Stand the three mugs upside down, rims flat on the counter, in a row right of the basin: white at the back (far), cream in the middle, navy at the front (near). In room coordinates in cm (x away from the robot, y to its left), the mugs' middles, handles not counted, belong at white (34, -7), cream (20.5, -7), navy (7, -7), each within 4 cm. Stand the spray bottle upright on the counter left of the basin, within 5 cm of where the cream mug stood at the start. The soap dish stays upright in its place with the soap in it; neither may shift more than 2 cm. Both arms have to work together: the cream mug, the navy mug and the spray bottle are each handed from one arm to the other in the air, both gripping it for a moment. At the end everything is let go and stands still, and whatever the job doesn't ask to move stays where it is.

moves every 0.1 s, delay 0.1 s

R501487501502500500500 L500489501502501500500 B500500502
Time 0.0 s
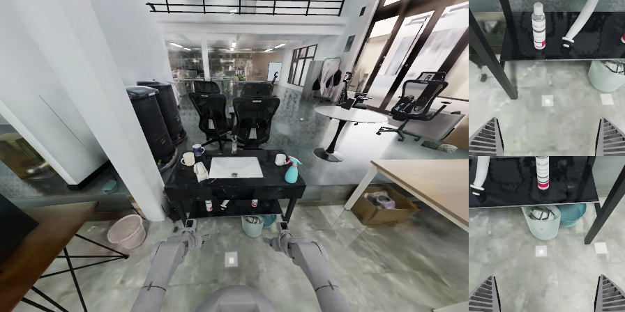C534 R561715350498586551600501502119e554609231 L449711352500585553600498503119e440609229 E500533

R501473501505499500500 L501478501505502499500
R505459501507498500500 L502467501507504499500
R507451501508498501500 L502460502508505499500
R510448503509498501500 L503457505509505499500
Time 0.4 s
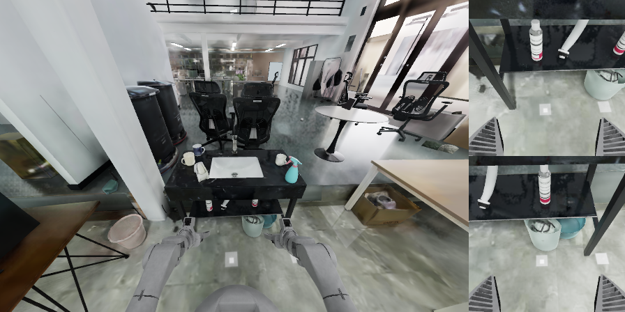C534 R562699353497581559600501504119e556608224 L450698353504579561600497497119e437608223 E500533

R511448503509498500500 L503457506509505499500
R513449504509498500500 L503457507509505499500
R514449505509498501500 L503457508509504499500
R515449506509498501500 L505457510509504499500
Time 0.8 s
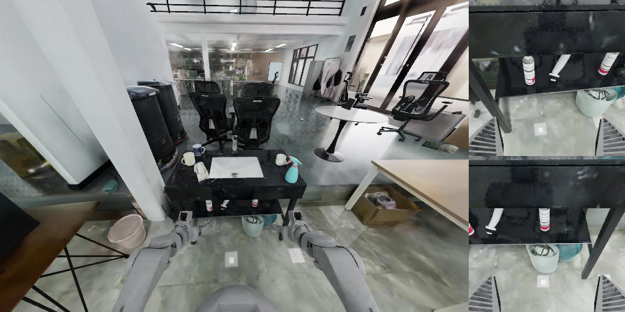C534 R569674356494570571600501507119e561607216 L452678357510569571599497490119e433605216 E500533

R514448507510498500500 L506457511509505499500
R514448508510498500500 L505457511510505499500
R514448509510498501500 L505457512510505499500
R515448510510498501500 L507458512509505499500
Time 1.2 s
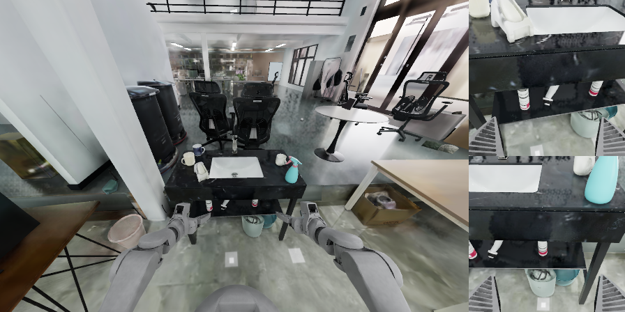C534 R574655360492561579600501509119e565606213 L454663362515560579599497484119e430603213 E500533

R515448511509497500500 L507457513509505499500
R516448511509497500500 L507457514509505499500
R516448511510498500500 L507458514510505499500
R516447513511498501500 L508457515510505499500
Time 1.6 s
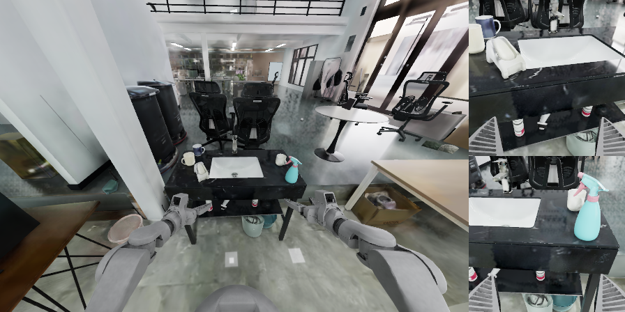C534 R582635364489550586599500512119e570606213 L456645367521549585597498476119e427602213 E500533

R516447513510497501500 L508457515509505499500
R514454512509498500500 L507462514508504499500
R510461510508498500500 L505467513507503499500
R505477506504499500500 L503481507504502500500
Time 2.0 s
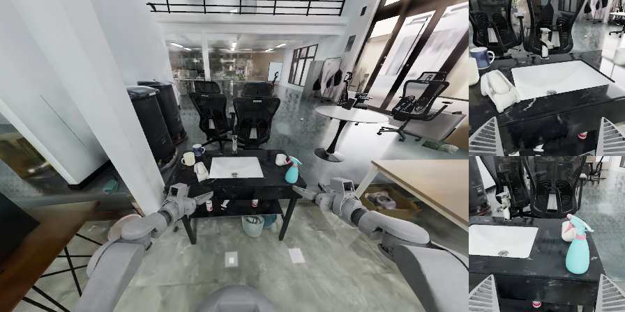C534 R588617368486539591599500515119e573606216 L459631372527539588596500471119e425602214 E500533

R501491503 L501492503
R499498501 L501498501
L501498501
L501498501
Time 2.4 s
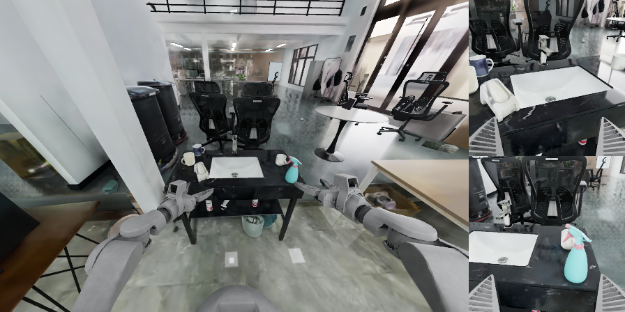C534 R588614369486538592599499515119e574607218 L459629373527538588596501470119e424602215 E500533

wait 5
B505498500
B510497500
B514496501
B518494501
B520494501
B521493501
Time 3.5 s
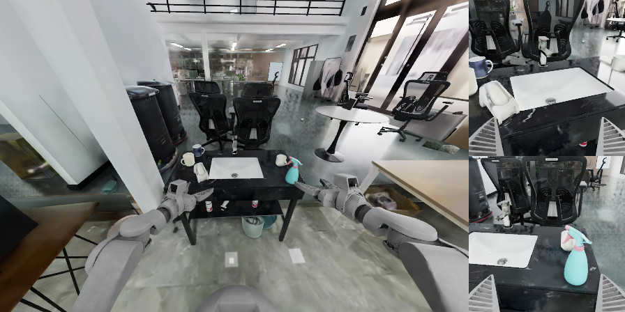C533 R588616369486538592599499515119e573608218 L459630374527538588595501470119e423603215 E500533

B522493501
B522493501
B522493501
B522493501
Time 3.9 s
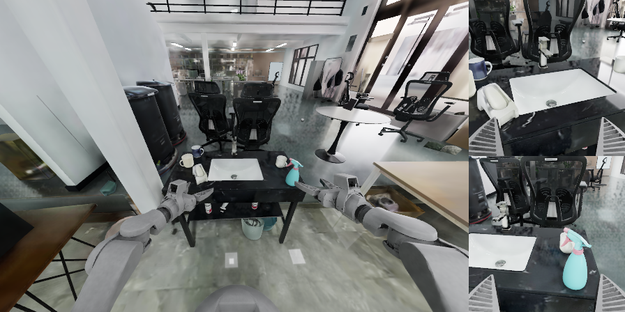C533 R587614370487538592599499514119e571606218 L458628375528538588595501469119e421601217 E500533

B521493500
B521493500
B521493501
B521493501
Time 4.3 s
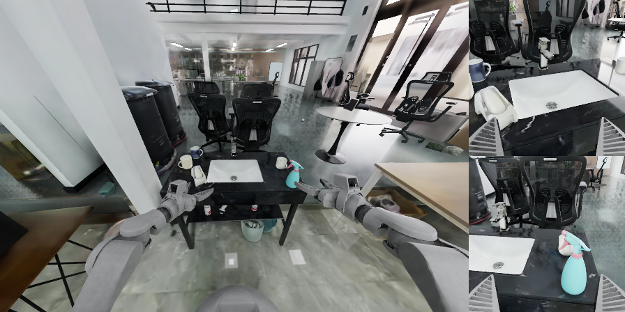C533 R588614370487538592599499514119e573606219 L459628375528538588595501469119e423601217 E500533

B522493501
B522493501
B522493501
B522493501
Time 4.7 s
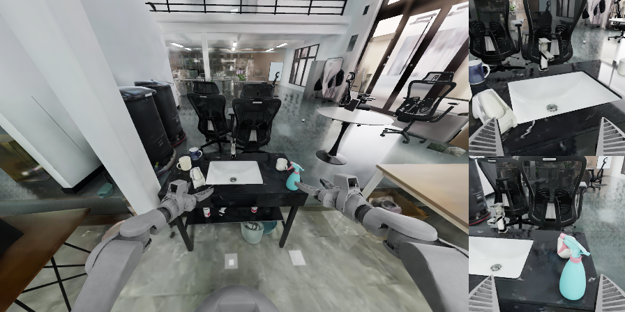C533 R590613370487538592599499514119e574605218 L461627375528538588595501469119e425600217 E500533

B522493500
B521493500
B521493501
B521493501
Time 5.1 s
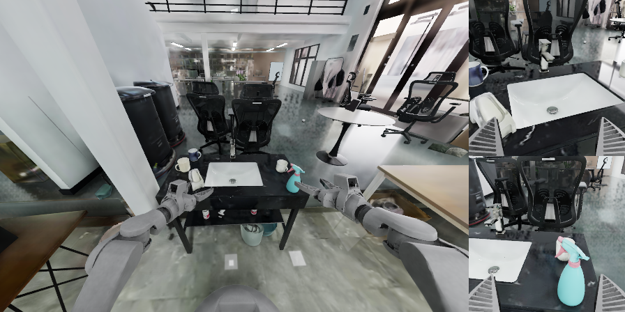C533 R589615366487538592599499514119e572607215 L459630372528538588595501469119e423602214 E500533

B521493501
B522493501
B522493501
B522494501
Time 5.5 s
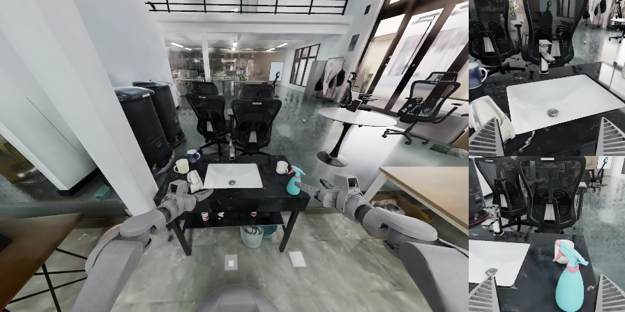C534 R588614368487538592599499514119e572607216 L459629374528538588595501469119e422602216 E500533

B522493501
B521493501
B521493500
B521493500
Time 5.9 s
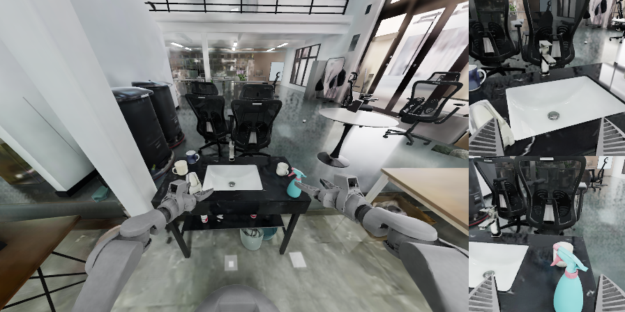C533 R586616370488538592599499513119e569608219 L457631377529538588595501469119e419603219 E500533

B522493501
B522493501
B522493501
B522493501
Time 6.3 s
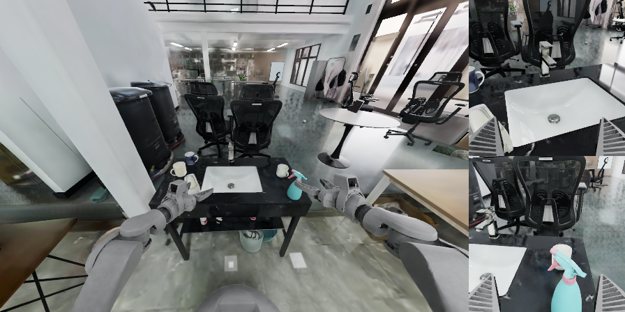C533 R590616371487538592599499515119e575608220 L461630376528538588595501470119e425603218 E500533

B521493501
B521493501
B521493501
B521494501
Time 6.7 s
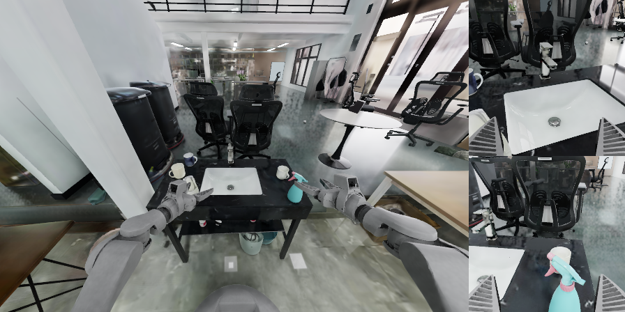C535 R589616367487538592599499514119e573609216 L460631373528538588595501469119e423604215 E500533

B522494500
B522493501
B522493501
B522493501
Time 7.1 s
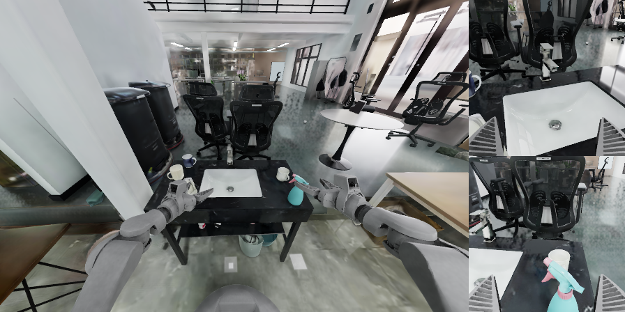C534 R589615367487538592599499514119e573607216 L460630373528538588595501469119e423602215 E500533

B522493501
B521493501
B521493500
B521493500
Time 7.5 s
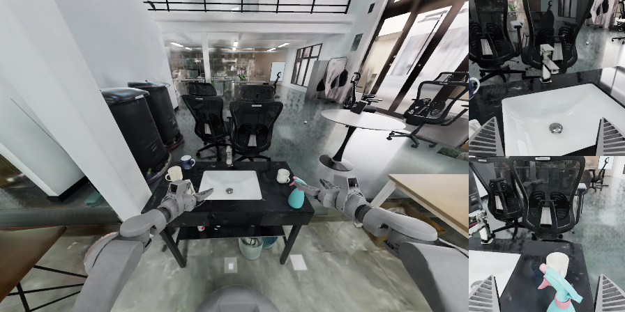C533 R587612368487538592599499514119e571605217 L458627374528538588595501469119e421600216 E500533

B521493501
B522493501
B522493501
B522493501
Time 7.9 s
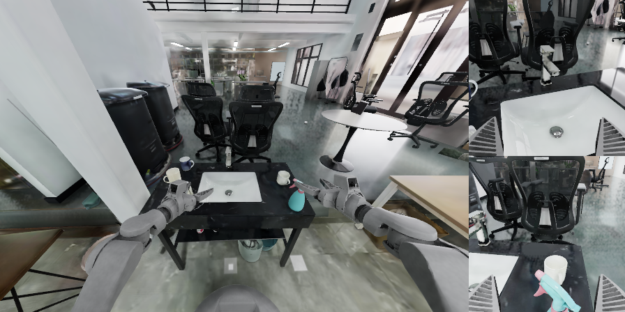C533 R585614371487538592599499515119e569606219 L455629376528538588595501470119e419601218 E500533

B522493501
B521493501
B521493500
B521493501
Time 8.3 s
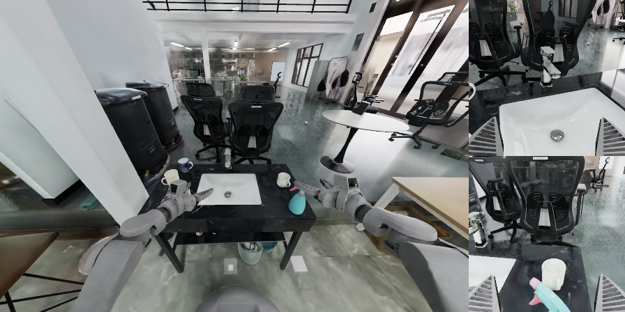C533 R589614369487538592599499515119e573606218 L459628374528538588595501470119e423601216 E500533

B521493501
B522493501
B522493501
B522493501
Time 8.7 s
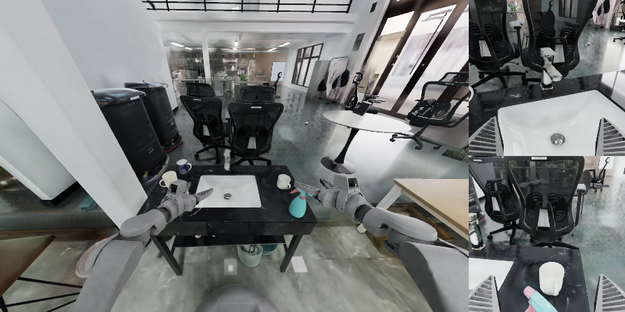C533 R589618370487538592599499514119e573610219 L459633375528538588595501470119e423605217 E500533

B522493501
B522493501
B521493501
B521493500
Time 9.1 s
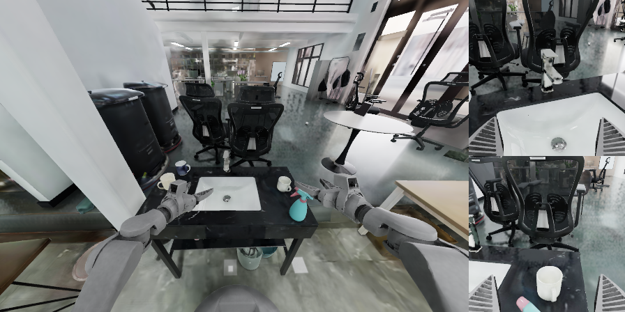C534 R588614371487538592599499514119e572606219 L458628376528538588595501469119e422601218 E500533

B521494500
B521494501
B522493501
B522493501
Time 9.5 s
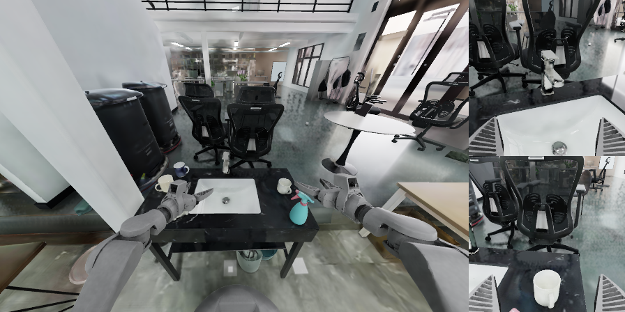C533 R585619371487538592599499515119e571611220 L456634376527538588595501470119e421606218 E500533

B522493501
B522493501
B521493501
B521493501
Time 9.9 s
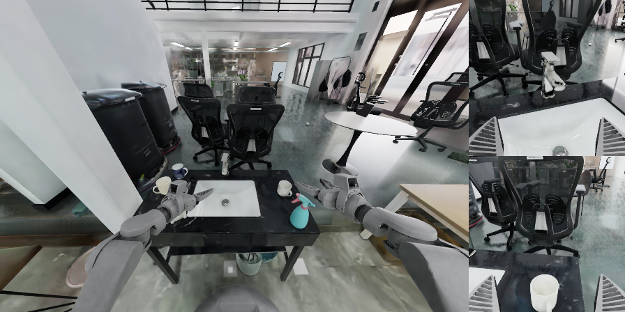C533 R590613367488538592599499514119e574605216 L461627373529538588595501469119e424600215 E500533

B521493501
B521493500
B522493501
B522493501
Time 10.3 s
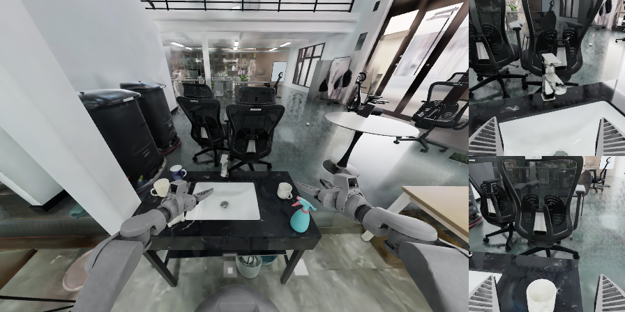C533 R589609371487538592599499514119e573601220 L460624377528538588595501469119e423597219 E500533

B522493501
B522493501
B522493501
B521493501
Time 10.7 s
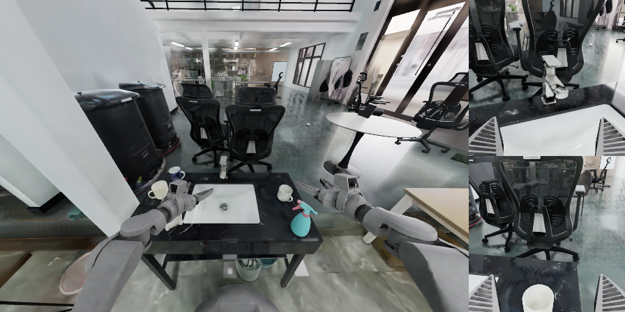C533 R587615369487538592599499515119e572607217 L458630374528538588595501470119e422603216 E500533

B521493500
B521493500
B521493501
B522493501
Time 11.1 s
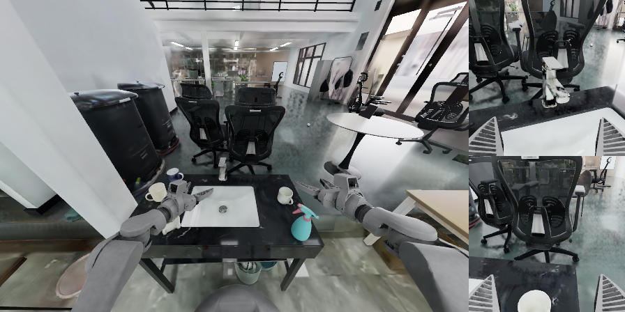C533 R588613369487538592599499514119e572605218 L459628375528538588595501470119e422600216 E500533

B522493501
B522493501
B522493501
B521493501
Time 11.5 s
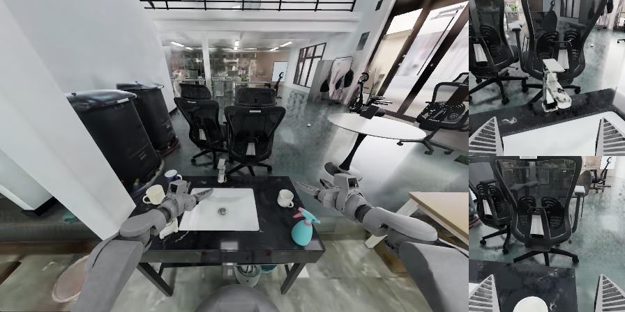C533 R589615370487538592599499515119e574607218 L460630374528538588595501470119e424602216 E500533

B521493501
B521493501
B517495500
B512496500
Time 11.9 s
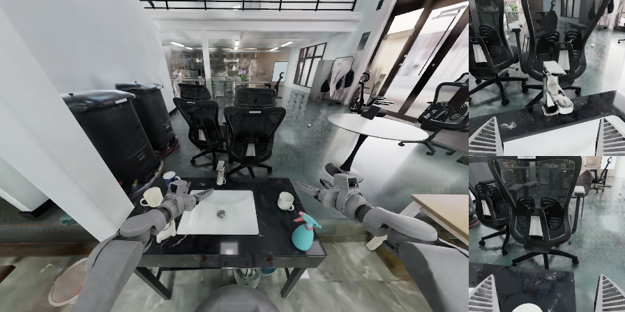C534 R589612370487538592599499514119e573604218 L459626375528538588595501469119e423599217 E500533

B508497500
hold
hold
hold
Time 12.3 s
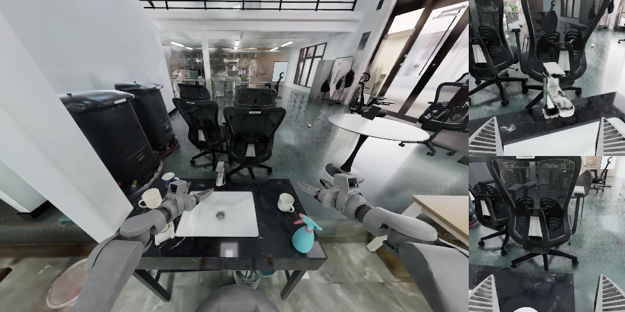C533 R589613367487538592599499514119e573605215 L460627373528538588595501469119e423600215 E500533

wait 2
R501493490
R502486479
R503480466
R503476459
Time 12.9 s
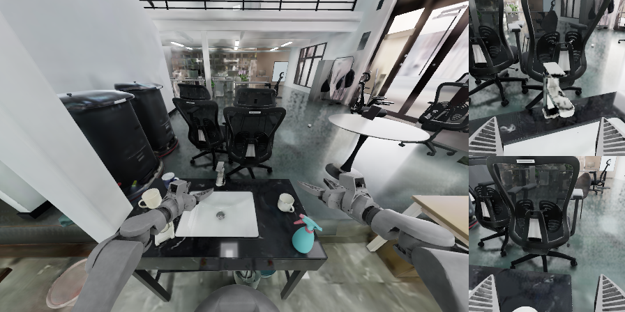C533 R591606360488537592599498514119e572603211 L460627373528538588595501469119e423600215 E500533

R502476456
R502476456
R503476456
R503476457
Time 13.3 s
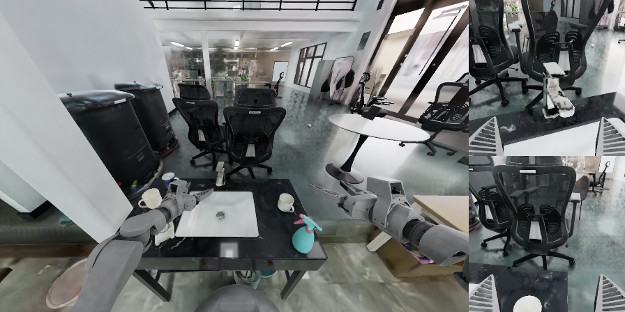C533 R593593340488537592599498514119e570599201 L460627373528538588595501469119e423600215 E500533

R502480463
R501484469e497488479
R500492483e500490484
R500500495
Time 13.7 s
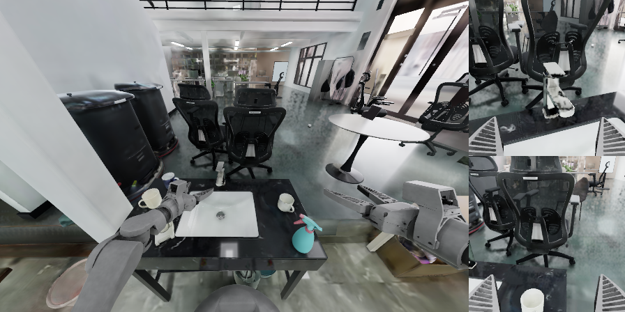C533 R594587330487538592599499514119e568596196 L460627373528538588595501469119e423600215 E500533

hold
hold
hold
R500501501501499501500e500499499
R501501503502498501500e502498498
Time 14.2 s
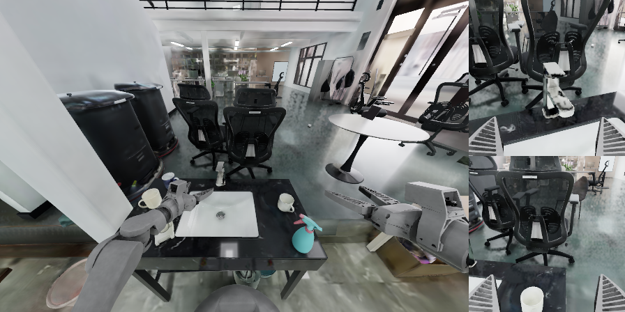C533 R593587330486537592599499515119e569595195 L460627373528538588595501469119e423600215 E500533

R505504505502497501500e507497497
R507508507502495501500e512497497
R508513509503493501500e515495496
R508518508503492501500e516494494
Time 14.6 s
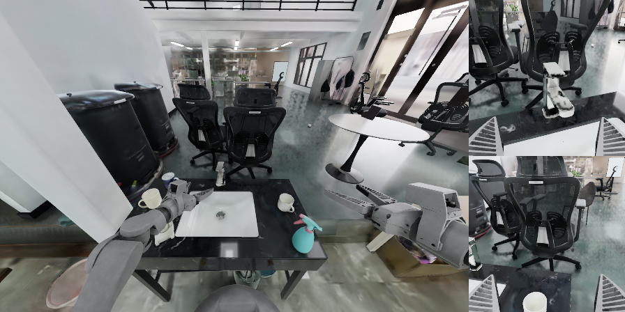C533 R595589334479532592598501522119e572594193 L460627373528538588595501469119e423600215 E500533

R507526505502491501500e518492494
R505534501501490500500e519491493
R504542496500489499500e519490493
R501550491499488498500e519490494
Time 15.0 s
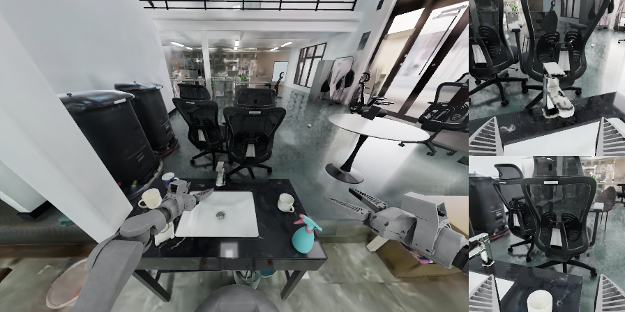C533 R596601334465529589593501536119e578591190 L460627373528538588595501469119e423600215 E500533

R497555484498488497500e518489494
R494558477497488496500e517489494
R492558471496488496500e516489495
R492555468495488496500e516490496
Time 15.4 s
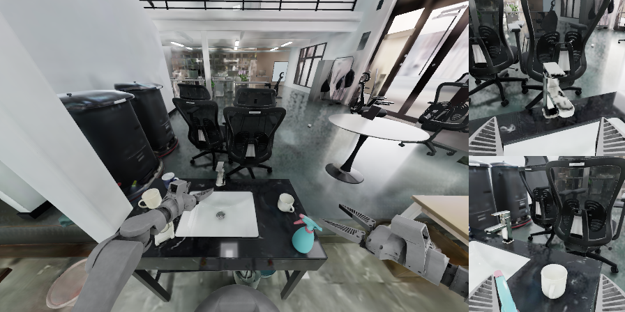C533 R593623326451533581586499552119e584587188 L460627373528538588595501469119e423600215 E500533

R492550466495489497500e514491497
R492542468495491497500e511492497
R494532474496493497500e508494498
R496520483498495498500e505496499
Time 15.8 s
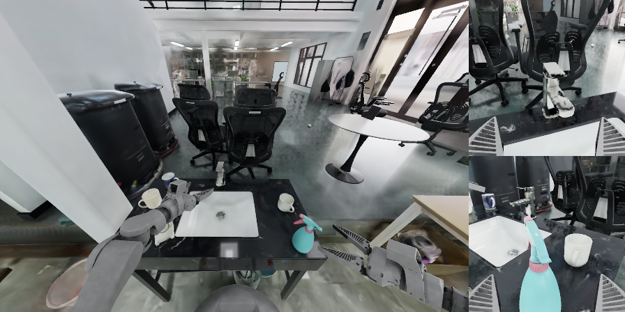C533 R590639314443539572578499562119e589584187 L460627373528538588595501469119e423600215 E500533

R498510492e503498500
R499505496
R499504497
R499504498
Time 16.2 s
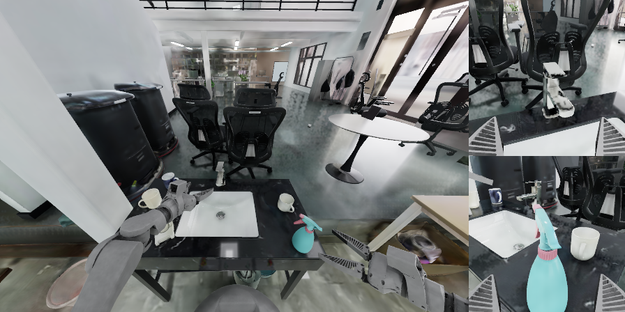C533 R590641313442540571577499563119e590583187 L460627373528538588595501469119e423600215 E500533

R499504498
R499504498
R500502499
hold
hold
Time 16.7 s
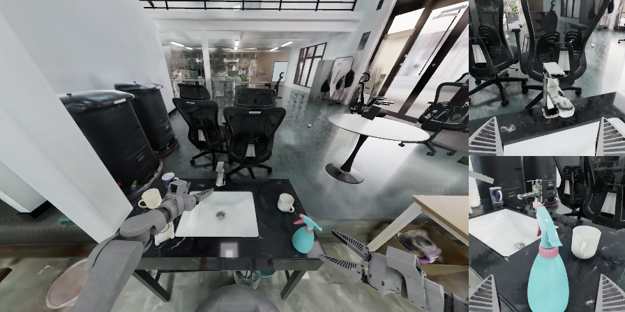C533 R589641312442540571577499564119e590584187 L460627373528538588595501469119e423600215 E500533

hold
R497503504
R493506508
R493506512
R494505513e508499503
R494505513e509498503
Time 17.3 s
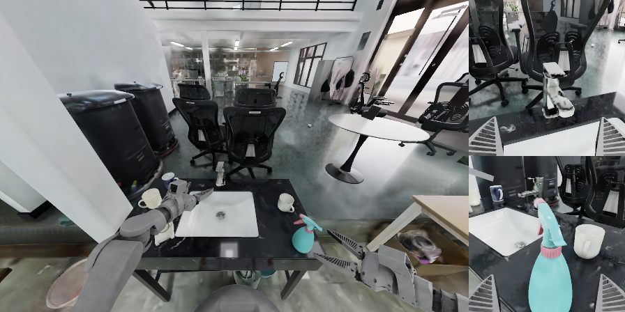C533 R586645316442541570577499564119e590585188 L460627373528538588595501469119e423600215 E500533

R494504510
R494503511
R494504513
R493505513
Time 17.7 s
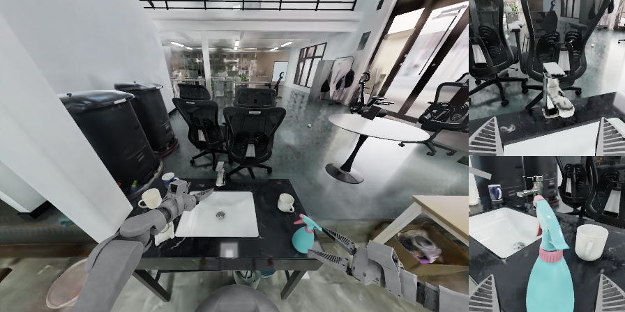C533 R583647319441540570577499564119e591585190 L460627373528538588595501469119e423600215 E500533

R493505513
R493505513
R494505512
R495504511
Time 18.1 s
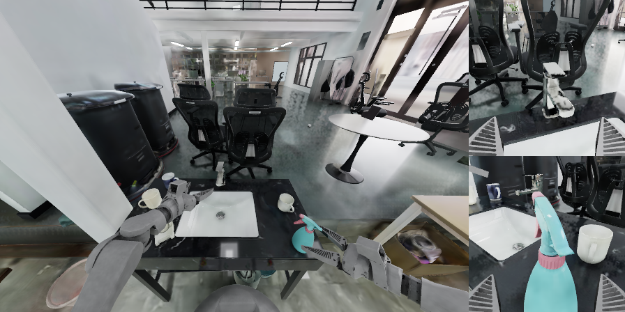C533 R580649323441540570577499564119e591587192 L460627373528538588595501469119e423600215 E500533

R495504511
R497503509
R498502507
R500501504500501500460
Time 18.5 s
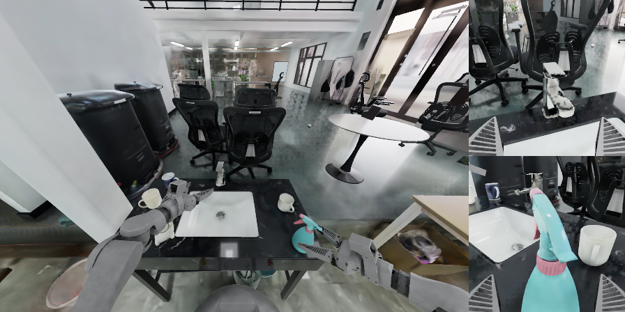C533 R578650326441540570577499564119e591589194 L460627373528538588595501469119e423600215 E500533

R501500502500501500460
R501500502500500500460
R500500502500500500460
R500499502500500500460
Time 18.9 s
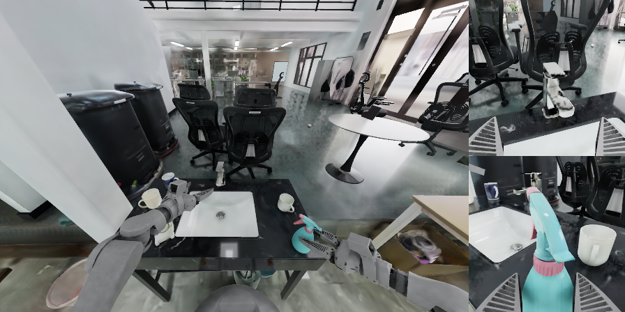C533 R578651326442541570577499564058e591589194 L460627373528538588595501469119e423600215 E500533

R500499501500500500460
R500499501500500500460
R501499501500500500460
R497487504
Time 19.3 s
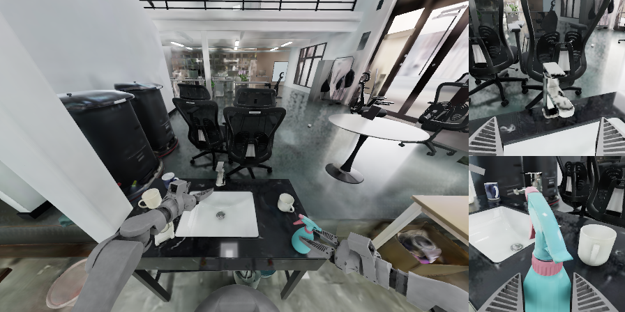C533 R578651327442541570577499564058e591589194 L460627373528538588595501469119e423600215 E500533

R494474506501500501490
R482464514504499502490
R470463522506498502490
R464462527507497502490
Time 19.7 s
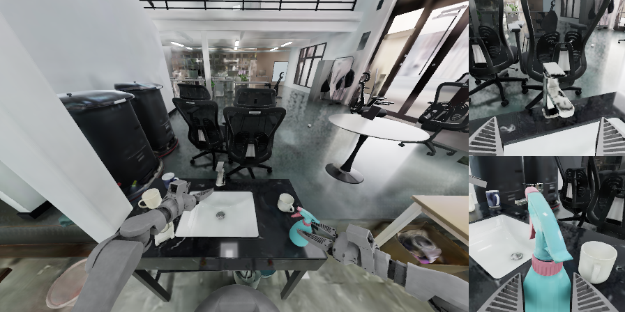C533 R571639332440537571576497565058e591589194 L460627373528538588595501469119e423600215 E500533

R463462529507497502490
R462463530507497502490
R462463530507497502490
R463463530507497502490
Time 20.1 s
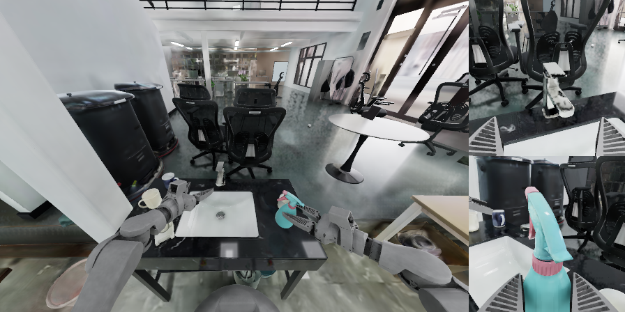C533 R555625344436529572573493568058e591592200 L460627373528538588595501469119e423600215 E500533

R463464530508497502490
R463464531508497501490
R463464531507497501490
R463464531507497501490
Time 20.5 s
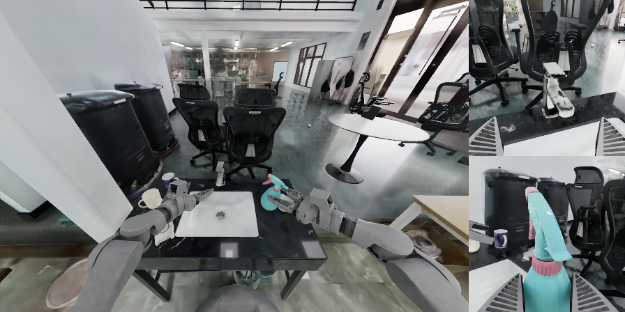C533 R539611355433520571571489570058e591597209 L460627373528538588595501469119e423600215 E500533

R464464531508497501490
R464463532508498501490
R464463532508498502490
R464462532508497502490
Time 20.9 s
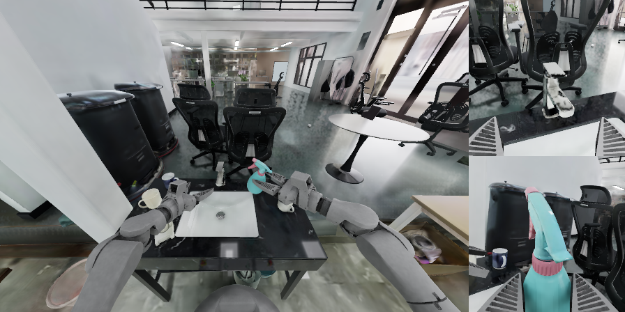C533 R523598367429512570568484572058e589603224 L460627373528538588595501469119e423600215 E500533

R465464533508498501490
R465464533508498501490
R465463532507498502490
R471467529506498502490
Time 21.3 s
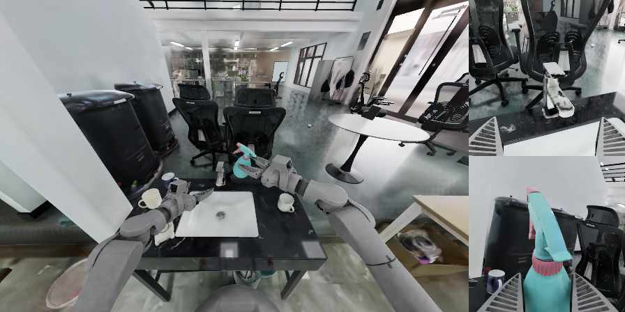C533 R507586379426504568565478573058e585606239 L460627373528538588595501469119e423600215 E500533

R476472525506498502490
R488484515504500501490
R497491506
R499498501
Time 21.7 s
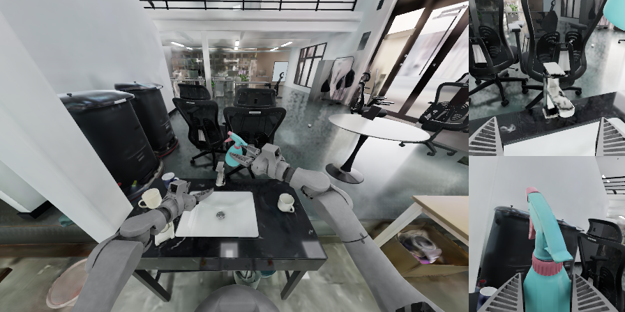C533 R501579385426500567565476572058e581606248 L460627373528538588595501469119e423600215 E500533

hold
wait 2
L508488506504503502500e496500504
L531458519514510507500e485498517
L559429524525518512500e474495531
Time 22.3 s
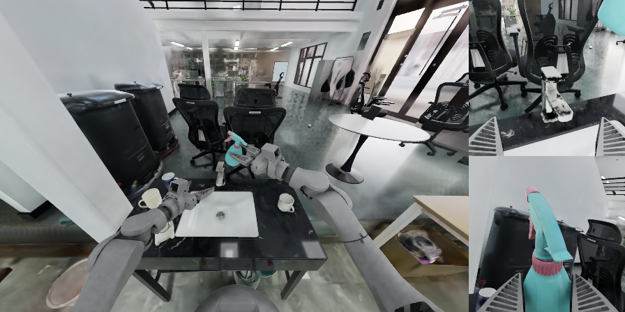C533 R501579385426499567565476572058e581606248 L469616377535528589591511461119e418599220 E500533

L574417516529523515500e468491538
L572429501526522514500e470489537
L550455495518515510500e479491525
L520483497508507505500e491495511
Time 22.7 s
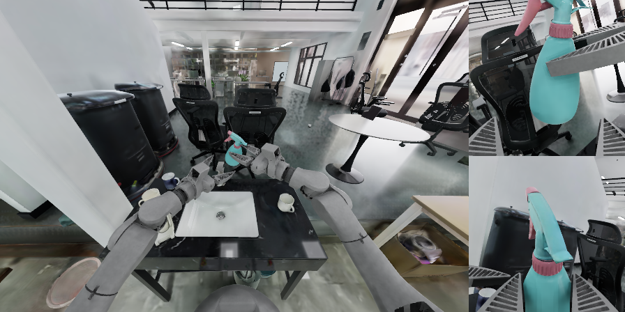C533 R501579385426499567565476572058e581606248 L493593379554509584576538447119e411597229 E500533

L503497500
hold
hold
hold
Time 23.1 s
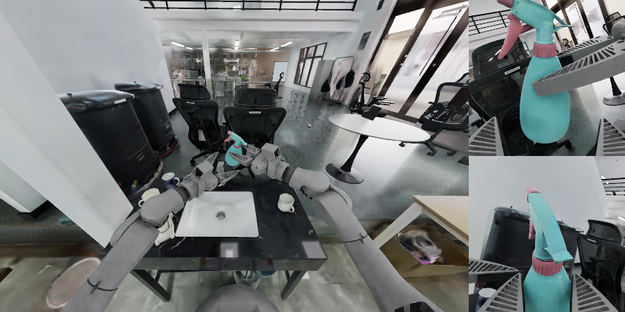C533 R501579385426499567565476572058e581606248 L494592378555508583574540447119e409596232 E500533

L502501506
L505501511
L507501513
L507501513
L507500513
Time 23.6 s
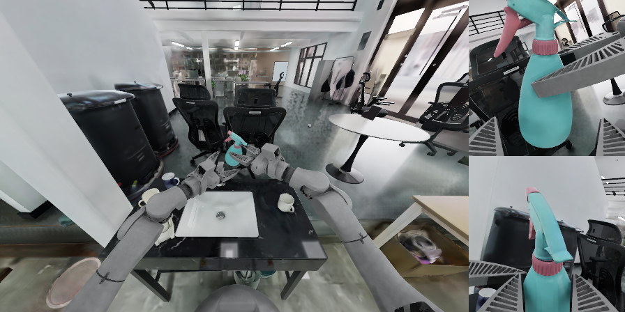C533 R501579385426499567565476572058e581606248 L496593383556508583574541446119e410597237 E500533

L506500514501500499500
L506501514
L507500513
L507499512
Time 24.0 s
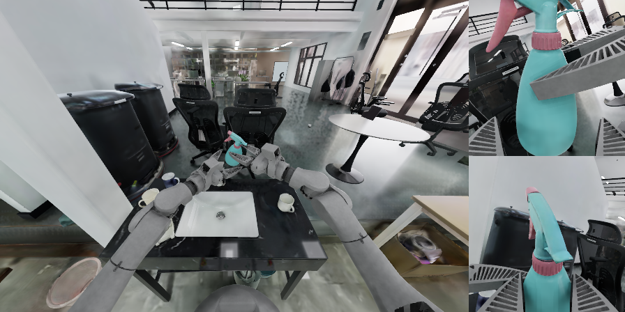C533 R501579385426499567565476572058e581606248 L499593388556507583574541446119e412599242 E500533

L506500512
L504500509
L503500507
L502501504500500499460
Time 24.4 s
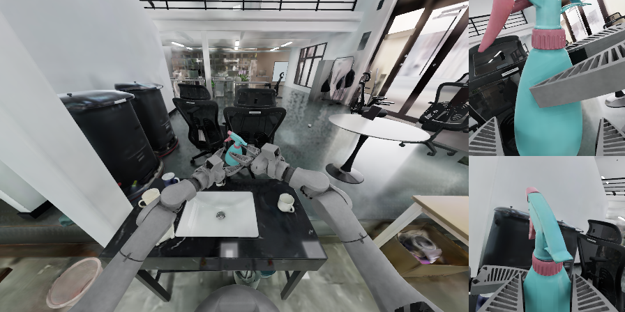C533 R501579385426499567565476572058e581606248 L501593391556507583574541447119e413599245 E500533

L500501501500500499460
L500500500500500500460
L500500500500500500460
L501500500500500500460
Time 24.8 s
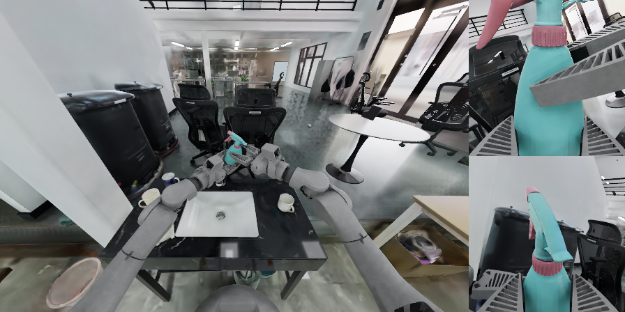C533 R501579385426499567565476572058e581606248 L501593392556507583574541447081e414599246 E500533

L501500500500500500460
hold
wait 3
R501500500499500500540
R501500500499500500540
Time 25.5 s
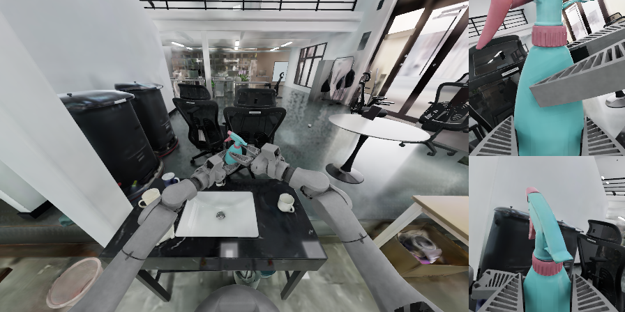C533 R501579385426500567565476572063e581606248 L501594392556507583574541447081e414599246 E500533

R500499500500500500536
R500498500500500500510
hold
hold
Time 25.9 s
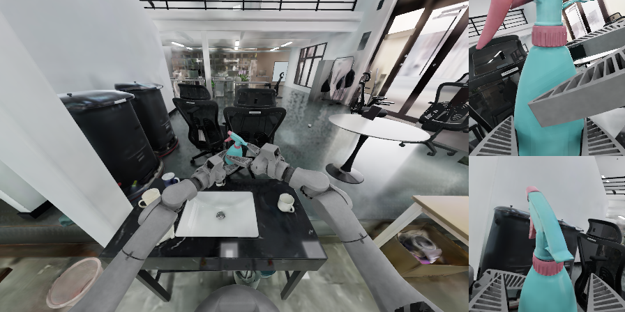C533 R501579385426500567565476572098e581606248 L501593392556507583574541446081e414599246 E500533

hold
hold
R508493493 L492493507
R516487486 L484486514
R516488481500499500521 L480485518
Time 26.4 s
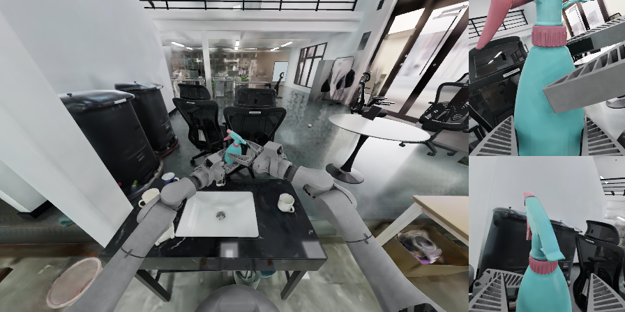C533 R505574383426499567566475571098e583606247 L498590394556506583574541447081e413599248 E500533

R516490480499499500521 L481486518
R508497488499499499510 L489492511
R500503495 L496498503
R498503498 L500502500
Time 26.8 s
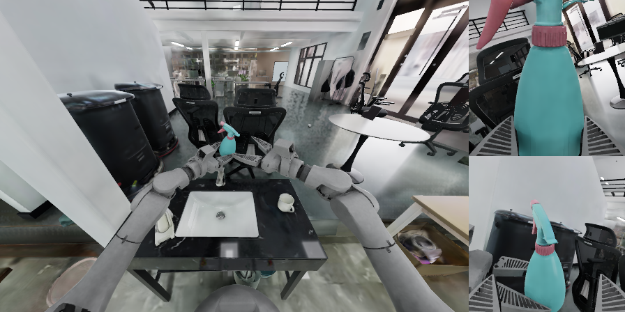C533 R509571379426500567565475572118e586606244 L493586399556506583574541447081e411597251 E500533

R498503498 L499502500
R499502498 L500502500
R499502499 L500502500
R499502499
hold
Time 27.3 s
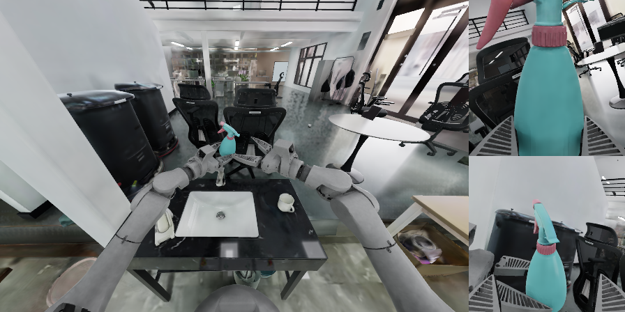C533 R509572378425500567565475572118e586605244 L493586399556506583574541447081e412597252 E500533

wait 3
L494503505499498499490e502502500
L478509519498494497490e508505501
L459519535497487495490e516509504
L443531545496482493490e523512506
L435546547494480491490e529513507
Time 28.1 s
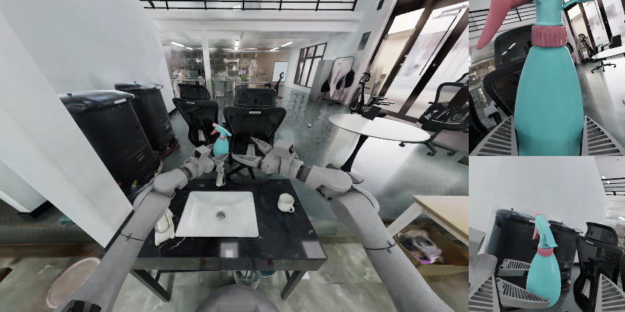C533 R509572378425500567565475572118e586605244 L477595411542508590584533458081e417600253 E500533

L434561543492478490490e535513509
L443574533490478489490e538513510
L457584521488480488490e540510511
L474588510487483489490e539508511
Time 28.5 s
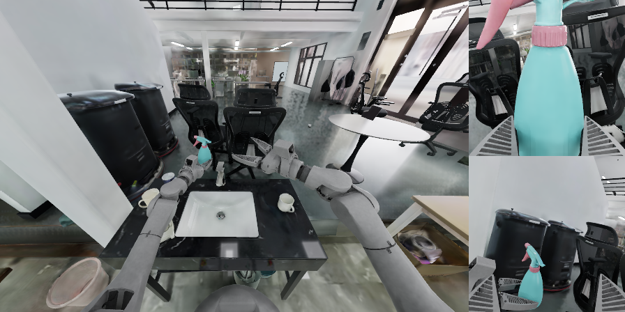C533 R509572378425500567565475572118e586605244 L451625425514518597597516484081e430604256 E500533

L492584501487486490490e537505510
L505572495489490491490e532503509
L511555493492493493490e524501507
L511532495495496496490e515500505
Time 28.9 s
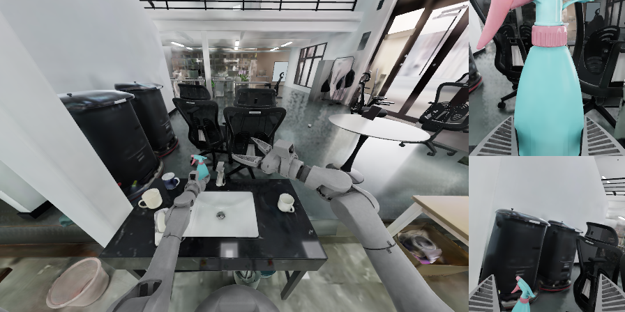C533 R509572378425500567565475572118e586605244 L450656423501533594600502498080e442606259 E500533

L506511499e507500503
hold
hold
hold
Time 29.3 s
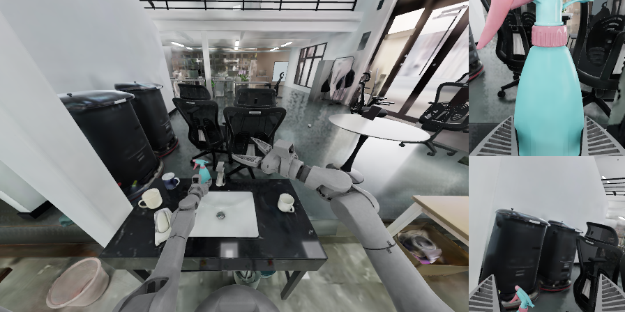C533 R509572378425500567565475572118e586605244 L451659422501535594600500499080e445606260 E500533

hold
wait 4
L500505500
L500511499
L500514499
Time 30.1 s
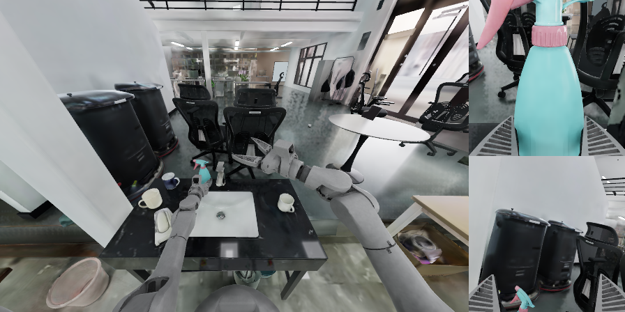C533 R509572378425500567565475572118e586605244 L452662422500534594600501499080e445606260 E500533

L499514499
L499510499
L499507500499500500490
L499504500e493499503
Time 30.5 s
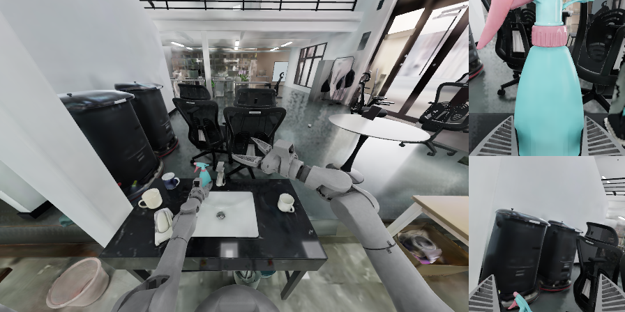C533 R509572378425500567565475572118e586605244 L452665422500535594600501499080e444606261 E500533

L498504500e492499502
L498504499500500501539
L500501500500500500539
L501500500500500500532
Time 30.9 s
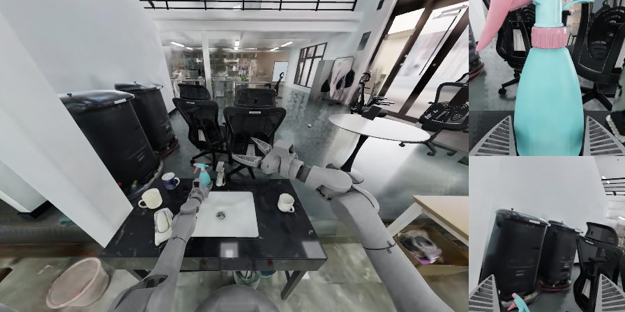C533 R509572378425500567565475572118e586605244 L451666422500535594600501500111e443605262 E500533

L501501500500500500507
hold
hold
hold
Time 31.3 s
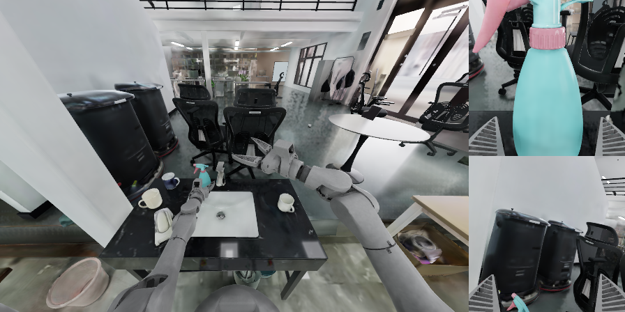C533 R509572378425500567565475572118e586605244 L451666422500535594600501499117e443606260 E500533

L500491491
L499482482
L501477469
L502472462
L501469460499500500460
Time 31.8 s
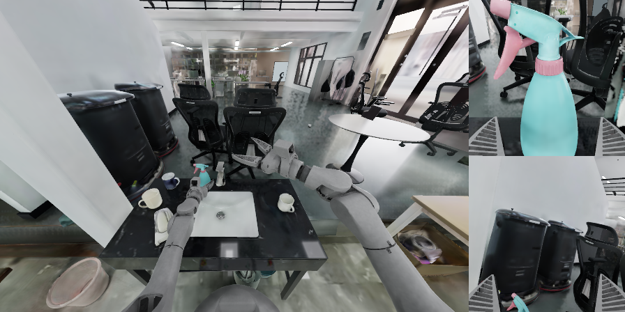C533 R509572378425500567565475572118e586605244 L451654413500534594600501500117e444608249 E500533

L500469461498500500460
L500466464499501500460e495500465
L500463467499500500468e493499469
L498462470499500501478
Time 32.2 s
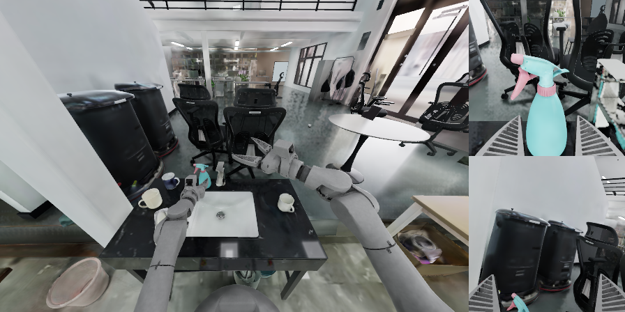C533 R509572378425500567565475572118e586605244 L451638399500534594600501499046e444609235 E500533

L499460472
L499465477
L499470482
L500485490
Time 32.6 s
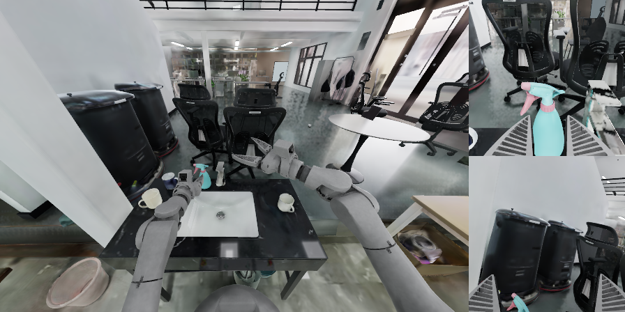C533 R509572378425500567565475572118e586605244 L451623390500535594600501499040e443608229 E500533

L500497497
L500503499
L499502499
L499502499
L499502499
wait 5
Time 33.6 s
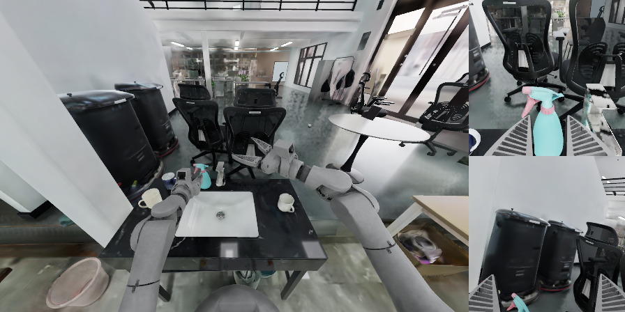C533 R510572378426500567565476572118e586605244 L451622389500535594600502499040e443608228 E500533

R511504506499502501500e500500499
R541513518496506501500e504499499
R581522531492512502500e509497499
R612529534489516503500e512496498
R631531527489518505500e514495496
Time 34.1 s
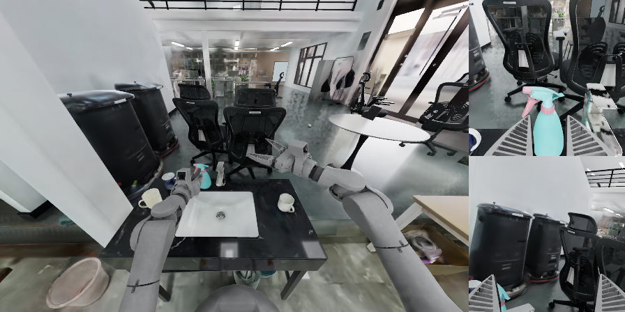C533 R540578389437505577576483563118e589604243 L451622389500535594600502499040e443608228 E500533

R636527515490518507500e515494494
R626520502492517508500e515494493
R601513494494514507500e512495494
R562509493496508505500e507497496
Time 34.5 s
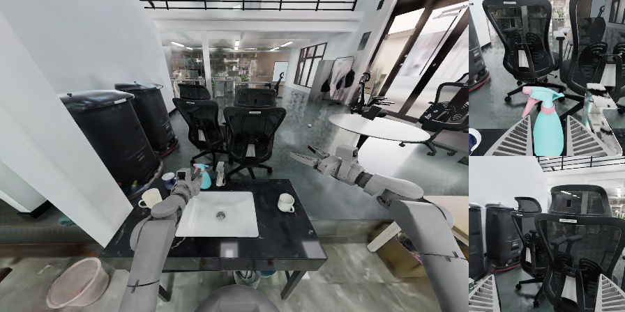C533 R591585392456508590590497544118e594602242 L451622389500535594600502499040e443608228 E500533

R524504496498503503500e503499499
R505501499
hold
hold
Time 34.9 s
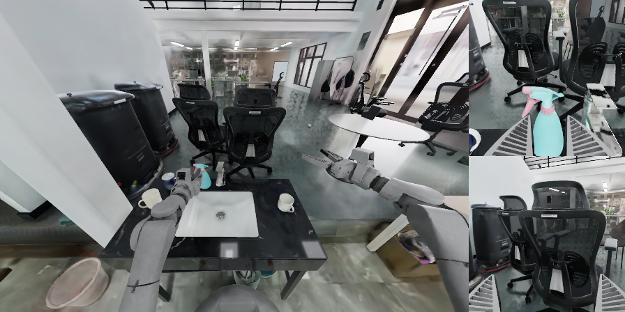C533 R597587391458509591591500542118e595602241 L451622389500535594600502499040e443608228 E500533

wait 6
L509501503500500499500e502501504
L534505509499502496500e505502512
L570509516498505492500e510503524
L598511518497508491500e514503534
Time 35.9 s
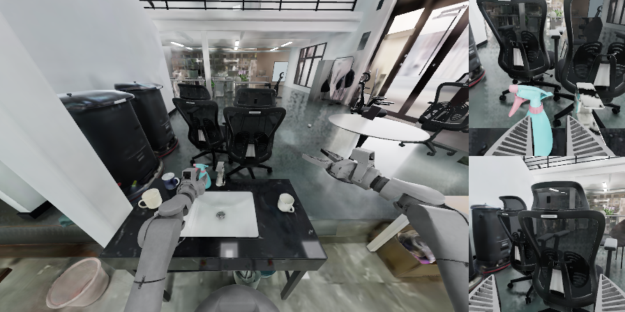C533 R597587391459509591591500542118e595602241 L471626393508537593600494494040e446608235 E500533

L620512513496510492500e517501541
L632513503494512494500e519498545
L634515489493513498500e521495547
L625518475493513502500e522492546
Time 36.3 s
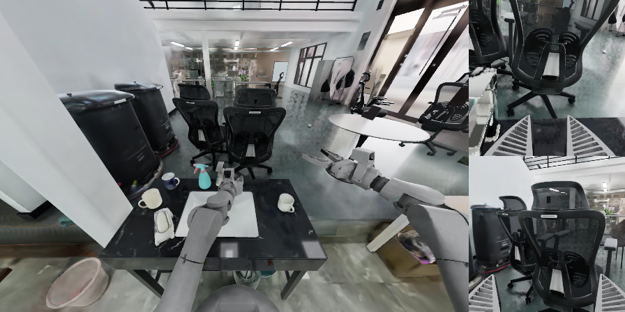C533 R597587391459509591591500542118e595602241 L520632391525543587597487479040e453608249 E500533

L608522465494512507500e521490542
L585524463495510510500e519489537
L561522466497509511500e516489530
L538518474499506510500e512491522
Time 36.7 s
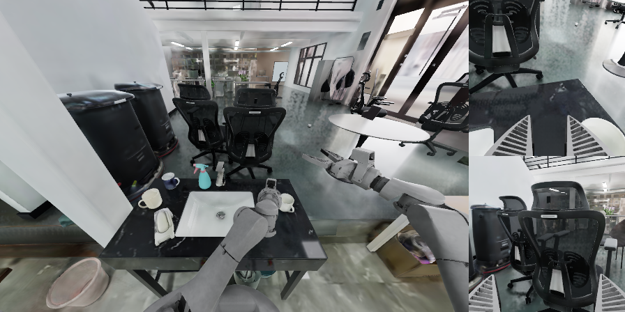C533 R597587391459509591591500542118e595602241 L558642375532554578593496464040e460605263 E500533

L520511485500503506500e507494513
L507503497e503497506
L502499501
hold
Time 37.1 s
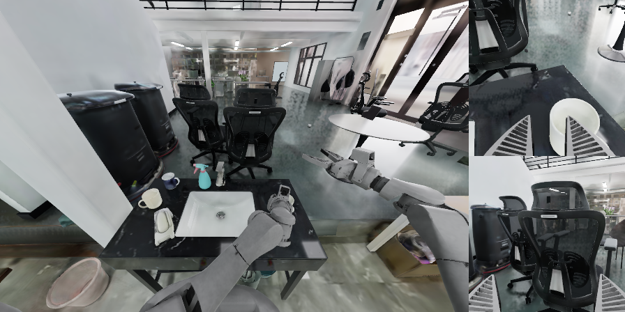C533 R597587391459509591591500542118e595602241 L563646371531556577592501462040e462603267 E500533

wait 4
L503504503
L505508507
L507509509
L507508510
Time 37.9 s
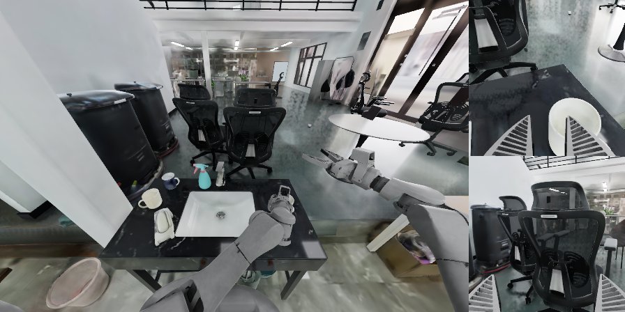C533 R597587391459509591591500542118e595602241 L565648373531556577593501462040e463602269 E500533

L505505508
L504506508
L505508509
L505509510
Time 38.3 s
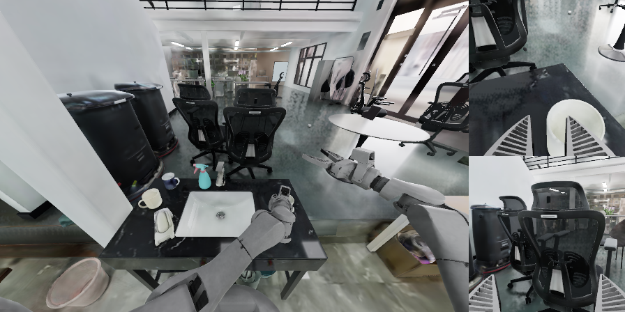C533 R597587391459509591591500542118e595602241 L566652376531556577593501462040e465600272 E500533

L505508510e502492515
L504505508e500493514
L500505511
L502507509
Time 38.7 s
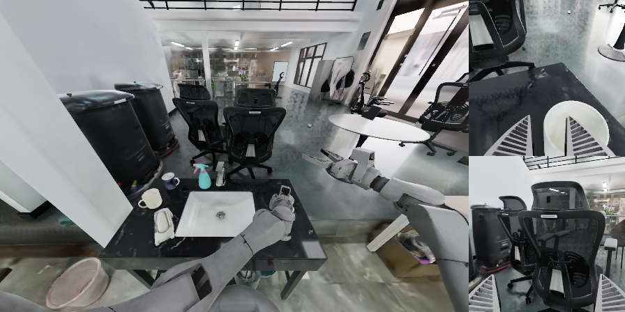C533 R597587391459509591591500542118e595602241 L568655380531556577593501462040e466598276 E500533

L503505506
L503503504
L502501502500500500460
L501499501500501500460e498498506
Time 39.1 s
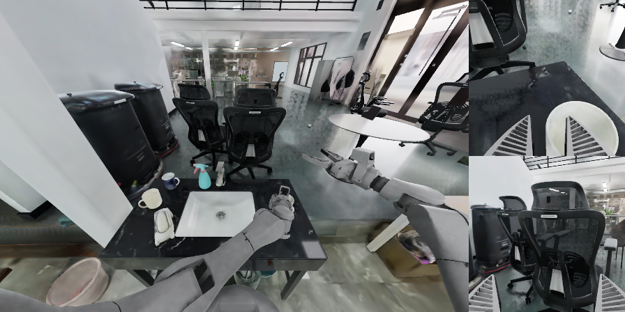C533 R597587391459509591591500542118e595602241 L569657381531556577592500462016e467597278 E500533

L500499501500501500480e497498505
L497500503500500501488
L498501501500499500488
L499501500500500500488
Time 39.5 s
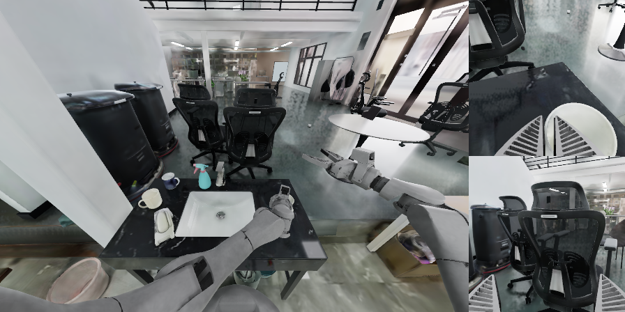C533 R597587391459509591591500542118e595602241 L569656381532556577592501462012e466597278 E500533

L496489501500500498490
L494477502500500496490
L483468508501500490490
L471465512501501485490
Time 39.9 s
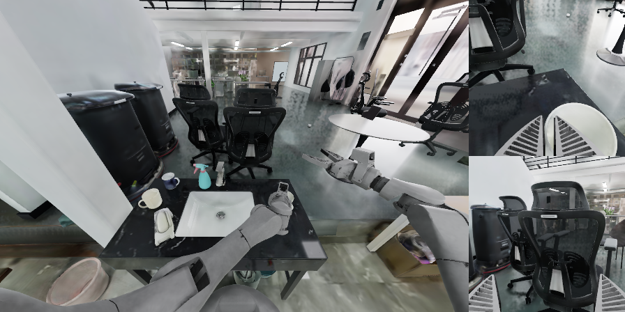C533 R597587391459509591591500542118e595602241 L567647383536553577592493461012e460598277 E500533

L462467514501501483490
L462469513502501483490
L462470513502501483490
L462471513501501483490
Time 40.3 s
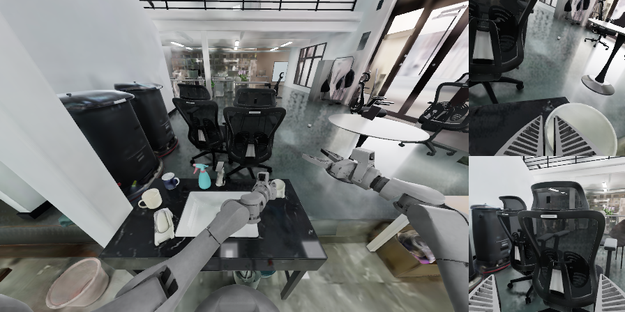C533 R597587391459509591591500542118e595602241 L551633390549540577587471460011e443602271 E500533

L461470514501500483490
L462470514502500483490
L463470513502501482490
L462471514501501482490
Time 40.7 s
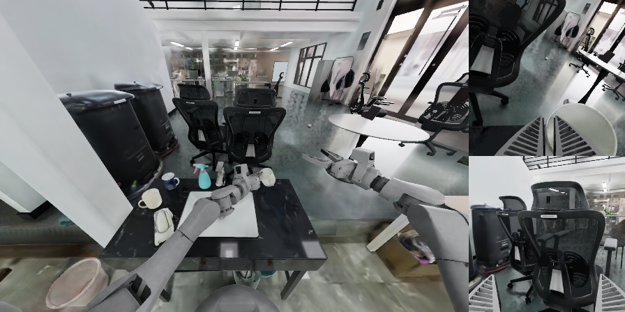C533 R597587391459509591591500542118e595602241 L536620396558524577576450458011e430602266 E500533

L462471515501501483490
L462472514501501483490
L462472515501500483490
L462472516501500483490
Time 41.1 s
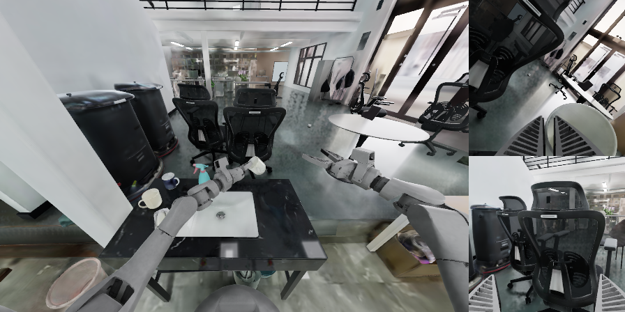C533 R597587391459509591591500542118e595602241 L520607402563507577561433456011e422600263 E500533

L462471516502501483490
L461470516502501483490
L466473515501500485490
L473478512501500487490
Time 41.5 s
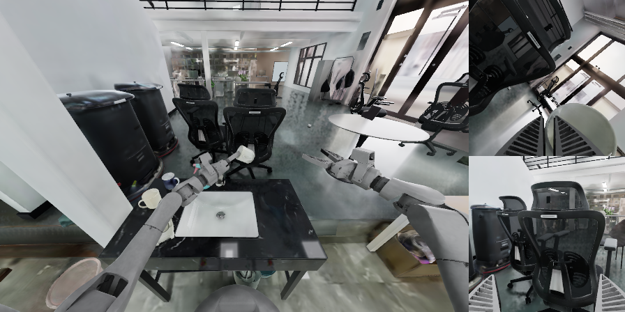C533 R597587391459509591591500542118e595602241 L503594409564489576541421454011e419599263 E500533

L487487506501500493490
L497496503
L501497501
L501497500
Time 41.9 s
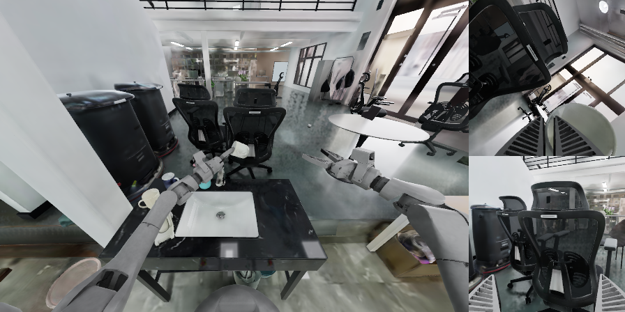C533 R597587391459509591591500542118e595602241 L501593410563486576538420454011e419598264 E500533

L501497500
L500497500
L500498500
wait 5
R498499501e499501499
R491497503502501504500e495503498
R481493505503501510500e488506496
R471490507504501516500e482508496
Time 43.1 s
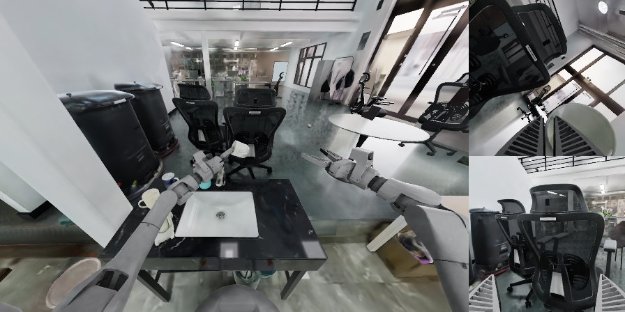C533 R594585392459504591591505541118e592603240 L501592410563486576538420454011e419598264 E500533

R468485508504503520500e476509494
R467484508504504524500e471510493
R466484508503504529500e467510492
R469486508500505533500e463509491
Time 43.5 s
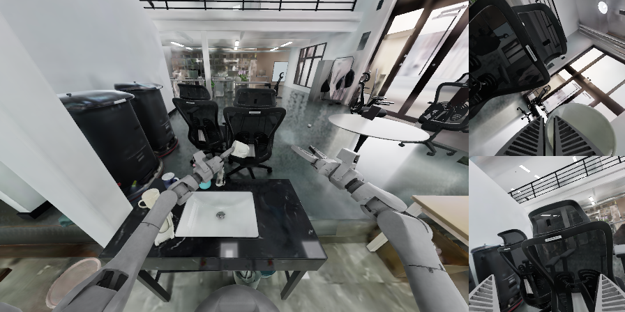C533 R579578396466486593586535537118e581606237 L501592410563486576538420454011e419598264 E500533

R472491507497506536500e460507490
R472498505494506538500e458505489
R470506504491504540500e457502489
R465513503488502541500e457500491
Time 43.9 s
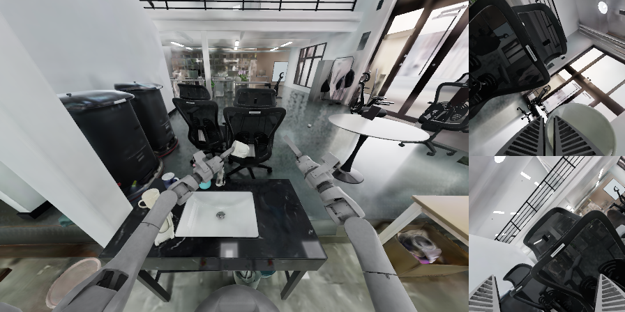C533 R566577399483480597556579526118e565608234 L501592410563486576538420454011e419598264 E500533

R458519501485500540500e458497491
R449521497483497538500e459495491
R442519494483494536500e462493492
R436514491484492533500e465491493
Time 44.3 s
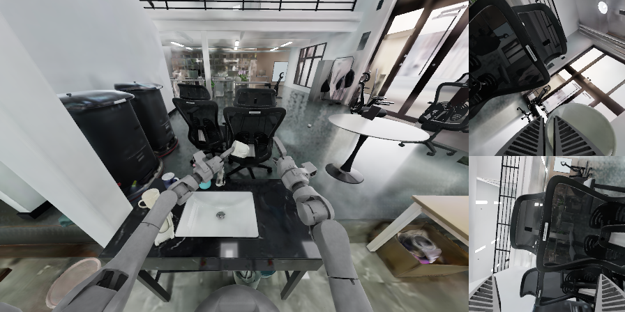C533 R544586398484497599503600504118e549607230 L501592410563486576538420454011e419598264 E500533

R435509488486491529500e469491494
R439503486488490524500e474491495
R448499486490491519500e479492496
R460496488493493514500e484493497
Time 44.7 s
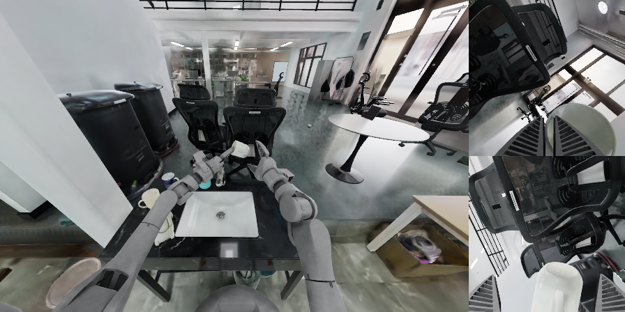C533 R518588392470507595469594483118e539604228 L501592410563486576538420454011e419598264 E500533

R477497493496496509500e491496498
R492499497498499504500e496498500
R498500499
hold
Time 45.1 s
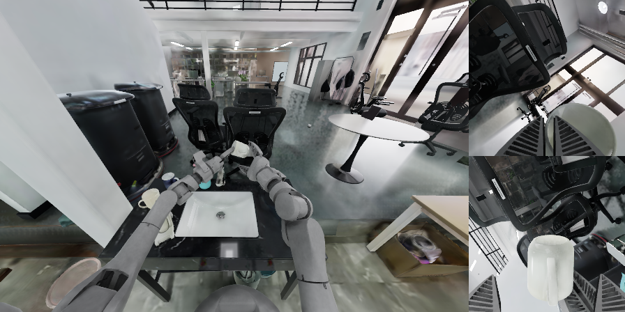C533 R513587390466508594463590479118e536602228 L501592410563486576538420454011e419598264 E500533

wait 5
R498502506
R496503512500499500500
R495502515e519509516
R496500515501499501500e523510516
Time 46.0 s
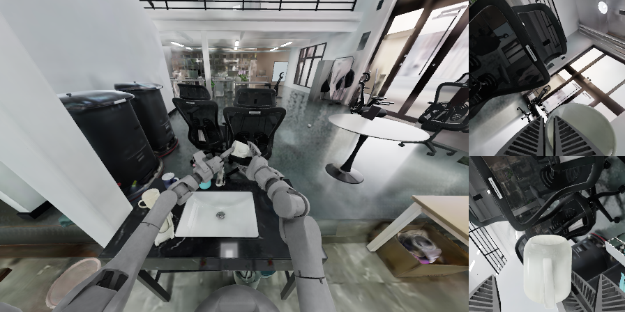C533 R511588393465508593462590478118e537603231 L501592410563486576538420454011e419598264 E500533

R497502515
R496502515501498500500
R494501515
R496501515501499500500
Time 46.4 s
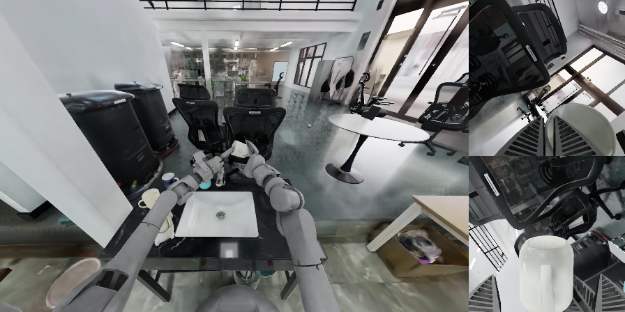C533 R509589399463507593462590478118e542606236 L501592410563486576538420454011e419598264 E500533

R497499510e512504510
R498499509501499501500e513504510
R499501511
R499500508
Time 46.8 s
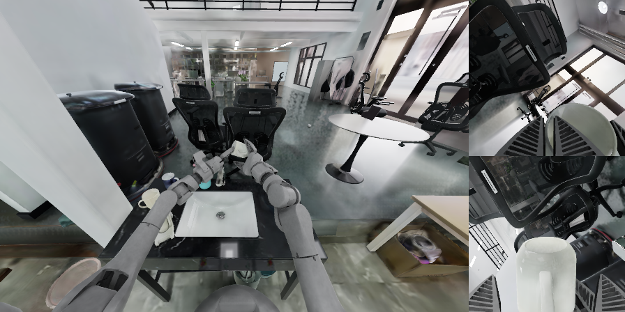C533 R507590403462507592462590478118e544606240 L501592410563486576538420454011e419598264 E500533

R500499506
R500500506
R500499504501500501460
R501499502501500501460e506501502
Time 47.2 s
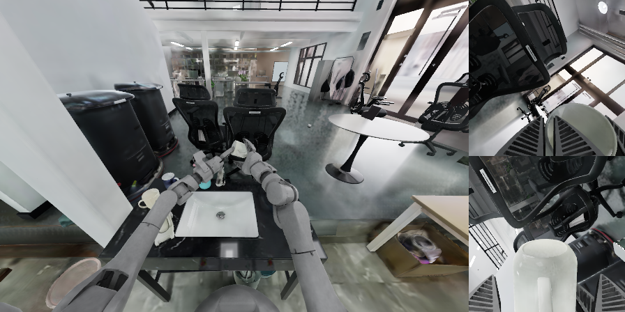C533 R507590404462506592461590478098e545606242 L501592410563486576538420454011e419598264 E500533

R501499501500500500460e506502502
R500500501500500500460
R500500501500500500460
R500500501500500500460
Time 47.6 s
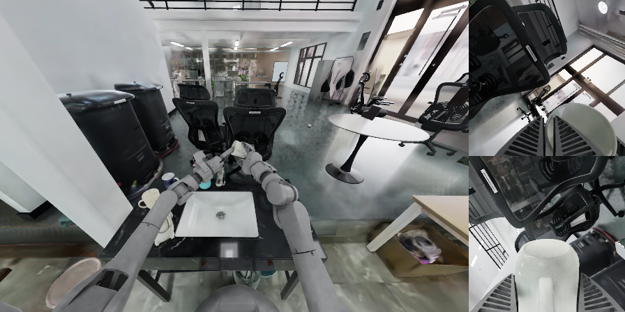C533 R507589404462506592461590479075e546607242 L501592410563486576538420454011e419598264 E500533

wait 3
L500500500500500500531
L500500500500500500531
L500501500500500500523
hold
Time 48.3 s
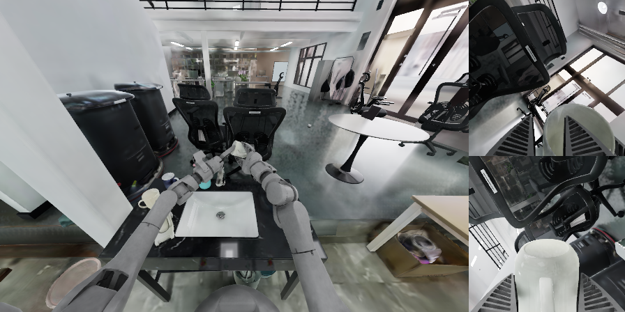C533 R507590404462506592461590479075e546607242 L501592410563486576538420454040e419598264 E500533

hold
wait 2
R506494505 L494496495
R512488511 L489490490
R517485514 L486490487
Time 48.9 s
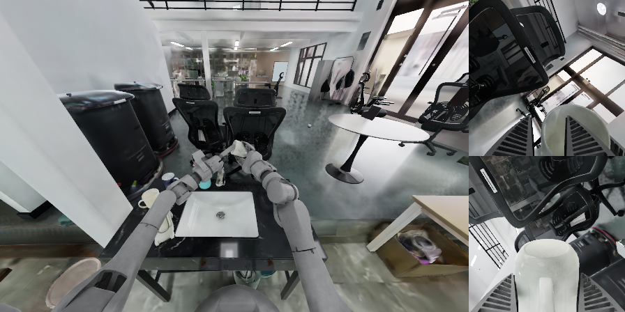C533 R509588406462506592461589478075e546607244 L498589408563485577538420453040e418598262 E500533

R516484514 L487491485
R510490508 L492497490
R504496503 L499502496
L500502499
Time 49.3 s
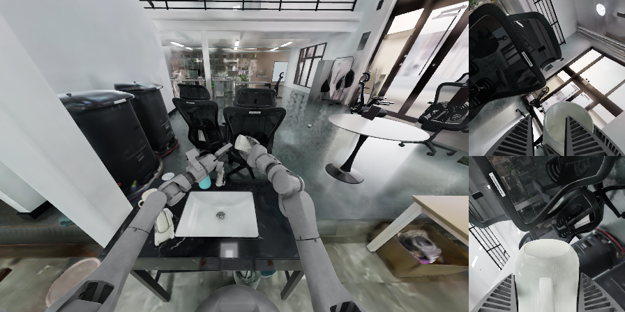C533 R513584410462506592461589478075e547607249 L495587405563485576538420454040e415598258 E500533

hold
hold
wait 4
R501504502500500498490e502500501
R505515505500502494490e507501501
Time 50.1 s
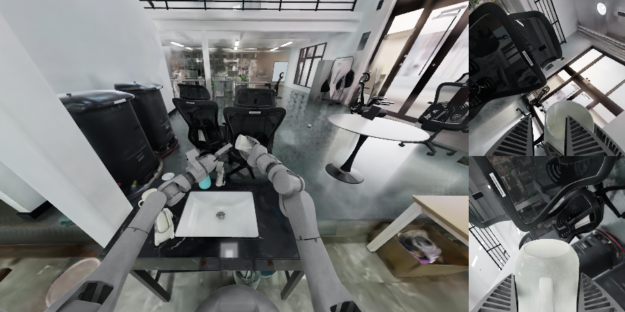C533 R513584410462506592462590478075e549607249 L495587405563486576538420454040e415598258 E500533

R513529510501504487490e513503502
R520541514501506481490e520503502
R527549516503507475490e525503504
R536551517505507469490e530503504
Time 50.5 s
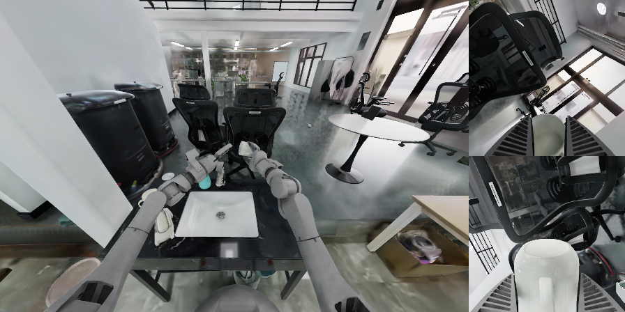C533 R521599415472512595484597483075e556608250 L495587405563486576538420454040e415598258 E500533

R542552515507506465490e535502505
R545547512509504461490e538500505
R547543509510501457490e540498505
R545538505512497456490e542495505
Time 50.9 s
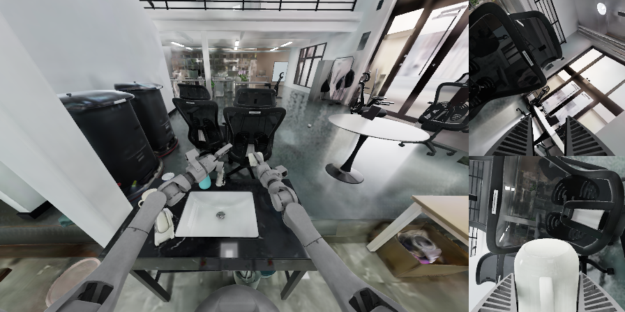C533 R537620420483512598538592495075e570608252 L495587405563486576538420454040e415598258 E500533

R540536499512493455490e542493504
R536537493511490455490e541490504
R533539488509488457490e540488503
R531542484507486459490e537487503
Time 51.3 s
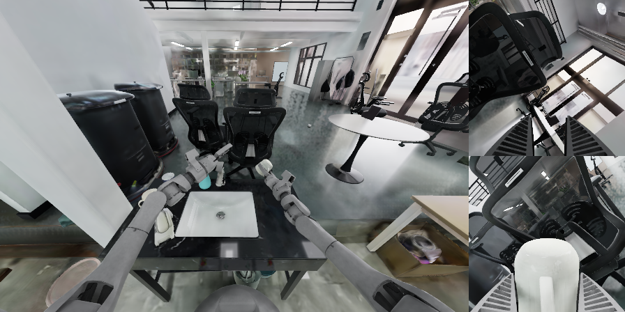C533 R551636417475509597584551517075e585604253 L495587405563486576538420454040e415598258 E500533

R530542480504485463490e533486502
R529541478502486469490e528487501
R526537478500487474490e522489501
R521528483500490481490e516491501
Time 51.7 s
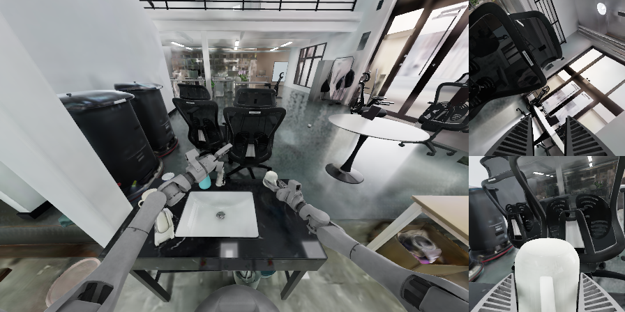C533 R562654408462520590592508537075e597600254 L495587405563486576538420454040e415598258 E500533

R513517489500495489490e510494501
R504506495500498495490e504498500
hold
R497500499
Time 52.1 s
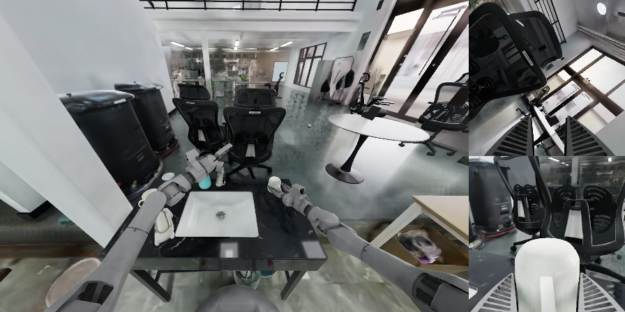C533 R566658406461524589591500541075e600598254 L495587405563486576538420454040e415598258 E500533

R497501498
R497500498
R497500498
hold
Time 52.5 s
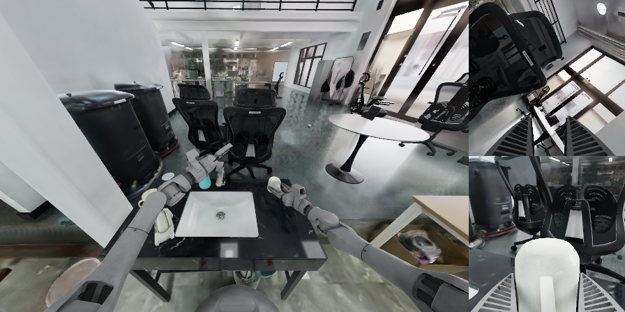C533 R565658406460524588591500541075e600598254 L495587405563486576538420454040e415598258 E500533

hold
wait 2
L499506500499500502500e500500499
L495523501496497509500e501503494
L485545501493493518500e504506486
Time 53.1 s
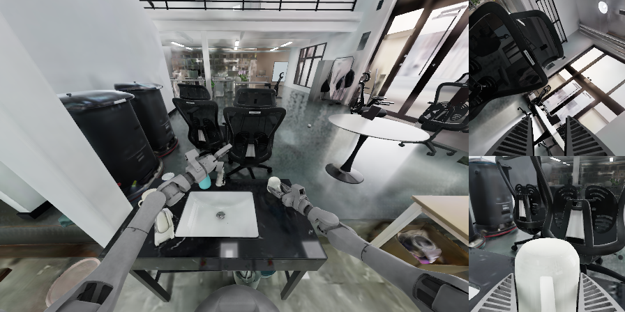C533 R565658406460524588591500541075e600598254 L492594405561495579547422459040e416599255 E500533

L468563500490489524500e507508479
L443576497487484529500e509509474
L415581490484479533500e510509470
L387576478483475535500e511509468
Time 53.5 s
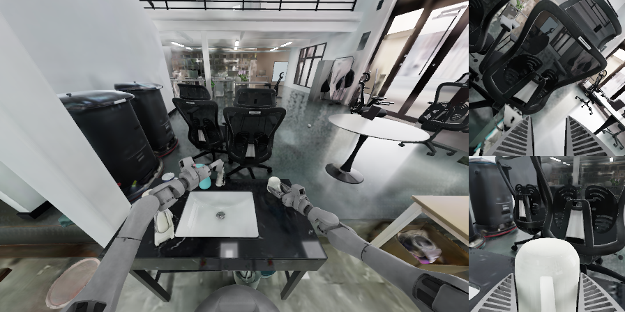C533 R565658406460524588591500541075e600598254 L467621405537529588581443485040e418601247 E500533

L368563464483473534500e511507467
L364547450484472531500e511505469
L375529442486474528500e510504473
L402514446489479521500e508502479
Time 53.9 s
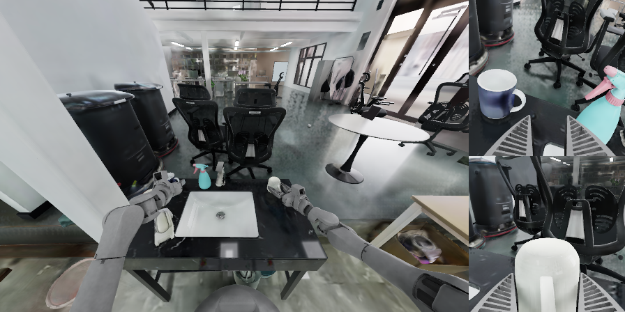C533 R565658406460524588591500541075e600598254 L410640386480554582594489531040e421603236 E500533

L443505463493487512500e505501488
L480502485497496504500e502500495
L497501497
hold
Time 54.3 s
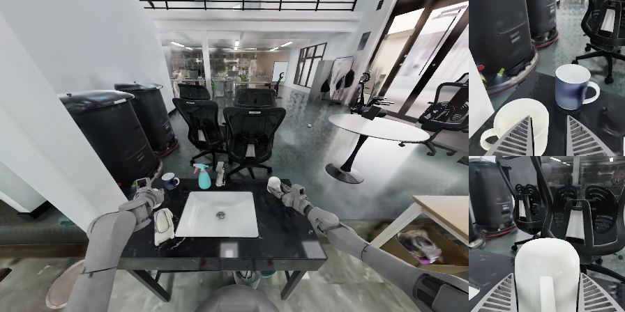C533 R565658406460524588591500541075e600598254 L396642377466556575591500541040e423604231 E500533

hold
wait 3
R500503500 L498504504
R500506500 L496509507
R500507500 L495509510
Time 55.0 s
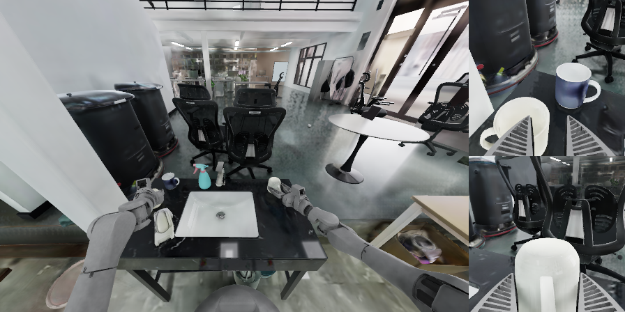C533 R566659405461524589591499541075e600598254 L395644378466556575591501541040e422604232 E500533

R498507500 L494509511
R497505499 L496505508
R497505499500499501490 L497505508
R498507499 L496507510
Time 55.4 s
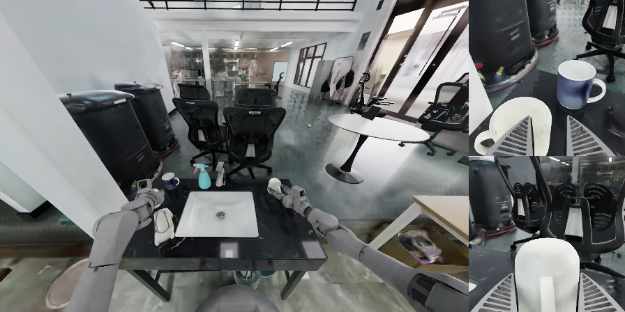C533 R566661405460524588591500541075e598599255 L393647381466556575591501541040e421603234 E500533

R498508500 L495508511
R497507500501500501490 L495508511
R497504500 L497505508
R496505500 L497504508
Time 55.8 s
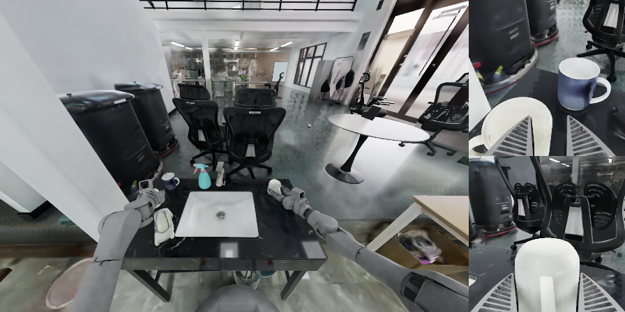C533 R566663405460523589591500541075e595600256 L391651384466556575591501541040e420603237 E500533

R497506499 L497506509
R497505499 L497504508
R497504500 L498502506
R497502500500499501540 L499500504500500501460
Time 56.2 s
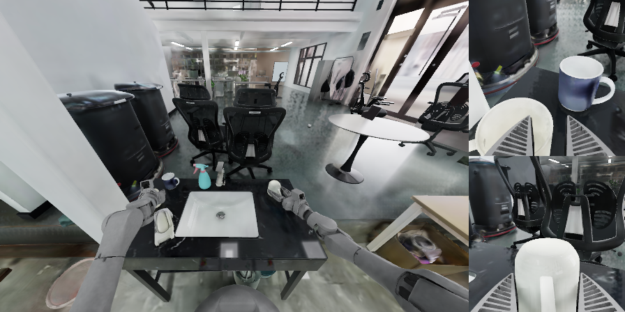C533 R567665405460523589591500541075e593601257 L390653386466556575591501541040e420603238 E500533

R497502499500499501540 L500499503500500500460
R498502499499500500536 L500499502500500500480
R498501500499500500510 L499500501500500500488
R498503499 L499500500500500500488
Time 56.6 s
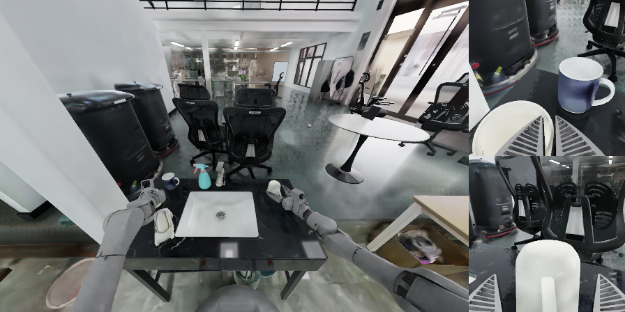C533 R566665405460523589591500541115e593601257 L390653387465556575591501541012e420603239 E500533

R499503499 L500501500500499500488
hold
hold
R504490492 L501491501501501499490
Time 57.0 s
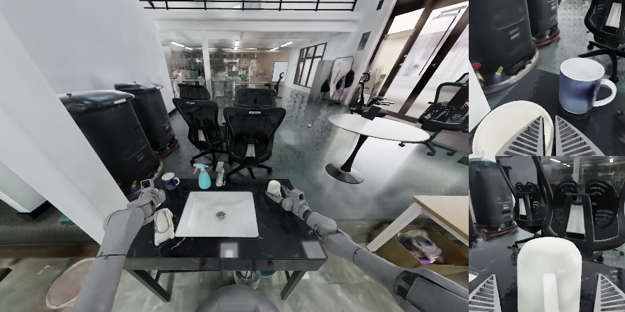C533 R566666405460523588591501541115e595600255 L390653387465556575591501542012e420603239 E500533

R508480483 L502482501
R511474474499501502500 L514472502503505493490
R509472470498502504500 L525466505506508487490
R493474476497503510500 L529467506507509486490
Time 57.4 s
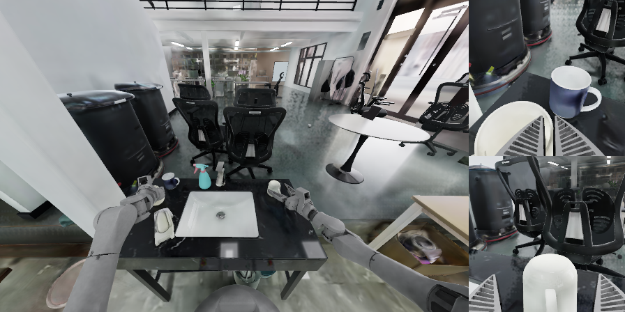C533 R568653398460521589592505540115e604597247 L396643388476556580593489535011e419602238 E500533

R479477483495504515500 L531471505507509487490
R472477489495504517500 L531473504507509487490
R471476492495504517500 L531474504506508487490
R470476494495505517500 L530475505506508487490
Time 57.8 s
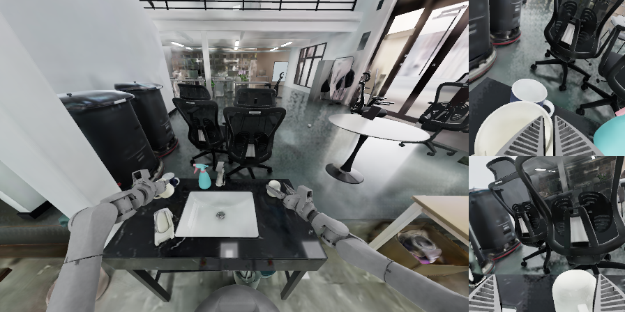C533 R559643393462518591590529532115e608594238 L409633390498551586592468521011e418602236 E500533

R469475494495505517500 L531473506506508487490
R468475495496505517500 L529474506506508487490
R468475496496505517500 L530474506506508487490e494497502
R469475497495505518500 L529475506506508487490e493497501
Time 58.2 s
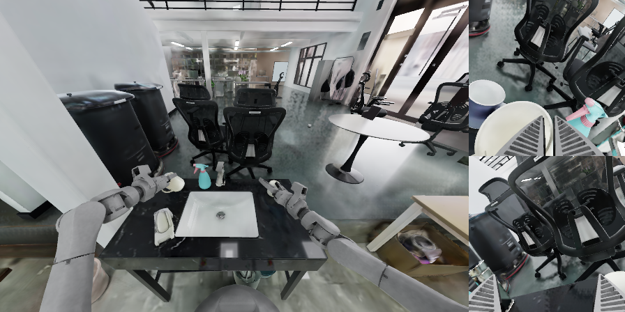C533 R546633391465515592582553523115e605596235 L423622392519542589586449506010e418602237 E500533

R469474497496505518500 L527474506507508488490
R468474497496505518500 L527474506507507487490
R468474498496505518500 L528474506506507487490
R468473498496505518500 L528474506506508487490
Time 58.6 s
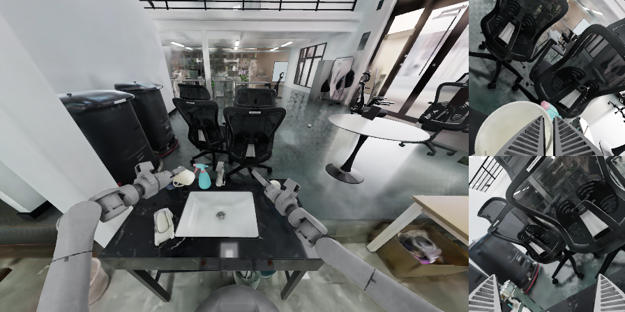C533 R533623390468513594567573513115e597601233 L435612394536529589575434491010e416601238 E500533

R469473498496506519500 L529473506507508487490e496498509
R469471499496506519500 L529474506506508487490
R469471500496506519500 L528475506506508487490
R469471500496506519500 L530474507506508487490
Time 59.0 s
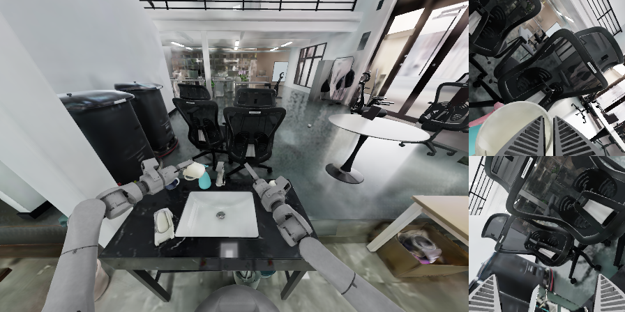C533 R520613389472512595547588503115e584606232 L448603396551513585559422477010e416601243 E500533

R469471500496506519500 L530474507507507487490
R469471500496506518500 L530472506507507487490
R470471501497506518500 L529473506506508487490
R471469501497506519500 L529473507506508486490
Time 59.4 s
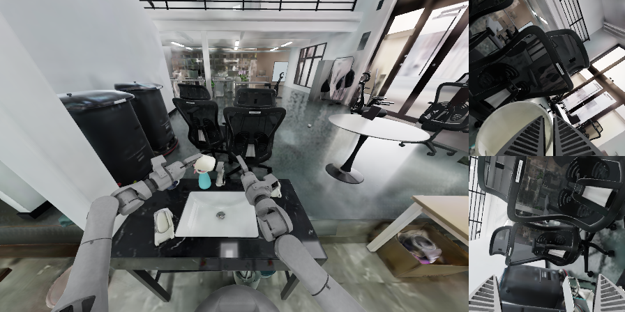C533 R504601389477511597519598493115e565608232 L463592398562493578537415463010e418601250 E500533

R472472501496506518500 L529473507507508486490
R472473501496506518500 L529472506507508487490
R471473501496506518500 L528473507506507487490
R476477501496506515500 L524477507505506489490
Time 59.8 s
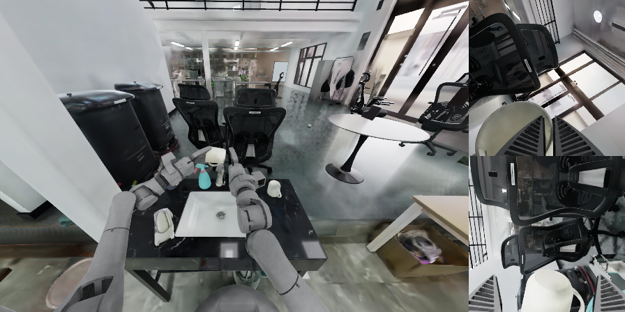C533 R492591388481512597493599486115e548607233 L475582400568474569516414452010e421601258 E500533

R481481502497505513500 L521481506505505491490
R491489502499503507500 L510488504503502495490
R499495501 L502494502
R503499501 L499497501
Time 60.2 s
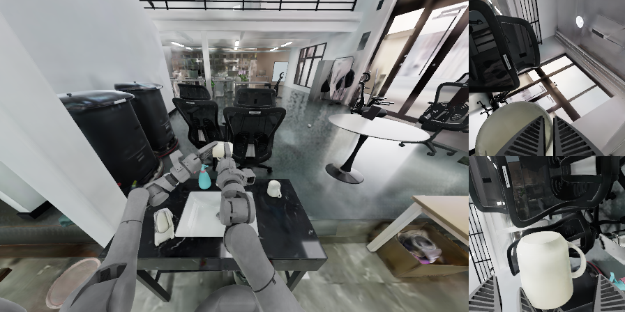C533 R488588388483513598484597484115e539604233 L479579401568468566509414449010e422600262 E500533

R502499501 L499497501
R502499501 L499497501
R502499500 L499497501
L499498501
hold
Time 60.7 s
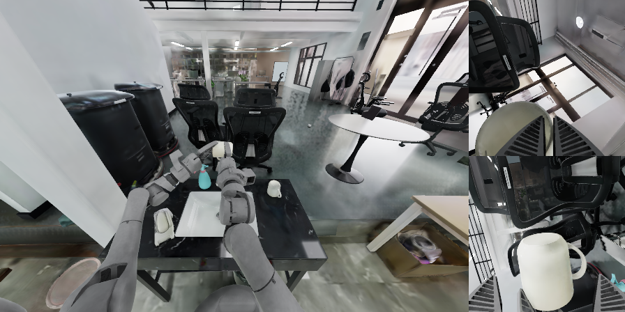C533 R488587389483513598484598485115e539604234 L479578401568468566509414449010e422600263 E500533

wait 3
R499504505 L501502500502501501490
R499507510500500501500 L501505500503502502490
R499510513 L501508501503503503490
R498509513501501501500 L500507501503502504490
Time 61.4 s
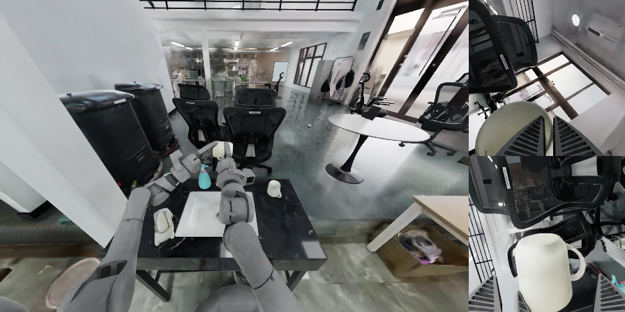C533 R488589391484512598484598485115e539604235 L480580401570466563509417446010e421599265 E500533

R498509513 L500507502503502504490
R500507509e505502511 L501505501502502502490
R500505509e507503513 L500505501502501502490
R499507512 L501506501503501503490
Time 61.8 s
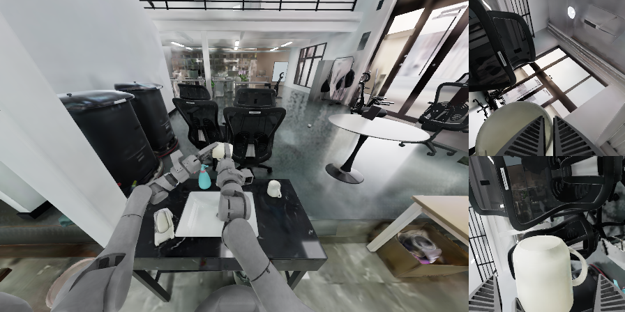C533 R488592395485511598483598486115e538604238 L480581401573467560510419442010e418596268 E500533

R498508514 L501507501503502503490
R500508515 L501506501503502503490
R499505512 L500505501502502503490
R498503512 L500504501502501503490
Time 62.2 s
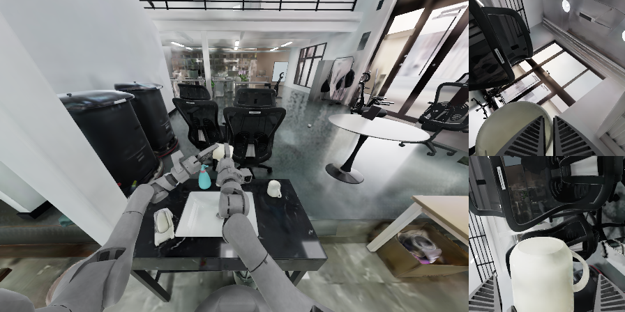C533 R487595400485511598484598487115e539605243 L480583401575467557511422439010e417594271 E500533

R498503513 L500504501502501502490
R499502511498499500500e507501515 L501504500
R499501508e509502514 L500503500
R501499505499499499460 L501502499
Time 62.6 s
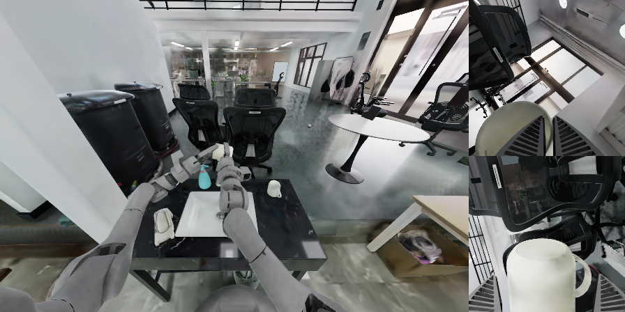C533 R487595404484513598484598485105e540605247 L480584401576467555512423437010e416593273 E500533

R500500502500499500460 L501502499
R498500500500499501460 L501502500
R498502500499499500460
R498502500499499500460
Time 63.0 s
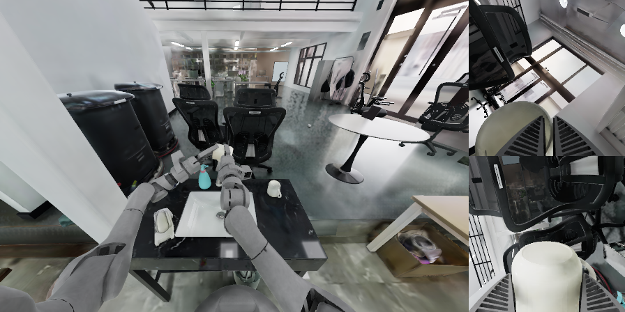C533 R487595404484512598484598485081e541605248 L480584401576467555512423437010e416593273 E500533

R498501500499499500460
R498501500
R498501500
R498501500
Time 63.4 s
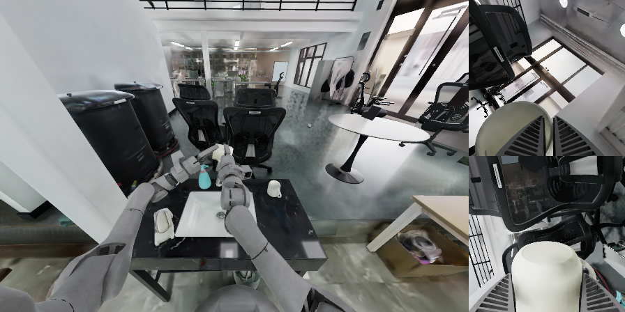C533 R487595404484513598485598485081e541605248 L480584401576467555512423437010e416593273 E500533

R498501500
R498501500 L501500500500500500532
R498501500 L501500499500500500532
L501501500500500500523
L500502500
hold
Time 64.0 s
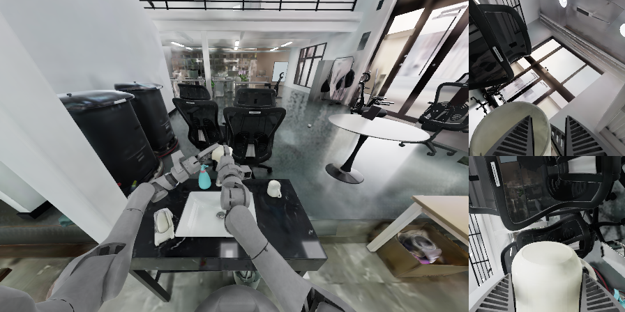C533 R487596404483513598485597484081e541605249 L480584401577467555512423437040e415593273 E500533

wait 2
R508489504 L492493497
R515479507 L485486493
R519471509 L483484491
R518470509 L484486491
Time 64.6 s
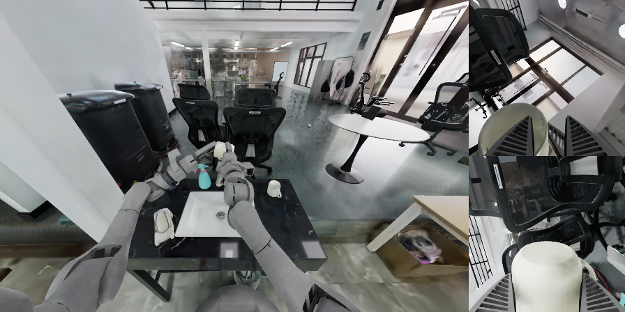C533 R492589407483514597484597483081e542605251 L475579399576467555512423437040e414593270 E500533

R511480506 L490493495
R505491502 L497499498
R502498501
R502498501
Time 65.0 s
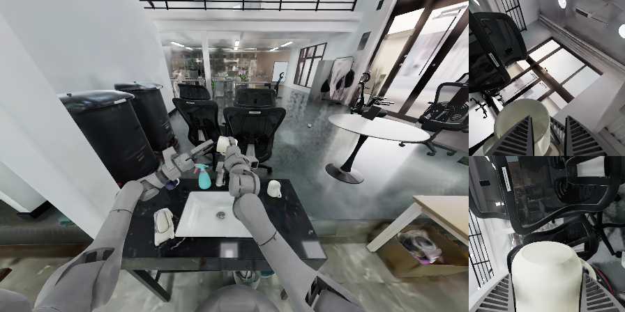C533 R493585408483514598484597483081e543605253 L474577398577467555512423437040e412592269 E500533

R502498500
R502499500
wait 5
R504506500500501498490e502501498
R515520497500502491490e511504493
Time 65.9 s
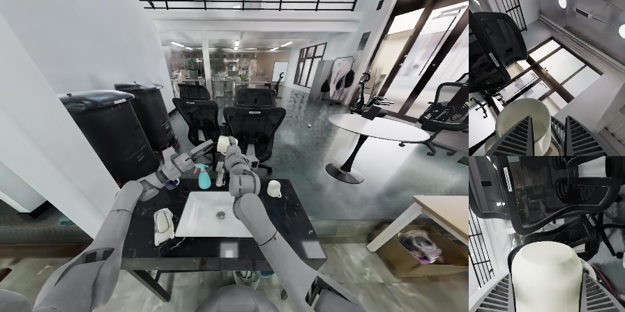C533 R494585408484513598485598484081e546606252 L473577398576467555512423437040e412592269 E500533

R529542493500502481490e525508487
R542562488499502472490e538510481
R553575482498502465490e548509476
R561581475497500460490e556506472
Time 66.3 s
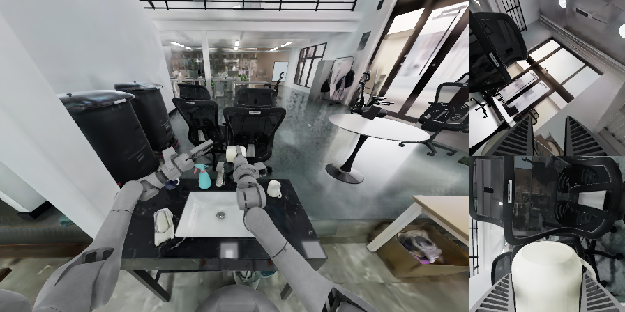C533 R512604404493516599521597486081e558608246 L473577398576467555512423437040e412592269 E500533

R566582467496498455490e562500469
R571579462496497452490e565493468
R571573458496495453490e564486470
R566566456495493454490e562480472
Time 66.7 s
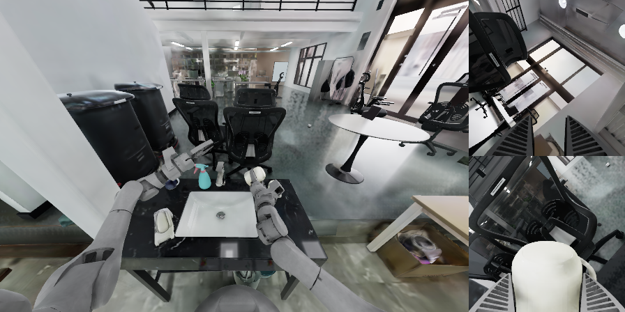C533 R539633391501520598577563486081e582606235 L473577398576467555512423437040e412592269 E500533

R560557456495492457490e556476476
R553545460496491462490e548474480
R544535466496491468490e539475485
R534526474497494476490e529480490
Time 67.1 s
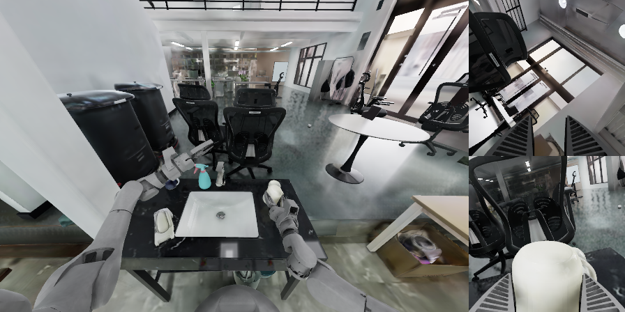C533 R560650375501523597599512496081e601598228 L473577398576467555512423437040e412592269 E500533

R522515484498497486490e517487495
R509509492499498494490e507494497
R503503497
R502501499
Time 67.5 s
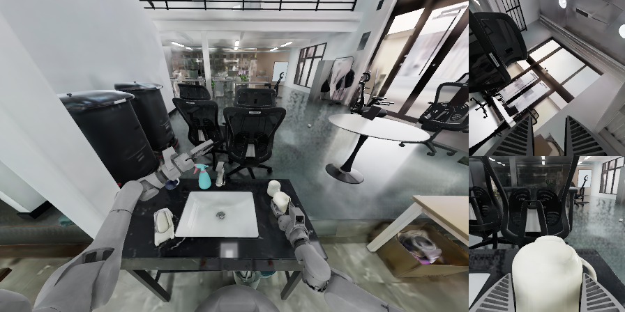C533 R565654371500524597600499500081e607594226 L473577398576467555512423437040e412592269 E500533

hold
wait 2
L498503502500499501500e499499500
L494511506499498505500e498499500
L489523511499496510500e497498501
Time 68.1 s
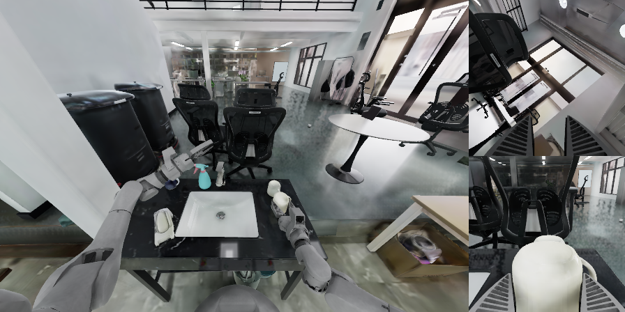C533 R565654371500524597600499500081e607593225 L472581399577472557518423438040e411592269 E500533

L482533517499493514500e495496501
L473541520499492517500e494495501
L463548522499491521500e493494502
L455549522499490523500e492494501
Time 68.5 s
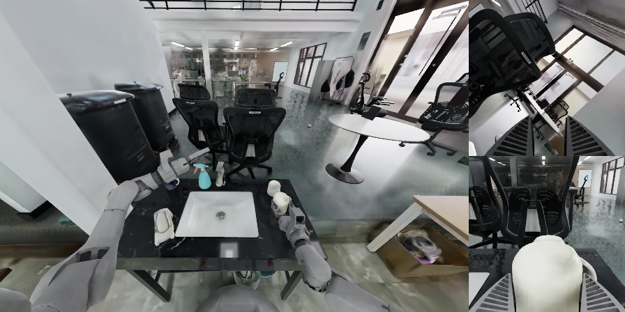C533 R565654371500524597600499500081e607593225 L462598406575491565541429443040e409590269 E500533

L446550521499489525500e492493500
L438552519498489527500e491493501
L432549516497490527500e491492501
L427544512497491527500e491492502
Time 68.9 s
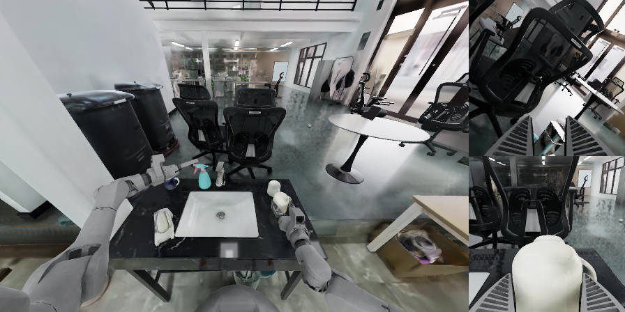C533 R565654371500524597600499500081e607593225 L437620413562521576573449454040e406588269 E500533

L424539507498491527500e492492501
L425533503498492526500e492493499
L428529499497493524500e492493500
L434522497496495521500e493493501
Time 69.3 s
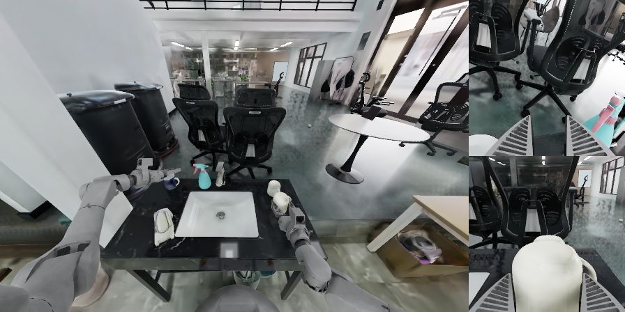C533 R565654371500524597600499500081e607593225 L405636414540544580592479466040e403585269 E500533

L442516495497496518500e494493502
L453509495498497515500e495495500
L465507495498498511500e497497500
L479504498499498506500e498498501
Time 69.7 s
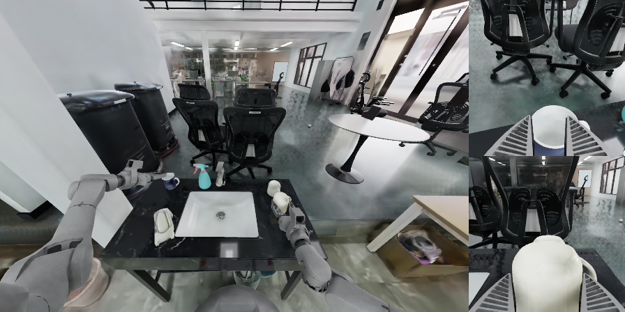C533 R565654371500524597600499500081e607593225 L384642412525555580596499471040e401583269 E500533

L493500500e499499501
hold
hold
hold
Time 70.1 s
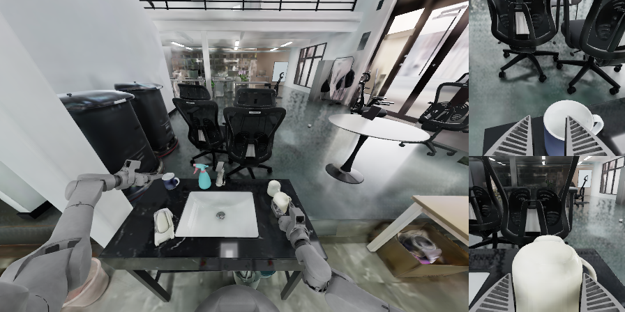C533 R566654371501524597600499500081e607594225 L383642412523556580596500472040e401582270 E500533

hold
R500503500 L502505504
R500505500 L503509509
R498505500 L503509512
R496505500501500501490 L503508512
R496504500 L503506510
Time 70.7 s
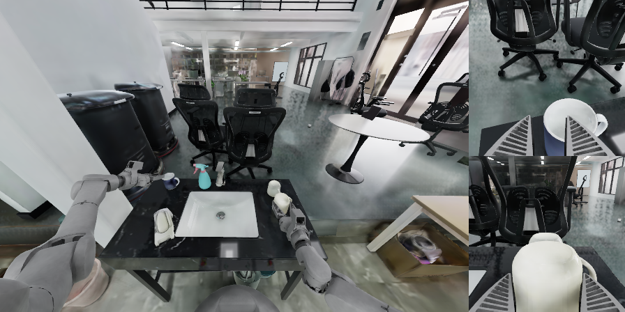C533 R567656371502524597600499499081e606594225 L383646415523556580596500472040e401581273 E500533

R496505501 L503506510
R496505501501499500490 L503507511
R496505500 L504508512
R496505500 L504507513
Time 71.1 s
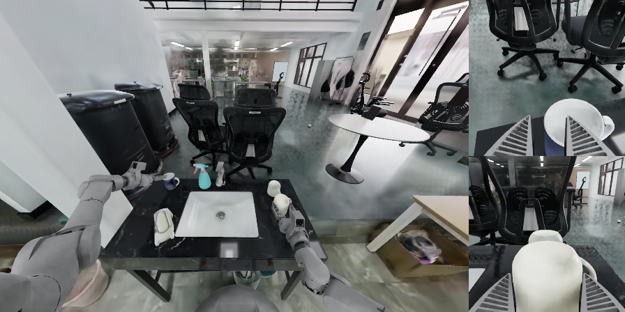C533 R567658371502523597600499499081e604596225 L384650419523556580596500472040e402578278 E500533

R495504501 L504505510
R495504501501499500490 L503504510
R496504501 L503506510
R496505500 L503503509
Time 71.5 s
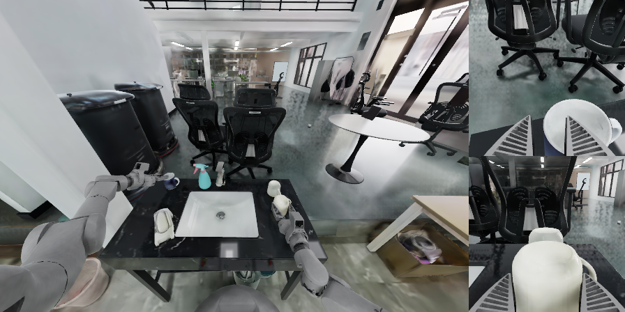C533 R567660372501521598600499499081e602597226 L385654422523556580596500472040e402574283 E500533

R496506499 L502500507
R496505498500499500540 L501499504500501501460
R496505498500499500540 L500498502500501501460
R496504499499499500533 L499498501500500500481
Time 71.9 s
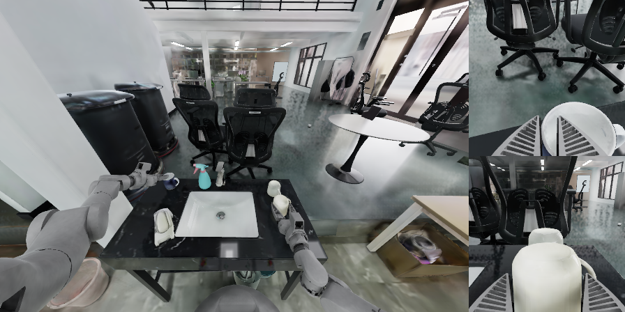C533 R567661371501521598600499499115e601597226 L386654424523556580596501472015e402571286 E500533

R495501500500499500507 L500499500500500500485
R496501500 L500500500500500500486
R497501500 L501501500500500500486
hold
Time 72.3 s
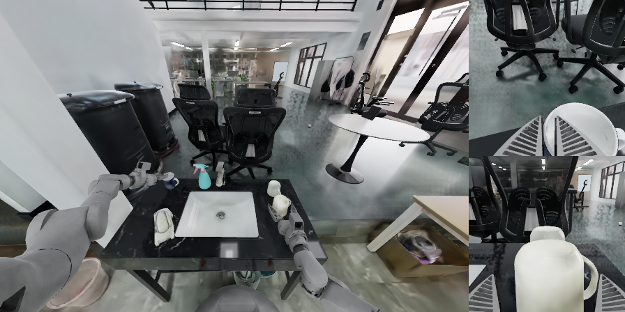C533 R566661371501521598600499500118e602597225 L386653424523556580596501472014e402571286 E500533

R499491490 L501491499500500499490
R499481480 L502482499500500498490
R499474473500499502500 L515473494502502491490
R497470470501498504500 L528469489503503484490
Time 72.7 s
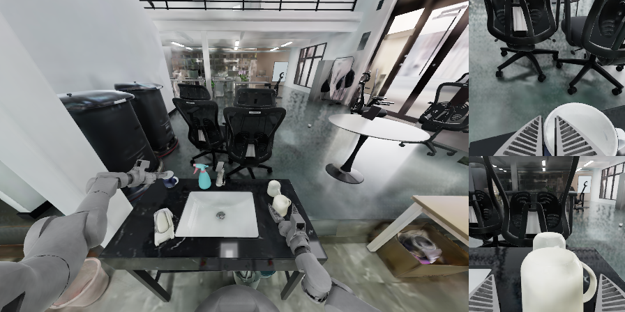C533 R564653366499520598600500501118e606594222 L388647423527554580596495471014e402575282 E500533

R486471479503496510500 L533471485503503482490
R476473490505494514500 L534472484503504482490
R472472497506493516500 L535474484503504482490
R470473499506493516500 L534474485503503483490
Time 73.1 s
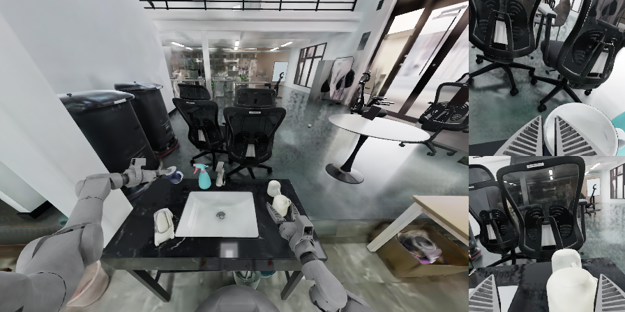C533 R555641360488512599598517510118e609590218 L401634417543541580590472466014e403581275 E500533

R469474500507493516500 L535475485503503483490
R470474503507494516500 L535475485503504482490
R471473504507494517500 L535475484503504482490e502510485
R470473505507493517500 L535474485503503483490e503511483
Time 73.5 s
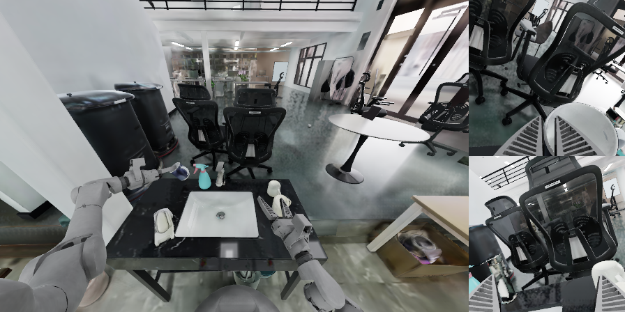C533 R539629360474496597588540525118e604594219 L417622410557522579576450459014e406588269 E500533

R471473506507493516500 L532478483502503484490
R470472506507494516500 L533476483502503483490
R470472506507494516500 L535475484503503482490
R470473506507493516500 L536475484503504482490
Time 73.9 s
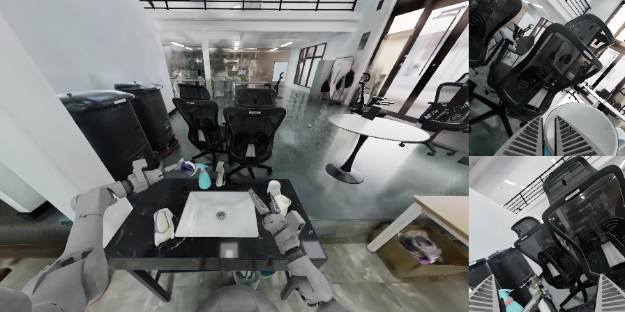C533 R527619361467483593576554537118e598598222 L428613405562507578563436456014e409593264 E500533

R470472507507493516500 L536475483503504482490e510512485
R469472507507494516500 L535473484504503483490e511512484
R469472507507494517500 L533479483503503484490
R469473507507494517500 L534476483503503482490
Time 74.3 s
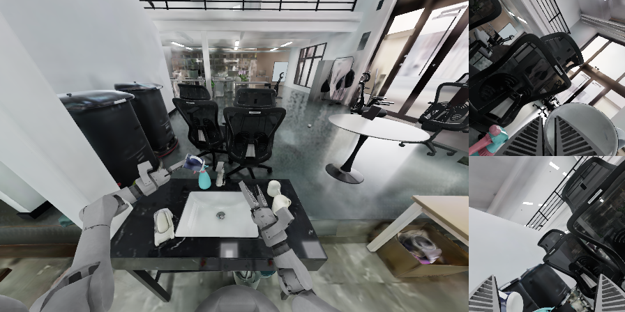C533 R514608363464466587557566550118e587604228 L442603398565488575544425450014e416598259 E500533

R468473507507493516500 L534474483503503482490
R468473507507493516500 L534474483503503482490
R467474506507493516500 L534474484503503482490e523511488
R466474506506493516500 L534474484503504482490e524510488
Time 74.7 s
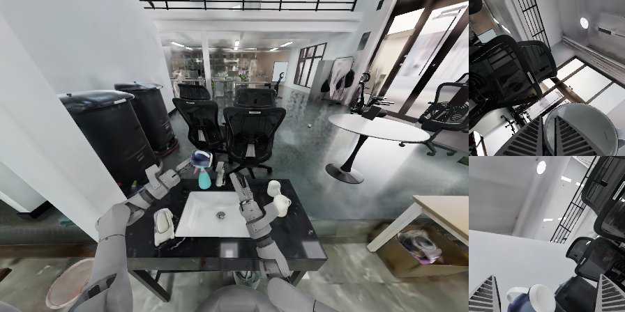C533 R501597364465448578535570562118e572608235 L456592392562468571521419445014e427604254 E500533

R465474507506493517500 L532477483503503483490
R465474507507492517500 L533473483503503482490
R471477507506494514500 L529477486503503484490
R477480507504495512500 L525481488502502487490
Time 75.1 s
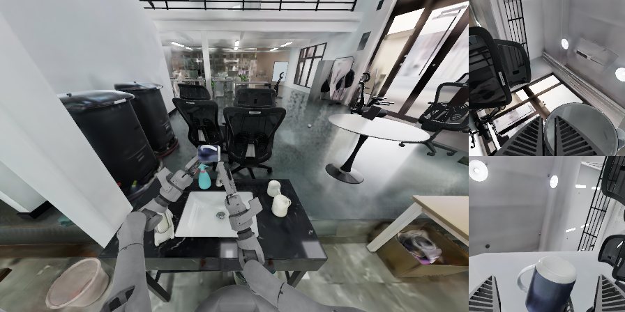C533 R486586366471433568510569572118e555608243 L470583386555451567498419442014e438607250 E500533

R488489505502497507500 L513487492502501493490e508502493
R497496504 L504494496e497500496
R502501504 L497500500
R503501503 L498498500
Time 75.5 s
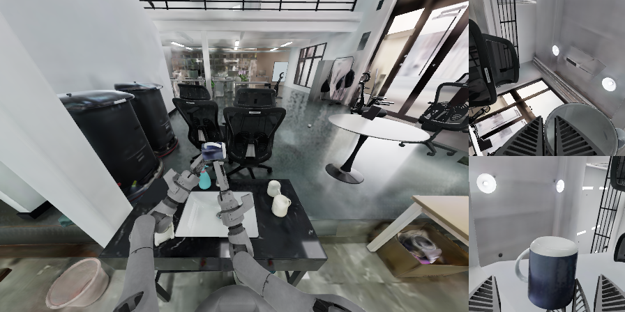C533 R483584366472431567506568573118e549607246 L472581384554448566494419441013e441608249 E500533

R503501503 L499497500
R502501502 L499497500
L499497500
L500498500
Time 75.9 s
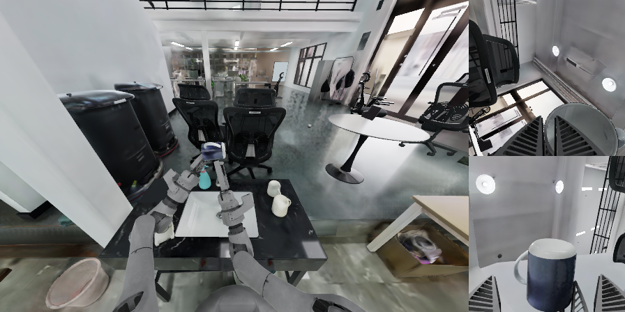C533 R484584367472431567506568573118e549607246 L472581384554447566494420441013e441608249 E500533

hold
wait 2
R498496504500499500500
R496492508500498499500
R496490510500498499500
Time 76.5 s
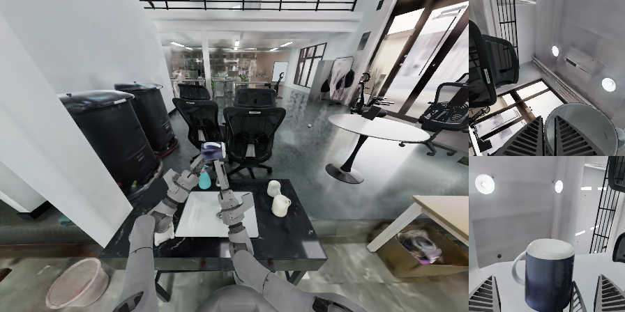C533 R484584369472432568506569572118e550607247 L472581384554447566494420441013e440608249 E500533

R495490506500497499500
R493490505501497499500 Le493499497
R492490506501497499500 Le492499497
R492489508501497499500 L498505500
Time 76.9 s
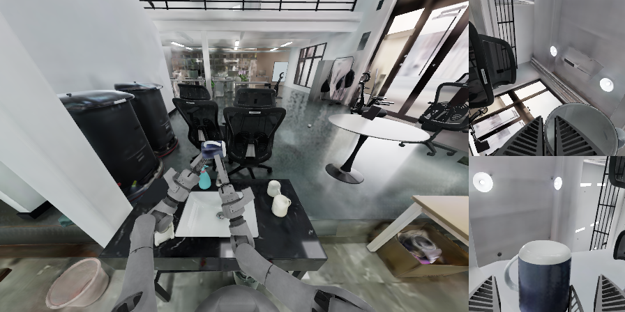C533 R483580373470432567504569572118e552607250 L472580384554447566494420440013e439608249 E500533

R493490506501497499500
R493491505501497498500
R494491505501497498500
R494492503
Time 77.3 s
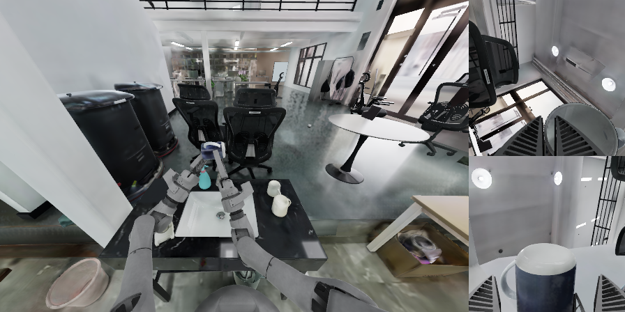C533 R481577376467433566502569572118e553607253 L472581384554447566494420441013e439608249 E500533

R495494502
R496496500500499500460
R496498498500499500460 Le495499498
R497499497500499499460 Le495499498
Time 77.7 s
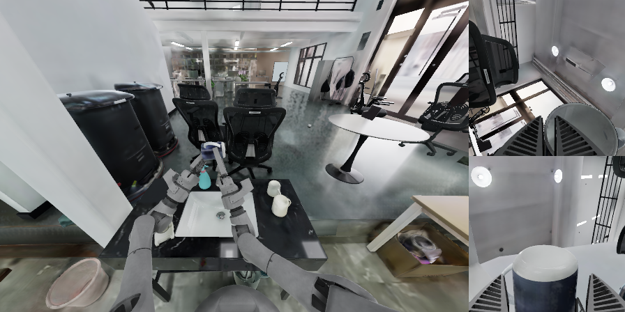C533 R481576377466432565502569572076e554607254 L472580384554447566494420441013e438608249 E500533

R497500498500499499460
R498500498501500499460
R498500498501500500460
R498500498
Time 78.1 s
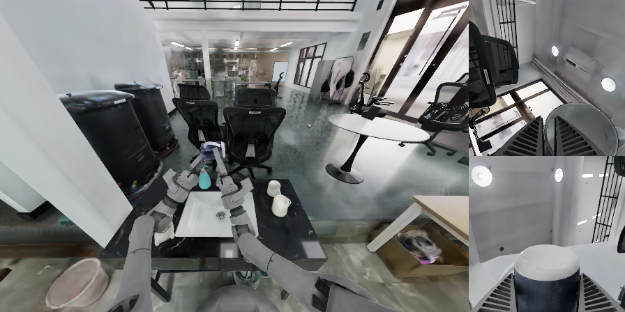C533 R481576377466432565502569572076e554607254 L471581384554447566494420441013e437608248 E500533

R498500498
R498500498
R498500498
R498500498
R498500498 L501500500500500500529
R498500498 L501500500500500500529
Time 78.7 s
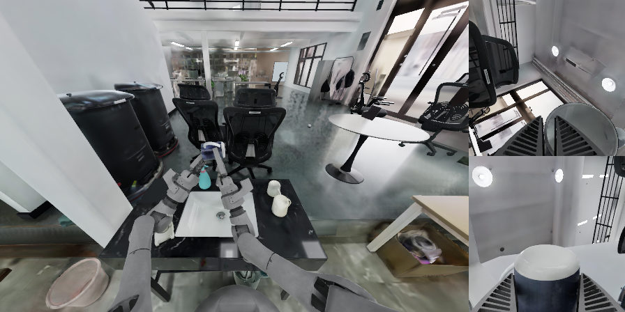C533 R481576377466432565502569572076e553607254 L471581384554447566494420441019e437608248 E500533

R498499498 L501499500500500500522
R498499498
R498499499
R499499499
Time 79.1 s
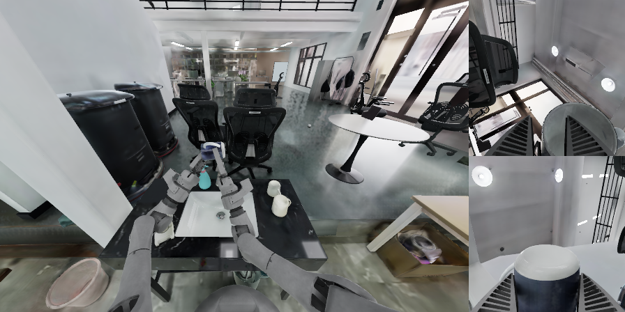C533 R480576377466432565502569572076e555607254 L472580384554447566494420441040e437608248 E500533

hold
R505482504 L494490495
R511464508 L489480491
R515457510 L487477489500500500540
R517456512 L488477488500501500540
R511473508 L494487492500501500540
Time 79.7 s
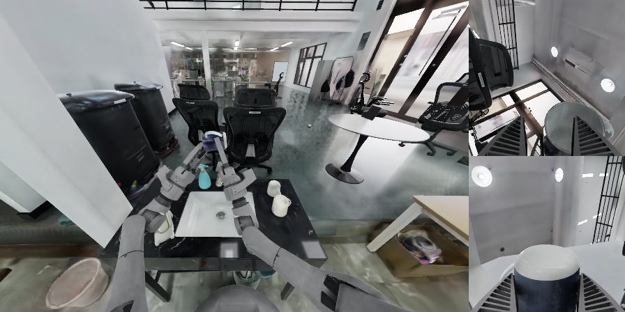C533 R484561381465433565501569572075e560607255 L466571380554447566494420440076e437608245 E500533

R505490503 L499497497500500500540
R502498502 L500501500499500500531
R502498502 L500500500499500500514
R502498502
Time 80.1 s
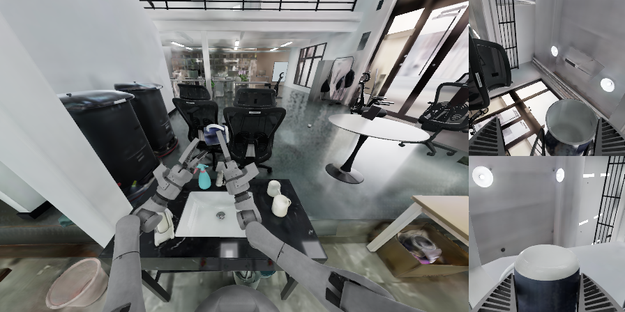C533 R485559381465432565501569572075e562607256 L466571380554448566494420441117e437608244 E500533

R502499501
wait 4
Re502500498
R501501498499501499490e500501494
R502503495499502498490e498502488
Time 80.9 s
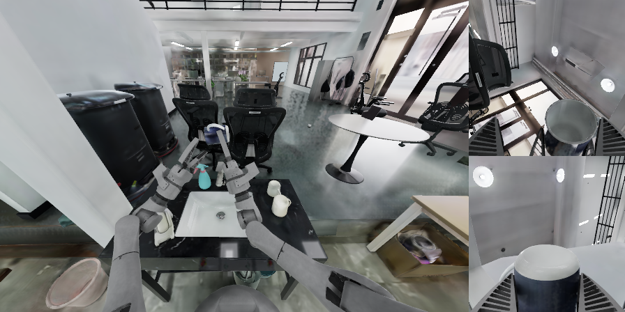C533 R486558381465433565503569573075e562608255 L466570380554448566494420441118e438608244 E500533

R503508491499503497490e495503481
R503512490499504496490e493503476
R505516489498505495490e491503471
R509521489497507493490e490502466
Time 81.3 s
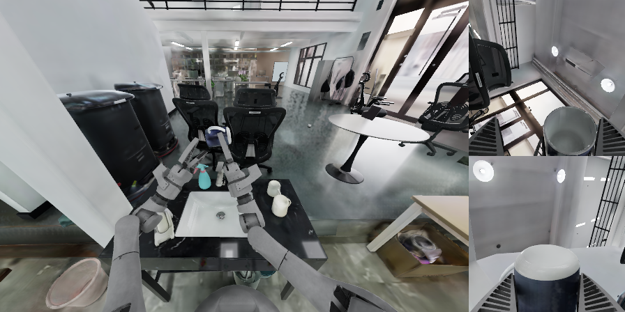C533 R488562377465436568515568572075e560609245 L466570380554448566494419441118e438608244 E500533

R512527489495508492490e490501462
R515534490494510490490e489499459
R520541490493511487490e488497457
R525548491491512485490e488494455
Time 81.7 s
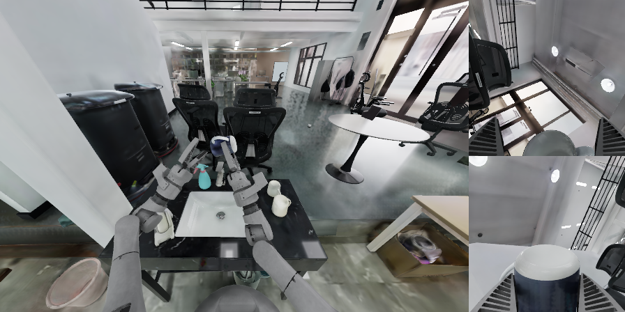C533 R495572375465445576535567565075e556608232 L466570380554448566494419441118e438608244 E500533

R530556489490513484490e488491454
R535564487489514482490e489488454
R541570485487515479490e490485454
R547573480485515478490e490483454
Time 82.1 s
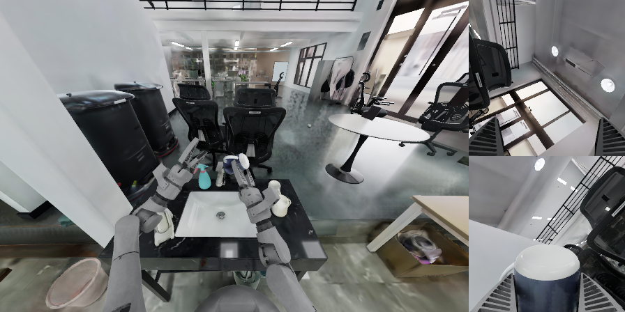C533 R510596371469466589566559546075e553604215 L466570380554448566494419441118e438608244 E500533

R552575474485514477490e491480456
R555576468484513477490e491479459
R558573463484513477490e492478462
R558567459484512477490e493477466
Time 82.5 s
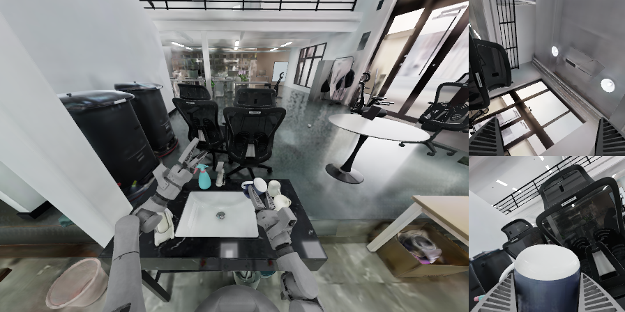C533 R537630358483498599593533517075e550596198 L466570380554448566494419441118e438608244 E500533

R557560457485510479490e494478469
R553550457486508481490e495479474
R547541459488507483490e495481478
R539531464490505486490e496484483
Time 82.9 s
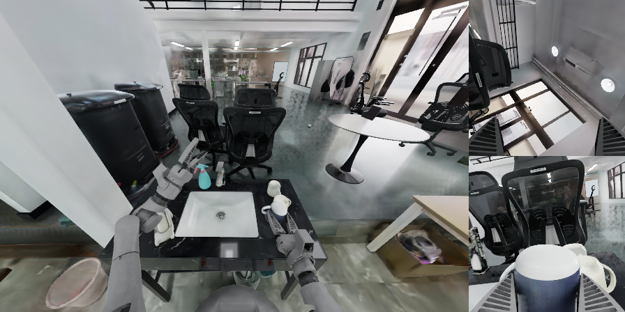C533 R557647344495517598600509503075e548589189 L466570380554448566494419441118e438608244 E500533

R528522473493504490490e497488487
R516512483496503495490e498493492
R506505492e499496497
R502501498
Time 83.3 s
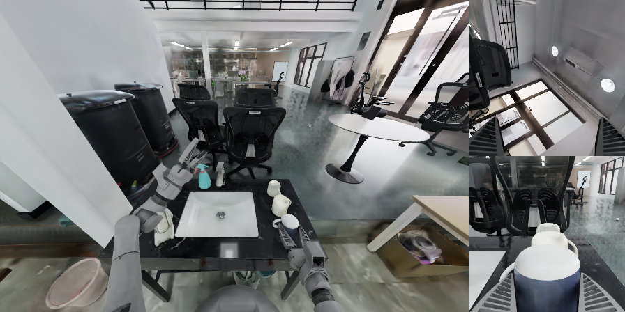C533 R565653337501524597600500499075e547586185 L466570380554448566494419441118e438608244 E500533

hold
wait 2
L502507504499499502500e499500500
L506525513496497508500e496499500
L510550523492494517500e491498499
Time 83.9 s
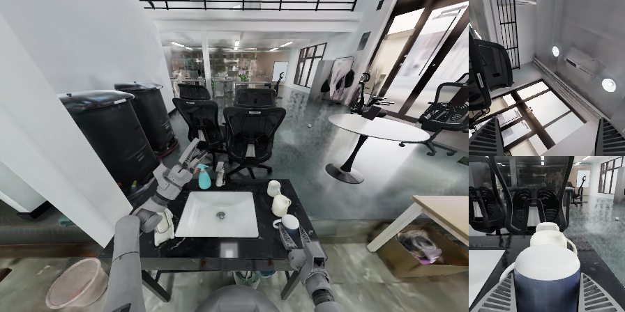C533 R565653337501524597600500499075e547586185 L468575382555452568499418443118e436608244 E500533

L508571530490492525500e486497498
L501587531489490531500e482496497
L491595529490488536500e480495496
L479596524492488540500e480495495
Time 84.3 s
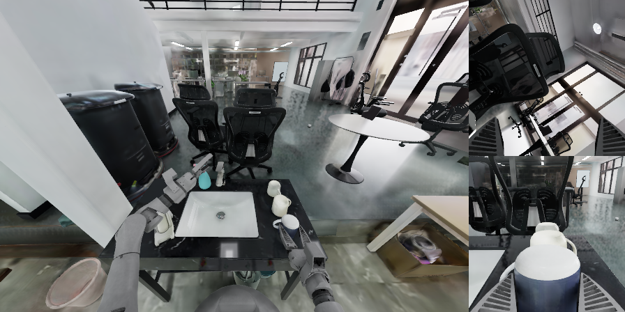C533 R565653337501524597600500499075e547586185 L468614396556494583549422461118e430606243 E500533

L467588518495489542500e479494496
L461573513499490542500e479493495
L460555509502492540500e480493495
L463538505504494537500e482493495
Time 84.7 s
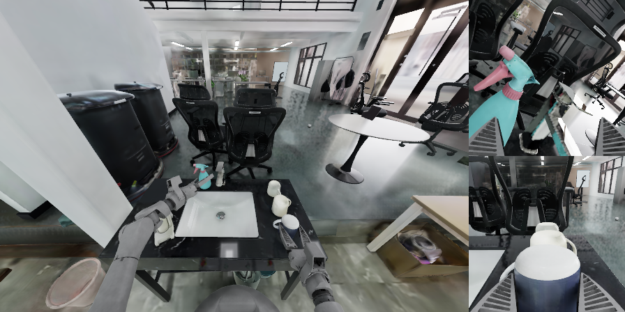C533 R565653337501524597600500499075e547586185 L455641401540522589586458471118e423604242 E500533

L471523503506497532500e484493496
L481511501507499526500e486494497
L488505500506500519500e490495498
L495502499504501512500e494497498
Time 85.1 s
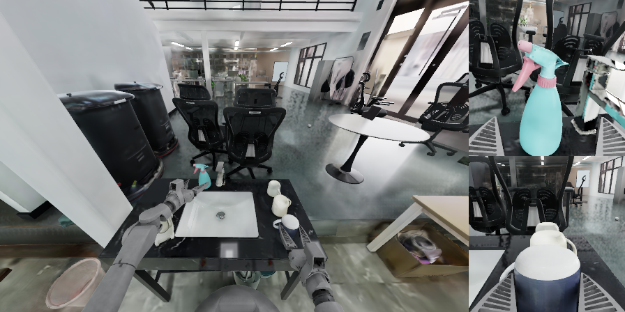C533 R565653337501524597600500499075e547586185 L446647402527528592596496473118e418602240 E500533

L499501499502501505500e497498499
hold
hold
hold
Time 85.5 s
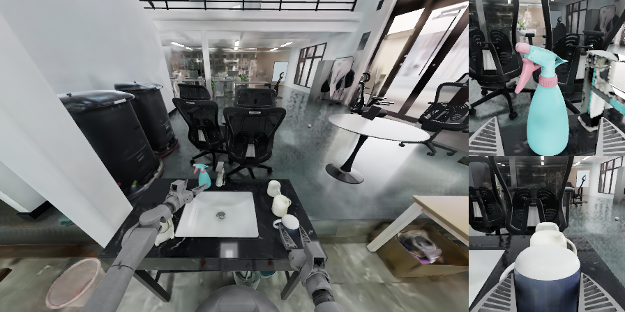C533 R565653337501524597600500499075e547586185 L446647402527527592596501472118e417602241 E500533

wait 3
R499501500 L501502506
R499503500 L503503511
R499505499 L503501515
R500504500e508503501 L504500516
R500502501e510503500 L503499512
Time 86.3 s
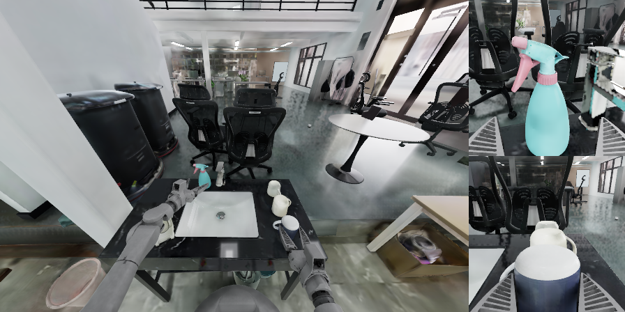C533 R566655336502524597600500498075e548586185 L447650406527528592596501472118e418602245 E500533

R498502502 L503499512
R498503502501499500490 L503501513
R498504501 L504501515
R498504501 L504500516
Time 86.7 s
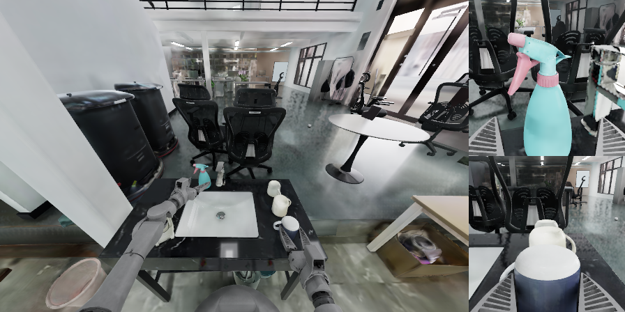C533 R566656336501524597600499499075e550587185 L448651411527528592596501472118e419602250 E500533

R498502501 L503499512
R499502501 L503499512
R499503501 L504501514
R499504502501500500490 L504500516
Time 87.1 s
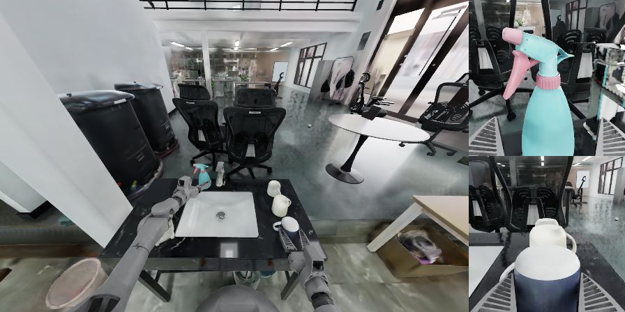C533 R566657336501524597600499499075e550587186 L449653415527528592596501472118e420601255 E500533

R499503502 L504500516
R499502501 L504499511
R499503501 L504499511
R499505501 L504500512
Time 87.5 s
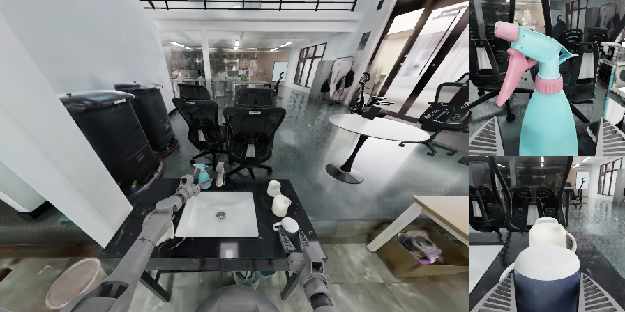C533 R565659336501523597600499499075e550588187 L451654420527528592596501472118e422600261 E500533

R499504502501500500490 L503499511
R499503501 L502498508
R499503501500499500540 L502498504500500500460
R499503500500499500540 L502497502500500500460
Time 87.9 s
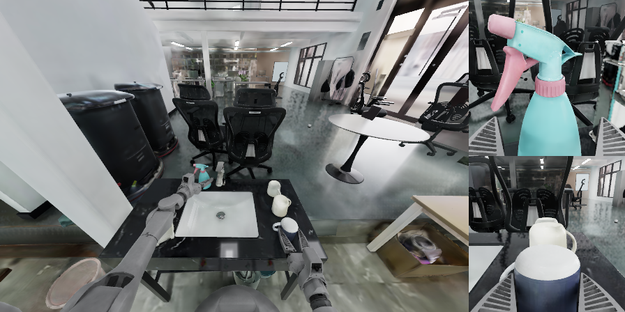C533 R565659337501522598600499499081e550589188 L451654422527528592596501472099e422600263 E500533

R499503500500500500533 L501498501500500500460
R500502501500500500507 L501499501500500500460
L501499501500500500460
L501499501500500500460
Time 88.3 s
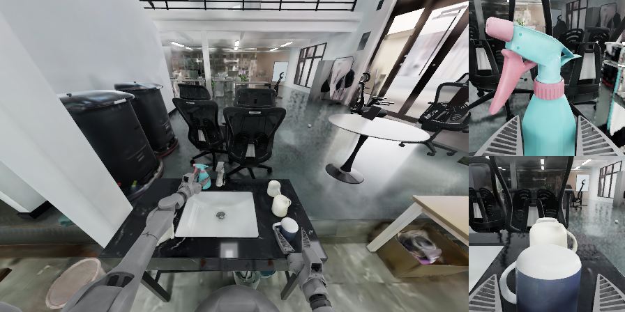C533 R565659337501521598600500499113e550589188 L451654423527528592596501472067e422600263 E500533

L501499501500500500460
L500499500500500500460
R500493492500500500507 L500492500
R500485484500500500507 L500484500
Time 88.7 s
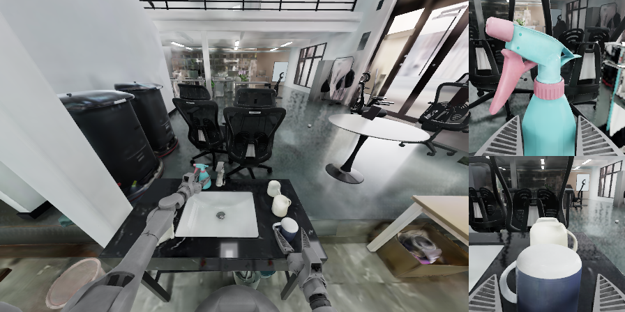C533 R565659336501521598600499499115e550587186 L452652423527528592596501472067e422600263 E500533

R499476474 L498476500
R499471468 L497471499
R498470465 L498469499
R498470465 L498469499
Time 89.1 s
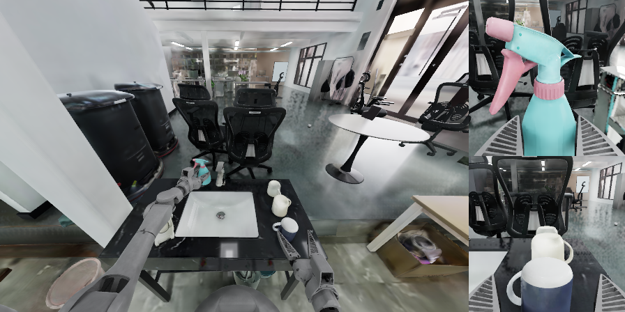C533 R565648325501521598600499499118e550578177 L452641423527528592596501472067e421600261 E500533

R498473469 L498473499
R499477474 L498477499
R499487485 L498488499
R499495495 L498496500
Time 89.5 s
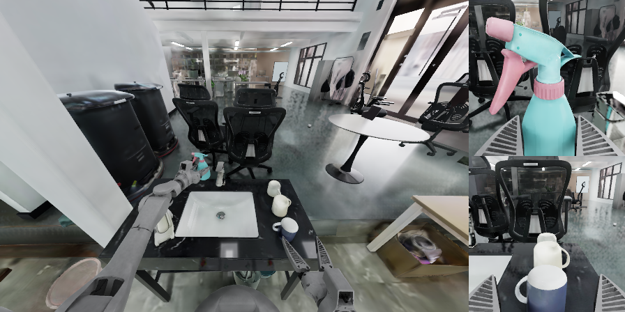C533 R565639316501522598600499499118e550568170 L452632423527528592596501472067e419600259 E500533

R499497499e504497498
R499497500e504498498
R499498500
R499498500
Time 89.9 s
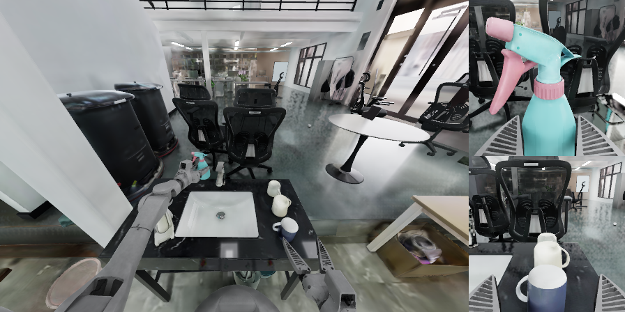C533 R565639315501522598600499500118e550566169 L452632423527528592596501472067e419600259 E500533

R499498500
hold
hold
hold
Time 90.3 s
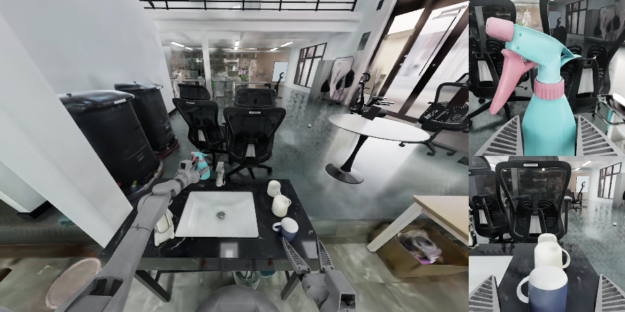C533 R565639315501522598600499499118e550566169 L450633423526528592596501473067e418600255 E500533

hold
L485506493500498499490e498501492
L446520476499494497490e492503471
L402534452499489497490e486502448
L374540428499485499490e483498432
L371535413498485501490e484492428
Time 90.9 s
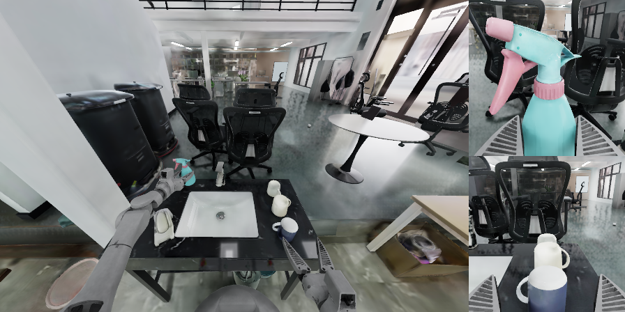C533 R565639315501522598600499499118e550566169 L413641406512526596599497488067e415599243 E500533

L391523416498489503490e487488437
L434512442499494504490e492489459
L477507474e497495482
L499503494
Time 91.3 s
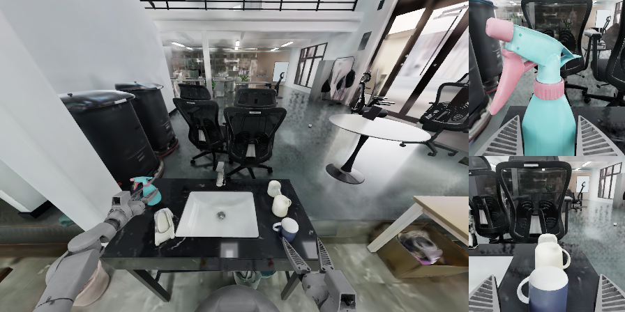C533 R565639315501521598600499499118e550566169 L382646382500528596600501500066e411596224 E500533

hold
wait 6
L501505500
L500511500
L500514500
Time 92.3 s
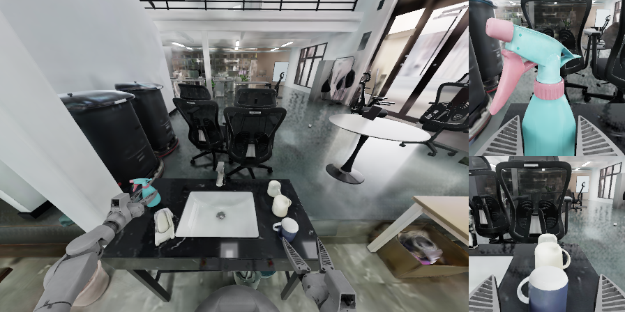C533 R565639315501521598600499499118e550566169 L382648382500528596600501499066e411596224 E500533

L500513500
L500509500
L500507500
L501505501
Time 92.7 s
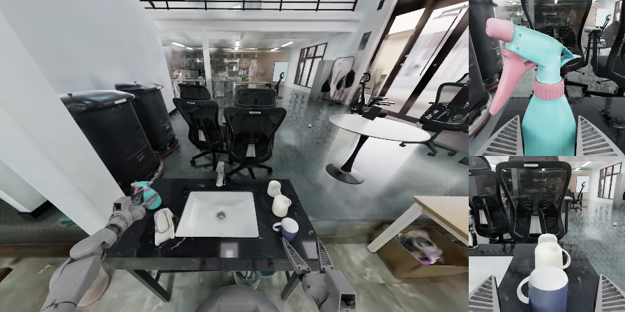C533 R565639315501521598600499499118e550566169 L382653382500528596600501499066e411597226 E500533

L501503501
L501501501500500499539
L501500500500500499539
L500500500500499500532
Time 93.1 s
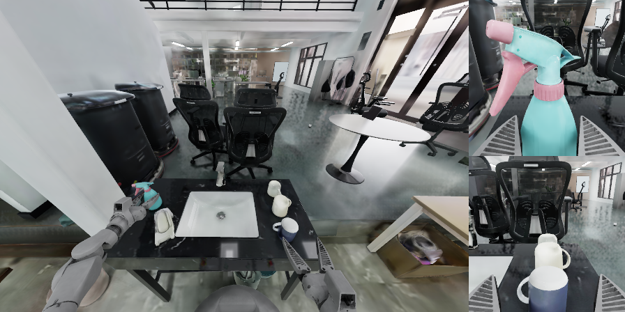C533 R565639315501521598600499499118e550566169 L382653382500528596600501499100e412597226 E500533

L499501500500499500508
hold
hold
hold
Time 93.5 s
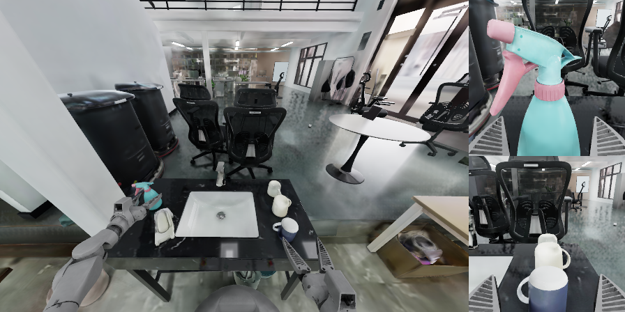C533 R565639315501521598600499499118e550566169 L382653382500528596600500500104e412597225 E500533

hold
L500493492
L500485485
L499477475
L499473470
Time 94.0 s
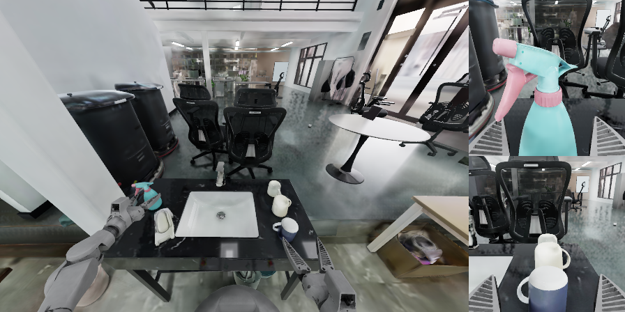C533 R565639315501521598600499499118e550566169 L382647377500527596600501500104e412596219 E500533

L500473467
L501473467
L501477471499500500516
L500482476499500500516
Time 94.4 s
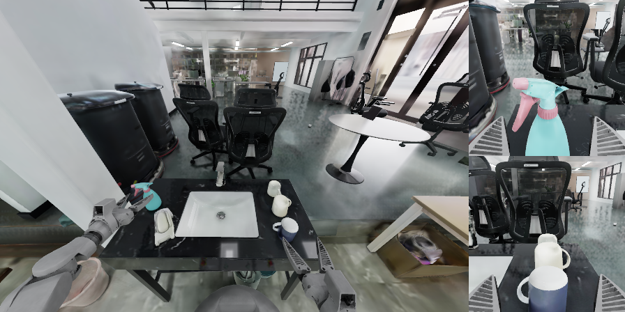C533 R565639315501521598600499499118e550566169 L382634364500528596600501500114e413591206 E500533

L500491486500500500508
L501498495
hold
hold
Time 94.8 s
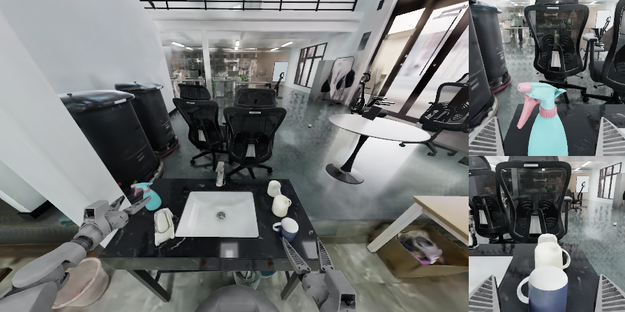C533 R565639315501521598600499499118e550566169 L382634362500528596600501500118e413589202 E500533

hold
hold
hold
hold
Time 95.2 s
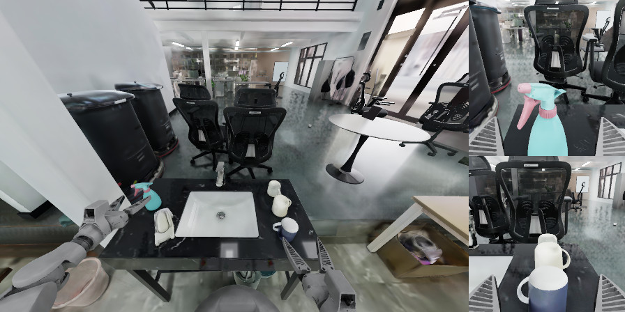C533 R565639315501521598600499499118e550566169 L382633362500528596600501500118e413589202 E500533

hold
hold
hold
hold
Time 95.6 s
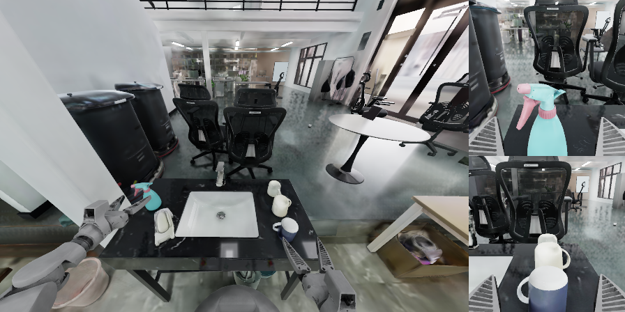C533 R565639315501521598600499499118e550566169 L382633362500528596600501500118e413589202 E500533

hold
hold
hold
hold
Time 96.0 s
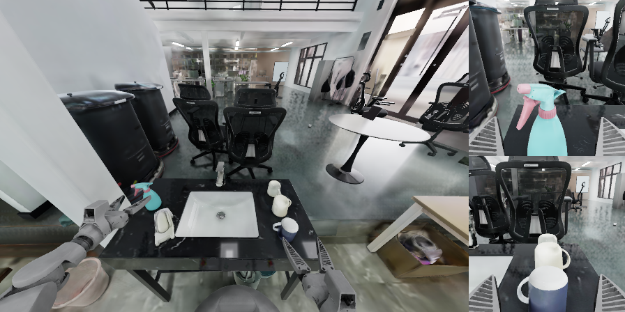C533 R565639315501521598600499499118e550566169 L382633362500528596600501500118e413589202 E500533

done
